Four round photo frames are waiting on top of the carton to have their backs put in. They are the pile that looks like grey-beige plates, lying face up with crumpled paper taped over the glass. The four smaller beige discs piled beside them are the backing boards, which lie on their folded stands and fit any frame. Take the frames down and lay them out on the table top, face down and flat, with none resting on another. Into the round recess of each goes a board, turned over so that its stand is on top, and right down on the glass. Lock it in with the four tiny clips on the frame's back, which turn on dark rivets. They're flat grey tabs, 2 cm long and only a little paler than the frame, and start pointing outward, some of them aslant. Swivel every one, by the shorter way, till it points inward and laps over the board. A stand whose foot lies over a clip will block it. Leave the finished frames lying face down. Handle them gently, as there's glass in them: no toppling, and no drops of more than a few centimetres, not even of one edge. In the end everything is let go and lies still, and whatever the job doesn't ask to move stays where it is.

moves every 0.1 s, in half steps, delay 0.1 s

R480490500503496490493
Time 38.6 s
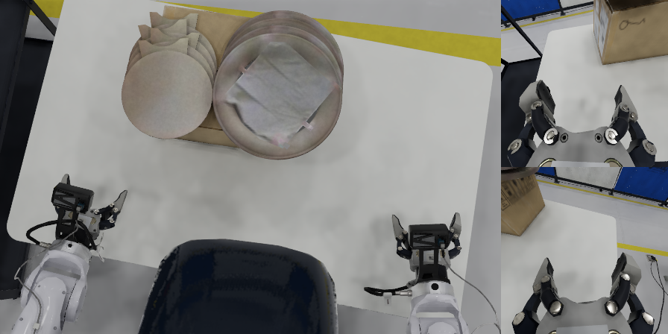C581 R584803277502535593599487503108e579748145 L422807292518538591596511476107e398749165

R460480502506490477493
R422466504510484465482
R404458506513482454486
R390454506513480450478
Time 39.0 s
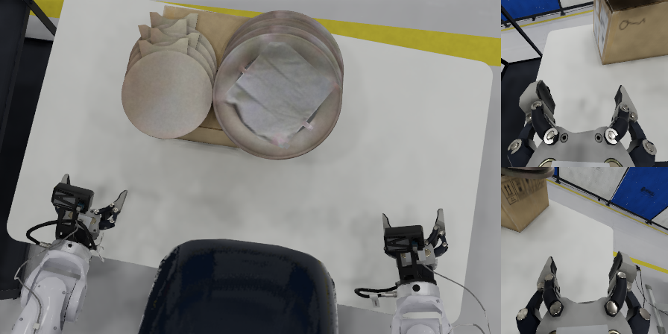C581 R575798278503530595594466508094e579748145 L422807292518538591596511476107e398749165

R392454505513480450485
R392450507515482450478
R394450507515484450485
R394450507515486450478
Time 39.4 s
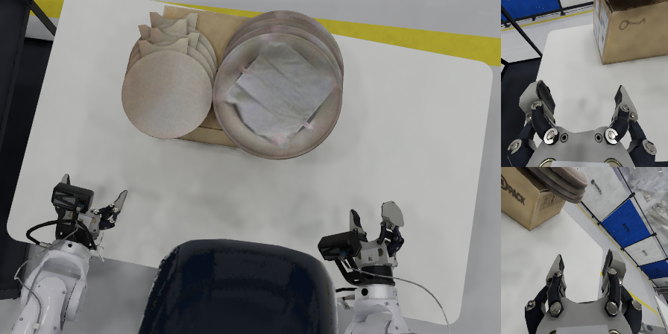C581 R554789279500521598572432514069e578749146 L422807292518538591596511476107e398749165

R394450507515488450485
R394450507515490450478
R394450507517490450485
R394452507517492450491
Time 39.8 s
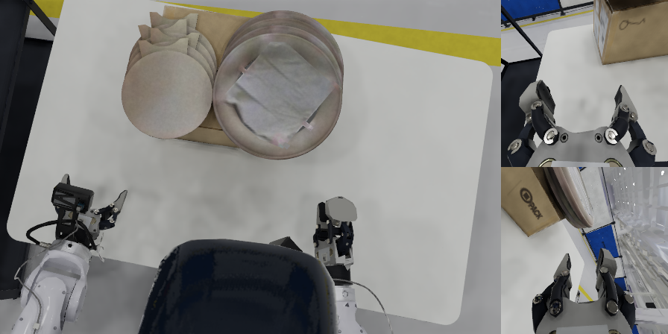C581 R533779280498510599538408510044e573753151 L422807292518538591596511476107e398749165

R396456507515494448500
R410460508512494459500e555522617
R424462508512492465500e569512639
R459476508510494479500
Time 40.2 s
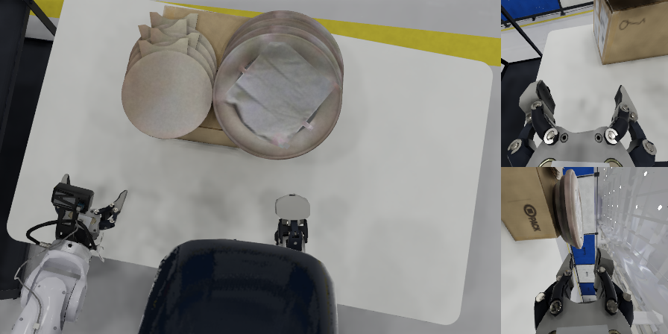C581 R515771280498503600506400503039e574758164 L422807292518538591596511476107e398749165

R483488506505496493500
hold
hold
hold
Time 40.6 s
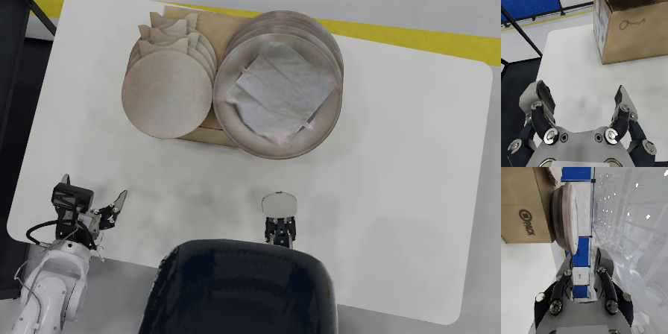C581 R511769281495500600500400500039e577758174 L422807292518538591596511476107e398749165

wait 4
R505522524
R509546549
R513548561e501502562
R510540559e503500570
R502520554
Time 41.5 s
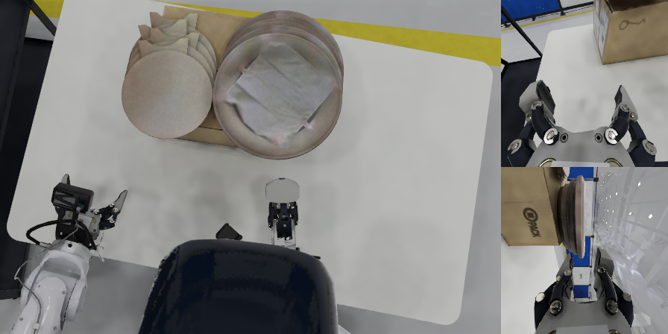C581 R513778290496501600501400501039e577759180 L422807292518538591596511476107e398749165

R499510550
R497500547e497496549
R499496544e502492552
R497492530504498500461
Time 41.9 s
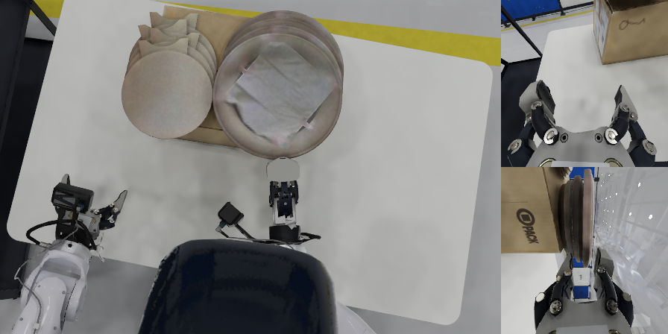C581 R513781299496501600500400501039e576759189 L422807292518538591596511476107e398749165

R497494514502498500461
R496500502500500500473
R498504498498500500481e508494519
R499504488498500500481e516492516
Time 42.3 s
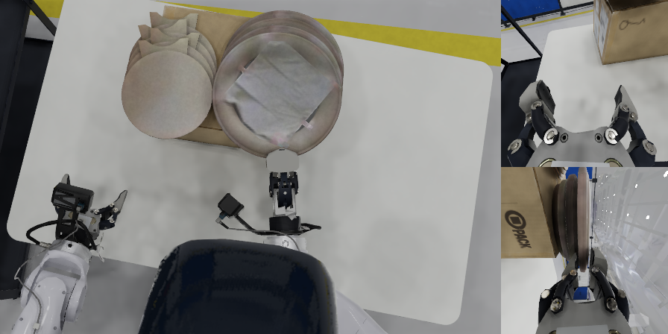C581 R513779302495499600500400499020e576758193 L422807292518538591596511476107e398749165

R500502478500498500481
R499504474
R499504476
R498502484
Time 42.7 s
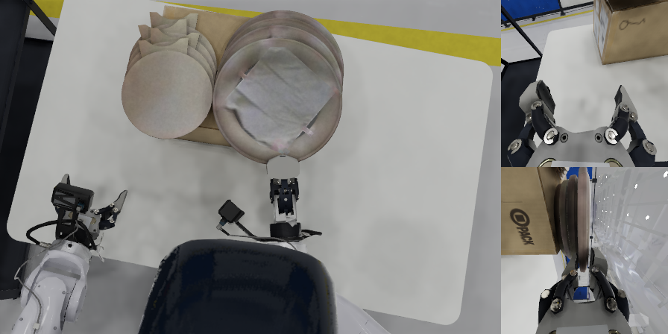C581 R513780299495499600500400499020e579757195 L422807292518538591596511476107e398749165

R497502490e510492515
R498502496498500500515e510492523
R496500500500500500515
R497498506500500500513
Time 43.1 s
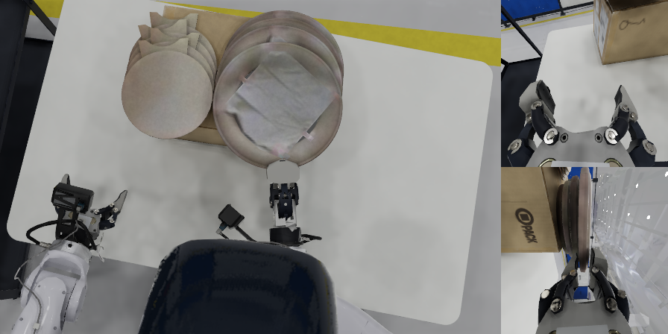C581 R513780297495500600500400500025e580756196 L422807292518538591596511476107e398749165

R497498512
R500500516
R500498518e501492524
R499498514500500500467e503492524
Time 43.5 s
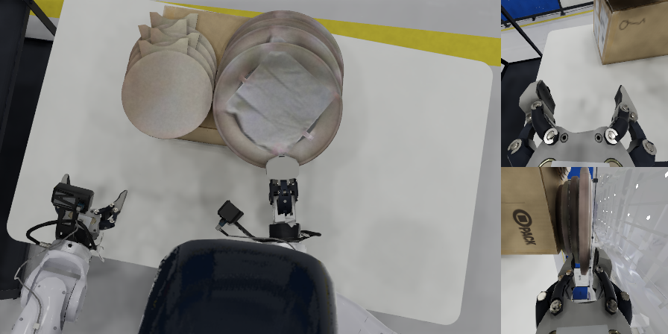C581 R513780299495500600500400500033e580756198 L422807292518538591596511476107e398749165

R499496510502500500467
R500498504500500500478
R500498502500500500481
R500484500500500500481
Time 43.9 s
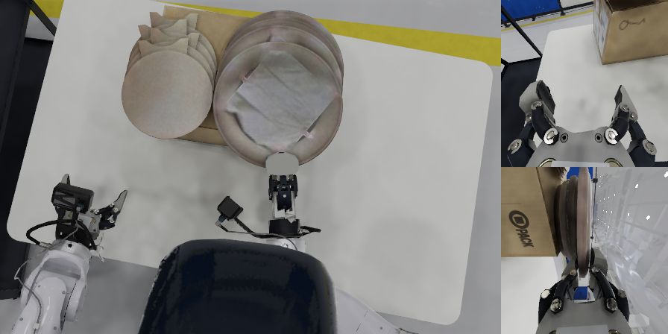C581 R513780301495500600500400500020e580755200 L422807292518538591596511476107e398749165

R500470500500500500481
R500458502
R500452504
R500466502e512490515
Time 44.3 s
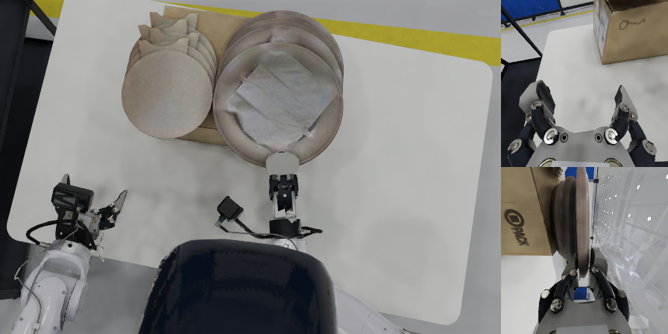C581 R513776300495501600499400501020e582754200 L422807292518538591596511476107e398749165

R498480502e505492514
R496490502
R498490502
R498490502
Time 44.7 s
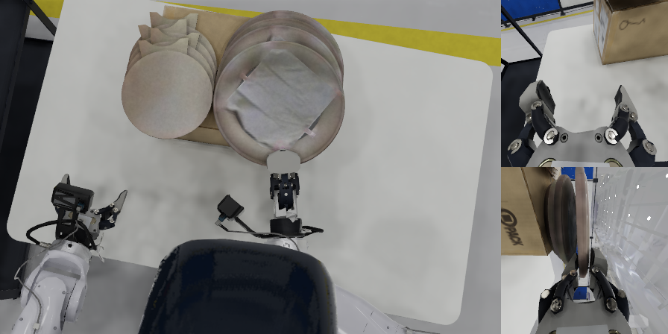C581 R513774301495501600499400501020e583753201 L422807292518538591596511476107e398749165

R498490502
R498494500
hold
hold
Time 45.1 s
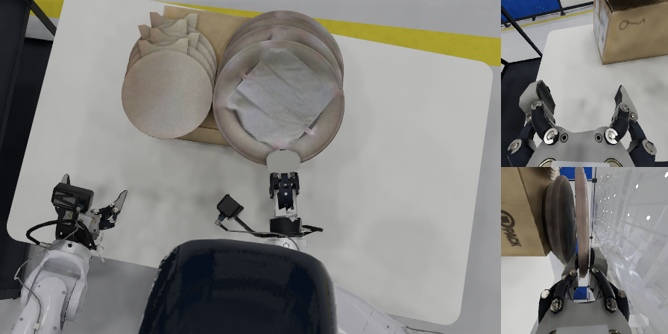C581 R513773301495500600499400500020e584753201 L422807292518538591596511476107e398749165

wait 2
R520488498499500512490 L522490500505504510494
R538478494497500524490 L542482498510510521494
R567472489494502543490 L580468496518518532482
R583470483494504557490 L598460496523522542485
R588478481494504561490 L612454494525522546477
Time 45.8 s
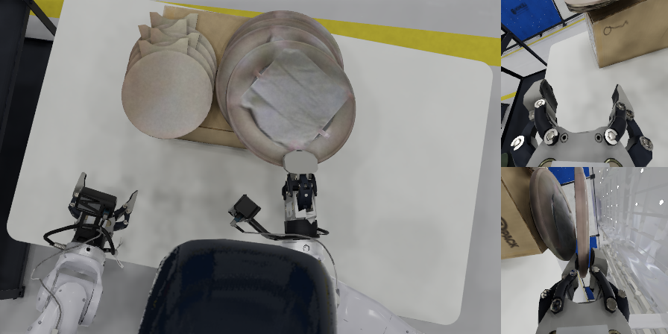C581 R521768299495502600524403503020e590750197 L432802291518533593590532471095e398749165

R584486477492504561490 L612454494527520545484
R582496473492504561490 L614454494527520545477
R578500474495504563490e544470437 L612454496525518546484
R575512472495506563490e531476430 L612454496527516545477
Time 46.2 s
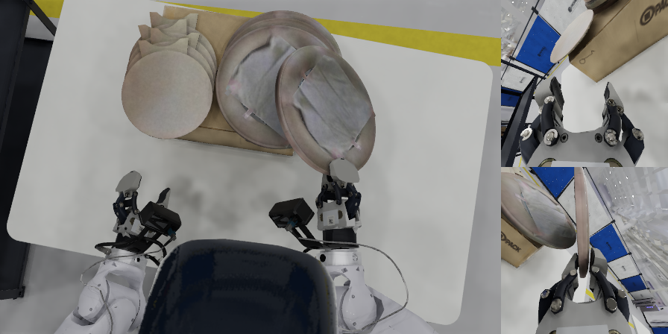C581 R538765295496505600566425506020e602743188 L453794290521522595567568469070e400752168

R575522468493508563490 L610452494527514543484
R569532467492506561490 L610456494527512545477
R565534469494506561490e499490418 L610456494527512547484
R563542467495508563490e484502409 L610458494527510547489
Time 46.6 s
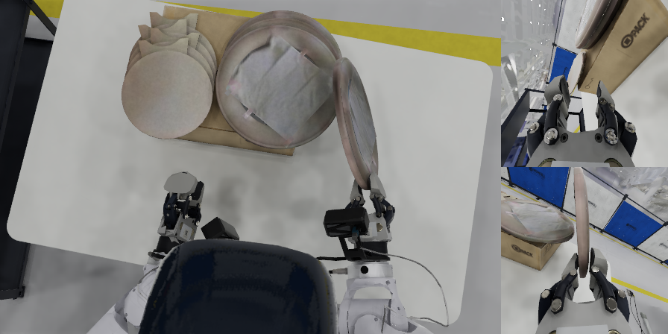C581 R551769290497508600593465506020e606738176 L474784290524511596535592481045e407757174

R566552463493510565490 L608458495527508545500
R562562463493510563490 L592466494522506538500e509518582
R561560465493512563490 L574472496519504530500e480510619
R557564464493512563490 L546482497512506519500
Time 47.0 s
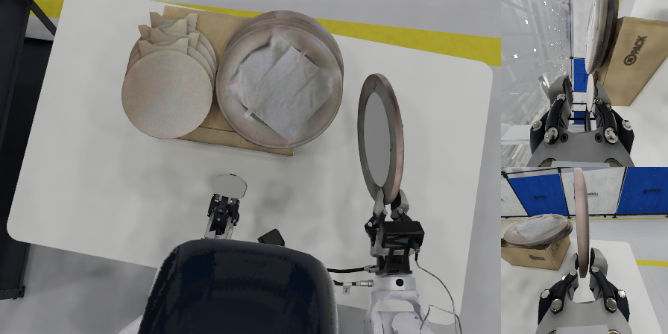C581 R562779284498511599599512501020e603738161 L493776289525502597505600497039e413761184

R555564464495510563490 L524494495505506506500
R555568466495512563490 Le483494532
R555568468495514563490e472510467 Le480494542
R553568468495514563490e471512473
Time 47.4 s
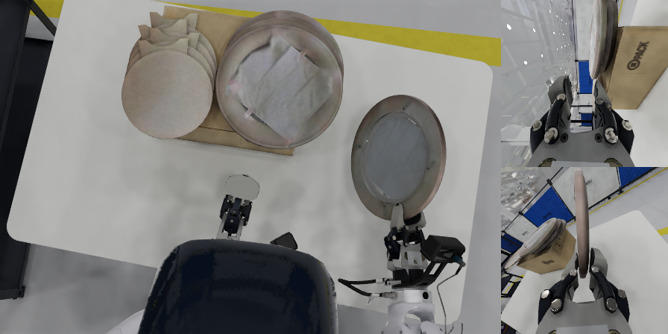C581 R572791278499514599582556493020e600739154 L497775289527500596500600500039e410761195

R553570468495514563490
R551570468497514563490 Le486492536
R549570471497514563490 Le481490550
R550568475497514563490
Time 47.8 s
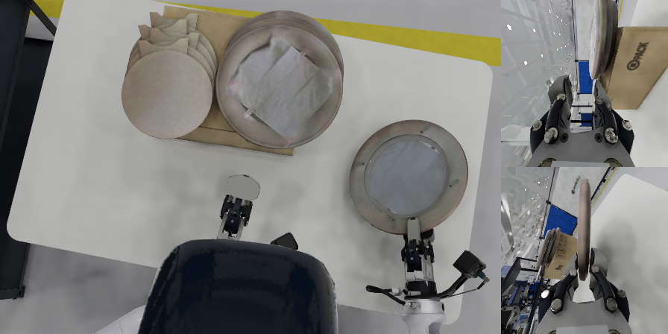C581 R581805271500517599546587485020e595741151 L497775289527500596500600500039e408761199

R552562478497516563490
R544550483497514551490 Le488490539
R537538486500512540490 Le485488548
R521518494500506522490
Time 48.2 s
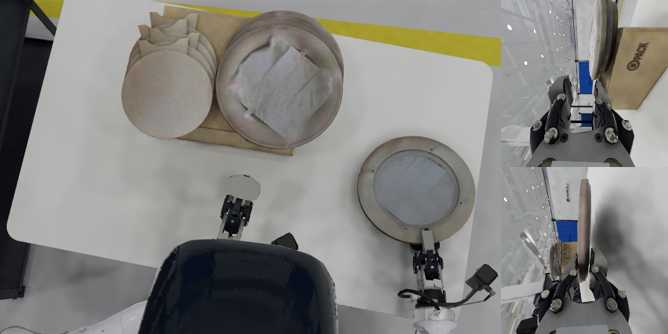C581 R589817267501520598506598480020e593744152 L497775289528500596500600500039e407760204

R512506499
R504496502 L496502500
R504496500e494504497
R504498498e494504497
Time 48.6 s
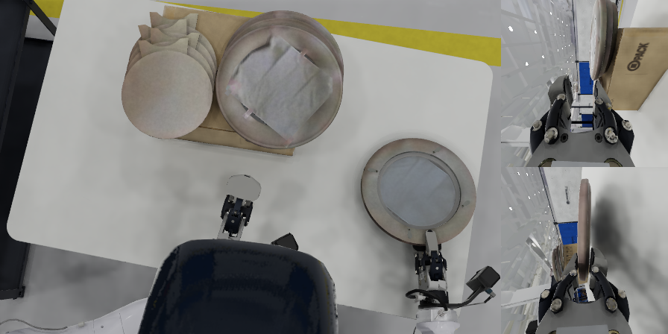C581 R590819267501521598500598479020e592744153 L497775289528500596500600500039e406759206

R504496498
R504498500
hold
hold
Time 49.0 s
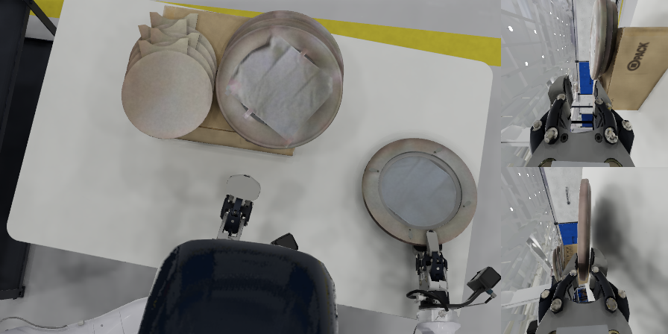C581 R591819267502521598499598479020e591745153 L497775289528500596500600500039e406759208

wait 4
R504512500502500500490 L510522523
R508524501 L521544544
R510532503502500500490 L520548556
R511530505 L518542554e535500545
R511530505502502500490 L513526549e527494547
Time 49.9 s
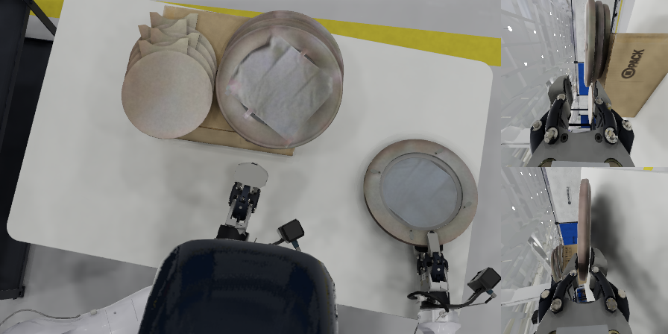C581 R592823267501518598500598482020e590747156 L501782296528500596501600500039e412760211

R513534505502502500490 L515512545
R506530501488502499490 L514504541
R504524502474500501490e506490485 L512502541
R498512500472498501514e514482478 L505500528500500500462
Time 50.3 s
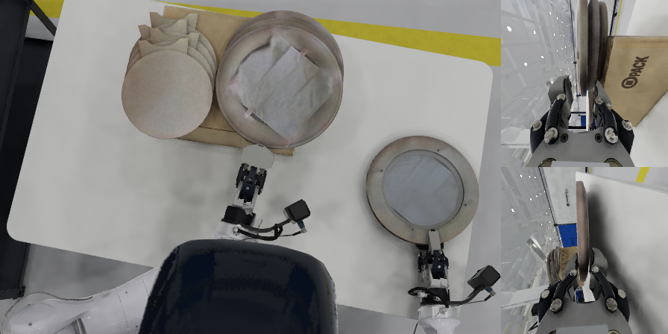C581 R594828268502522598500598478020e588750159 L504785305528500596500600500039e416759218

R500516496472500501506 L501500514500498500462
R497520494470500501515 L500502504500500500472
R498508502472500501510 L498502502500500500483e497494514
R498502504470498499517 L495502490500500500483e491494511
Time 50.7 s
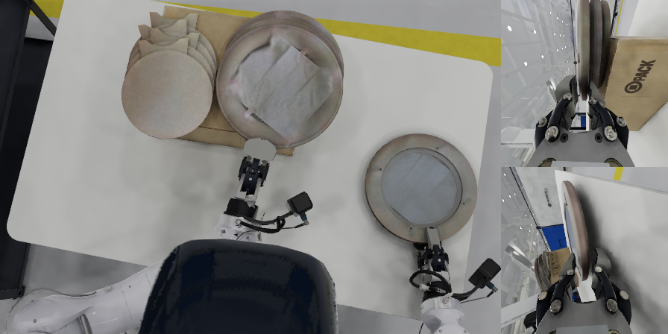C581 R594831268502542591499591458032e592746156 L504784307528499596501600500019e418759219

R498498504466498500512 L494502481500500502483
R500496504464498500517 L495502476
R500498502464498500512 L495502476
R499500488476500501509 L498502484
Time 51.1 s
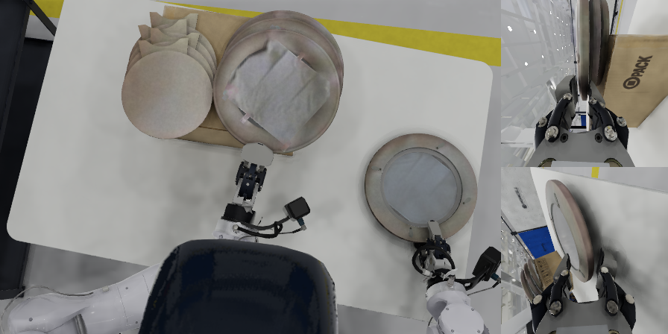C581 R594831269502563578499578437051e597742157 L503784305528499596500600501019e416758220

R499500472490500501500 L499502492
R497504456 L502500498500500500517
R497502454496498498500 L502500498500500500517e499494514
R493496471496486484496 L505500506500500500514e502492518
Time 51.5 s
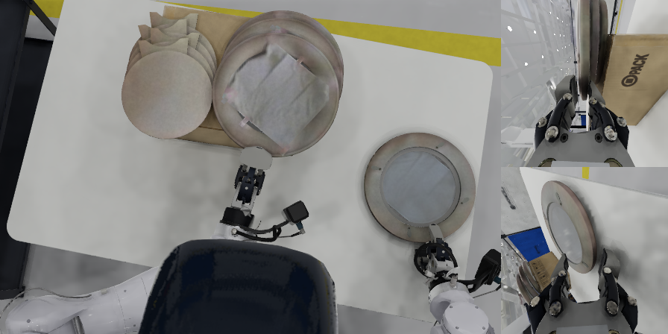C581 R594831264501568574499574432057e600739156 L502785303527500596500600500024e415758220

R491486491499474470500 L505500512500502500506
R487476509500466462491 L504500516
R486474516500462458493 L504500516
R484468524502462458489e522484520 L501500514500498500466
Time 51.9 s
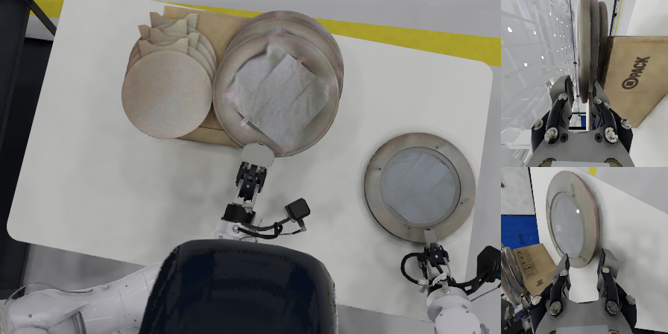C581 R593827264503567574528571435051e604735156 L503785305529500596500600500034e416757222

R486470524502462458492e520486520 L501500510500498500466
R484470524502462458489 L500500504500498500476
R486470524501462456493 L498498504500498500481
R486468524503462455490 L498482502500500498481
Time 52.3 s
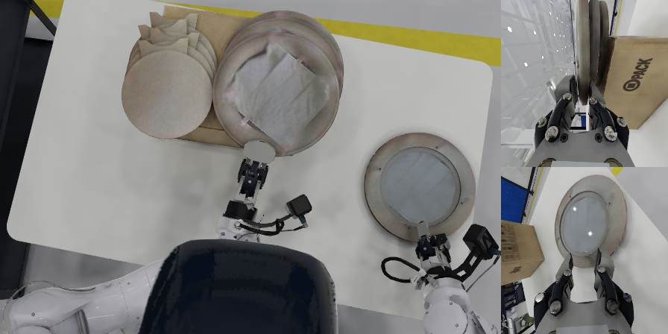C581 R590820269502565576564557449039e608732160 L504785306528500596500600500020e416757222

R488468523503462455493 L498468502500500498481
R493484513499478474495 L500458504
R498496504499494492500 L500452504
R502504496 L500468504
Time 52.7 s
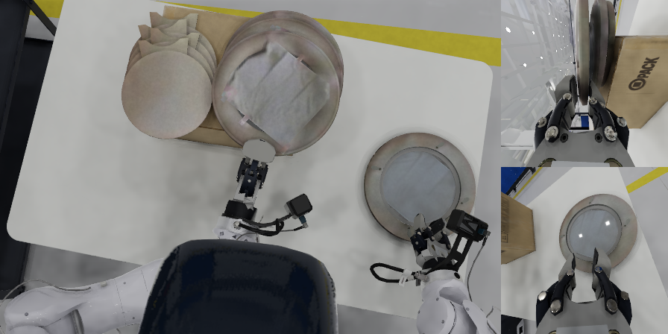C581 R588815273501562578584541466031e612728165 L504781306528501596499600499020e415757223

R504504496 L500482504
R504504496 L500492504
R504504496 L500492504
R502504496 L500492504
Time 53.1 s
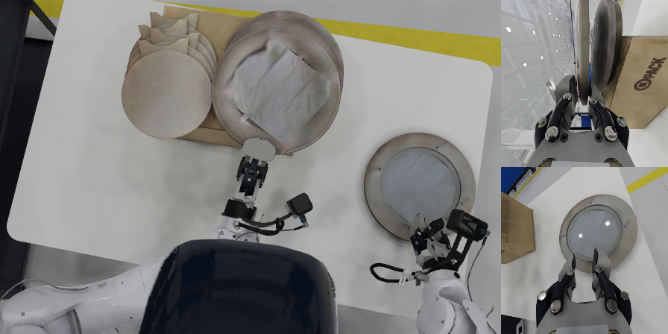C581 R588815273501562578585541466031e612728165 L504779306528501596500600499020e414756223

R502504498 L500490504
L500494502
hold
hold
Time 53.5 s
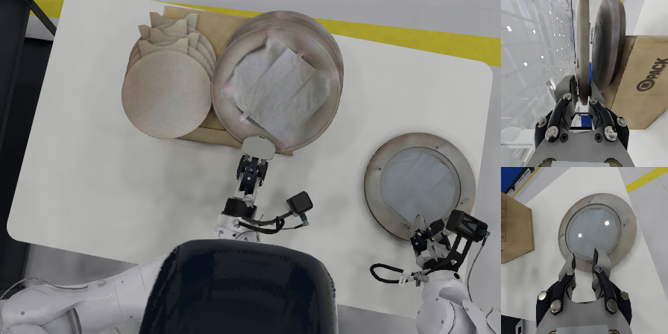C581 R588815273502563578585540466031e612728165 L504778307528500596500600500020e414756223

hold
L500514500
L500528500
L500538498
L500540498
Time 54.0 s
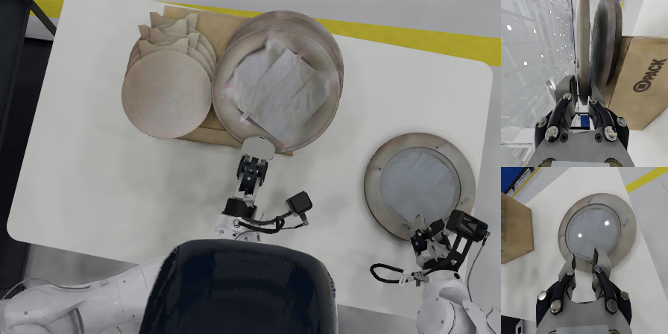C581 R588815273502563578585540465031e612728165 L504780307528500596501600500020e415757223

L500526498500500502514
L500514498500500502513
L500510498498500502512
L500510500498500502505
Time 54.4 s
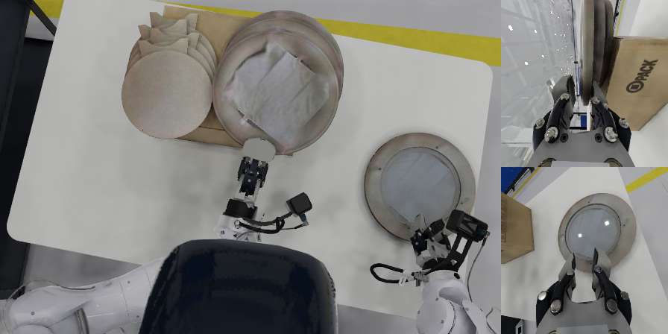C581 R588815273502563578585540465031e612728165 L504783307528499596501600501029e417757223

L500510504
L501510508
L499510508498500502468
L497508506498500502468
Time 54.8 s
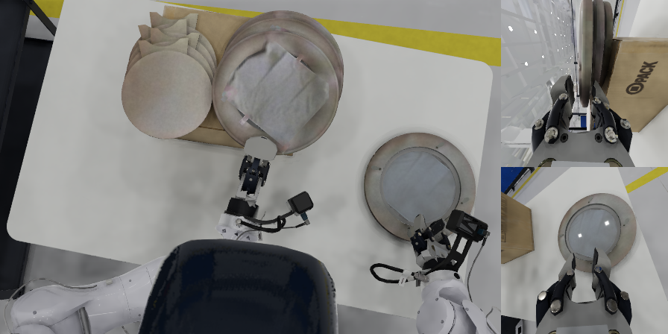C581 R588815273502563578585540465031e612728165 L505784308528499596501600501028e417757223

L496508502498498502477
L496506500498498502481
L496492500498498502481
L494478501498500500481
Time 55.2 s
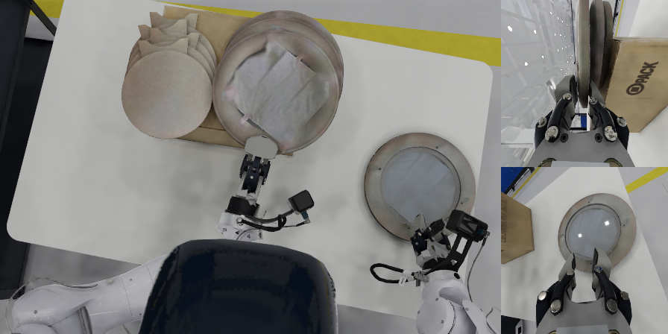C581 R588815273502563578585540465031e612728165 L505784308528500596500600500020e417757224

L496466500
L500458502
L500472502
L500488502
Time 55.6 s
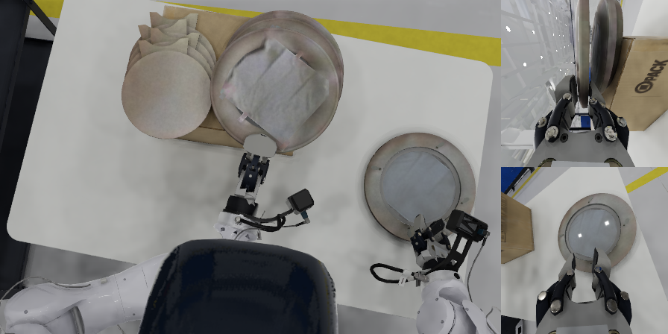C581 R588815273502563578585540465031e612728165 L504778308528500596500600499020e415756224

hold
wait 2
R478492502503492492500 L482486484500498502490
R456486507506484483500 L466472465
R417476515511472473500 L441456438498496498490
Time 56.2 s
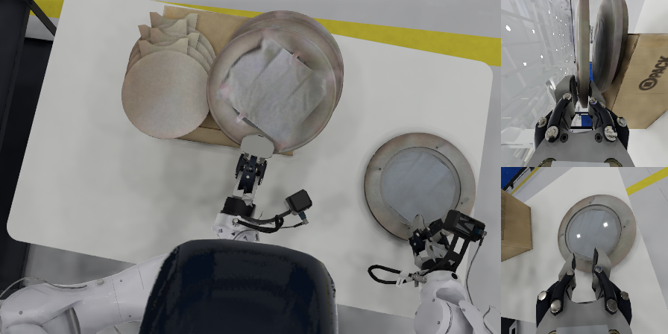C581 R586815273502562579588536469031e612729166 L502776306527501596499600500020e412755223

R395468519516464464500 L425446417496494498490
R382464521518462462500 L421446416491496475490
R384464520518464460500 L421450420487496451490
R384464522518466460495 L416460428484492445490
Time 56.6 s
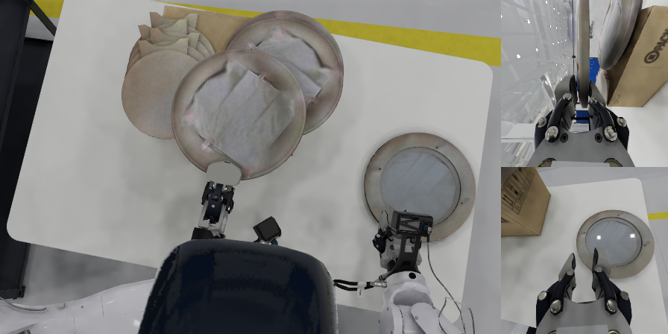C581 R567809276499553585599511495031e610734170 L487766292523502597512599495020e396751215

R384462522520468460495 L416464432482492444490
R384462522520468460495e464544538 L417470438484492443490
R384464522520470460500e458546539 L415474443486492441490e430442443
R387466520522474457500 L416482449486492441490e434434447
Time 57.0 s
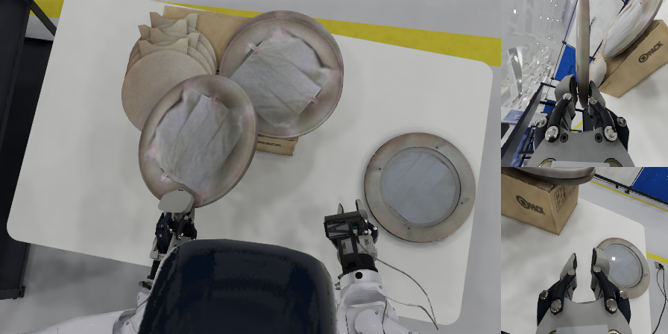C581 R545802280493542590596478517026e604741179 L469759279518504598552584486020e381743205

R387468520521472455500 L414486451486490441490
R386466522522474457500e444542540 L415494457486490441490
R390464522524476457500e434546525 L419500460488490441490
R389470516522480457495 L396506465487484431490e494430312
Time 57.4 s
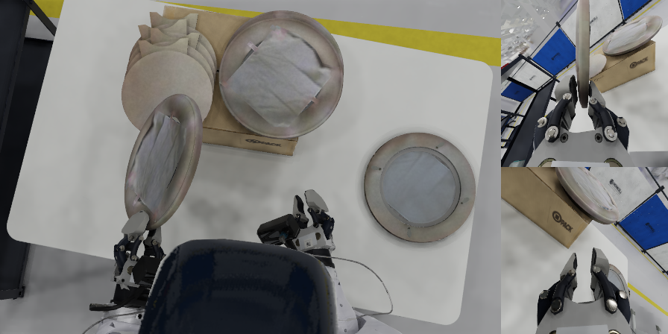C581 R523795285488530595578444528025e594749188 L456758270517508598581555482020e371731192

R391472518521480455495 L372512465486478421490e495406340
R387466520525480455495 L362518468487474413490e510404348
R389466520525482455500e423526534 L352520471488470407490e526410350
R389468518525484455500e417522533 L345530478490464403490e538428365
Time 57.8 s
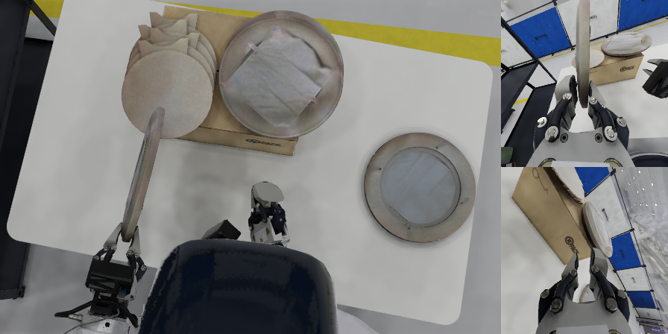C581 R501788288482518597550417525020e580755196 L445762266517513598596519481020e372723169

R391468518525488455500 L341540485492462404490e543446391
R389468520527488455500 L356550493495464412490e542476423
R387466520527488455500 L387558500494470426490e536504456
R407472516524492463500 L424566508495480438490
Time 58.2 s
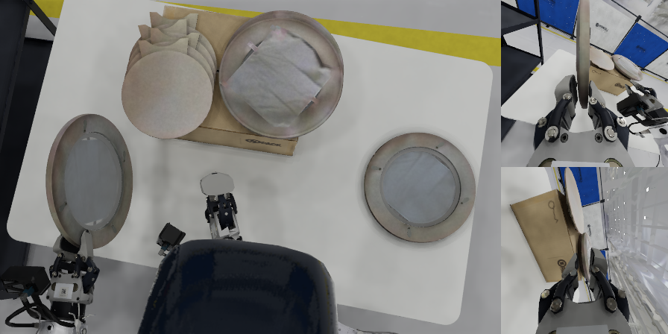C581 R479782291477507597517402511020e565758203 L422771263505514599591458501020e379717152

R425474512519494472500 L441568514498482440490
R461488508510498485500 L446576518498482440490
R486494503 L452584519497482438490
L458592523498482440490
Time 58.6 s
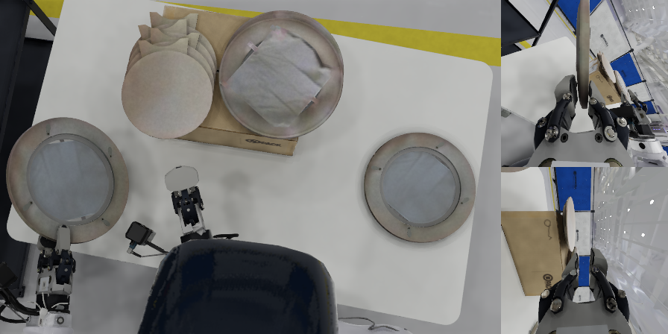C581 R466778293475500597500400500020e554757209 L410786266499516599561422513020e384725151

L463596526498482442490
Re504494516 L471600529500484442490
Re504492518 L473602531500484444490
L481588526501486456490
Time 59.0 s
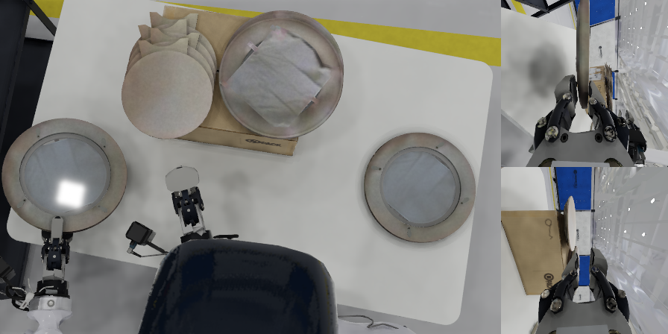C581 R466778293475500597500400500020e554757210 L403806271495519598520404520020e389737157

L486572522502488466490e538552534
L495540513500494480490
L496512504499496494490
hold
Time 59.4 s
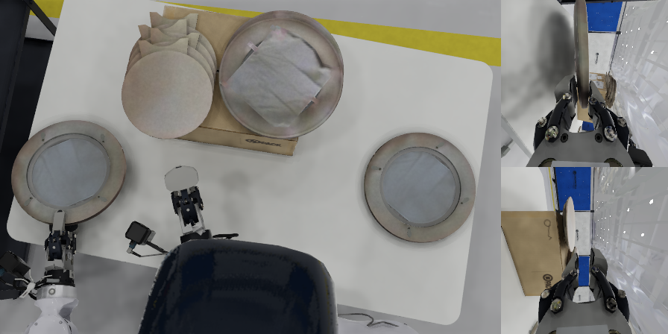C581 R466778293475499597500400500020e554756211 L401818275492521598498402521020e395746163

hold
L500496502
L500496502
L500496500
hold
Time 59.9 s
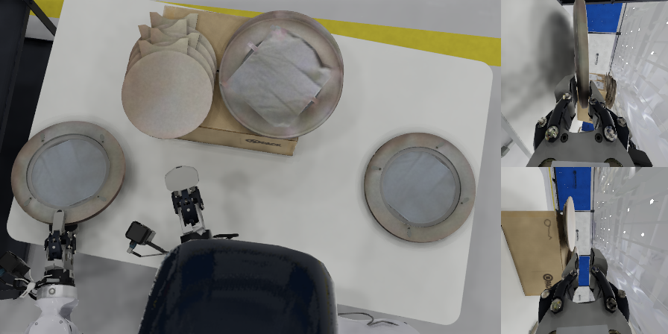C581 R466778293475500597500400500020e554756211 L401818275492521597498402521020e395746163

hold
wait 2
R499526524 L500512502502500500490
R497552547 L500524502
R496554559 L502534502502500502490
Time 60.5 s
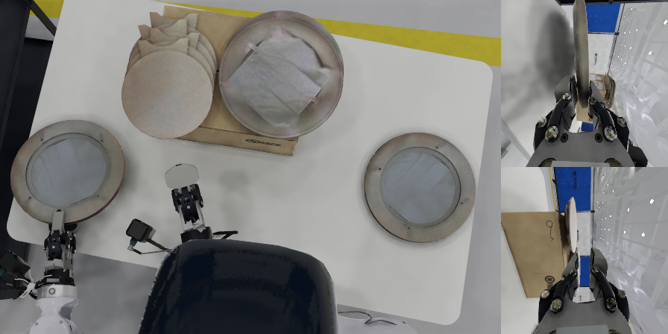C581 R466782296474499597501400500020e552756212 L400819275492519598498402519020e396747164

R492542555 L504534502
R489520549 L504536502502500500490
R489506545 L502538498
R486498542 L502534496486500499504
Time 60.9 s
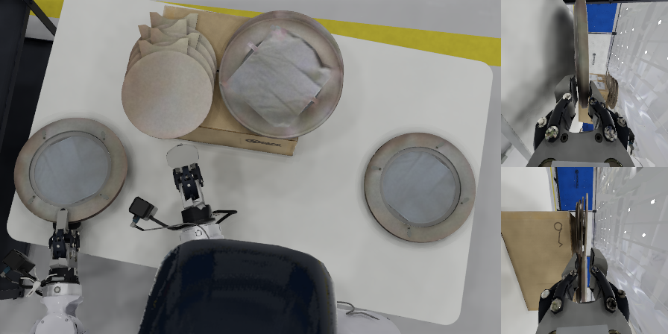C581 R465789307475500597500400500020e544754215 L401824276492516598498401516020e399751167

R488498537 L502528498474500499500e493490487
R492496523500500500480 L502516500472502497514e486484483
R495496513500500500480 L498512500474500497506
R496498504500500500489 L496508502474500499516
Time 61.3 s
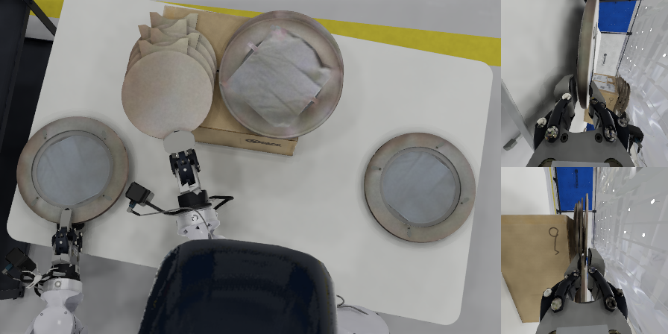C581 R463789313475499597500400500007e539752217 L401829276493532594497405532025e397750166

L500510502472500499511
R500486500 L500504502470500497518
R500470500 L500500502465500496512
R500460500 L498496504466500498517
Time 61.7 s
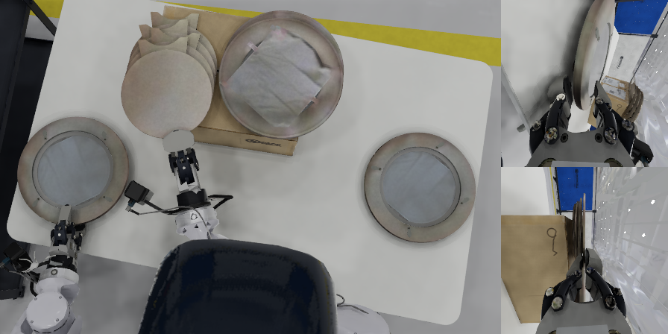C581 R463788313475500597500400500004e540751217 L401831277493552585496415552042e393746166

R498458500 L499496506466502498512
R498474500 L501498490478502498510
R498488502 L502494478490500499500
L504504457494500501500
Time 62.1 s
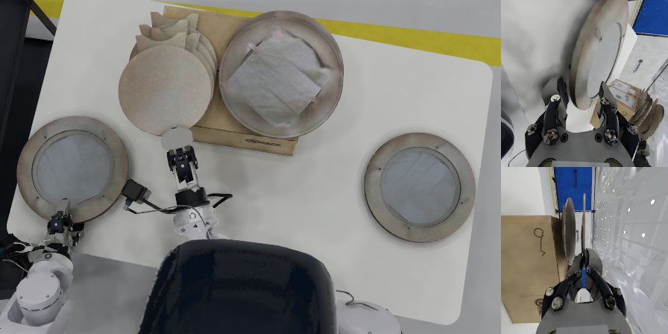C581 R463782313475500597500400500004e543752218 L401830276494567574495426567057e388743167

L504502457
L503496474497512514495
L505486493497524528495
L511478511498534538490
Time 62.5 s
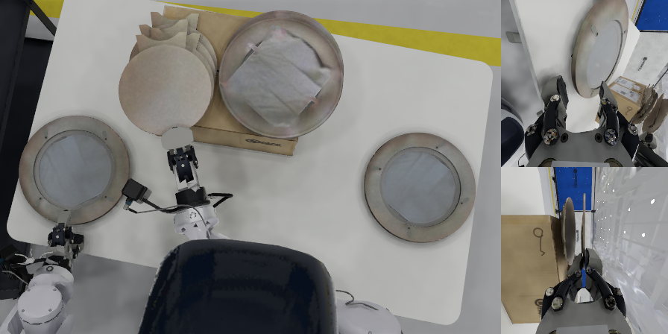C581 R463782313475500597500400500004e543752218 L402828271493567574504426568056e386740164

L514476517496538543493e472486525
L514474521498538542489e473486529
L512472523498538542492
L512474521496538543489
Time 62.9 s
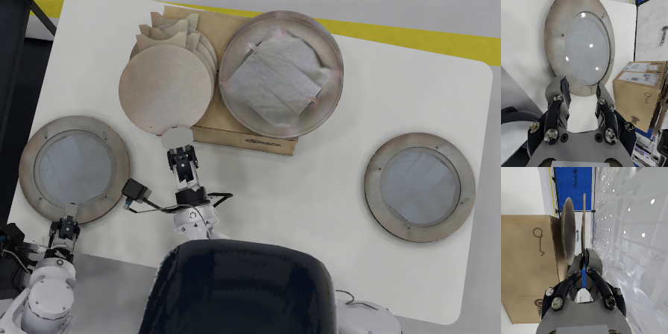C581 R463782313475500597500400500004e543752218 L404822276493565575544434561045e380736170

L512472523498538542492
L512472521498538542489
L512474521498538542492
L507488511499522526495
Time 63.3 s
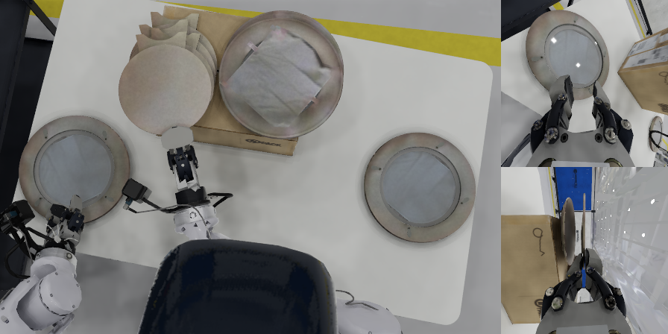C581 R463782313475500597500400500004e543752218 L406815281493563577577453544034e373731179

L502500500499506508500
L497508492
L495506494
L495506494
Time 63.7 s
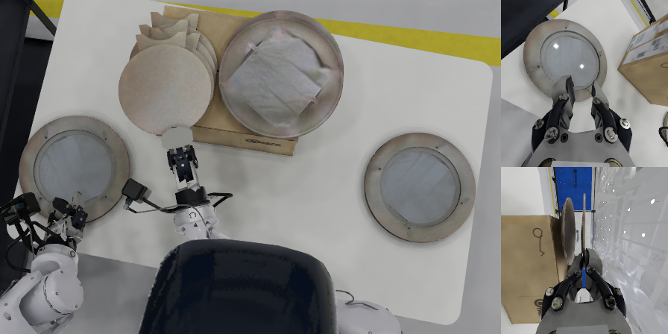C581 R463782313475500597500400500004e543752218 L407813283494562578582459539031e371730182

L495506494
L497506494
L498504496
L498502498
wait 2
R512484483497500508497 L516494502503510510500
R525468467494502517497 L535488506506518519500
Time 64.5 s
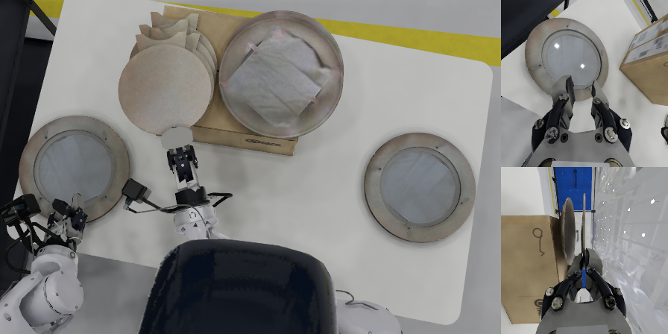C581 R463781313475500597501400500004e545752218 L407814282494562578584461538031e371730182

R550450444489504531497 L568476511511532531500
R569440428486504542497 L588468513514540541500
R578438423485504548497 L598466512515542545500
R583444425485506550497 L598466512517542544500
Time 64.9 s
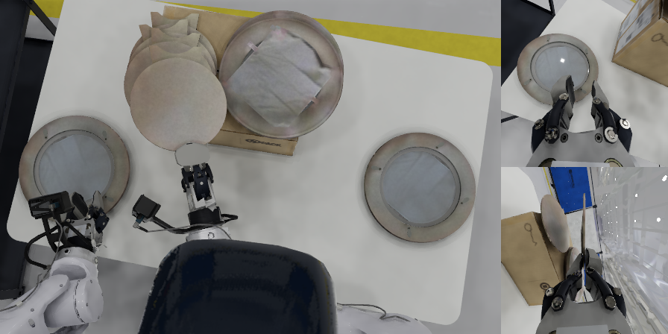C581 R473769301477501597525403507004e559755212 L419809284496554584597483515031e372732188

R587450426483506552497 L598466512519540546500
R589458428483506552497 L596468510519538548500e521528544
R594468434485508552497e576498416 L598468510519536546504e527532543
R596474438484508554497e573490412 L594468512519532546500
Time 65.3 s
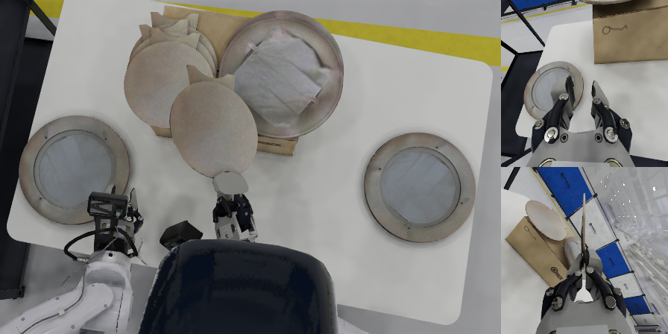C581 R490758288480502598559421514004e576756199 L438802287504542591597520487031e375737198

R600488441482508556497 L592468512521530548500
R601492445486510556497 L594466512521530550500
R601504451486510556497 L594468510523528550500
R602510455486508556497e574448416 L594466514525528550500e549544511
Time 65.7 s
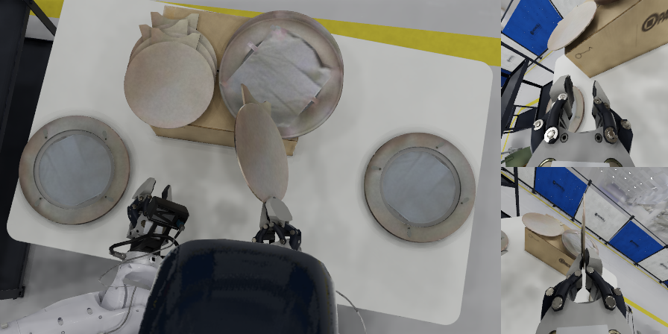C581 R509754277484505599588455516004e591751184 L456795289510530595579556474034e382743207

R605518463488510554497e562444405 L592470512523524550500e554548494
R609530462486512556497 L582470513525518550500
R607542467486512556497 L584468513527518549500
R611546470486514562497e520438387 L588468513529518549500
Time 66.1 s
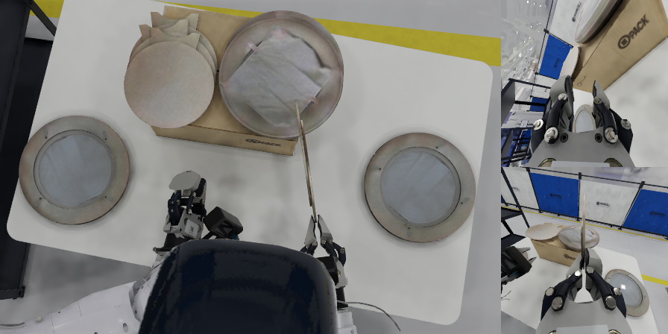C581 R528757270487507599599494513004e603741169 L474788292518517597547585476034e392751210

R618558473487516566497e506442389 L590466513529516549500
R618568473486518560497 L588468513530514551500
R604578479488516554497 L575472510527510541500
R597578484490514553497 L559478510521508532500e542512520
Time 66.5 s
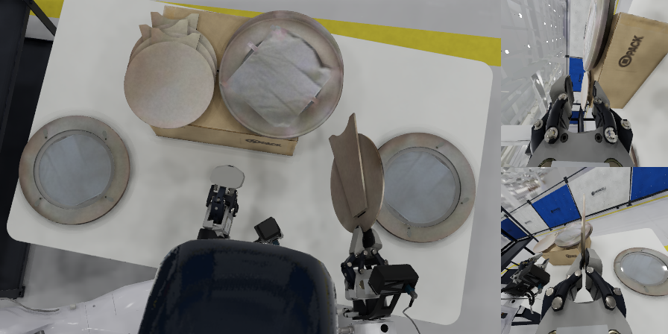C581 R548767266492509599591541504004e605731152 L492781294525504597511599493034e403755215

R593584490490514553497 L533490505512504517500
R590584494492514553497 L510496503
R586588497492514553497
R584592499492514553497
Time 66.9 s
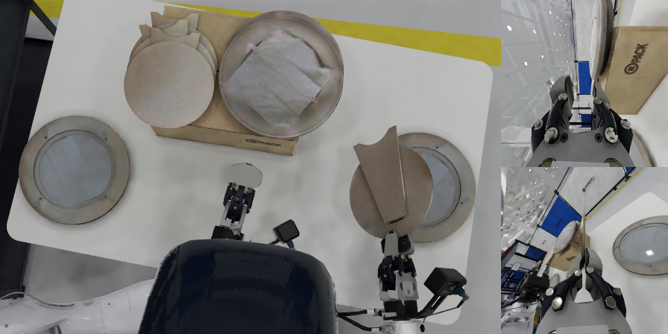C581 R565782265496512599566575494004e604729148 L498780295528500596500600500034e407757217

R579596504494514553497e470536499
R575596508495516551497e464546506 Le498492516
R571600509496516553497 Le498492518
R565602509498516553497
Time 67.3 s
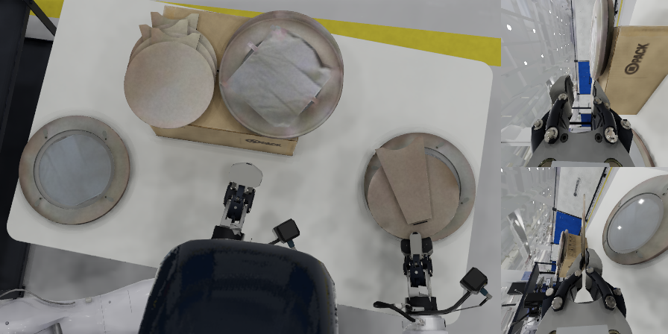C581 R580801266499515599530594486004e599736149 L498779295527500596500600500034e408756218

R551588509498514542497
R539574510498510534497
R521538508498506518497
R510512503
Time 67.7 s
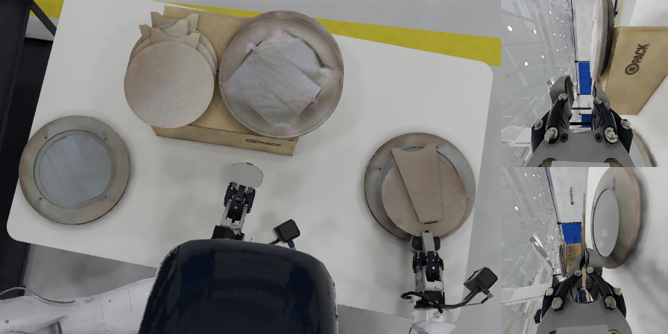C581 R589817267503517599500599483004e594744155 L498779295528500596500600500034e407756219

hold
hold
hold
R511516505500484500497 L508522523
R525528511498468500497 L519544546
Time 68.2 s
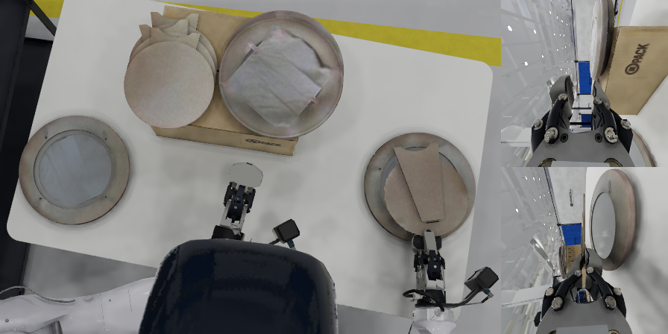C581 R589818268501517599499599483004e594744157 L498780295528500596500600500034e408756220

R542532518496468496497 L520548558
R541528522497470494497 L518540556
R524532520500482496497 L514524553
R516532520e468534538 L513512547
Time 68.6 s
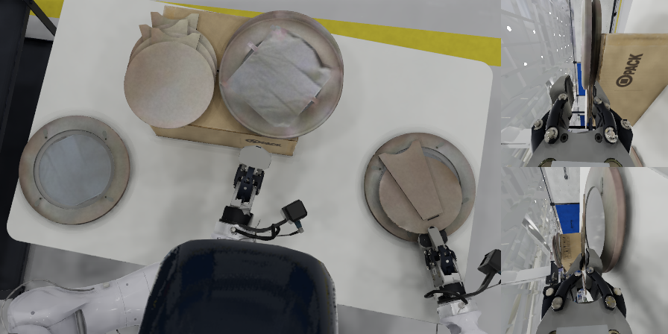C581 R594824270479519596504598481004e597746166 L502789305528500596500600500034e416757223

R498522518e470528519 L511504545
R500510518 L511500543
R502504516 L505498530500500500466
R499504514 L503498514500500500466
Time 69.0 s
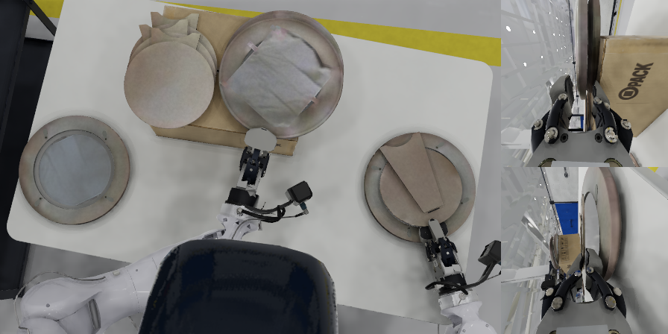C581 R594827274478518596504598482004e593750171 L505790314528500596500600500030e421756226

R497504512 L500500504500500500476
R497504514 L500500500500500500482
R499506510484500498514 L497500490500500500481
R498508504467500493506e528472465 L494500481500500500481
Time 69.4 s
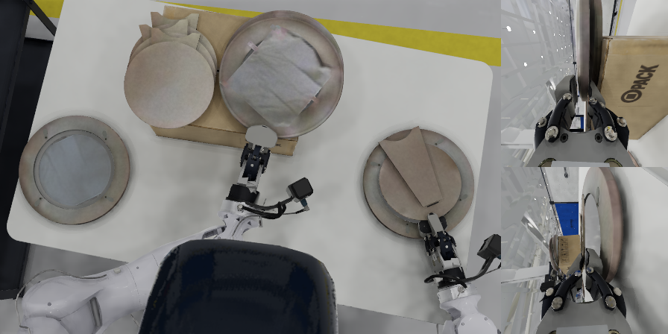C581 R594828277479521595504598479005e593750172 L505789314528500596500600500020e421756227

R498498498465498492509e536464462 L495502476
R500494500467500491500 L497500476
R500496500465498492511 L498500484
R498494502465498492509 L501500492
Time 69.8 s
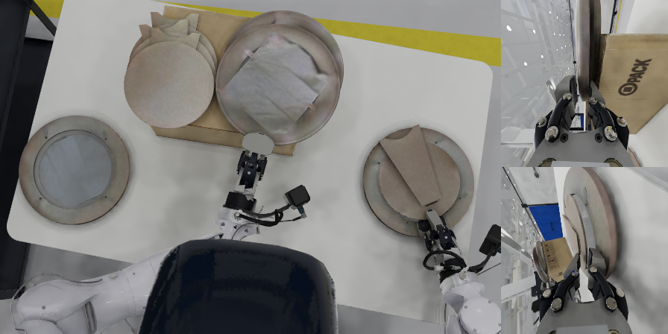C581 R594830278481547586509588454015e600744167 L503790311528500596500600500020e420757225

R500494504465498492513 L502500498500500500515
R499494506465498492509 L504500498500500500515
R503492492481498494506 L504500504500500500514
R505492475 L505500512500500500506
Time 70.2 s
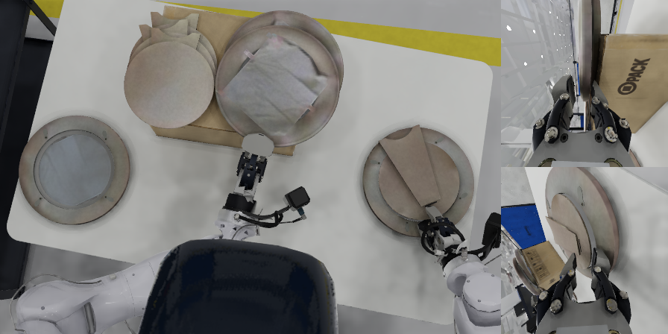C581 R594829278484567572514574434028e605738168 L504790310528500596500600500030e419757225

R507492473502488484500 L504500518
R504484483507476471500 L502498520
R500474498510466463500 L501500514500500500466
R500476498510462459500 L501500510500500500466
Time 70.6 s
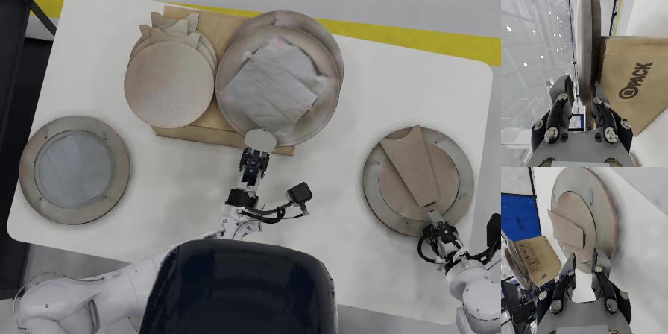C581 R595826275485567573533573440029e609734167 L505790313528500596500600500029e421756226

R498472502512462459500 L501498506500500500476
R498470504512462459500e516474502 L500496504500500500481
R498470504512462459500e516474502 L500482504500500500481
R498472504514462460500 L500468504500498498481
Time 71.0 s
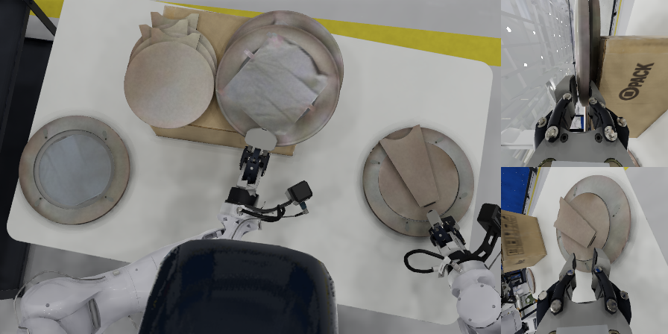C581 R595820276485565574568562460029e613728168 L505790313528501596499600500020e421756226

R498472502514462458500 L500456504
R500472502512462459500 L500450504
R500482502505478475500 L500466504
R502494502501494494500 L501482506
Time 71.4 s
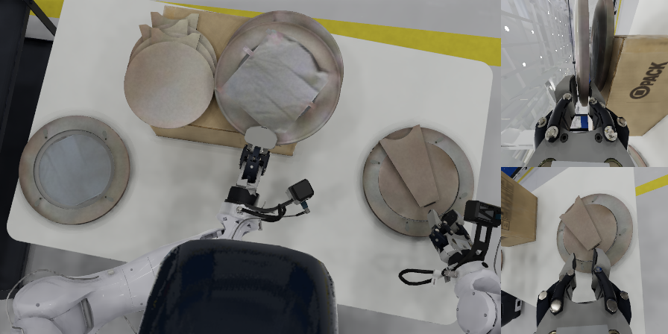C581 R594815276483563576590542485029e616723170 L505784313528501596499600499020e419756227

L500490504
L500490504
R502502498 L500490504
L501492506
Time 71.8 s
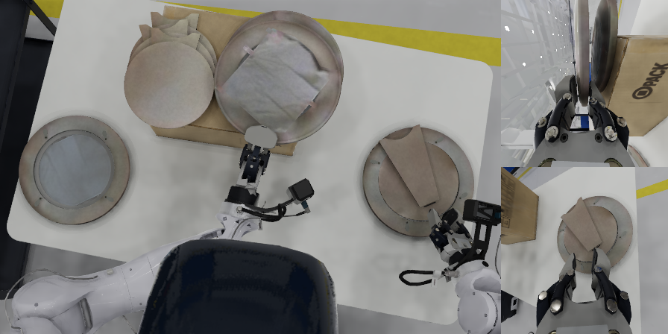C581 R594814277483563576590541487029e617722170 L505783313528501596500600499020e418755227

L500492504
L500496502
hold
hold
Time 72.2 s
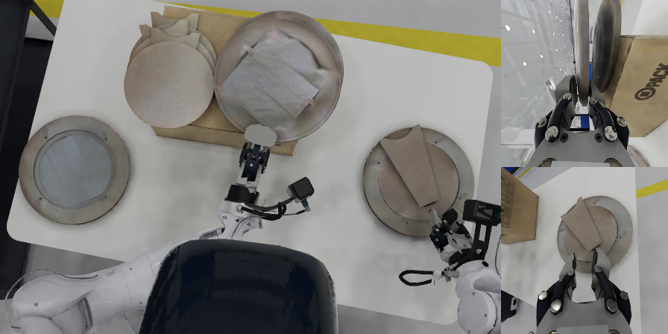C581 R594815277483563576590541487029e617722170 L504782313527500596500600500020e417755227

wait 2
R488494505507490489500 L494484485497504490490
R475488513514480480500 L488468467494506481490
R448476524523468469500 L474452442486508465490
R433466531530460461500 L466442425479510454490
R423464534534458458500 L459442420476512448490
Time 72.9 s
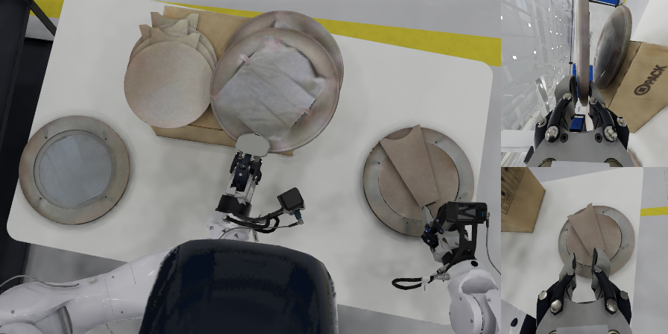C581 R589812279481557580597523507029e616723171 L501775306532501595518598492020e409754223

R427464534534460456500 L458446422476512446490
R425464534536462456505 L450458425474512446490
R425464534536462456505 L446466429474512446490
R425466534537466454505 L443480434472510449490e420452444
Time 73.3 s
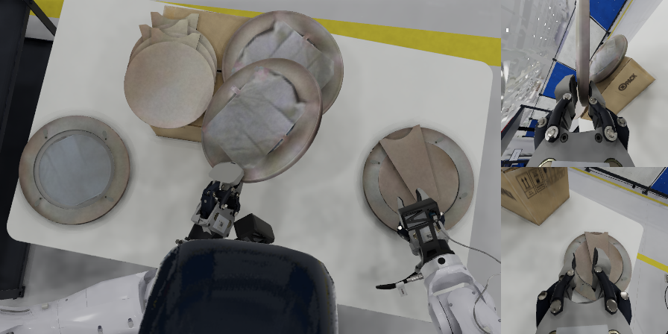C581 R575805286474544586592484536031e615727174 L491765291540504591553580473020e391748214

R429464534539468454500 L443488438470510449490e424446444
R429466534539470454500 L440498442466510449490
R433466533539472454500 L436504448467510451490
R431466533539476454500 L435514453467510451490
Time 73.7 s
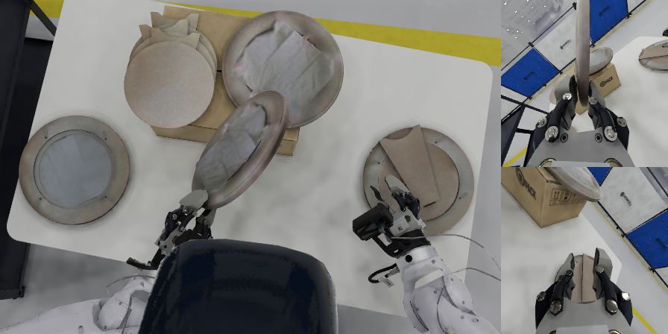C581 R561798292466530589568443545035e612732179 L480764278549507587575546453020e376736205

R431466533541478453500 L435522457465508451490e453430457
R429466534543480453500 L436534463463508454490e464436462
R431466535543482453500e469534529 L436538469463506454490
R431466535543484453500e465534530 L437548475461506456490
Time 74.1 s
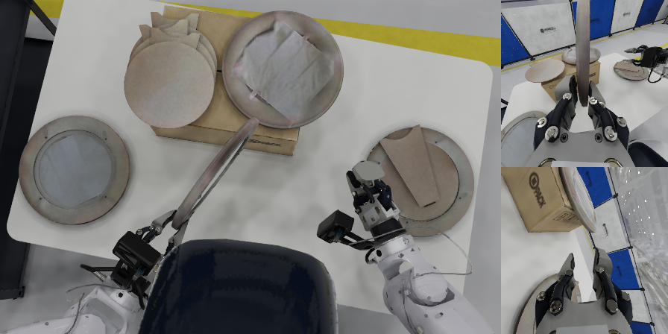C581 R547792298460516590535412531035e607738185 L467768270558509581581502441020e367723199

R433464535546486455500 L439554476459506456490
R443470528538490464500 L440560482457506458490
R454476525531494471500 L442564486458504460490
R475486515516498484500 L447568490458504460490
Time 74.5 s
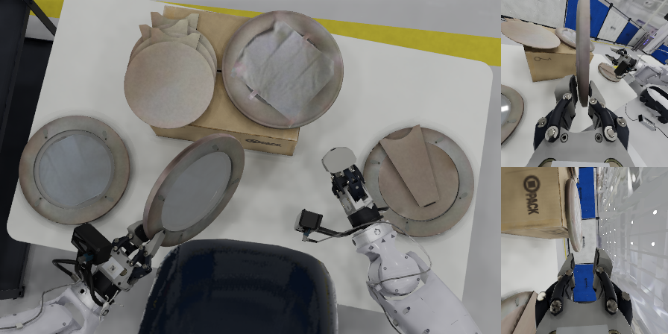C581 R535786303454502589504400505035e601743190 L456779266566513574571459444020e364715198

R491494507 L449570493456504460490
L453576497454502461490
L458576500454502463490
L466578504452502463490
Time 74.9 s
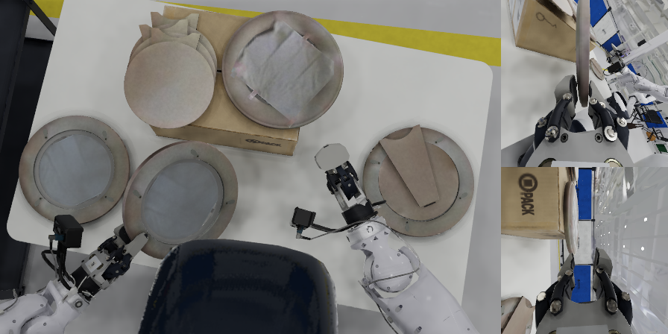C581 R533785304454500589500400500035e600744192 L447793264573515567552424461020e365719198

L469578509452500465490
L477578512452500465490
L483578514450502467490
L491564513459500474490
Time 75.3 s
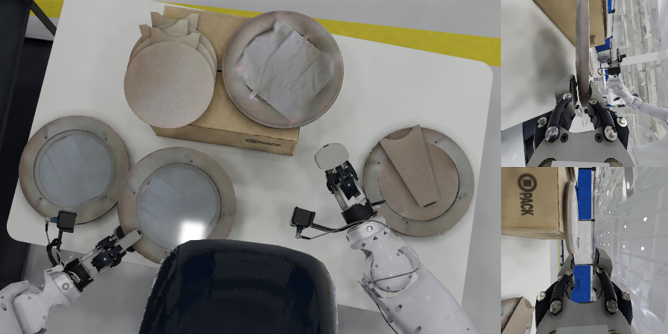C581 R533785304454500589500400500035e600744192 L443810265578519559528404493020e370728199

L495550513468500479490e531544507
L499526506485500488490e520528496
L495506509
L494496505
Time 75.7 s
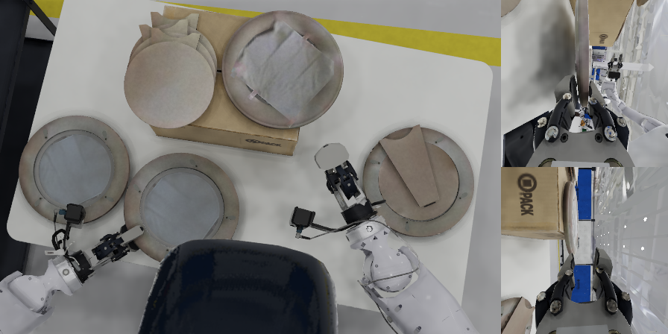C581 R533785304454500589500400500035e600744192 L443818267581521554517402511020e375736201

L498496500
L498496500
L498496500
hold
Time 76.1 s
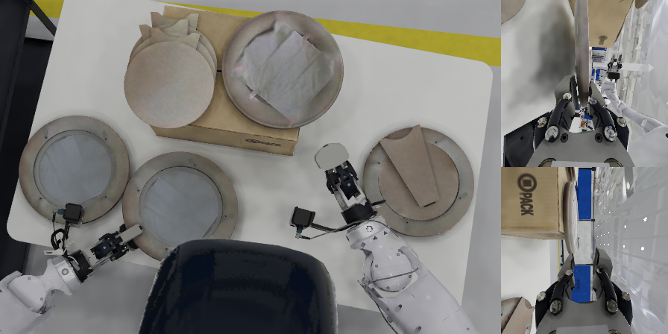C581 R533785304454500589500400500035e600744192 L442818267581520555517402511020e375736200

hold
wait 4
R501522524 L503512494
R499546546 L507524489500500498490
R498546555 L510532485
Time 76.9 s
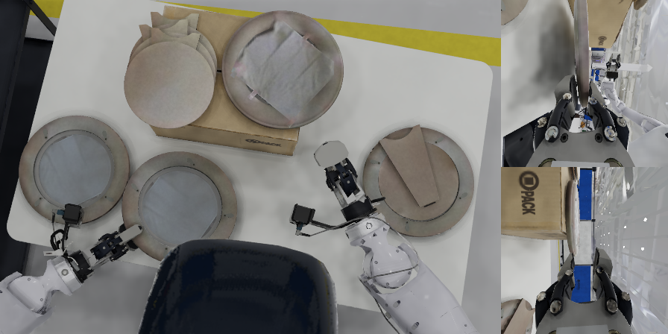C581 R533788307454500589499400500035e597746194 L442819267581519556516402511020e376737200

R494538553 L510532485502500498490
R489522547 L510532485e532536479
R484510542 L510534485e534538476
R480500538 L503530490493498509504
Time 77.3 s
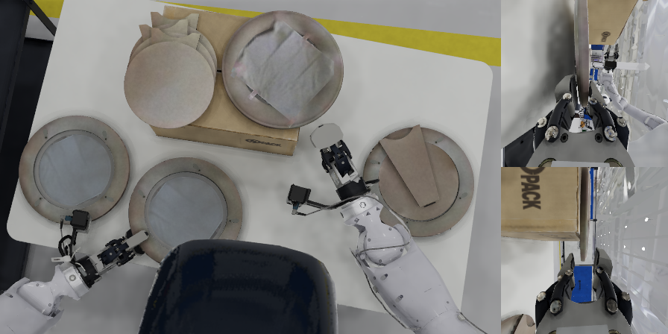C581 R531795317454501589499400500035e589750202 L445824265582516555514401508020e380742198

R480498538 L499528494484498520500
R487498526500500502465 L499528492478500524514
R493498513500500502465 L499524490480502524506
R500500502500500500476 L501520490482502524515
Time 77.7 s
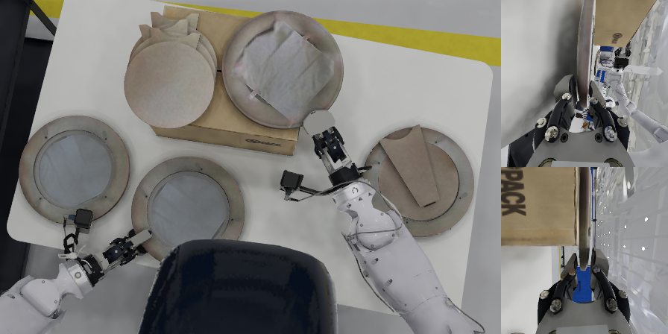C581 R528795323454500589500400500022e584750207 L445828265578531554525405517025e378740197

R502500498500500500480 L503516490482502524510
R509500489500500500480 L507506493481502526518
R518500482500500500480 L508502495481502528513e480470502
R520500480 L510496499481502528517e484476504
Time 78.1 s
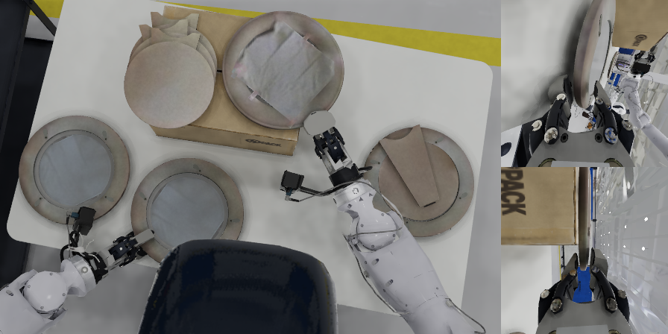C581 R529795322454500589500400500021e584750206 L445831264570552549543415530041e373734198

R520500480 L508496501481500528512
R513500487 L495494494488500517510
R507500493 L485494488495502509505
R504500498500500500514 L470502479497502506500
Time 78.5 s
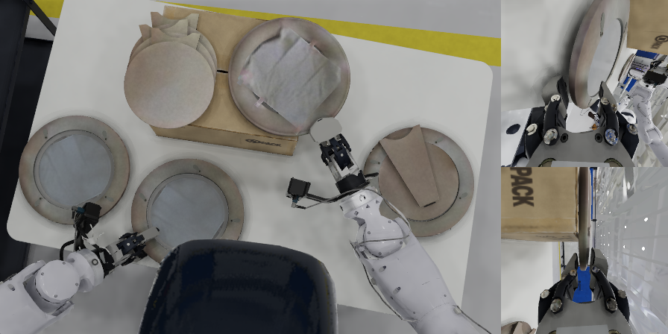C581 R531795319454500589500400500021e587750204 L445830264561567542555426538057e370730199

R502500500500500500514 L469502475
R496500502500500500512 L482494484513514511495
R488500505 L500484496526526517495
R483498510 L516474502532534519491
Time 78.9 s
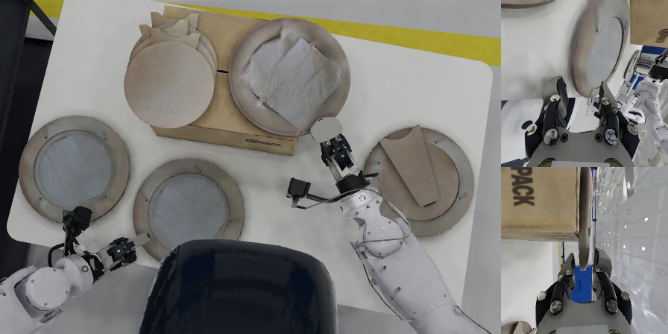C581 R531795319454500589500400500033e587750204 L441829261560568542562427529056e368726199

R481498510 L521472506534536520493
R487500507500500500466 L523470508535538522489
R492500505500500500466 L521472508537538522492
R498500502500500500478 L521470510536536520489
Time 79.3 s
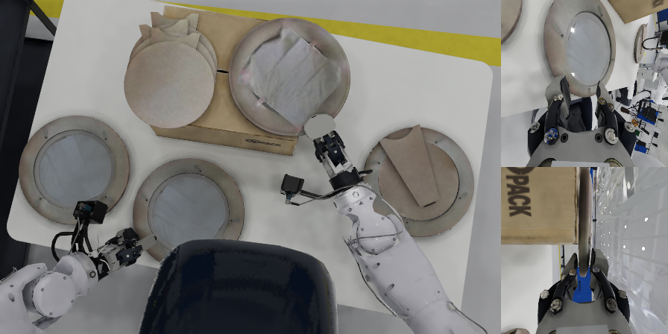C581 R528795321454500589500400500022e585750205 L445822263562566544575435492045e367723201

R498498502500500500479 L521472508536536520492
R498484502500500500479 L521470510537536522489
R500470500500500500479 L519472510537536522492
R500458500 L513484505522522514495
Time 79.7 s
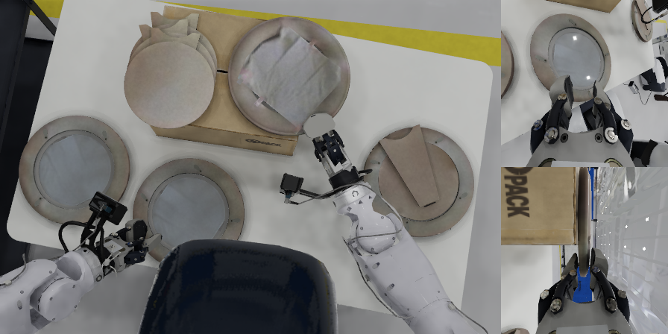C581 R528794321454501589499400501022e586750205 L450815266564563544576454455034e366721202

R498452502 L502498500504504504500
R498464502 L496504496
R498480502 L496504498
R500490502 L498506496
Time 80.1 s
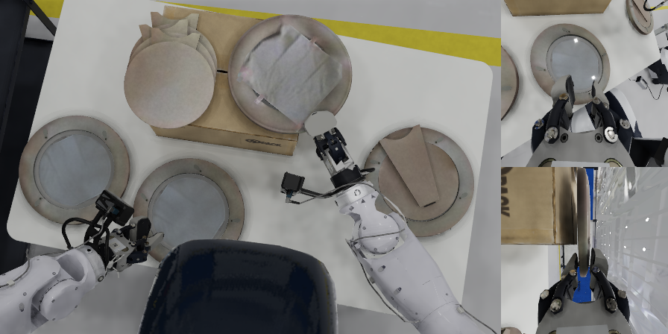C581 R528789321454501589499400501022e589748204 L451813266565562544575459448031e366720203

R500490502 L498506496
R500490502 L498504498
R498490502
R498490502
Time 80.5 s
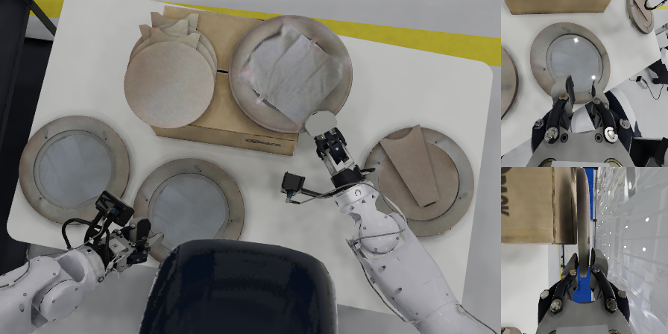C581 R528788321454501589499400501022e589748204 L451814266564562544575459448031e366720203

R498492502
R500494502
hold
hold
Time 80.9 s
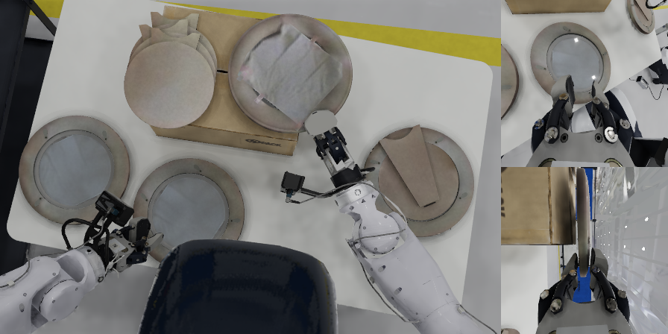C581 R528788321454501589500400500022e589748204 L451814266564563544575459448031e366720203

hold
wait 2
R511492487493500511490 L501494506510504503500
R521484474486502524490 L499488512521506506500
R539478452478504539490 L502476522533508509500
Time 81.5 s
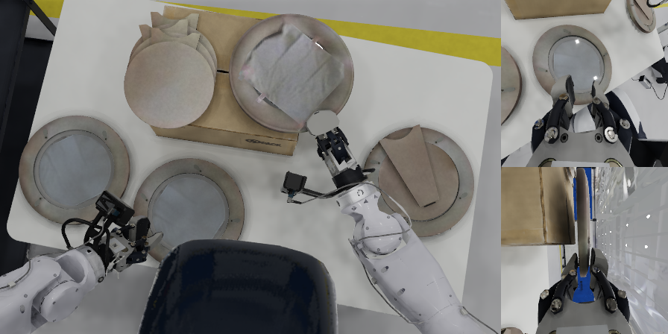C581 R530786320455500589506400503022e592748202 L451813267564561546575463445031e366720203

R545476435471504549490 L505468526544510513500
R547482429467504554490 L505466528546510517500
R543490427467506554490 L505468526544510517500
R539498428467506554490 L505466528546508519495
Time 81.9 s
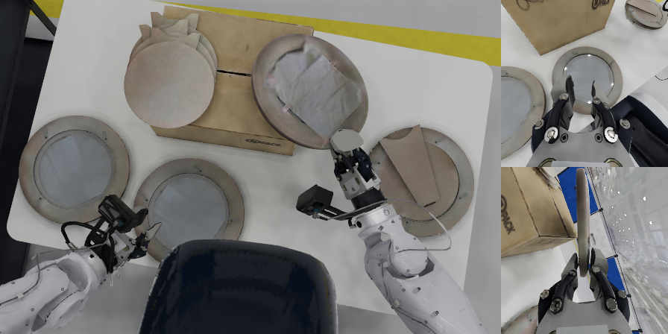C581 R539780309458502591542412521022e601744190 L450808273561552560574492433031e366720202

R532504426468506556490 L505466528547506523495
R529512429470506556490 L507466525545504525494
R525518429470506557490 L507466527543502528500
R521526429470508557490 L507466527543500530500
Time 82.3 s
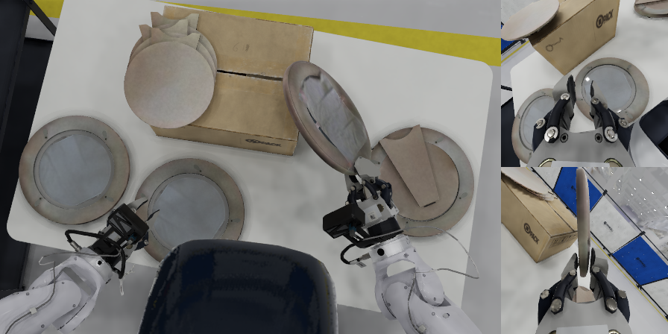C581 R546780296462505592575443534022e606739178 L450801279554540574569529433025e367723202

R517530430470508557490 L507466529544498532500
R509534431470508559490 L507466527542496534500
R507536433472508559490e490496443 L505466530540494536500
R501540434472510559490e484502443 L507466529538494538495
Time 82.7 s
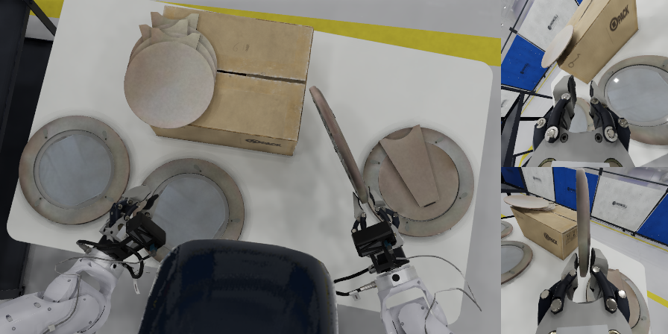C581 R550786283465509593593487536022e607736168 L451794285544527586557565450024e370728203

R501544434472512559490 L505468530538492540495e521538492
R493546434474510561490 L503468530537488542500e525542487
R491548439476512561490 L499470530535486545500
R489552439474514561490 L501466532533484547500
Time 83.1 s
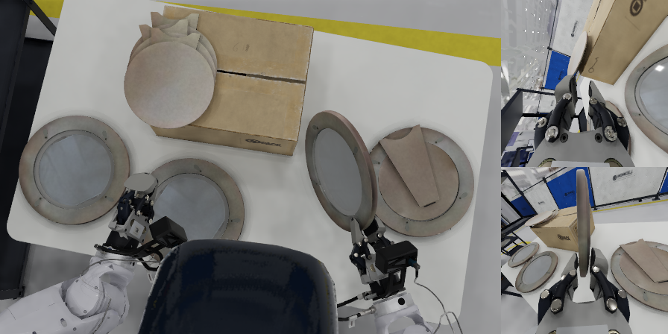C581 R550794271468512594590534526022e604737159 L452787291531514594534591475020e374735202

R486552439474514561490 L499468532531482549500
R480552442476514561490 L501472528524484540500
R478552444478514561490 L499478524519486532500
R470552445478514563490 L499486514510492517500
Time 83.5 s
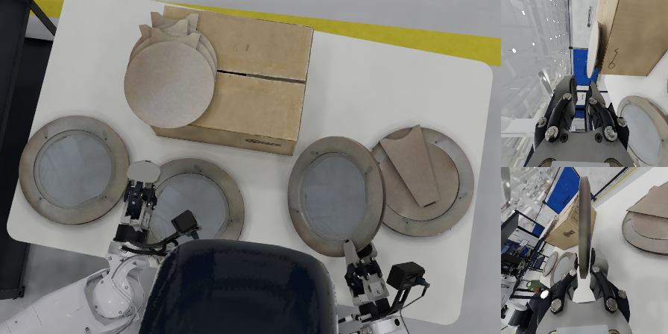C581 R548804261472515595568573508022e599739153 L452782297518502598504600497020e380741203

R468552445478516563490 L501496506
R462548446478516563490e453520471
R460548446478516563490 L498496502
R463538456483514552490
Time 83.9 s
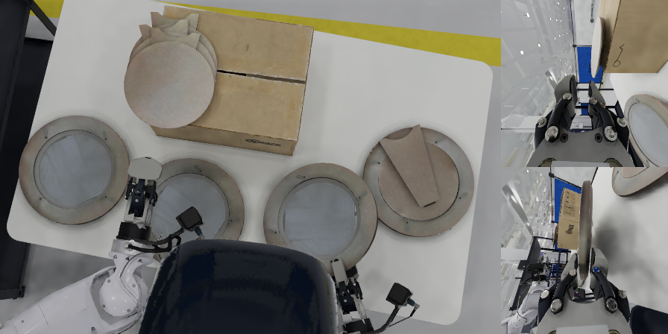C581 R542813251476519595529595489022e591742149 L452781298516500599500600500020e381743203

R468530465488512541490
R480514480494506523490
R489504489499500506490
R496498496
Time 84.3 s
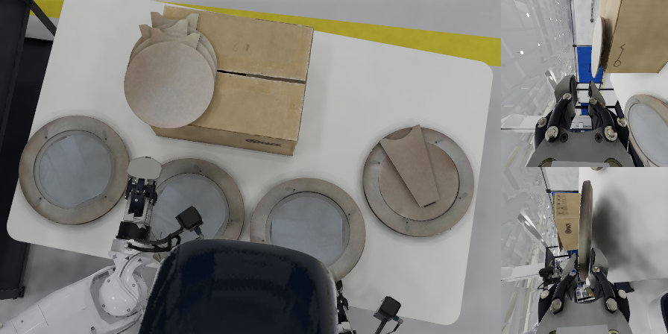C581 R537818246478521595505598480022e586745147 L452781298516500599500600500020e381743203

R496498496
R498498496
R498496496
R498498496
R498500496
hold
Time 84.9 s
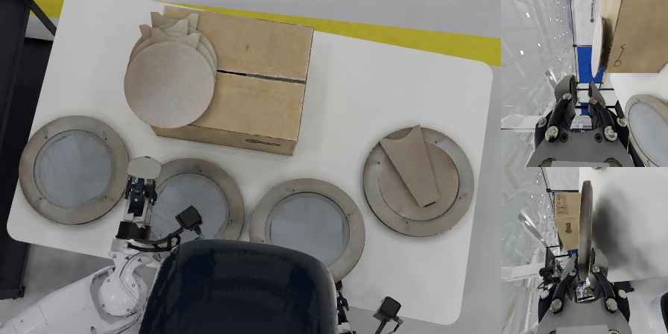C581 R537818246478520595505598480022e586745146 L452781298516500599500600500020e381743203

hold
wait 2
R504512502 L507526523
R511524505502500502490 L511550547
R517530508 L510552555
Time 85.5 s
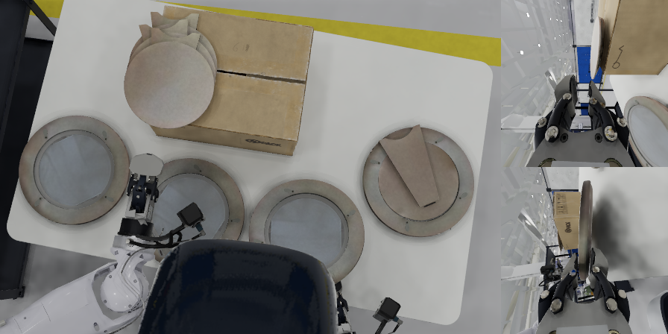C581 R537820245477520595505598481022e586745147 L452783301516500599500600500020e383745204

R517530510504502500490 L508544553
R519534508 L509526547
R519536506 L507512544
R513530505488500497490 L506504540
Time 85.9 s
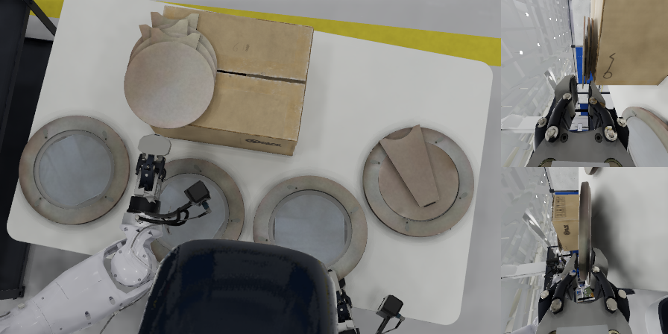C581 R540825247477517596504599484022e584748150 L454790311516500599500600500020e390750209

R506524503477500494490 L506500538
R502512504475500493514 L505500524502500500480
R502514500473500493500 L501502510502500500480
R504514498471500493513 L500502502500502500488
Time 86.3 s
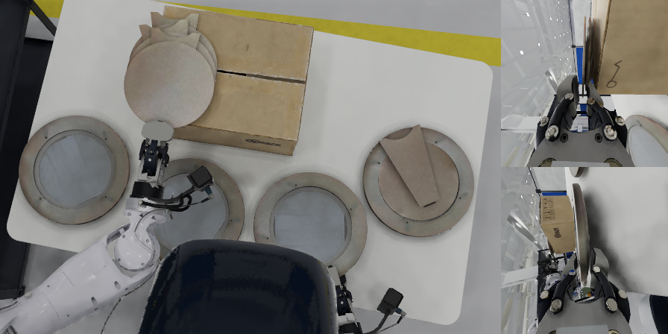C581 R541829248478531592507595469028e586747150 L455790317515500599500600500008e393751212

R502506504473500493505
R500502504469500493512e513486493 L500486500
R501498506467500493510e512488495 L500472500
R501494506467500493516 L502462500
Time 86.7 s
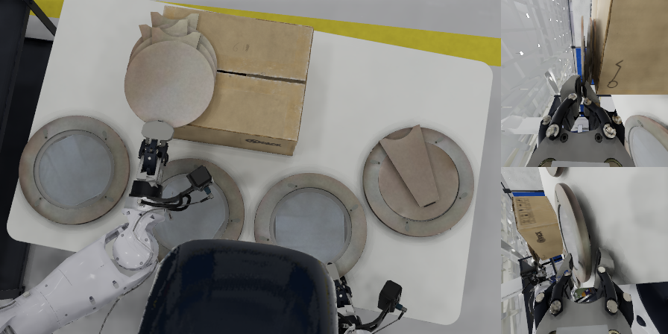C581 R541832248480553583512585449042e590744150 L455789317516500599500600500003e392750212

R501496506467500491511 L502462498
R505494491477500494509 L502476498
R510496477490500497500 L502492500
R512502461
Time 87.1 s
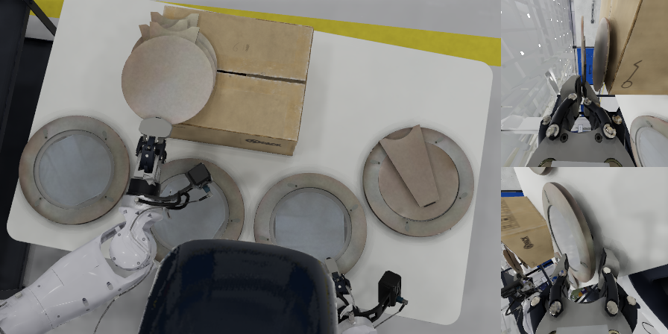C581 R541831247483568572515574434056e592743150 L455783317516500599500600500003e389748212

R511502457
R503494474502486484500
R497484492507474471500
R487472511510466465490
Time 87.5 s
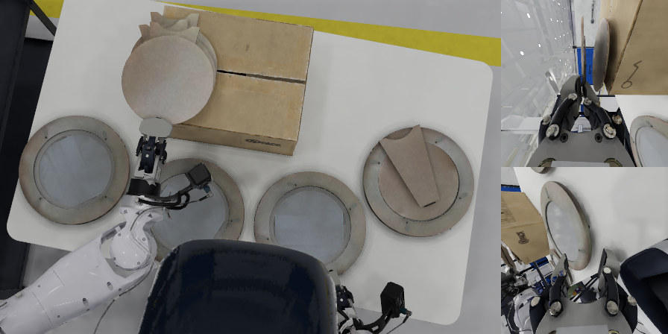C581 R542829242484568571525573436057e595739148 L455783317516500599500600500003e390748212

R486470520512464459490
R482466524514462458487
R482466524514462460492
R484468524514462458490
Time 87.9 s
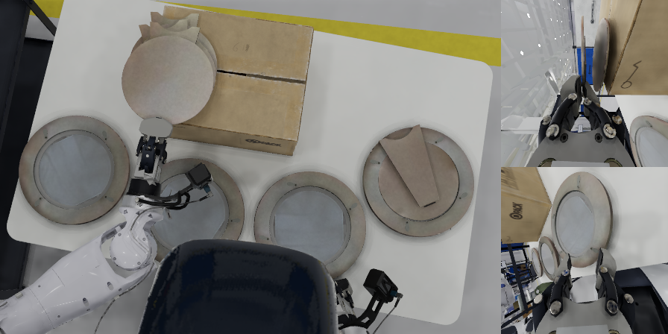C581 R539823245484566573560565454045e599739154 L455783317516500599500600500003e390748212

R484468524514462458493e516500533
R482466524514462458490e516500535
R484466524514462458492
R492480517508478477495
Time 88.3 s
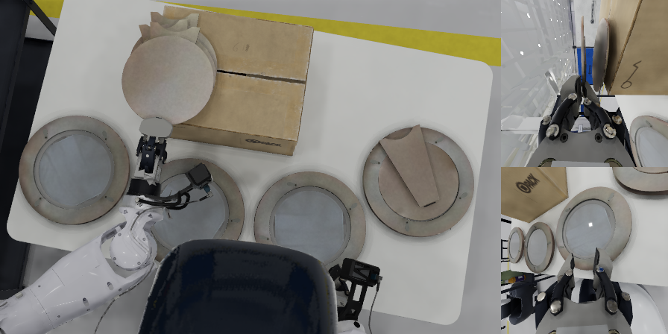C581 R535816250483564575587546481033e602739160 L455783317516500599500600500003e390748212

R501494508503496494500
R506502499
R506504497
R506504497
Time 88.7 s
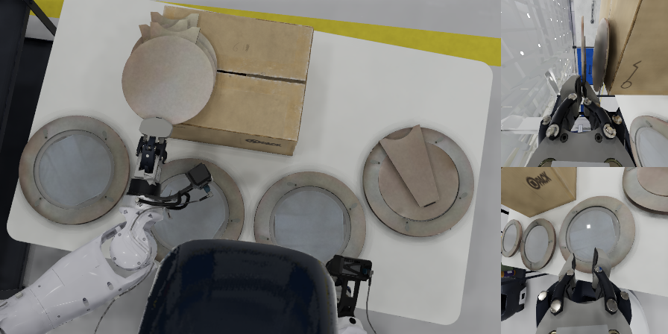C581 R534814252482562576590541488031e603739163 L455783317516500599500600500003e390748212

R506504497
R504504498
R504504498
R502502500
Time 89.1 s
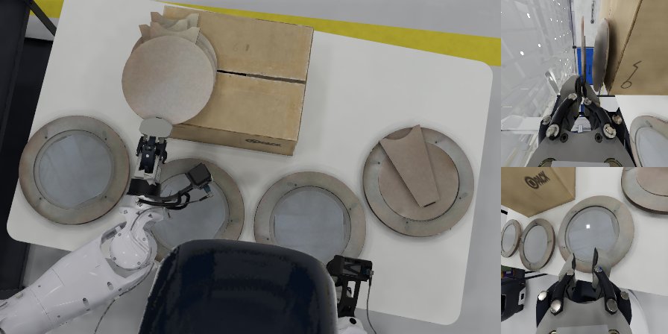C581 R534814251482563576590541487031e603739163 L455783317516500599500600500003e390748212

hold
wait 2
R487494511505492491500 L483492494497498488499
R474488521512484483500 L466482487493498477499
R452476539521474472500 L446474480492496459499
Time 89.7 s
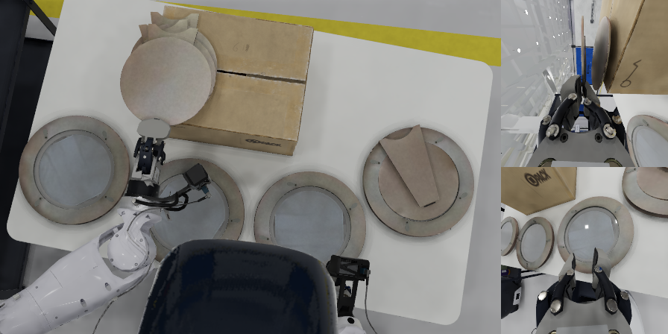C581 R533814252483562577593536492031e603740165 L453783316516501599506600498003e388747211

R439470551526468463500 L435470475490496443499
R430464560530468461500 L433478473487496439499
R430464560530468461500e466534560 L433482473489494439499
R430464558530470459494e462532556 L437490471489494439499
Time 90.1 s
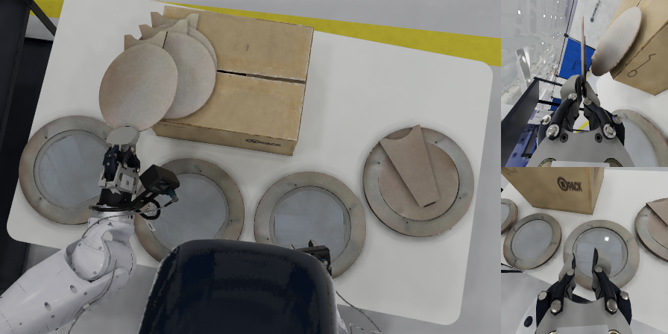C581 R522809262481552583598509517031e599746177 L440778311513503599546588491003e379740205

R433468555530472457494 L439498470489494439499e474476446
R429466556532474456495 L441504472489494439499e485488435
R430462560534474456500e452522563 L439510470489492437499
R428462558532476456500e445524546 L441516470489492437499
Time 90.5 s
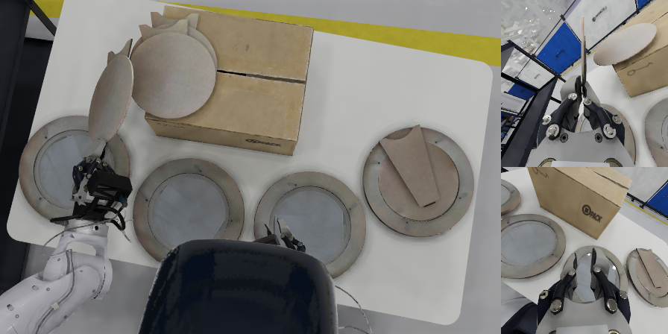C581 R509802272479540589590472534025e591751191 L428779305511505599581557488003e374735195

R433468553529480455500 L444520470491492437499
R431468554531482452500 L446526469491490437499e515510432
R431466556533482452500e438518537 L448532469489490437499e519512434
R429466556533484452495e435516529 L448534469491488437499
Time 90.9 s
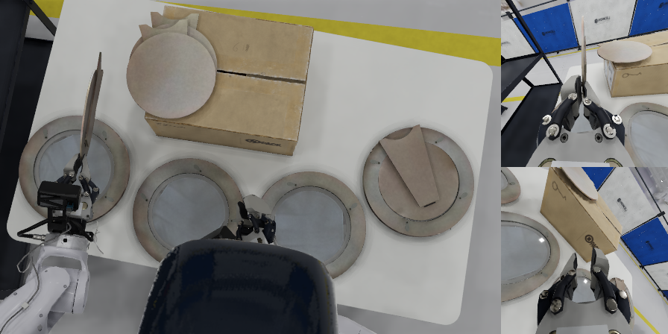C581 R495796283477527593568436536025e580754201 L419784299510508599599512490003e375735184

R435470553531490452495 L451536471493488438499
R431466554531490452500 L456544468491488437499
R431464554533490452500 L460546468491488437499
R431464554533492450500 L466546467493488438499
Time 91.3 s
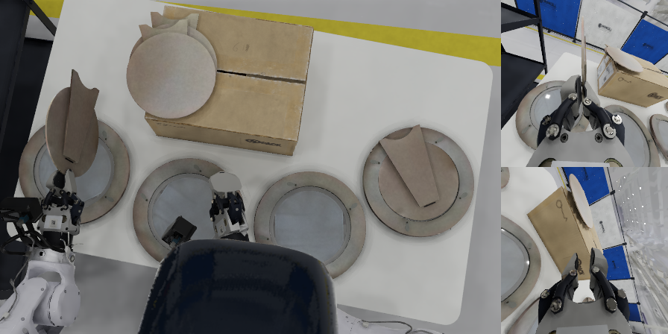C581 R482789293476514596537410522020e567756208 L410792293506510599593465498003e379737174

R431466554533494450500 L469548469493488438499
R441468547528496459500 L475550469493488436499
R454476537522498465500 L479550468493486436499
R474486519512498483500 L482550466493486436499
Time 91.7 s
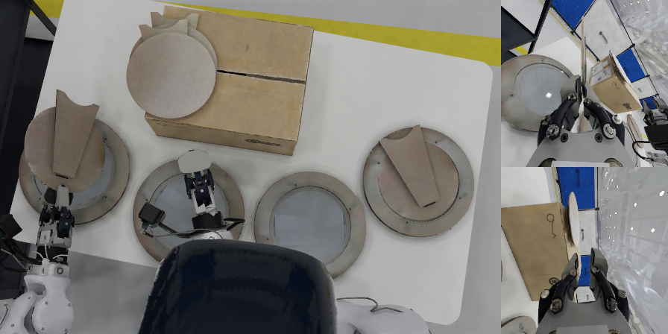C581 R470784303475502597505400503020e555753217 L405802286504513599567426507003e384740169

R489492507 L486548467495488436499
L490550467495486436499e532520482
Re499504492 L497550468495486438499e533522486
Re499506492 L501538472498488448499
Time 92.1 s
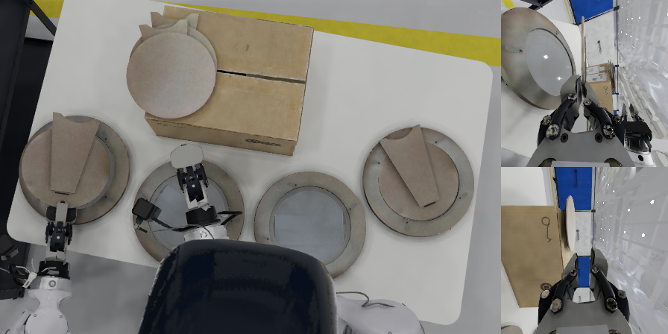C581 R468782305474500597500400500020e552752219 L403812279501516599524404515003e389743166

L504530477498490460499
L505518487498494478499
L502504498501498494499
L500496504
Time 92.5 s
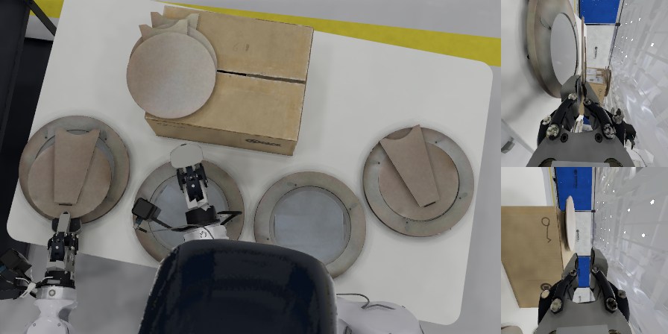C581 R468782304474500597500400500020e552752218 L403818275499518598500402518003e392745165

hold
hold
hold
R497524524494500499500 L503516510498496498499
R495548551490500497500 L504534518496492498499
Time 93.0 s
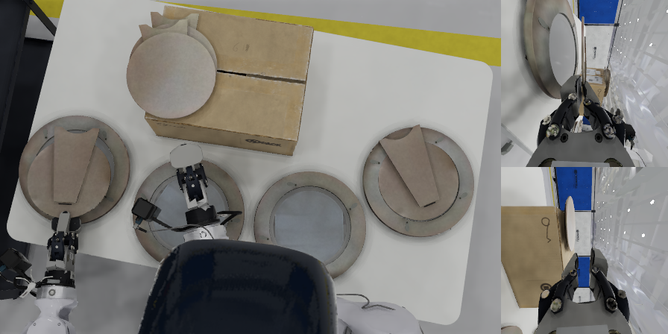C581 R467783305474501597500400501020e551752218 L403818276498517598500402517002e393746166

R497544563490502497500 L504536518498492500499
R494532559492502497500 L502534516498494500499
R489514551 L499530514
R491502547 L499526512
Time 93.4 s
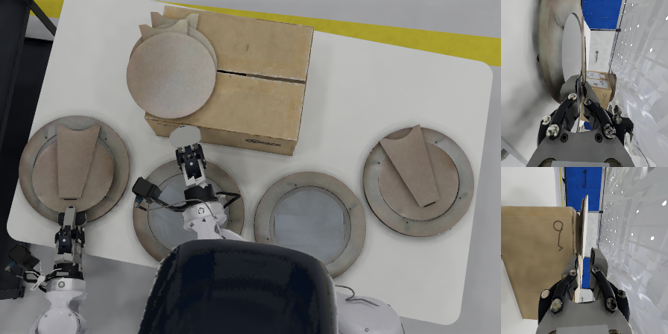C581 R466792316474508596498400508020e543750220 L404825279494519598499402519002e397751169

R490492541 L497516512e519516512
R492490537 L497508514e517512506
R497492524500500500480 L494502517
R501496512500502500480 L494500517
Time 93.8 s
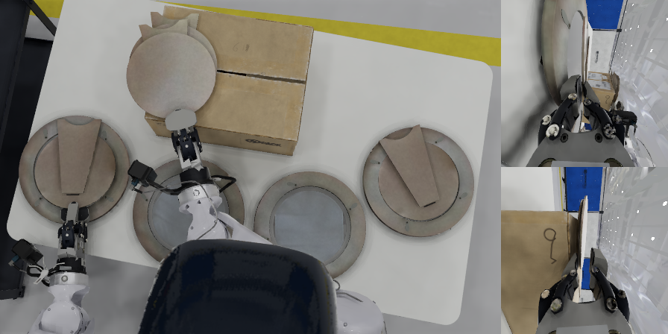C581 R464791323474508596498400508016e536747223 L404827282494519598499402519002e400754172

R503492506502500500489 L496500519
R500488502 L496500519
R502478502 L497500512486498499514
R500470502 L499502506470498497507
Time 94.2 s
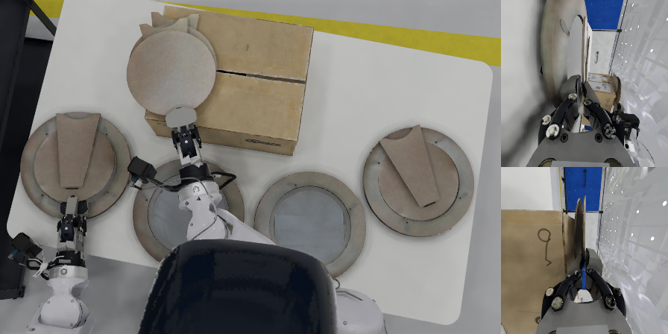C581 R464790324474508596497400508004e536747223 L404828285494521597499402521003e400754173

R500466502 L498498504464500498511
R498464502 L500496502464502498507
R500464502 L501492506466500498513
R500464502 L499492506466500498510
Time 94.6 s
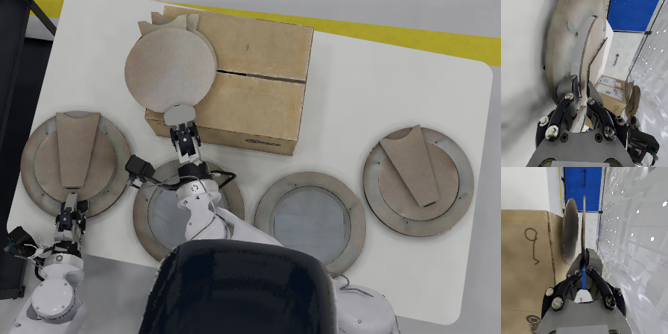C581 R464784324474508596497400508004e540747225 L403830285494547588497412547015e393749172

R500476502 L499492508466500498514
R500488502 L499492508466500498510
R502496502 L501490492482500498506e496494496
R502496502 L501490476496502500500e502492478
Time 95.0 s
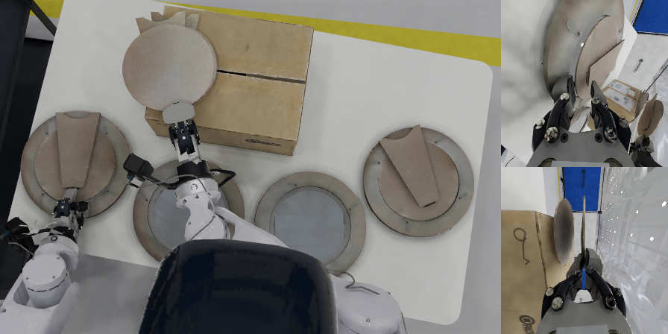C581 R464781324474508596497400508004e542746225 L403829285495567574496426567028e389746173

L499490474497514514500
L497480488499524528500
L498472500502532538500
L502474500500538542500
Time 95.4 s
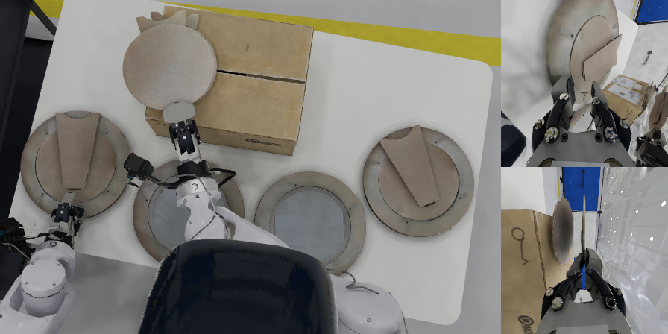C581 R464781324474508596497400507004e543746225 L403826282494567574514427567029e385743172

L500474500499540544500
L500472500499538544500
L502472502500538542500
L502472502500538542500
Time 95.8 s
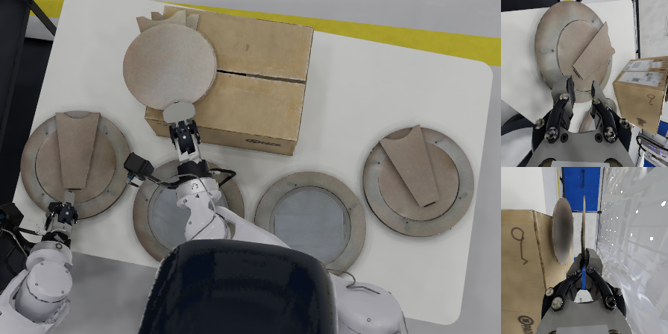C581 R464781324474508596498400507004e543746225 L402820283493565576554438557029e377735177

L500474500500538542500
L500474500500538542500
L500486498499522526500
L504496498499508506500
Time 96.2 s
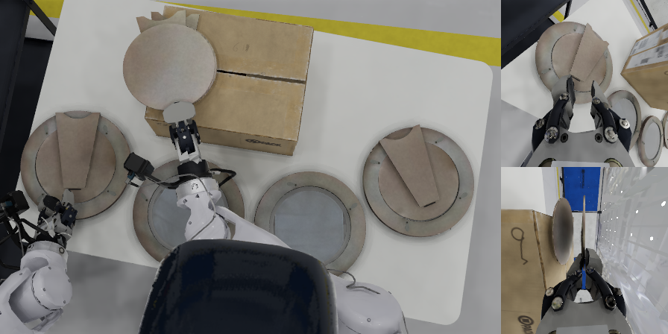C581 R464781324474508596498400507004e543746225 L402814284494562578581458540029e370728183

hold
Le503504494
Le503506492
hold
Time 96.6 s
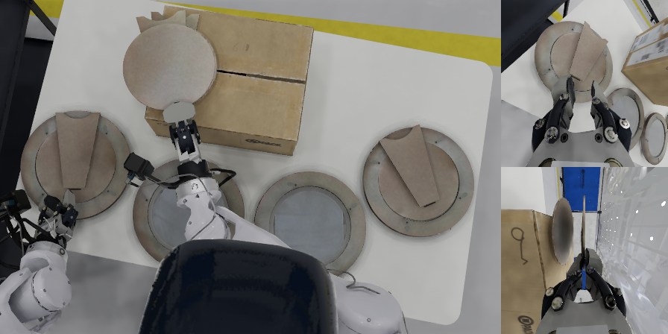C581 R464781324474508596498400507004e543746225 L402814284495563578583459538029e369727184

hold
hold
R511486487495500513497 L505494508503512510500
R521472474492500523497 L510488515506524519500
R541458451488498537497 L519482526512542533500
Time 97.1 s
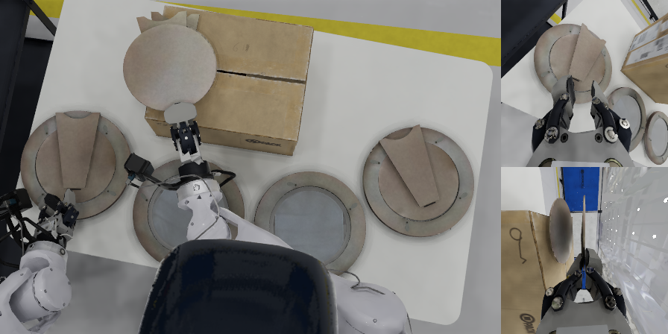C581 R465778323474508596504400509004e547747224 L403813285497561579587462533029e369726185

R554450436483496550497 L523478532517554544500
R563448429480496556497 L524478534521554546500
R563454429478496557497 L526478533521554546500
R563462429478498557497 L524478536523552548496
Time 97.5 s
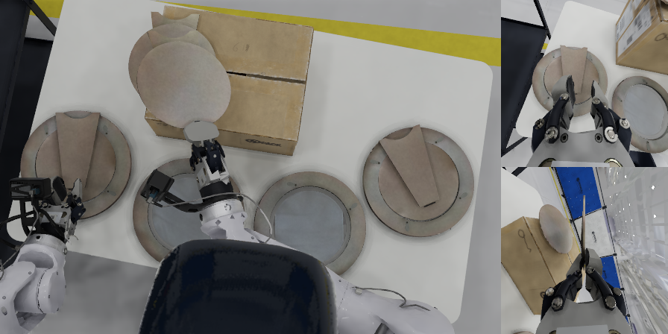C581 R476768311469509594538410521004e565752217 L408807292510551586599490494029e366722192

R565468429478498557497 L522476538527550547500
R565480429476498557497 L524478534529548545495
R565486431476498555497e569502408 L522478536529546545500
R565496431474498555497e564496405 L522476536533544543500
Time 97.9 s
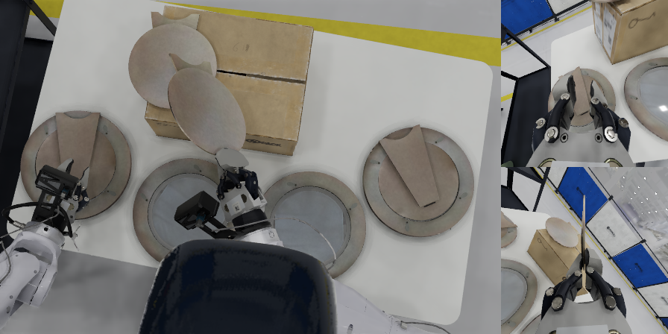C581 R488762298463510592570438535004e581753203 L414802299528539588587528460025e366721198

R567502431472500557497 L520476538535542543500
R569512432472500555497 L522478538537540542500
R567518435471498553497 L522476538540538540500
R568530437469500552497 L522476538542536538495
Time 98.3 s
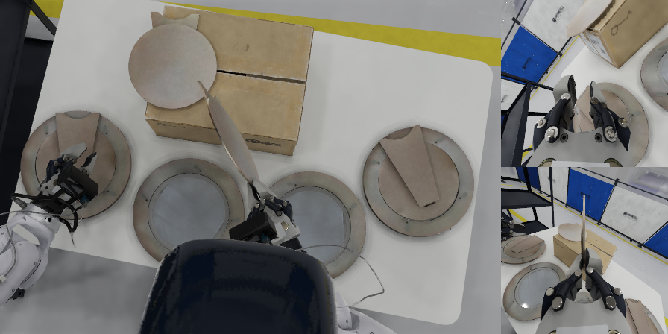C581 R501761284457511589587480545004e594749185 L420796306545526585558564449024e368724202

R566534437469500552497 L520476538544534538495
R564544439467500552497 L520474540546530535500
R564550443467500552497 L520476540548530535500
R565558447465500550497 L522476540550528533500
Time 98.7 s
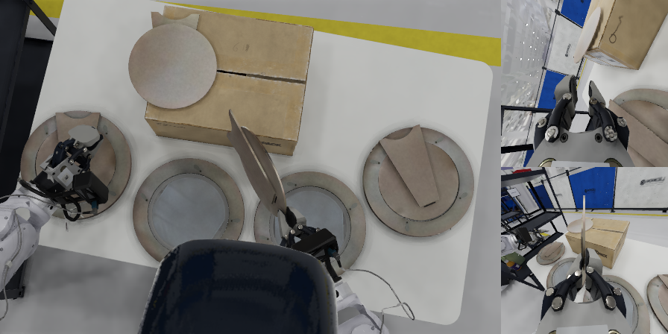C581 R513767273451512586586526545004e604740170 L426790313561513578525590465020e372730207

R567568449465500548497 L521476542551526529500
R565576453465500546497 L518480534543520522500
R564580455465502546497e511472473 L511484531534514519500
R562584459464502544497e504484477 L504494518517508510500
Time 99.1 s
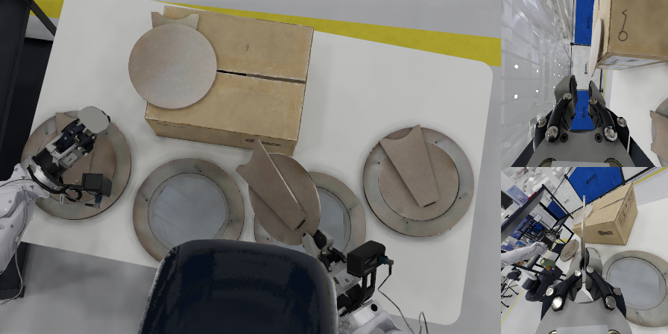C581 R525779263445513583568565534004e609732163 L430785319573501568503600495020e378736214

R562590461462502544497 L501500508
R561596467462502542497 L498504502
R557598472464502542497 Le505510493
R552600476464502542497 Le505510493
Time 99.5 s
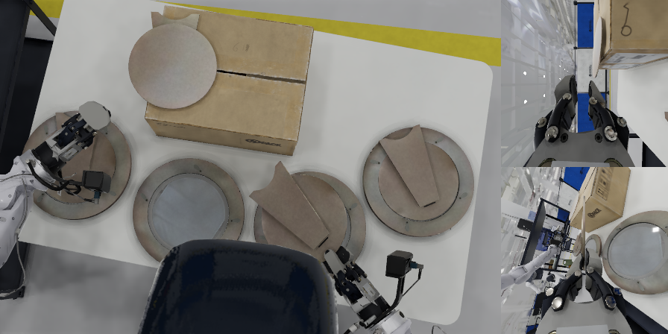C581 R536796256441515579541590513004e609731161 L431785321575500566500600500020e380737217

R552602480464502540497
R543588487471502533497
R533574492478502524497
R516538496489502513497
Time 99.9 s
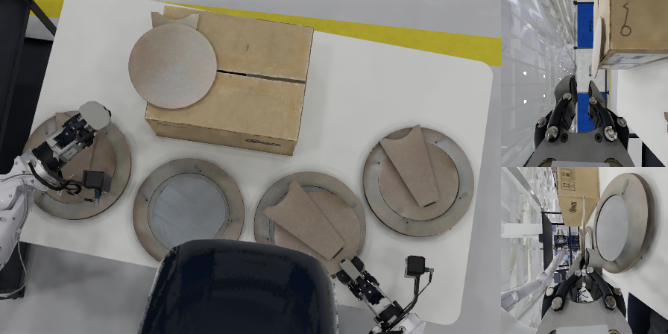C581 R545814252437517576514599490004e606737164 L431785321575500566500600500020e380738216

R506514501e489510495
Re493504491
hold
R502504496
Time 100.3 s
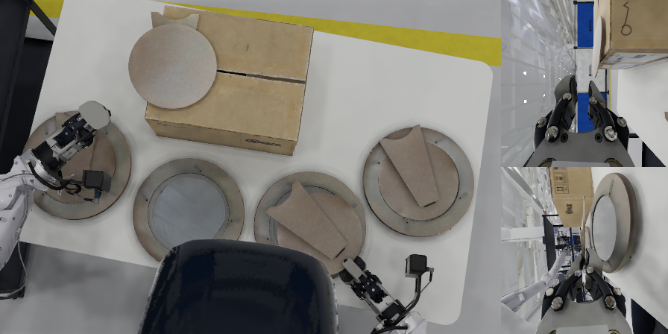C581 R546817252437516576511599488004e604739165 L430785321575500566500600500020e380738216

R502502496
hold
hold
hold
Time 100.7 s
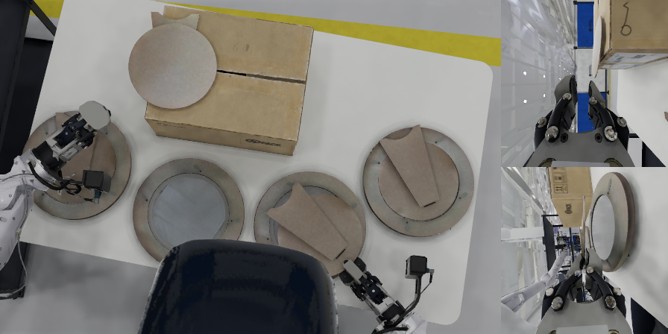C581 R547818252437517576511599487004e604739165 L430785321575500566500600500020e381738216

hold
R503508512500486498497 L518522516
R508518521498472498497 L536544532
R518520536500468498497 L544546538
R516520541502468498497 L536538538
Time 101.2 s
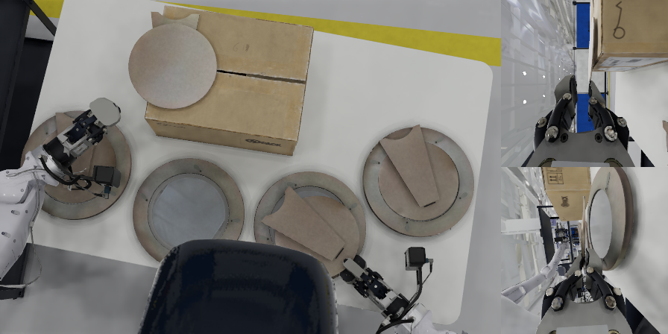C581 R547820253427518566513598487004e603741170 L435790325575500566500600500020e387742220

R512520537502474496497e472532555 L532522537
R510522535500478496497e465532552 L532510533
R501526526500490500497 L529502529
R496526523 L531500529
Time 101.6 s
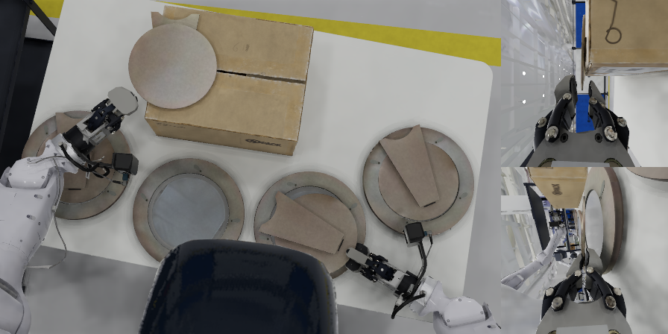C581 R549825258416519551516598490004e599746181 L442795331575500566500600500020e396746228

R487518513 L520498518500500500480
R485508512 L509498509500500500480
R485504510 L500500502500500500488
R485502508
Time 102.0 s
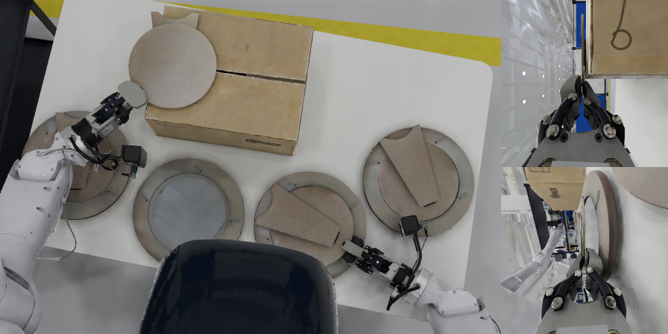C581 R547827261416518552516598491004e594749184 L445795335575500567500600500003e400746231

R485502506e485510494 L496502496
R483502506e483512494 L491502495
R488504503491500487514 L487502493
R492504501481500474506 L485502494
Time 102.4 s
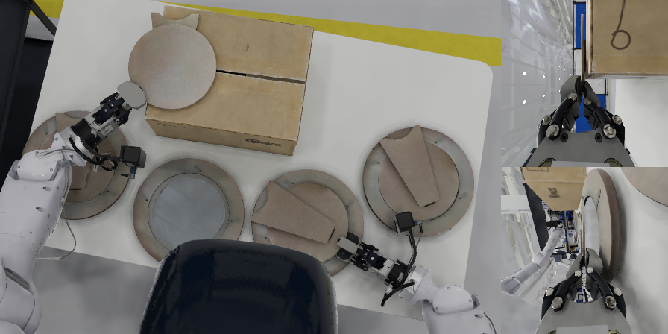C581 R544828263417521551518598489005e594750183 L445794334575500566501600500003e400746231

R498498498481498468509 L489502495
R493496495482496468500 L494502497
R494496497483496470511 L498502498500498500514
R494496497481498470509 L498502500500498500513
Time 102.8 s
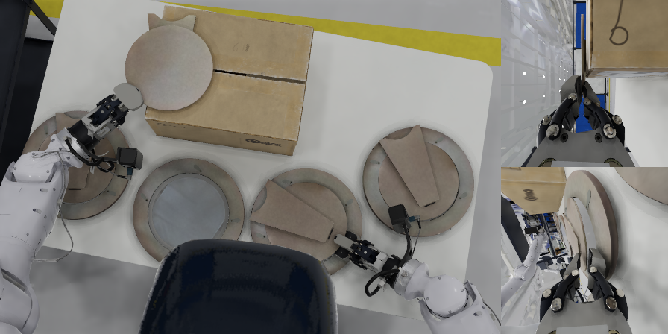C581 R544829263425547546540588475015e602743179 L443795333575500567501600500003e399746230

R494496499481498470513 L502500498500500500511
R492494501483498470509 L503498494
R508492495492498481506e510490495 L503498492
R521492486499498494500e510488485 L503500492
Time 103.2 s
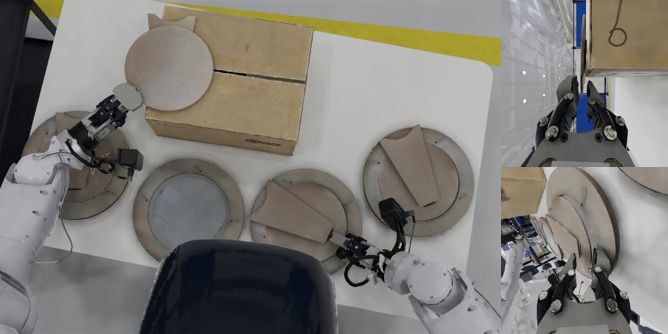C581 R544829263437567539557574465028e606739179 L443795333574500567501600500014e398746229

R521490486513488493500 L506500497500500500486
R511482491525474487500 L506500499500500502486
R500474496532466482500 L504498502500500500491
R498474498536464480500 Le506508495
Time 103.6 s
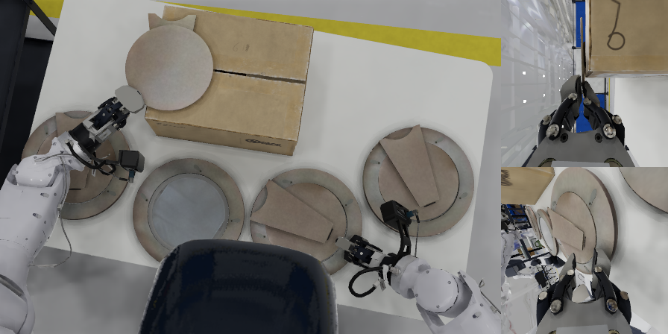C581 R547826261437567539566573482029e609736177 L444795332574500567500600500002e397746228

R494470499538462480500 L502484500e493504487
R496472498538462480500 L498468500
R496470500538462480500 L498458502
R496472500538464480500 L502458502
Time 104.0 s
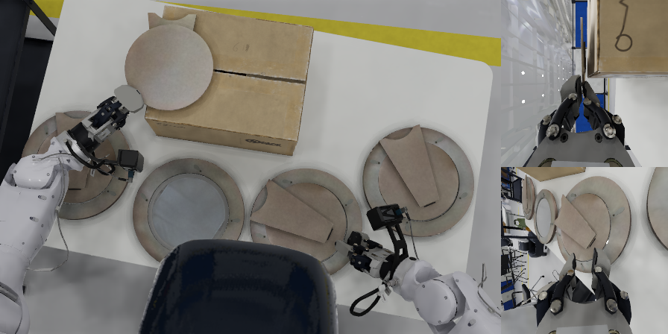C581 R546821261436565540576561522029e612731178 L444792332574501567500600499002e395746226

R496470500538464482500 L502474500
R496470498536462482500 L502488500
R498482500521478488500 L500496502
R500494502506494497500 L500494502
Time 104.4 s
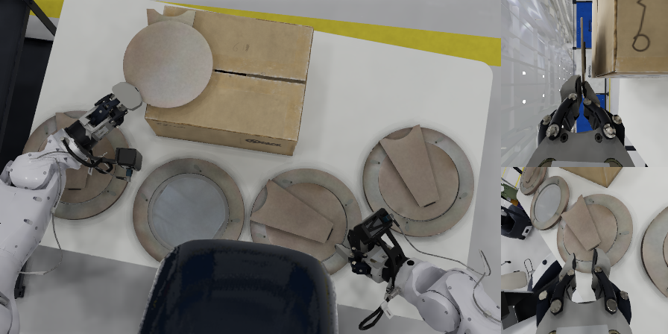C581 R545815261434563540573542554029e615728178 L444788332575500567500600499002e392745224

L500496502
L500496502
hold
hold
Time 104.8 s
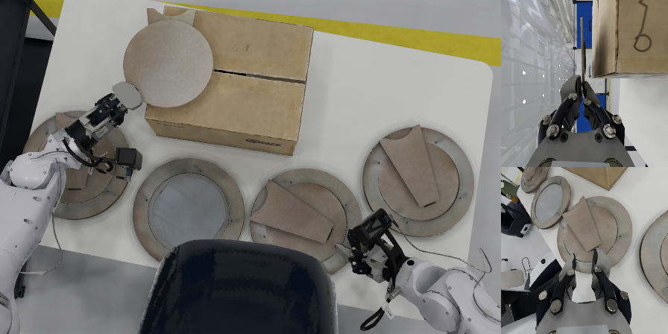C581 R545815261433563540572541556029e615727178 L444787332574500567500600500002e391744223

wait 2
R510500517503506492505 L501482486493498493499
R520498534504512485505 L501464472484496486499
R533498567509520473515 L506444445471494477499
R548504593514528462513 L511430428462492468499
R549506605516530462520 L515430416460492462499
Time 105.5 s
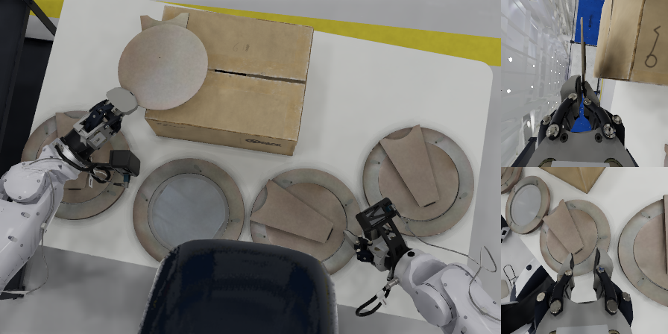C581 R552816271450571550584525548040e614729180 L443779326570501571515598484002e382740215

R547510606516530462514 L515438416458492460499
R549516605516532460517 L515450416457492458499
R547518604514532462511 L515456418459490458499
R547524606514532462507 L515470418459488456499
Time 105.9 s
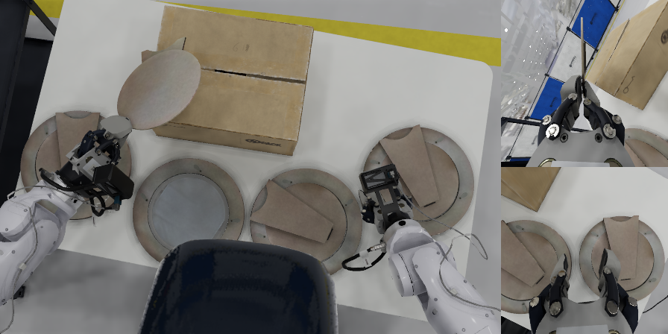C581 R565820292487574566596493527061e606738188 L445767311564503577545579459002e370728203

R550526607516530460500e417558571 L515476418459490456499
R533524579511522471500e426544558 L516490422459488454499
R518524552506516483500 L516496424461488452499e487468469
R511524525503508492500 L518508424460488450499e494488462
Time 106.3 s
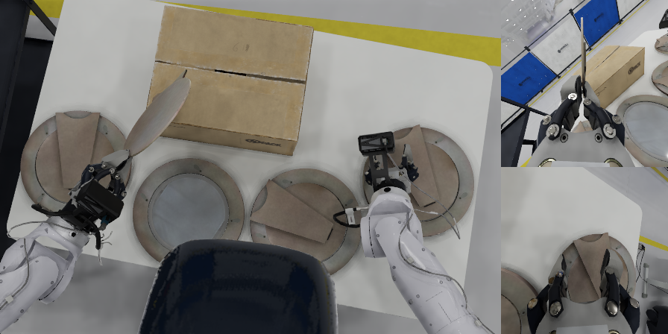C581 R574824310517567572594468507065e593748199 L447762296558505582572545447002e365718196

R501524510 L514512428462484450499
R500518500 L515522432462484450499
R498512500 L515530434464484447499
R498510500 L514538438466484447499
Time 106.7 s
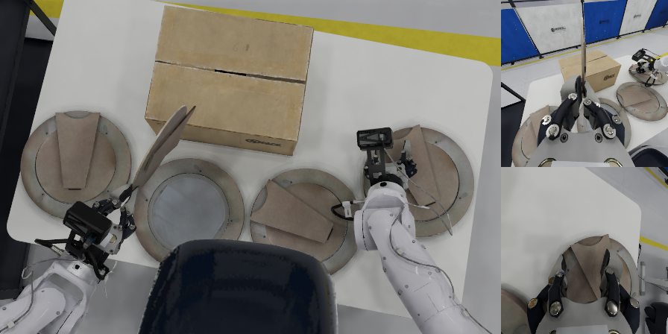C581 R575828312521566573594465505065e589750202 L449766282550508586586501449002e365718188

R498510500 L516548438466482447499
R498506498 L514556440468482445499
R500506496 L514562442468482445499
R500506496 L513570448468480447499
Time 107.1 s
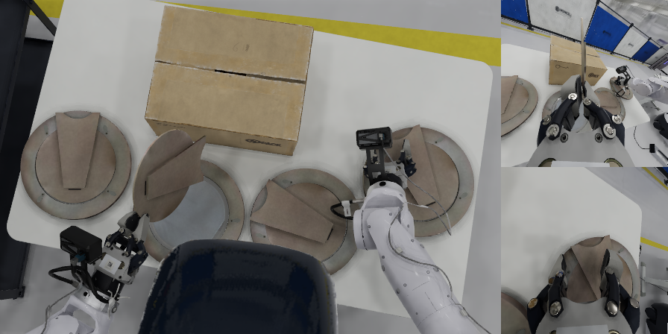C581 R575829313521565573594465504065e588750202 L452775270543510590583456465002e371726176

R500506496 L515574450470480445499
R500506496 L515580452472480445499
R500504496 L515582456474480446499
R500504496 L516586460476480446499
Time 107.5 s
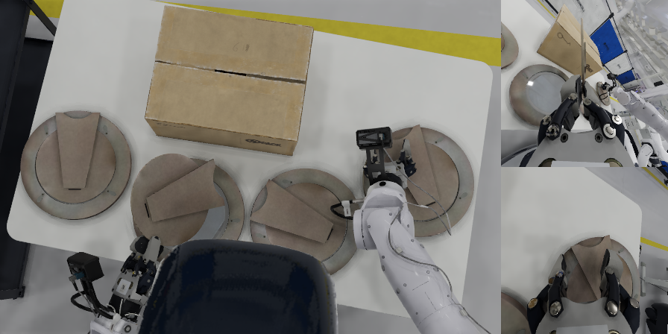C581 R575829313521565573594465504065e588750202 L455789261535513593561421489002e382735165

R500506496 L516588462478480446499e567544467
R500506496 L516592464478480448499e572544474
R500504496 L517596466480480448499
R500504496 L513582474485484457499
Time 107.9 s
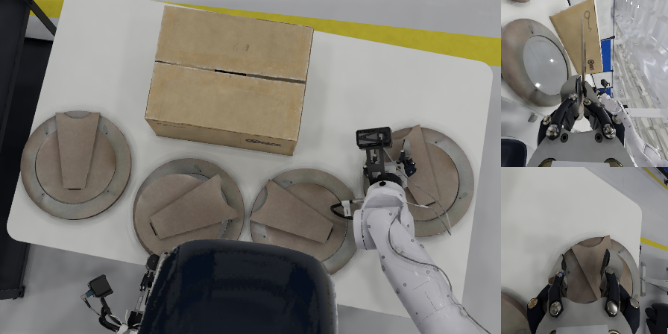C581 R575829313521565573594465504065e588750202 L458806254526515595525403509002e394743160

R500506496 L514570480486488465499
R499506494 L509538491492494481499
R499504494 L506512495
R500504496
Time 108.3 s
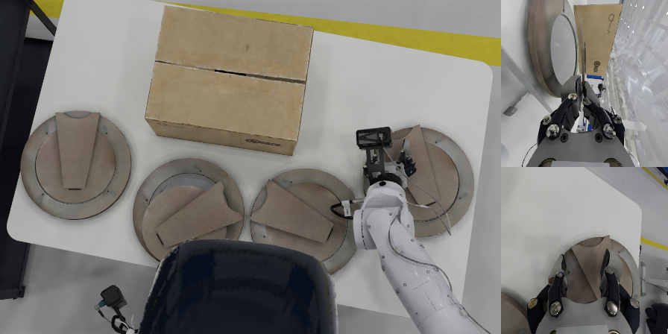C581 R575829313521565573594465504065e588750202 L459817251522518596504402517002e402749160

R500506496
R500504496
R500504496
R500504496
R500504496
R500504496
R500504496
R504500496 L509518509500488500499
R505496493 L516534518498478500499
R501498488 L520534520498482500499
R493500487 L514532519498486500499
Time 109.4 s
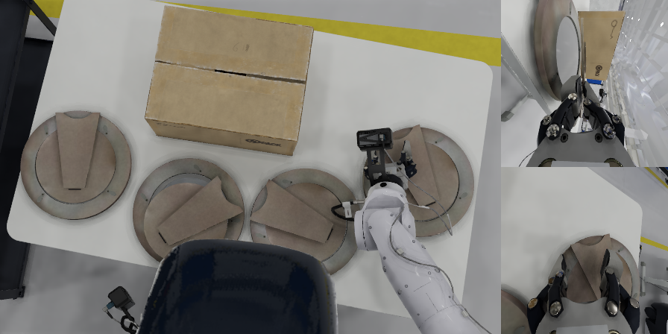C581 R575829312520566572594466505065e589750202 L461821253514518597502402518002e409752161

R492500483 L506530515498492500499
R494500479 L504528516
R502502478 L499518514
R506502479 L502508516
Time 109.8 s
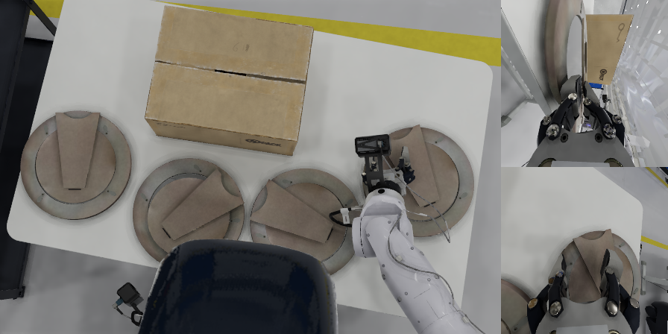C581 R574829309520566573594466505065e590750199 L463827256509519598501402519002e415756164

R512500479 L502502518
R518500476 L500500518
R524500479 L498500518
R527500485 L500500520
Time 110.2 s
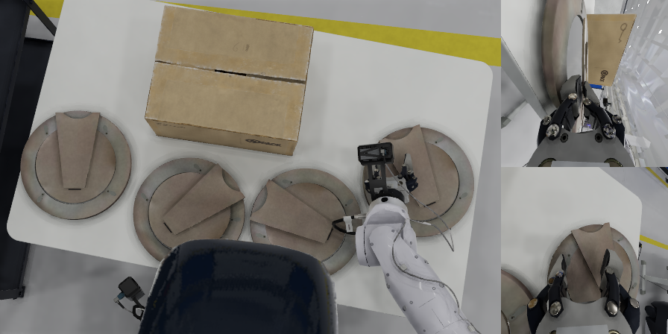C581 R576829305520566573594466505065e592749196 L463827259509519598501402519002e415757165

R526500495 L500502516484500504514
R526500501 L499502508468500503508
R519500504 L498498504464500502511
R515498504 L498496504464498504507
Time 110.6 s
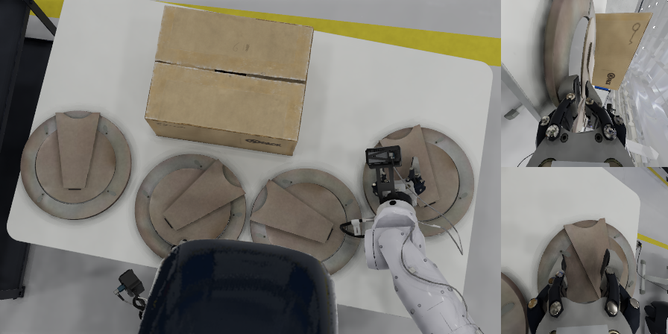C581 R580829304520566573594466505065e594748195 L463829261509534593504406534009e413756164

R506484503 L499492508466498504512
R504468500 L501492508466500502509
R518464516 L499494506466500502514
R533470529 L499492508466498502510e514502495
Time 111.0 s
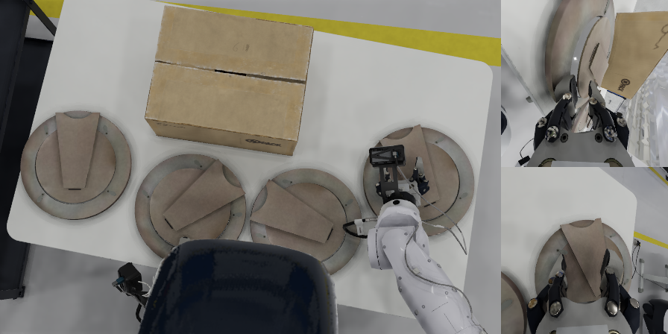C581 R581827303520567572594466505065e596747195 L464830261508559581506419558021e410754162

R574478554 L497492492480500502507e510496485
R602480572 L495492476
R619484582 L493490477502512516500
R615490582 L495480490505524530500
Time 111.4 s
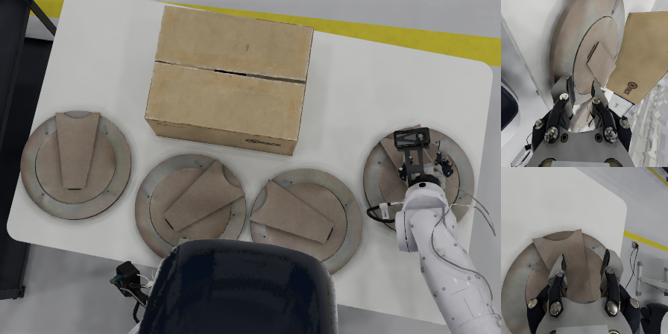C581 R595825313519567572594466506065e597744200 L463828259507568573510427567029e410753161

R585500563 L500472502506534536500
R559502548 L503468506506538540500
R525510528 L501466510508538541500
R509514513 L503468510510538541500
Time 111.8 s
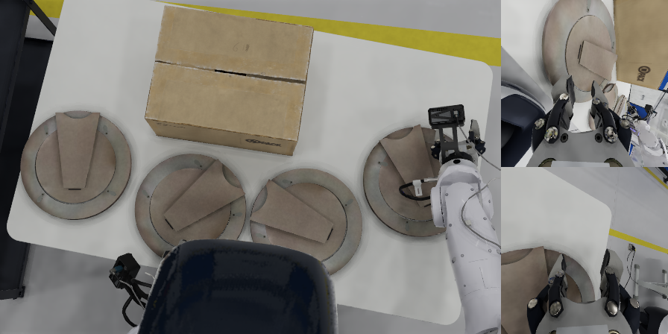C581 R610826323520566572594466505065e593743210 L462823259506567574544432558030e403752165

R499514506 L503468510509538543500
R498510504 L503468508509538543500
R499504506 L505466508508538541500
R498504504 L503468508508540541500
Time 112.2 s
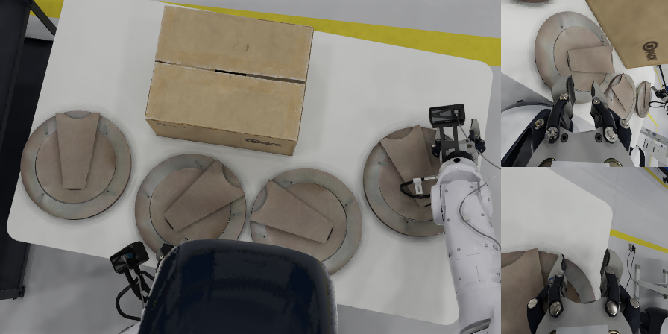C581 R611829324521566572594466505065e591743213 L462818260505564576577449538030e395751173

L505478506506524521500
L504492504503506506500e498498500
R498504498 L502498500e507502489
R498504498
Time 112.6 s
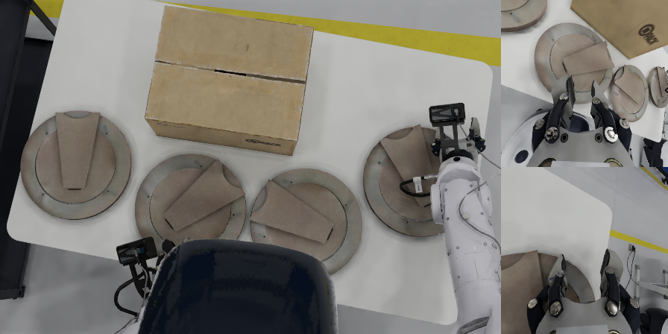C581 R611829325521565573594466504065e590743213 L463814261507563578588459525030e391750179

R498504498
R498502496
R498502496
R498504498
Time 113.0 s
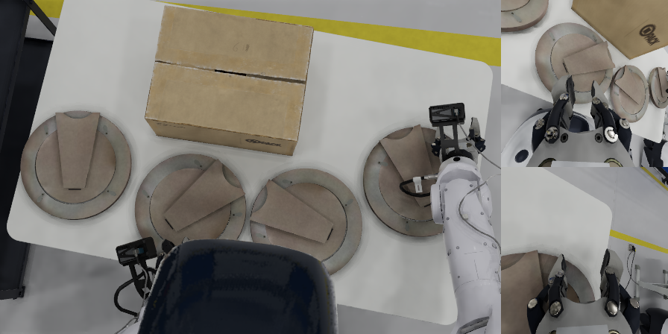C581 R611829325521565573594466504065e590743213 L462814261507563578588460525030e391750179

hold
hold
R498504498
R498502498
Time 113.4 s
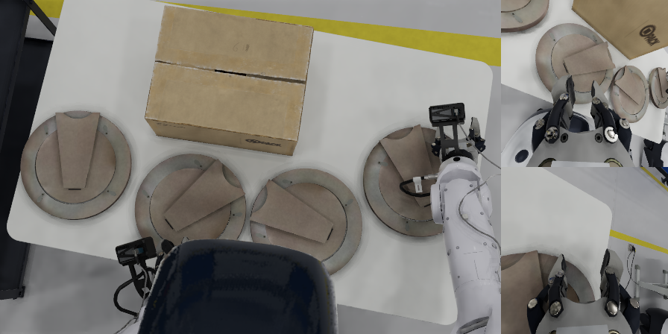C581 R611829325521565573594466504065e590743213 L462814261507563578588460525030e391750179

R500500496 L509498507501510508505
R502496496 L517498512501518514505
R507498493 L533502527505534528515
R515500490 L544512536508548539513
R517500486 L549516545511552545521e511512583
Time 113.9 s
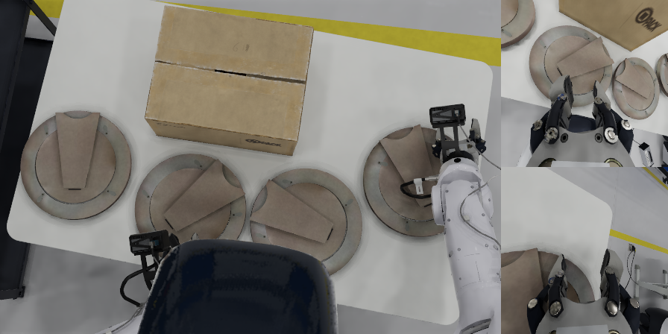C581 R612829324520566573594466505065e591743212 L467814265511563577596473508039e390751189

R516500480 L549520543509552545515e518508578
R510502477 L549524541507550546519
R506502477 L549524543509552545512
R497502476 L551528543509554545508e529496581
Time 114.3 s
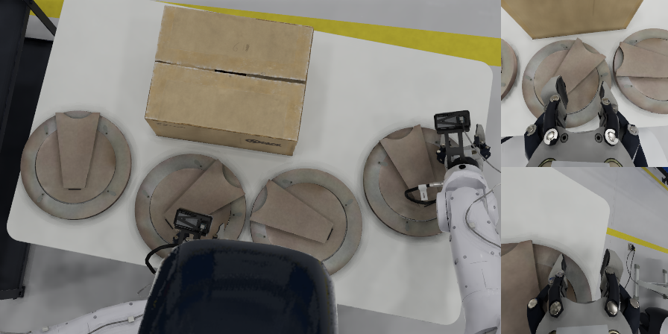C581 R614829321520565573594466505065e593743209 L477818273519563575596506471061e393752207

R493502475 L549530543509554545500e537500560
R487502475 L532530533506538534500
R482500478 L521524524506524521500
R484502484 L509526511503512512500
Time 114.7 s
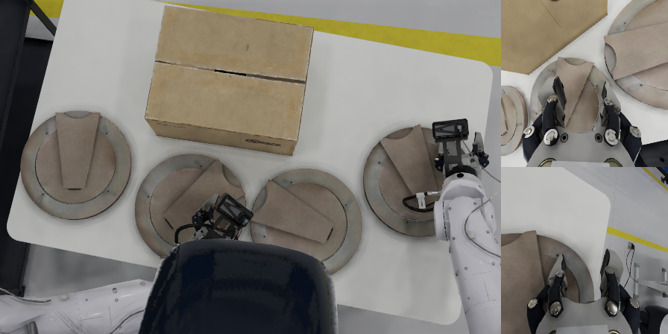C581 R612829317521565573594465504065e596743205 L486824280526565571577531444066e399752220

R489502493 L502528502500504504500
R500484500 L498522500e508514479
R502468502 L498516496e505514475
R513464489 L496512500
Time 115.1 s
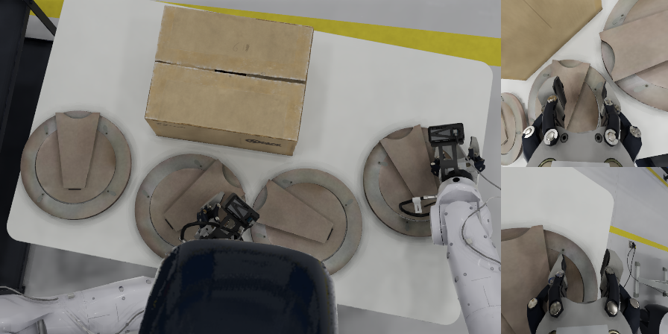C581 R610828314520567572594466505065e598743202 L487828281527565571573534441066e401753219

R520470476 L496512500
R538482440 L498508500
R549484416 L496506498
R562492403 L496506498
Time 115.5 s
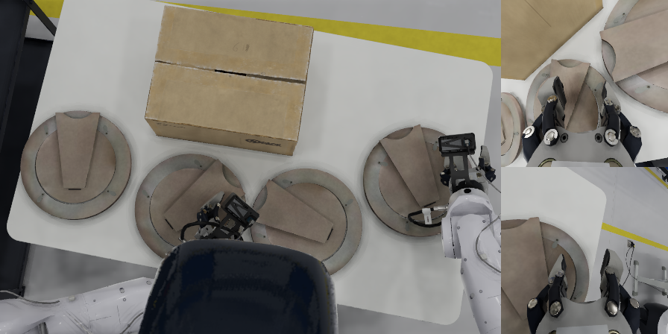C581 R615824306520566572594466505065e604739194 L487828281527565571574534442066e402754218

R558500403 L496506498e503506486
R545508427 L496506498e502508484
R531512448 L496506496
R512514479 L496506496
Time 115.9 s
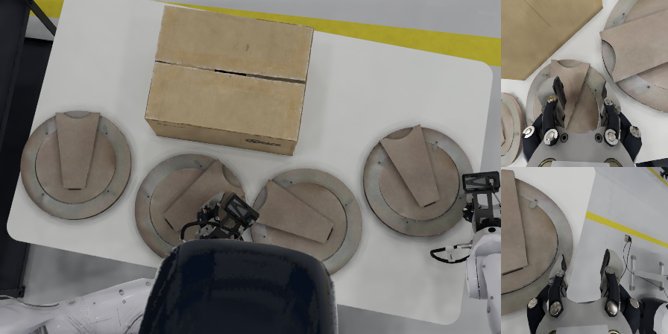C581 R625825290520566572594466505065e611733183 L487828281527565571574534441066e402755216

R506516495 L496506498
R498514504 L496506498
R499508506e488516501 L496506498
R501504508 L496506498
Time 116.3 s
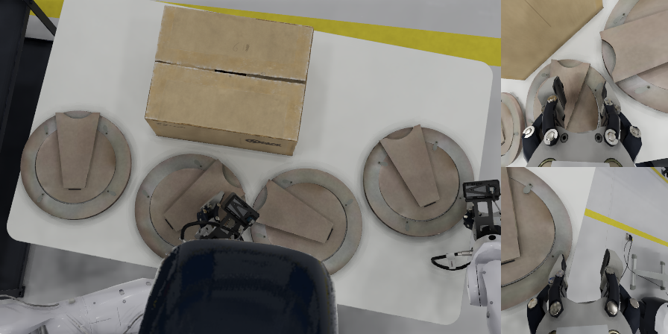C581 R626829287520566572594466505065e610734182 L487828281527565571574534442066e402755216

R500504504 L496506498
R500504500 L496506498e503506486
R498504498 L496506498e503506486
R498504498 L496506496
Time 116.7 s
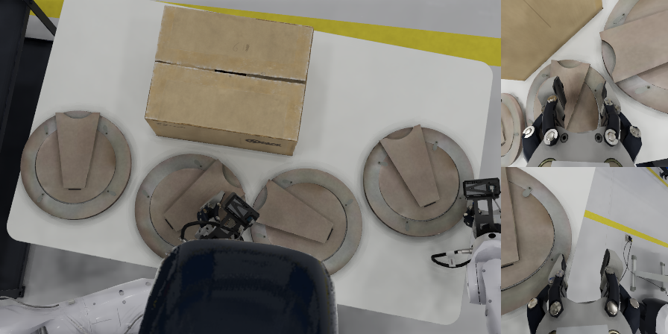C581 R626829288521565573594465505065e609736182 L487828281527565571574534441066e402755216

R498504498 L496506496
R498504498 L496506496
R498504498 L496506496
R498504498 L496506496
R498504498 L496506496
R498498496 L494500497
R498494496 L491496495
R496496504 L494498505
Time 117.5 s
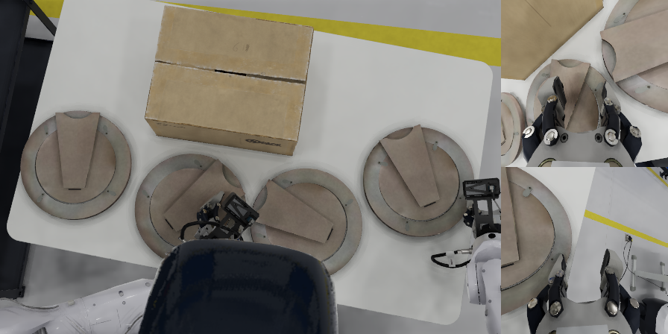C581 R626829288520566573594465505065e609736182 L487828281526565571574534441066e402755215

R496498515 L504500516
R492500521 L505500524
R490500521 L501500526
R486500522 L495500527
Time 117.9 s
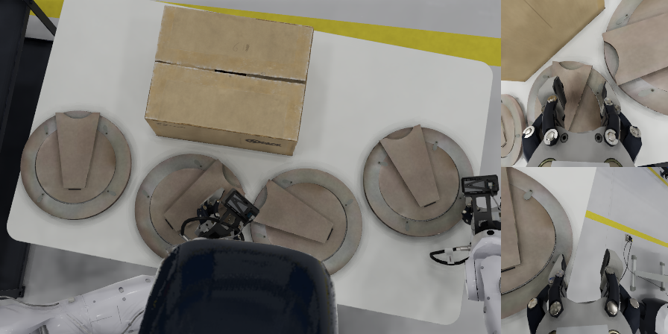C581 R625829290521566572594465505065e608736183 L487828284526566570573534441066e403755216

R482500520 L491500527
R477502514 L484500522
R475502511 L478500516
R474502503 L477500508
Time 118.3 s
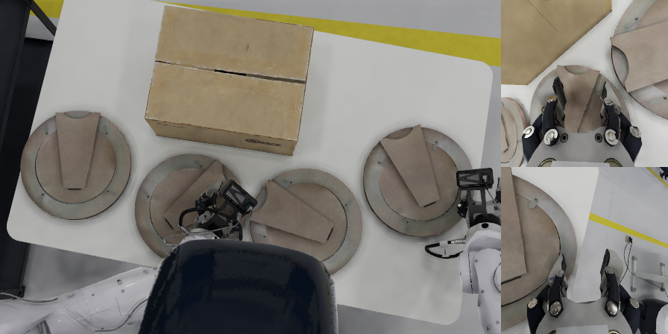C581 R623829293521565573594465504065e607738185 L486828288527566571573534441066e402754217

R472502497 L476502501
R479502496 L479502492
R488500497 L480502486
R494484501 L489502487
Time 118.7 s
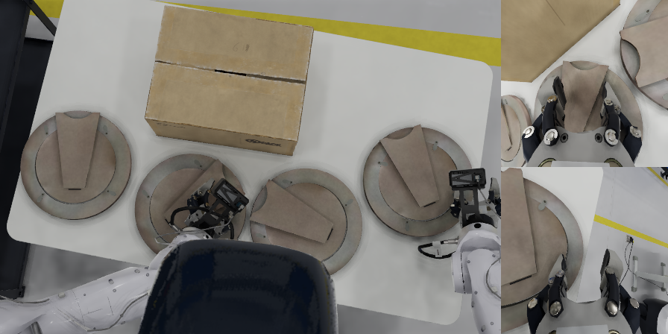C581 R620829293521566572594465504065e607738184 L481829288526565571573534441066e400753217

R496468502 L495498492
R485464496 L500484498
R470468485 L502468502
R429482459 L496464519504492498500e497502490
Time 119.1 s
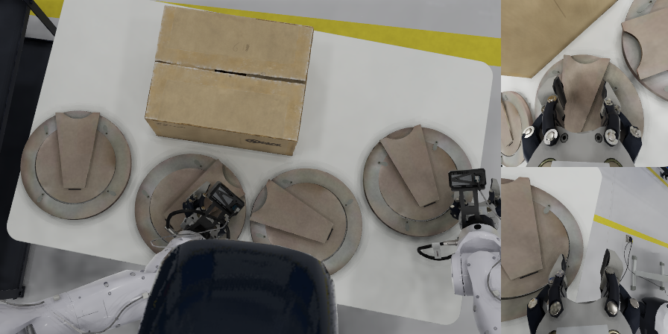C581 R617825291521566572594465504065e609736182 L480828286525567570573534441066e398753216

R405484442 L483470532506484495500e503506488
R386496434 L458482557507468493500
R388504431 L442484579509456491500
R414510449 L433494590509450491500
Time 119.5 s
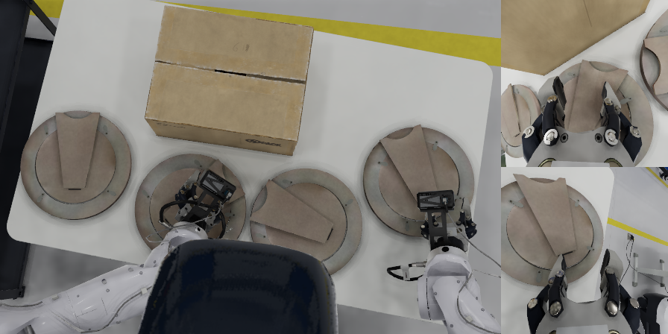C581 R600823280522566572593465504065e610735176 L474823294515563576583533456066e399754215

R436512465 L433502590509450493500
R472514487 L447508568508462495500e554528482
R488518499e483520492 L463510548508474495500e550526475
R500514504e485516494 L478522518502486496500
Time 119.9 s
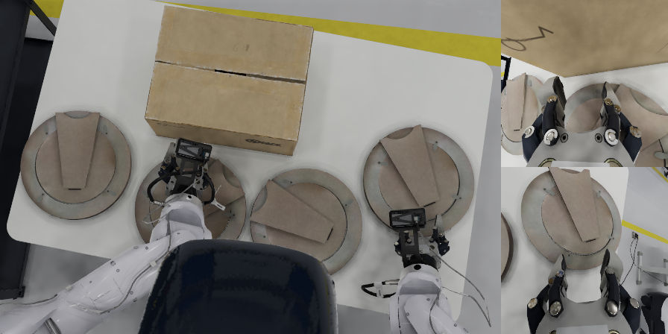C581 R590827273520566572594466505065e608737173 L463824310495558581594531484066e408758215

R502510504 L488524505
R501504506 L496518500
R500502504 L498514500e520510480
L498510500e520512478
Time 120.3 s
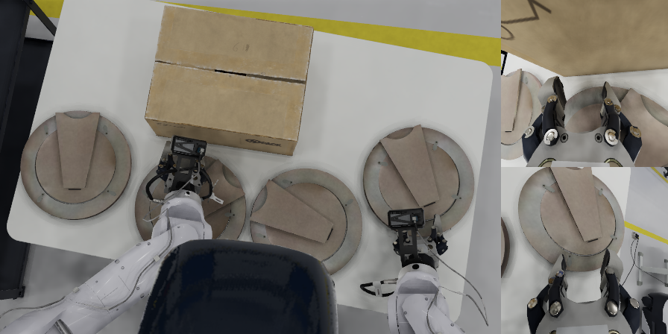C581 R589829274520566573594466505065e606739172 L461828311492558581595530487066e412760213

L496510498
L494504501
L496502498
L496502498
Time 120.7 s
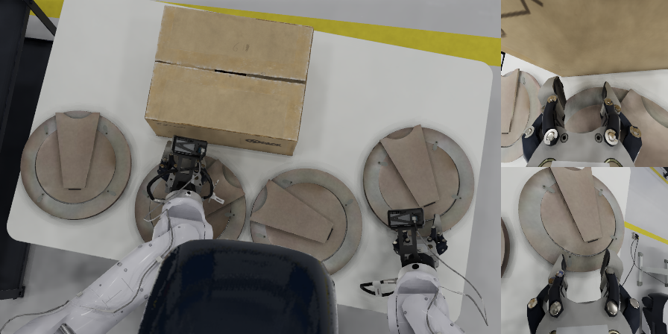C581 R589829274520566573594466505065e605739172 L461829311492558581595529488066e414761211

L496502498
L496502498
L496502498
L498502498
hold
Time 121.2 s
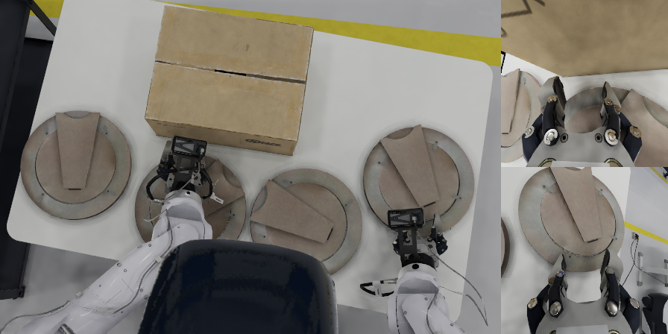C581 R589829274520566573594466505065e605739172 L461829311492558581595530488066e414761210

hold
R502498500 L500500498
R504494502 L500498498
R509496493 L493498495
R517498486 L485500494
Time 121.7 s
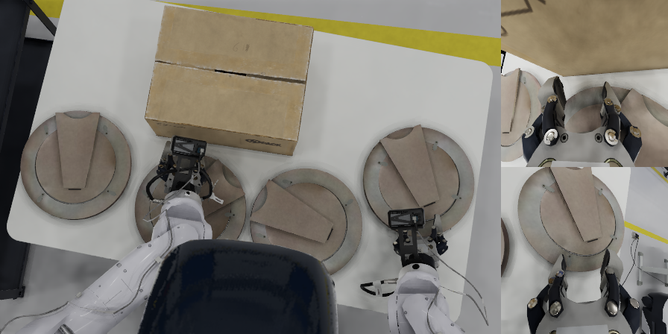C581 R590829273520566572594466505065e606739172 L461829311492558581595530488066e414761210

R521500490 L483500492e496504478
R523500493 L485500490e499504474
R526500501 L490500485
R529500505 L494500483
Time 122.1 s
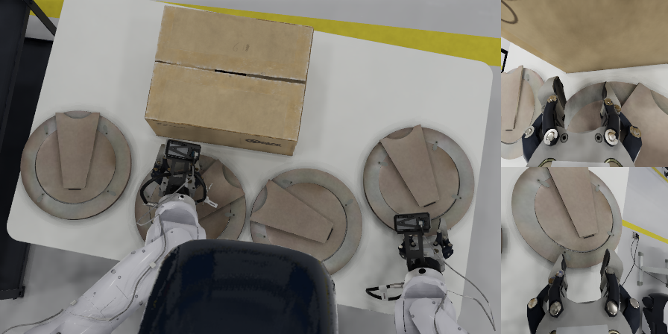C581 R593829272520566573594466505065e607737171 L458829309492558581595530488066e413761206

R523500512 L498500480
R520500516 L502500480
R512500521 L508500481
R506500521 L512500481e512506477
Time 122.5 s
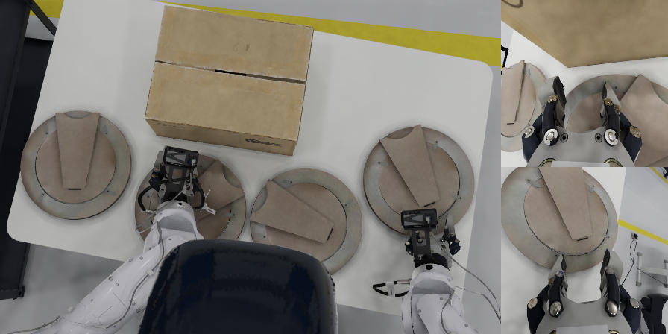C581 R596829274520566573594466505065e607737172 L457829306492558581595530488066e412761203

R500500520 L510500485e514506476
R494500521 L507502489
R492500515 L502484500
R493498511 L502468504
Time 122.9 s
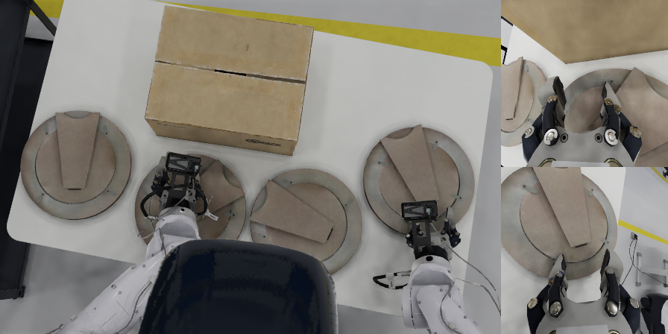C581 R596829278521566572594465505065e606738174 L458829303492559580595530488066e412762200

R498484504 L488462501502510502500
R500468500 L475468495500518502500e452484481
R479448490502502502500 L441480478496532504500e410464469
R456438481 L419480472495544507500
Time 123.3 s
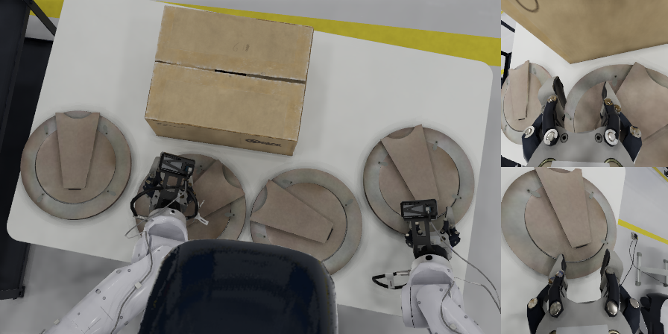C581 R595826277521566572594466504065e608737174 L455824301499561580592531477066e403758198

R437438473502500504500 L398488469495548511500
R437440471502502504500 L404492470495548509500
R462462484 L427502476497536506500
R484484498e494504485 L448504487499524506500
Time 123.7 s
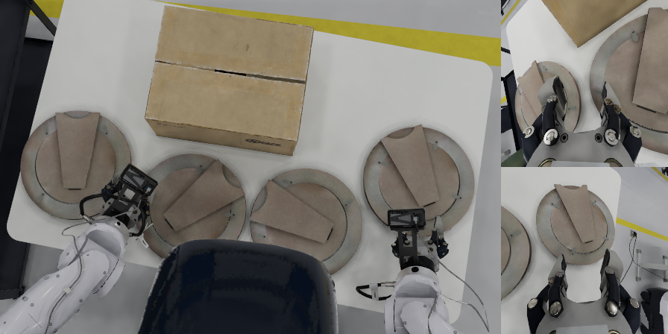C581 R585815271521566572594467502065e610733171 L437824294522565573578533447066e382745195

R500494504e492506485 L481514494498510502500
R498494502 L492518503
R500494504 L504514504
R501492506 L504510504
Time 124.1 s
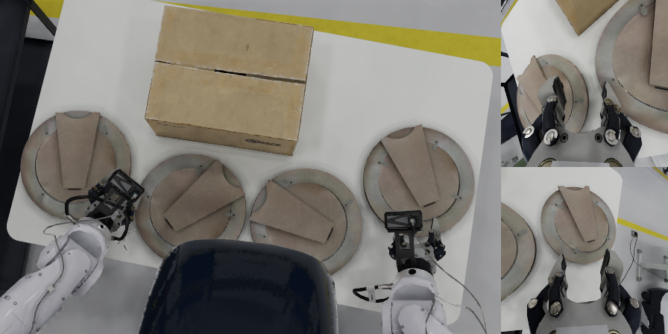C581 R584815271521567572595468502065e609734169 L432827292525567570574534442066e379741195

R500494504 L505506506
R500496504 L504504504
Re493506489 L504504500
Re493506489 L504504498
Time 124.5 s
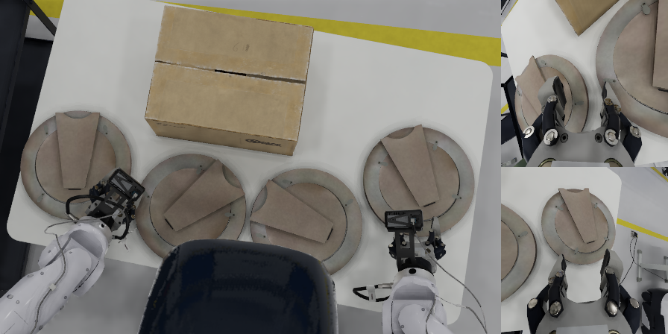C581 R584814272521566572594467502065e609734169 L432828293525566571574534442066e379742195

R500502496 L504504498
L504504498
L504504498
L504504498
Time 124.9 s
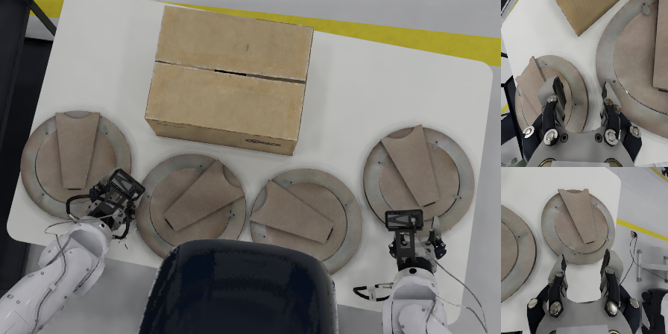C581 R584814271521566572595468502065e609734168 L432828293525566571574534442066e380742195

L502504498
L502504498
L502504498
R485500510500490500500 L502500498
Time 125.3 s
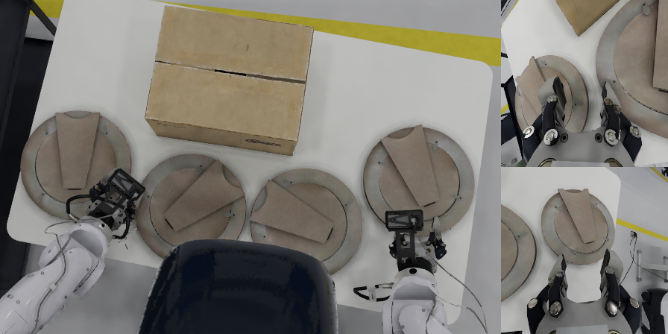C581 R584814271521566572595467502065e609735168 L432828293525566571574534442066e380742195

R472500519500482500500 L502494500
R454510539502468498500 L505496508
R437524555502456498500 L512498517
R428536560500452498500 L518498520
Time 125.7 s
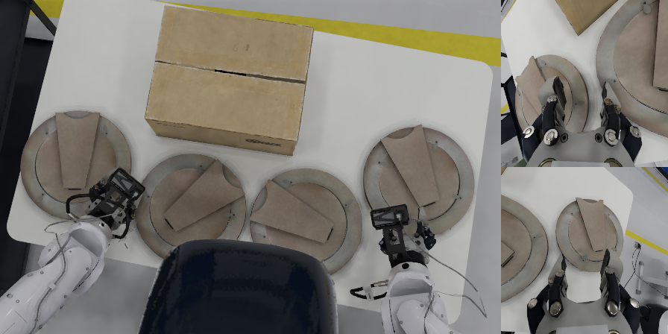C581 R575816276507566575592468520065e608736171 L432828293525567570574534442066e380742196

R430540562502454496500 L520500518
R449538550502466496500 L524500514
R468532536502478498500 L527500511
R486528520500490500500 L531500505
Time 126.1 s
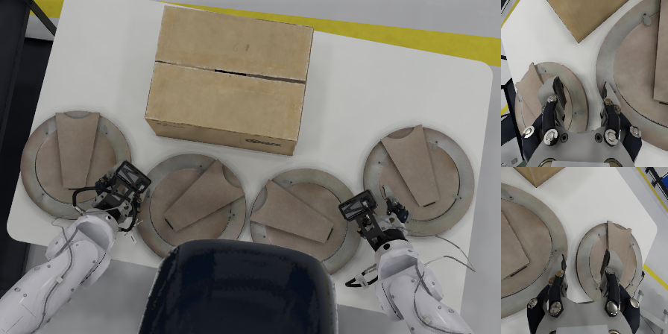C581 R562823286486566574582466546065e604741179 L435828297525566571574534442066e382745197

R499526508 L532500501
R502520502 L527500491
R502516500 L526500483
R502510500 L518502484
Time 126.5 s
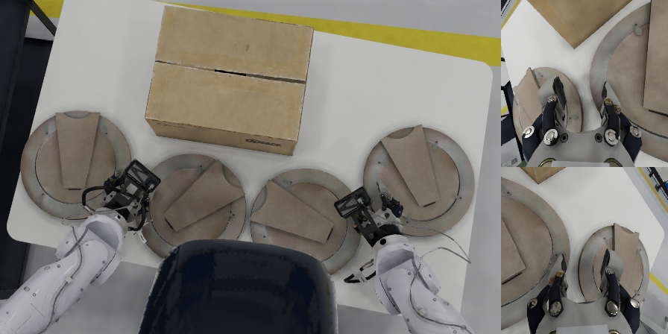C581 R561828288484566573581466548065e602743182 L440828296525566571574534442066e384746198

R502508500 L513500491
R500506502 L508482499
L506468501
L511464487
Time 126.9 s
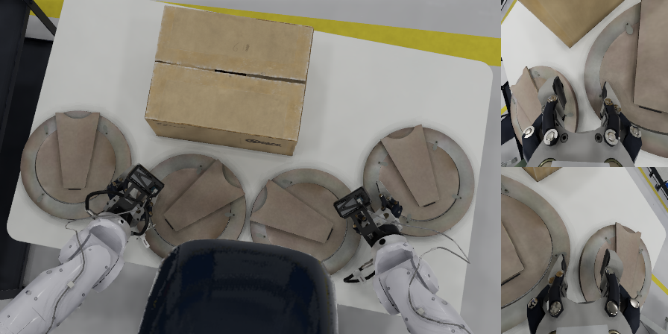C581 R561829288484566573581466548065e601744182 L441827294525567570574534441066e383746197

L515470466
L528482423
L535484396
L543496375
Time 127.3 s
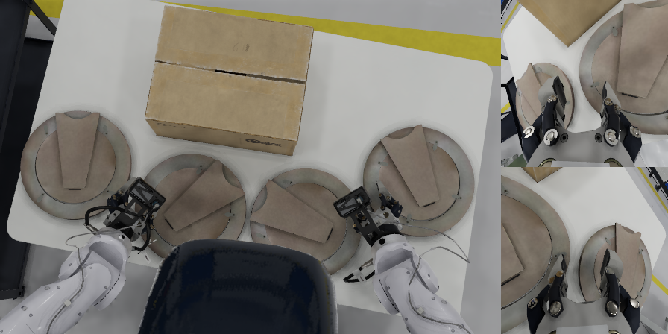C581 R561829288484566573581466548065e601744182 L443823284524566571574535442066e380742192

L543502375
L534508404
L527510435e508500465
L515512474e512508477
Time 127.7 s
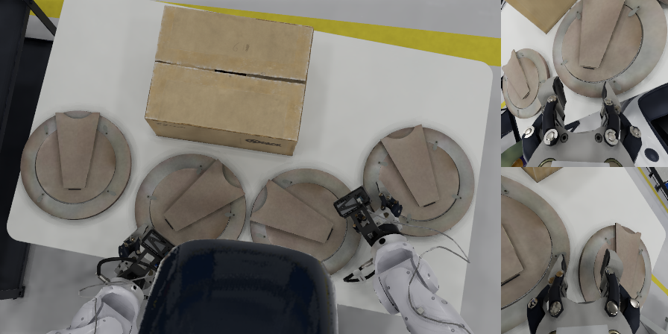C581 R561829288484566574581466548065e601744182 L449824263525567570573534441066e378740183

L507516493
L501514506
L503510508
L505506506
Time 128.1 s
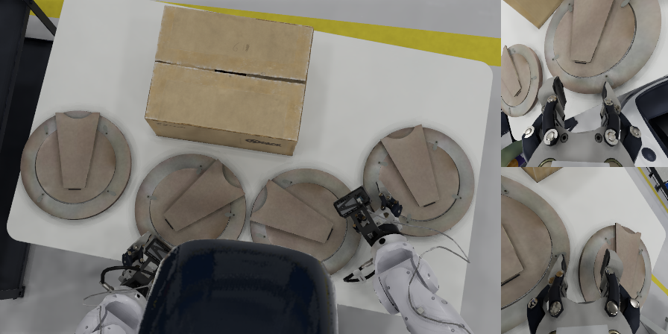C581 R561829288484566574581466548065e601744182 L450828260525567570574534441066e380741181

L504504504
L504502502
hold
hold
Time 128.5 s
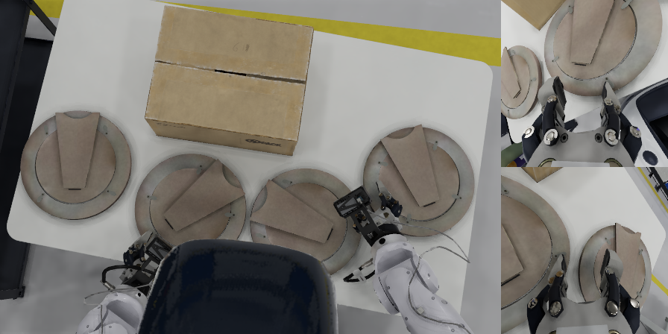C581 R561829288484566574581466548065e601744182 L451828261525566571574534442066e381742181

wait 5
R504498498 L502498500
R506496497 L504494500
R503496506 L512496497
R498498516 L519498492
R492498521 L525498493
R488500519 L526500499
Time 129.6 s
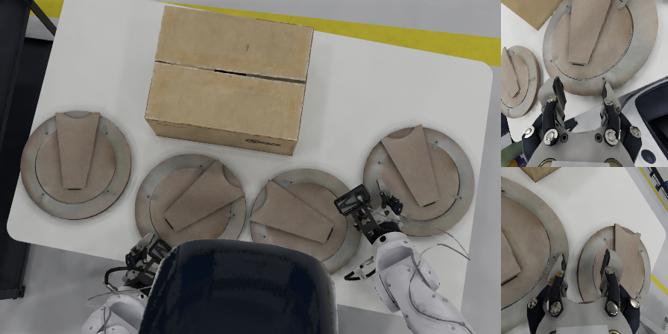C581 R561829290484566573581466548065e601744183 L452828260525566571574534442066e382743180

R481500514 L525500505
R479500512 L523500512
R475500509 L518500516
R472500505 L514500519
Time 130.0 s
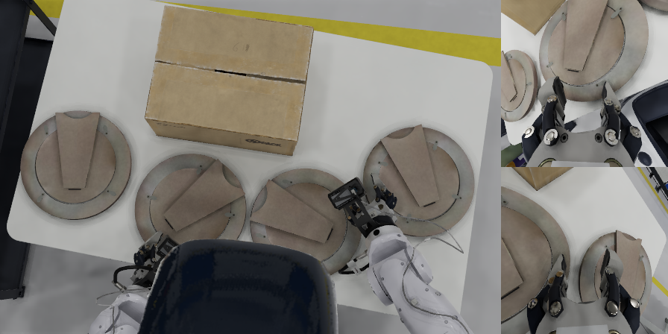C581 R558829293484566573581466548065e599746185 L456828261525566571574534442066e384745181

R476500497 L508500521
R477500490 L507500525
R482500482 L501500528
R486500477 L495500529
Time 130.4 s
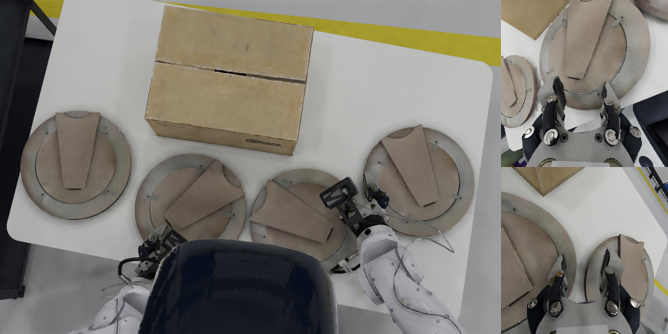C581 R554829292485566574581466548065e597747186 L458828265526566570574534441066e386747182

R494500483 L494498521
R499500492 L496498515
R500484498 L501482506
R500468502 L502468504
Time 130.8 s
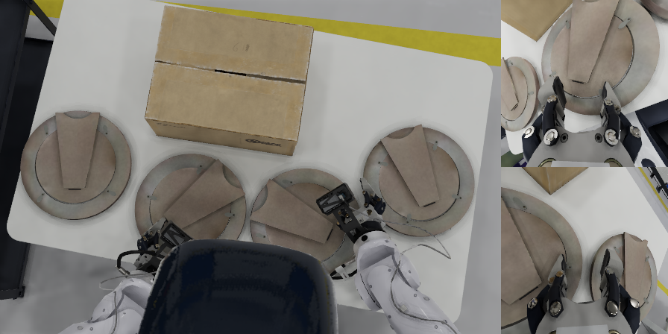C581 R553829289484566573581466548065e598747184 L457828267525567570574534441066e385747184

R483464514 L504448479
R468472523502496502500 L502438458504500496500
R430478542503492506500 L504438443501498494500
R405482556501492506500 L502438443
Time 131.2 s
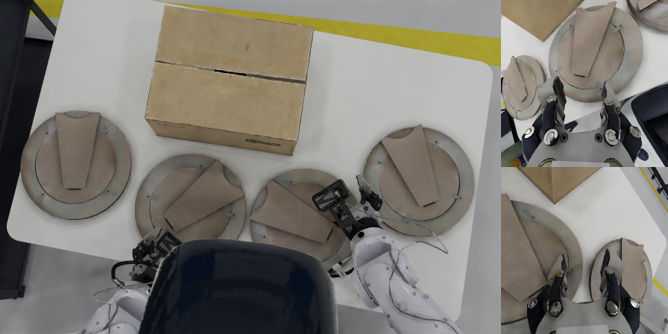C581 R548825292483567572580467550065e597747186 L456820261525566570574533442066e381742181

R392488564501490508500 L505460467
R394494564501490508500 L505484491
R423504548501494506500e438524543 L505492506
R443508536500496504500e451518529 L503492506
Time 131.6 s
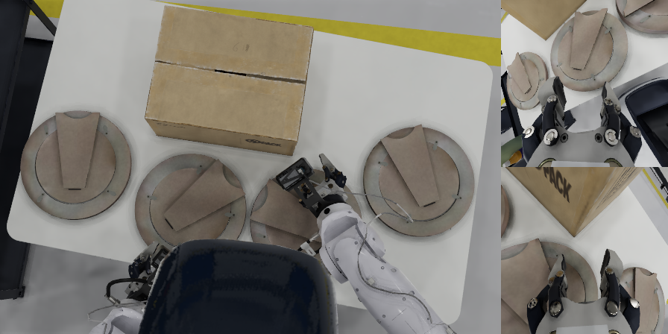C581 R529825302475567570578470556065e586753196 L456814255525567570575532442066e378738179

R476516519 L505492506
R493516511 L505494506
R500516502 L502496504
R498510502 L502496502
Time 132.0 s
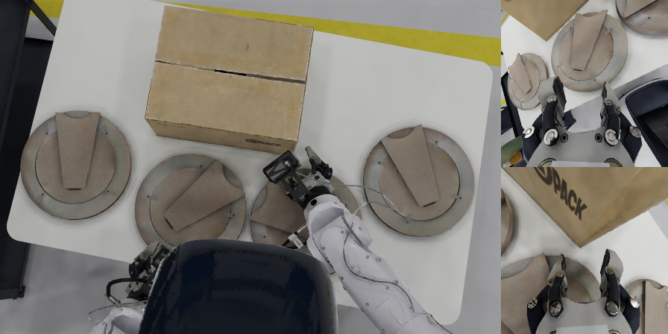C581 R524828305474567570577471556065e580755199 L457814255526566571575533442066e378738179

R498504502
R500502504
hold
hold
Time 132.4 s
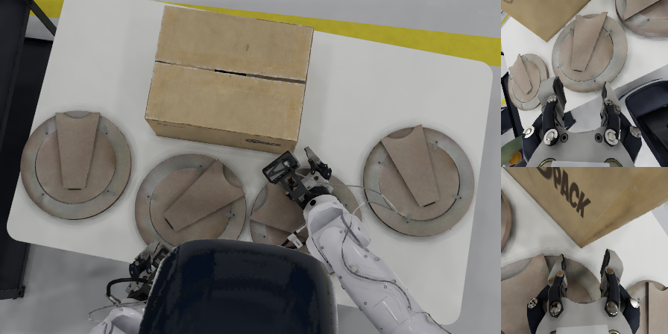C581 R524830305473566570577471556065e579755200 L457813255526566571575533443066e378738179

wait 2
L485500512500494500500
R500498502 L472498521500490500500
R496498496 L442504544500480500500
R493500491 L422510559500472502500
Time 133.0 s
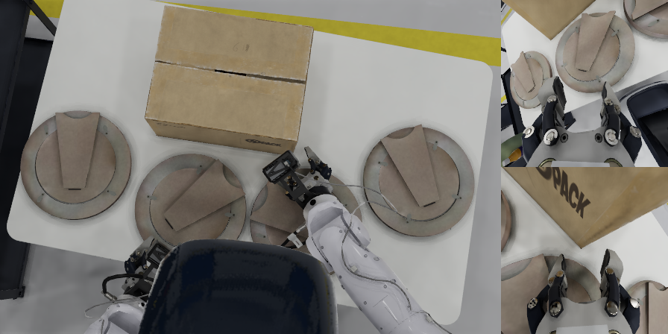C581 R524830305473566570577471556065e579755200 L453813258522566572578532447066e377737180

R492500485 L409516568500470504500
R494500481 L411518568500470502500
R498500482 L411520570500470502500
R502500482 L413524568500468502500
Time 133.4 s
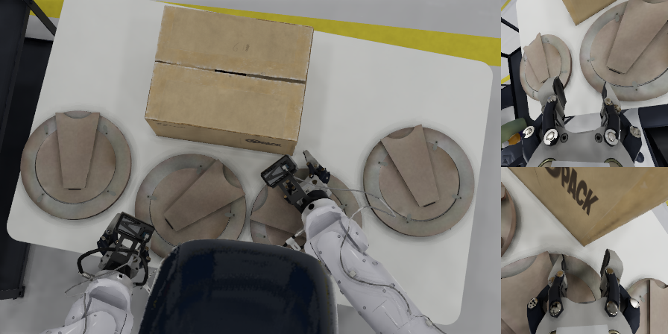C581 R523829303474566570578471556065e580755198 L436817271506566575587533464066e378739181

R504500483 L411528568502468502500
R508500485 L410532566502470502500
R512500485 L429528552500476502500
R516500484 L452522537500484502500
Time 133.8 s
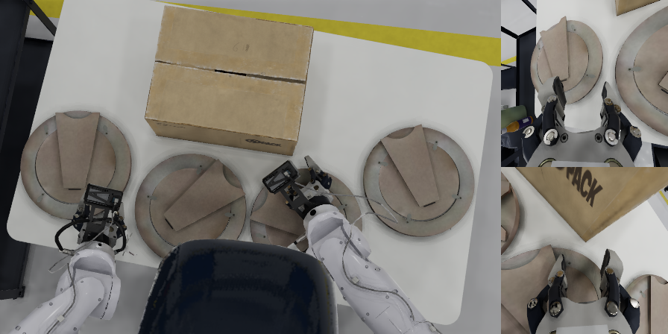C581 R524829300473566570577471556065e582755196 L419822284490566575593534483066e382743183

R513502489 L478524516500492500500
R511502493 L490526505e518516496
R506488495 L498522498
R502472500 L498516498
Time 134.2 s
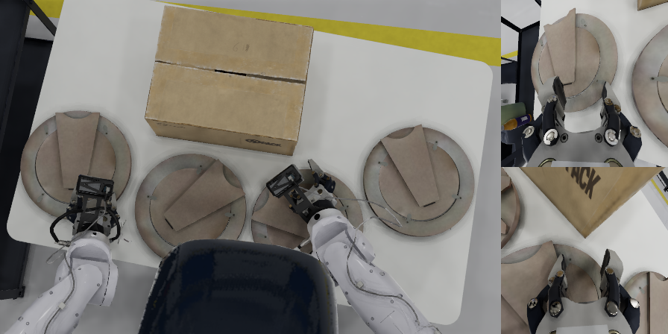C581 R526829298473566570577471557066e584755194 L415826287486566574593534488066e385747184

R487466487502498500500 L498512500
R477470472 L498510500
R457482434502496498500 L500506498
R442484408504494496500 L500504498
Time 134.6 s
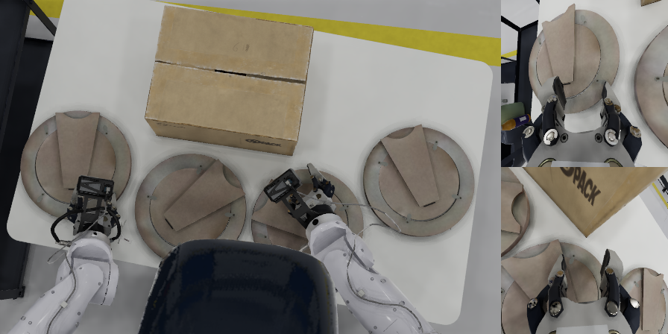C581 R524824294474566570577470557066e586754191 L415828287485565574593534488066e386748184

R430494393502492498500 L500504498
R432502393500494498500 L500504498
R447508419e483510458 L500504498
R460512444500496500500e482510468 L500504498
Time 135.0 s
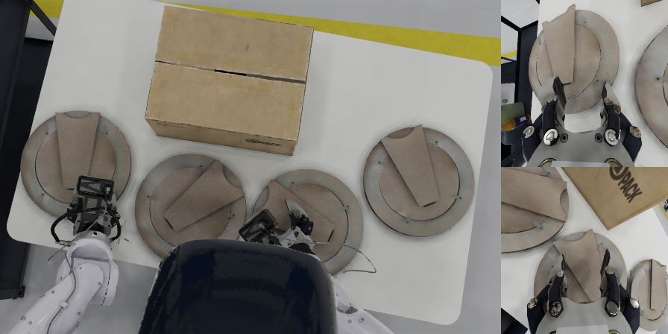C581 R513824275474566570573466559066e586755183 L415828288485565574593534488066e386748184

R481514474 L500502498
R491520491 L500502496
R498516500 L500502496
R498512500
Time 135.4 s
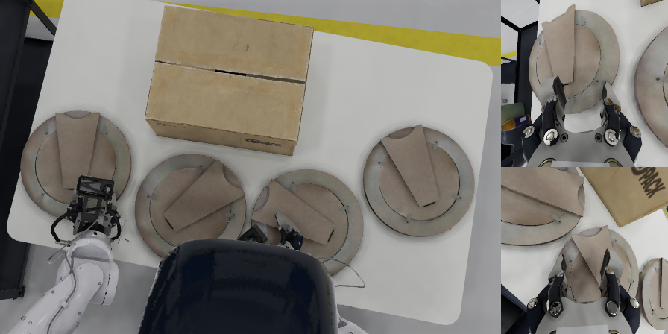C581 R509828270474566570572466560066e583756180 L415828288486565574593534488066e386748184

R496506502
R496504502
R498504500
hold
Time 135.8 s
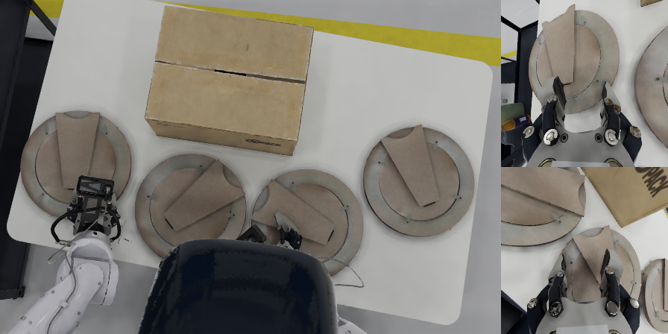C581 R509829271473566571572465560066e582757180 L415828288486565574593534488066e386748184

R502502498
R502502498
R502502498
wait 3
R504498498 L494500497
R506496497 L488496497
R503496508 L496498504
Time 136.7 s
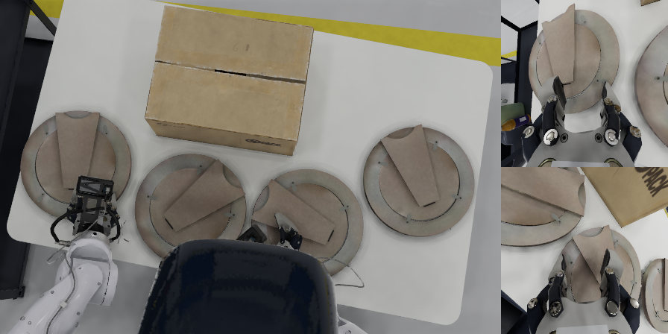C581 R509829270473566570573466560066e582757180 L414828287486566574593534488066e386748184

R496498517 L507498511
R497500526 L510500519
R499500530 L508500521
R507500529 L502500522
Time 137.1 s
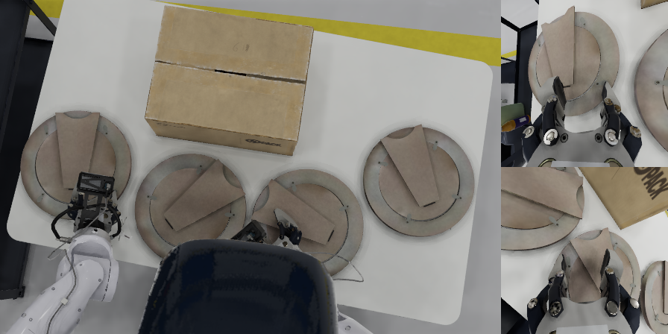C581 R509829273473566570572466560066e582757182 L415828289486566574593534488066e387748186

R515500525 L498500520
R522500516 L492500521
R525500509 L490500521
R526500501 L484500520
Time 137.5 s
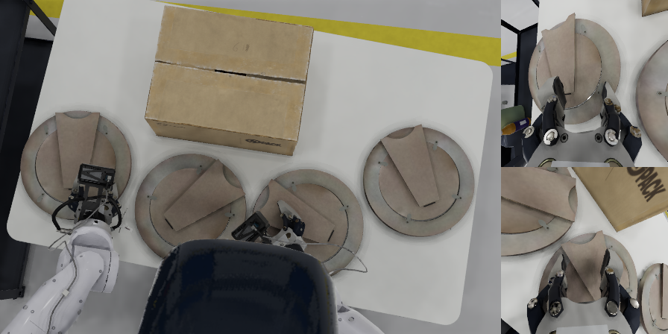C581 R511829277473566570573466560066e582757183 L415828294486566574593534488066e388749188

R526500495 L478500520
R515500492 L473500513
R506500495 L472500503
R500484498 L482498500
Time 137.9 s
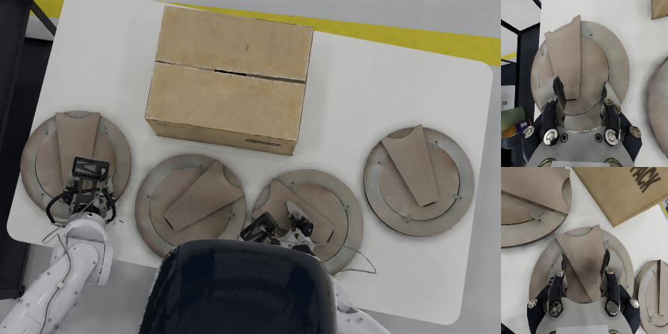C581 R515829277473566570573466560066e584756182 L412829296486566574593534488066e387749190

R500468500 L488498499
R511464491502502502500 L494484503
R528470479502504502500 L498468502
R563482445500510500500 L503464524
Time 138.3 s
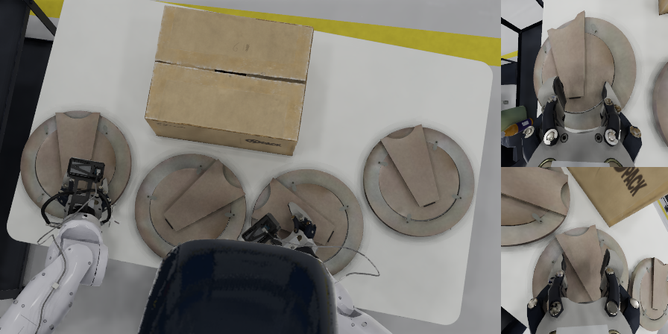C581 R517825275474566570573466559066e588754180 L410827295485567573593534488066e386748190

R587484426500514500500 L502470542
R597496411500514500500 L502476578
R597502411500514500500 L503482604
R571510430498510500500e534456444 L504488618
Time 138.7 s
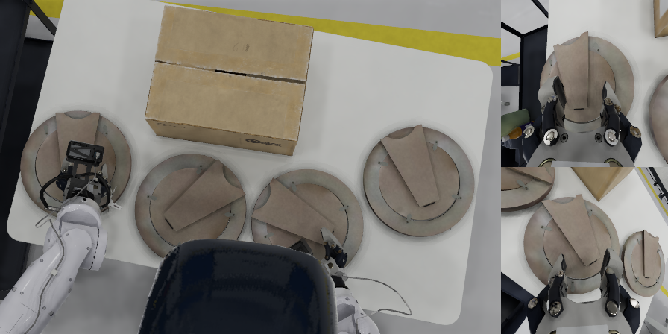C581 R534823261482566573579465551066e598746170 L411823305486567573593534487066e388749195

R547512453500506500500e516472460 L503496618
R520514480 L501506588
R507520493 L499506562
R498514502 L499516530
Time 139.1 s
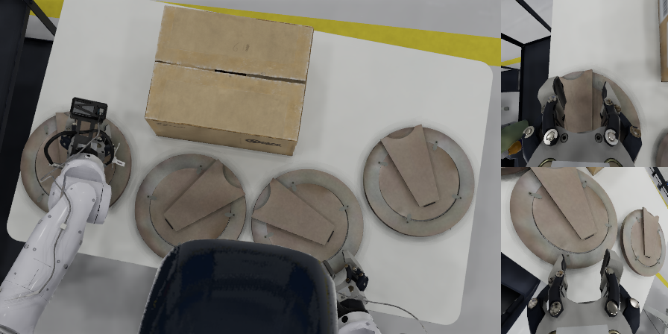C581 R543827252485566573580465548066e602741163 L411824325486566574593534488066e395753209

R496510504 L499516512
R496506504 L500516502
R496504502 L500510504
R498504500 L501504506
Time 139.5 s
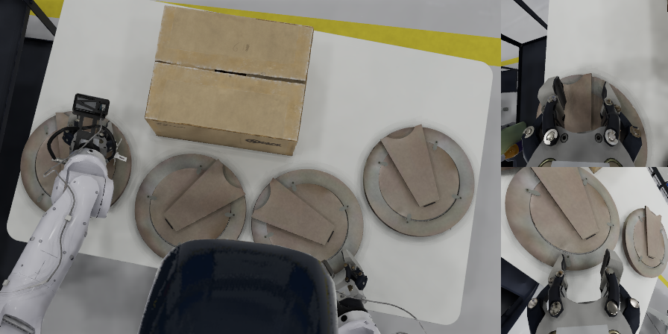C581 R543829253484565574581465548066e600742163 L411828327486566573593534488066e398754212

R500504498 L500502504
R500504498
R502504498
R502504498
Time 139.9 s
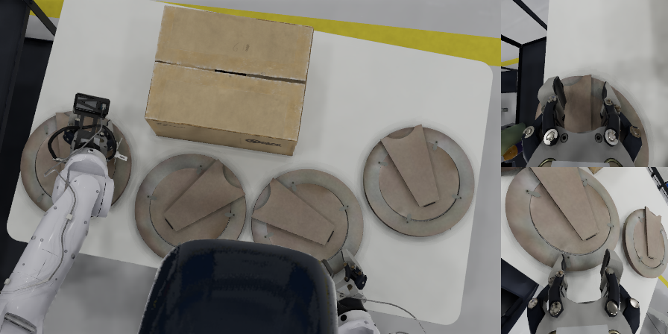C581 R542829253484565574581465548066e600742163 L411828327486566574593534488066e399754213

R500504496
R500504496
R502504498
R502504498
R502504496
R502500496 L502500500
R502494496 L502496500
R511496493 L494498503
R519500494 L488500505
R522500502 L482500504
R523500508 L478500498
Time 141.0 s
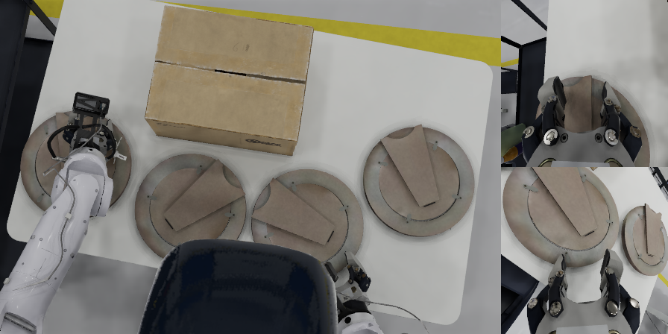C581 R545829252484566574581466548066e602740162 L411828328486566574593534487066e399754213

R522500514 L477500492
R516500518 L481500490
R510500523 L486500485
R505500524 L490500485
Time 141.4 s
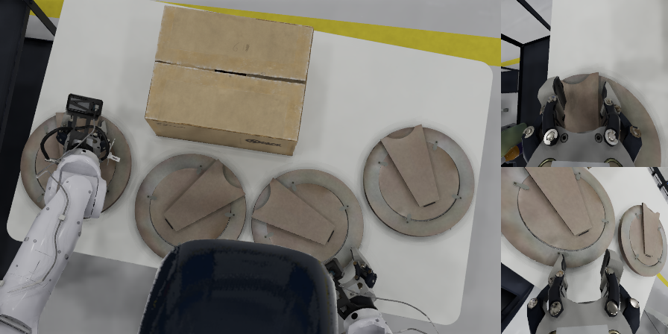C581 R547829254484566574581466548066e603740163 L407828327486566574593534488066e397753212

R496500523 L492500483
R490500519 L494500481
R486500516 L496500484
R481500514 L499500490
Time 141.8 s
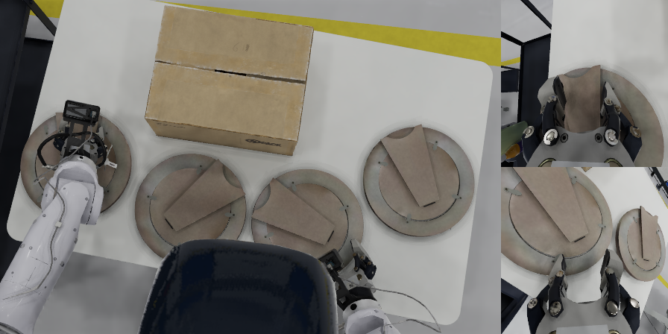C581 R547829258485566574581465548066e601742165 L406828324486566574593534488066e395753209

R483500508 L498484498
R486498505 L498468502
R494484503 L479464508
R500468500 L463470510
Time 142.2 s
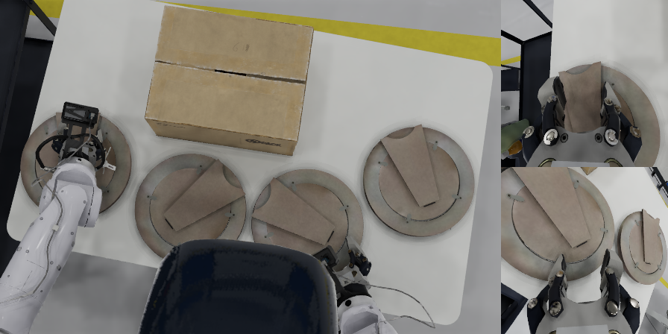C581 R545829259485566573581465548066e600743166 L406826322486567573593534487066e393752208

R476450486500500504521 L422478508
R455440475500502504521 L397480511
R438436464501502506535 L374490509
R436438465501502506524 L378498509
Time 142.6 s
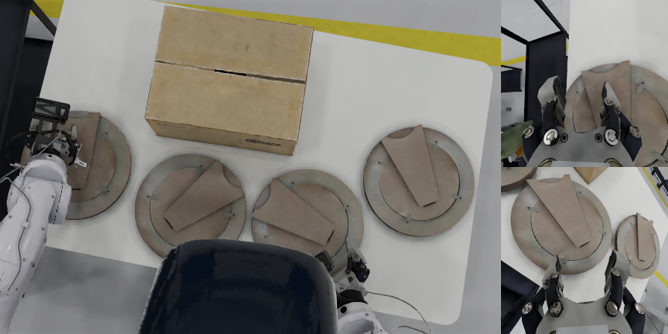C581 R540820256486567573582466547087e602741164 L391823324487566574593533487066e388748207

R459460478500500504515 L406506506
R479482494 L432506507
R496492502 L468512505
R496494502 L486516505
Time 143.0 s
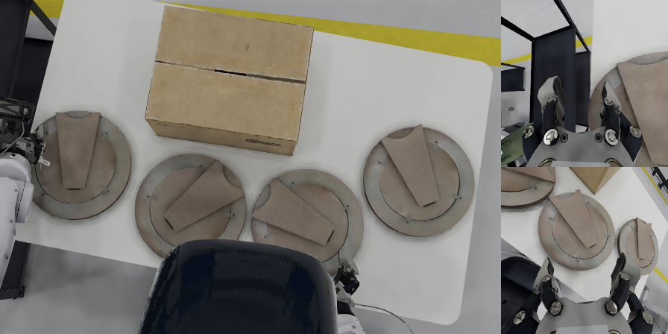C581 R534815252485567573582468547106e602741162 L374825324486566574593534488066e385746209

R496494502 L502514504
R496494502 L502510504
R498494502 L501504506
R498496502 L500504504
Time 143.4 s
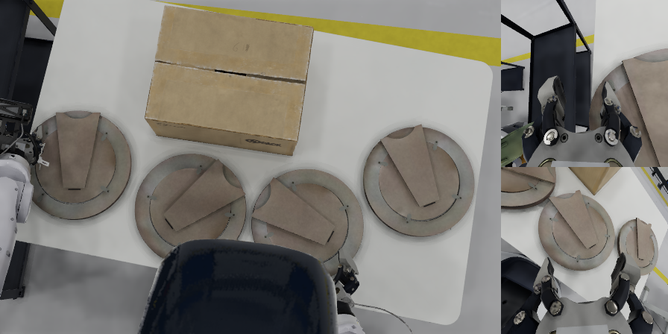C581 R534814252485567573582468547106e602741162 L373828324485566574593534488066e387746211

hold
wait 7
L502500498
L500496498
L507498507
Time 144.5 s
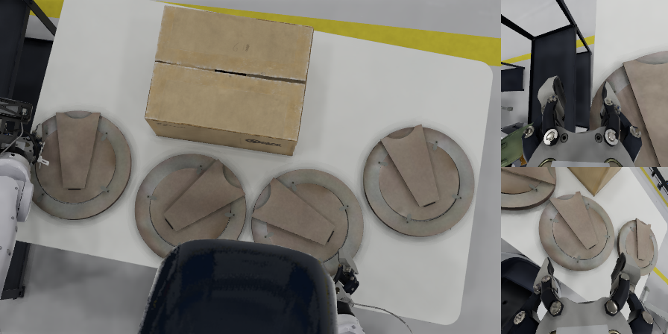C581 R534814252484566573582468547106e602741162 L373828325485566574593534488066e387747211

L514500517
L522500518
L524500516
L525500505
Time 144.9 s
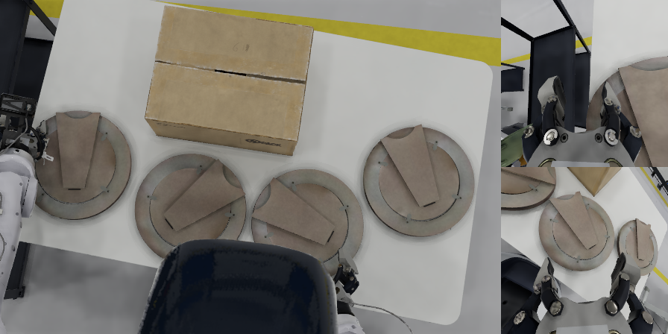C581 R534814252484566573582468547106e602741162 L376828327485566574593534488066e389747213

L526500497
L523500490
L521500486
L510500481
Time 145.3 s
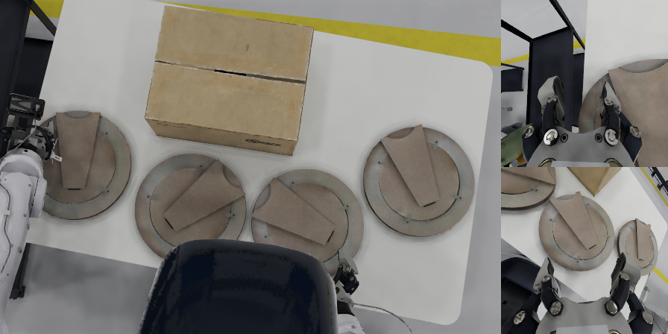C581 R534814252484566573582468547106e602741162 L380828326485566574593534488066e389748212

L504500477
L498500484
L499500492
L498484500
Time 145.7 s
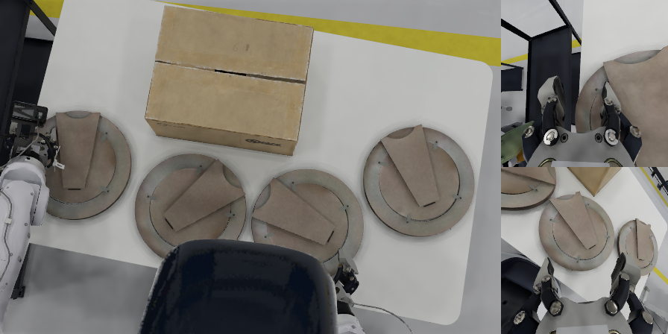C581 R534814252484566573582468547106e602741162 L381828323486566574593534488066e387748208

L500468502
L495464486
L491468469
L482482425
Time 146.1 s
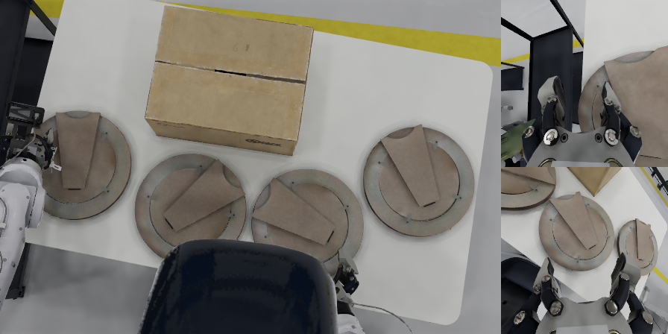C581 R534814252484566573582468547106e602741162 L380824320486566574593534488066e384745204

L477482398
L473494382
L473498382
L481506412
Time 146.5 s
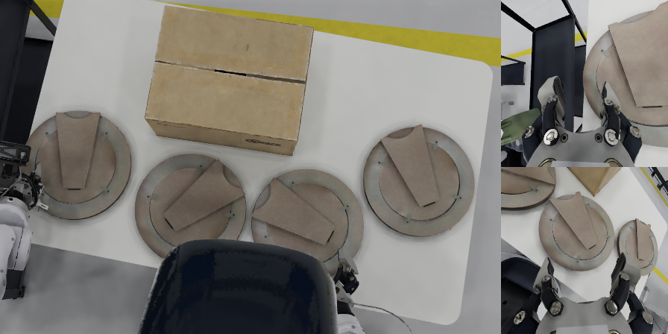C581 R534814252484566573582468547106e602741162 L375823300485566574593534488066e376738190

L488510441
L493510477
L498514496
L500514504
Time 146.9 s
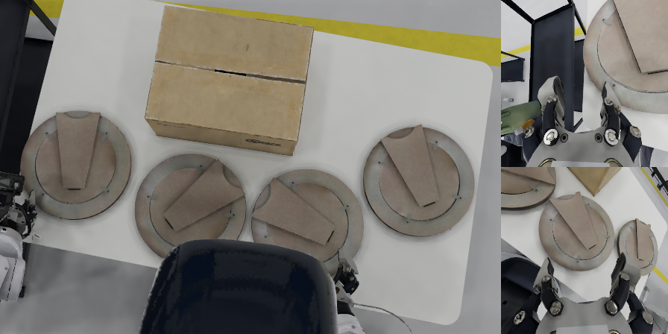C581 R534814252484566573582468547106e602741162 L373826289485566574593534488066e374734183

L502510504
L501506506
L501504506
hold
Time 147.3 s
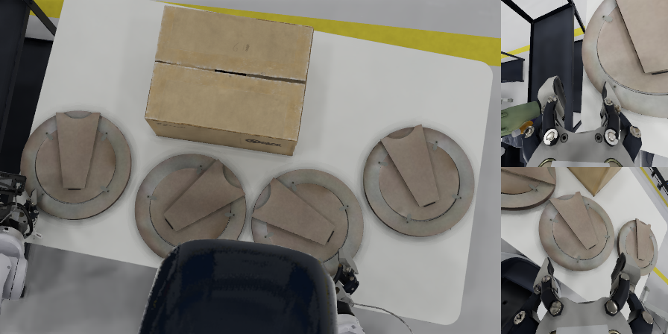C581 R534814252484566573582468547106e602741162 L373828289485566574593534488066e375736183

L502504498
L502504496
L502504496
L502504498
L502504496
L502504496
L502504496
L502504496
L502500496
L502498496
L505498489
L508500483
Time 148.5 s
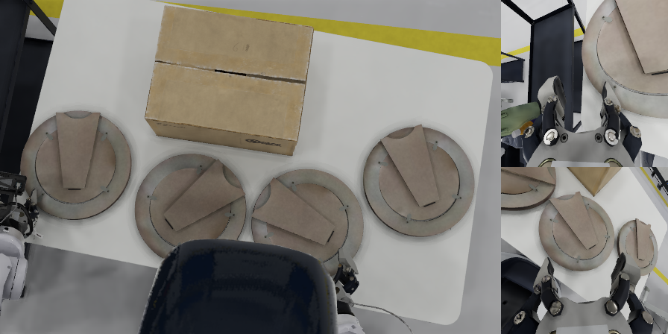C581 R534814252484566573582468547106e602741162 L373828289485566574593534488066e375735183

L514500480
L518500478
L523500486
L525500493
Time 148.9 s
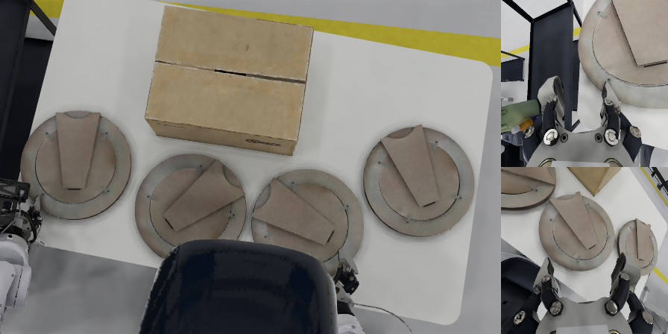C581 R534814252484566573582468547106e602741162 L375828285485565574593534488066e375735181

L526500501
L525500507
L522500516
L518500518
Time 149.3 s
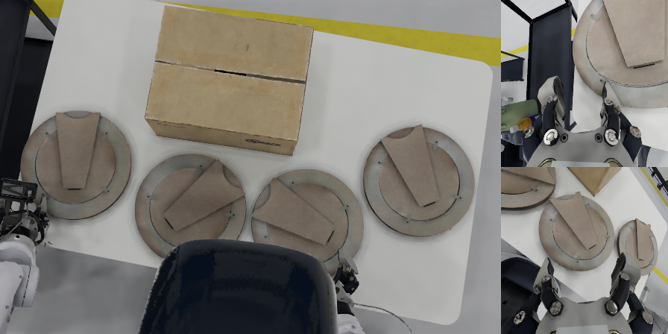C581 R534814252484566573582468547106e602741162 L379828286485566574593534488066e376736181

L510500521
L502500522
L500500516
L499498510
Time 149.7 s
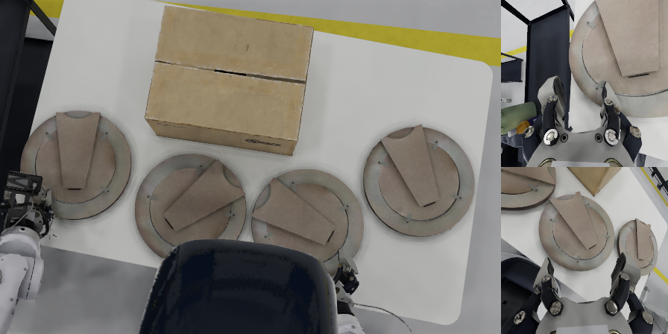C581 R534814252484566573582468547106e602741162 L380828289486566574593534488066e376737183

L500482504
L502468500
L534456494502500500514
L569452489502498500514
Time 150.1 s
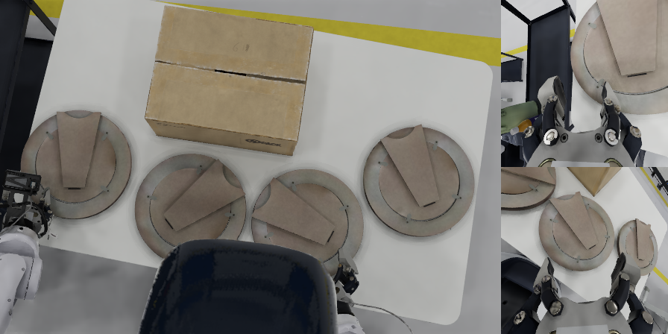C581 R534814252484566573582468547106e602741162 L381826289485567573593534488068e375736183

L591454484504500498524
L595456484504502496517
L592458480502500496525
L593456482504500496518
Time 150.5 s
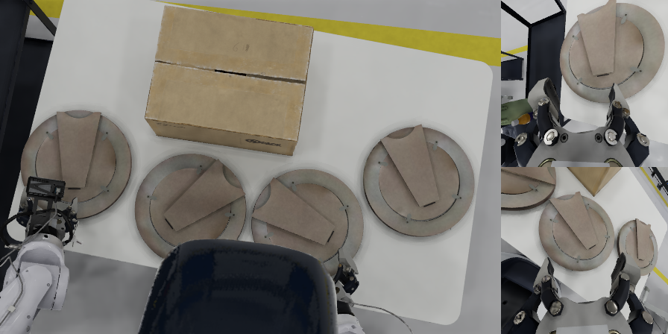C581 R534814252484566573582468547106e602741162 L396818284484566573594534490092e375734180

L559470492504500496512
L524486499
L501492506
L501492506
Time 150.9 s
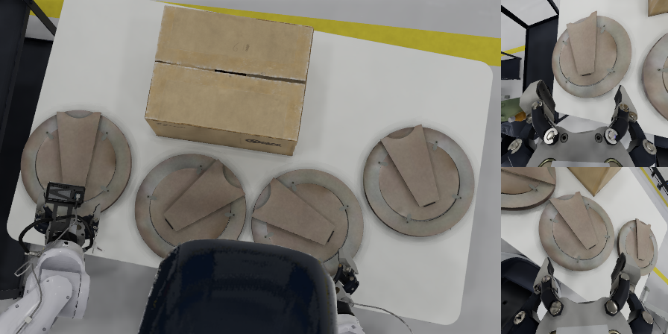C581 R534814252484566573582468547106e602741162 L406814282485566573594532490106e376735179

L501492506
L501494506
L500496504
L500498502
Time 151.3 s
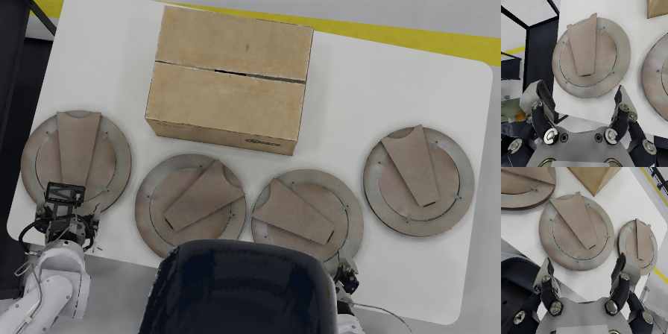C581 R534814252484566573582468547106e602741162 L406814282485566574594532490106e376735179

hold
hold
hold
hold
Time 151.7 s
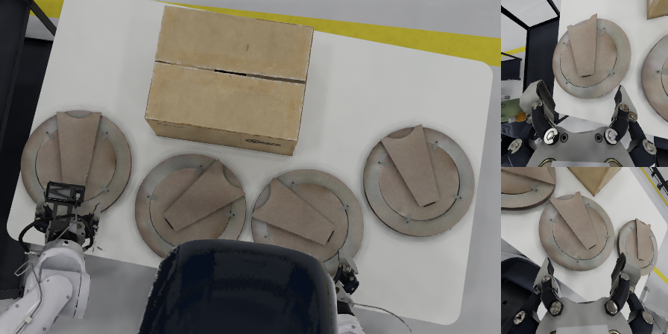C581 R534814252484566573582468547106e602741162 L406813283485566574594532490106e376735179

hold
hold
hold
hold
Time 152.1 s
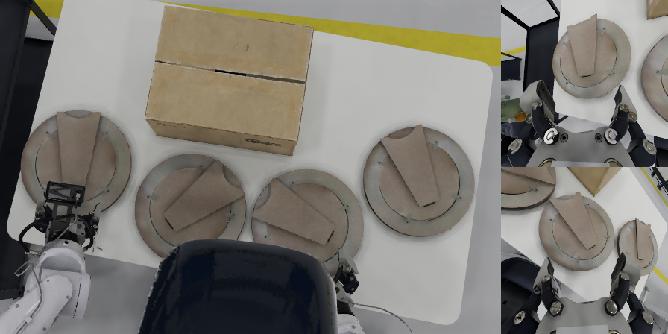C581 R534814252484566573582468547106e602741162 L406813283485566574594532490106e376735179

hold
hold
hold
hold
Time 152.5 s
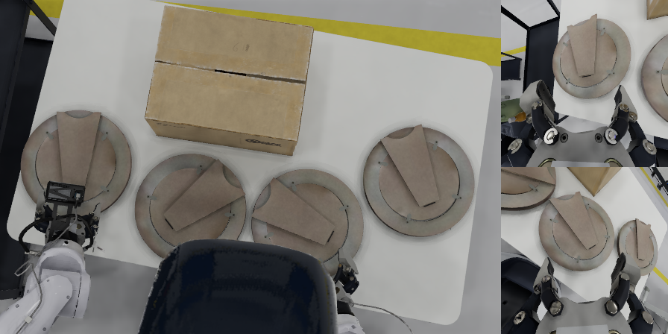C581 R534814252484566573582468547106e602741162 L406813283485566574594532490106e376735179

done
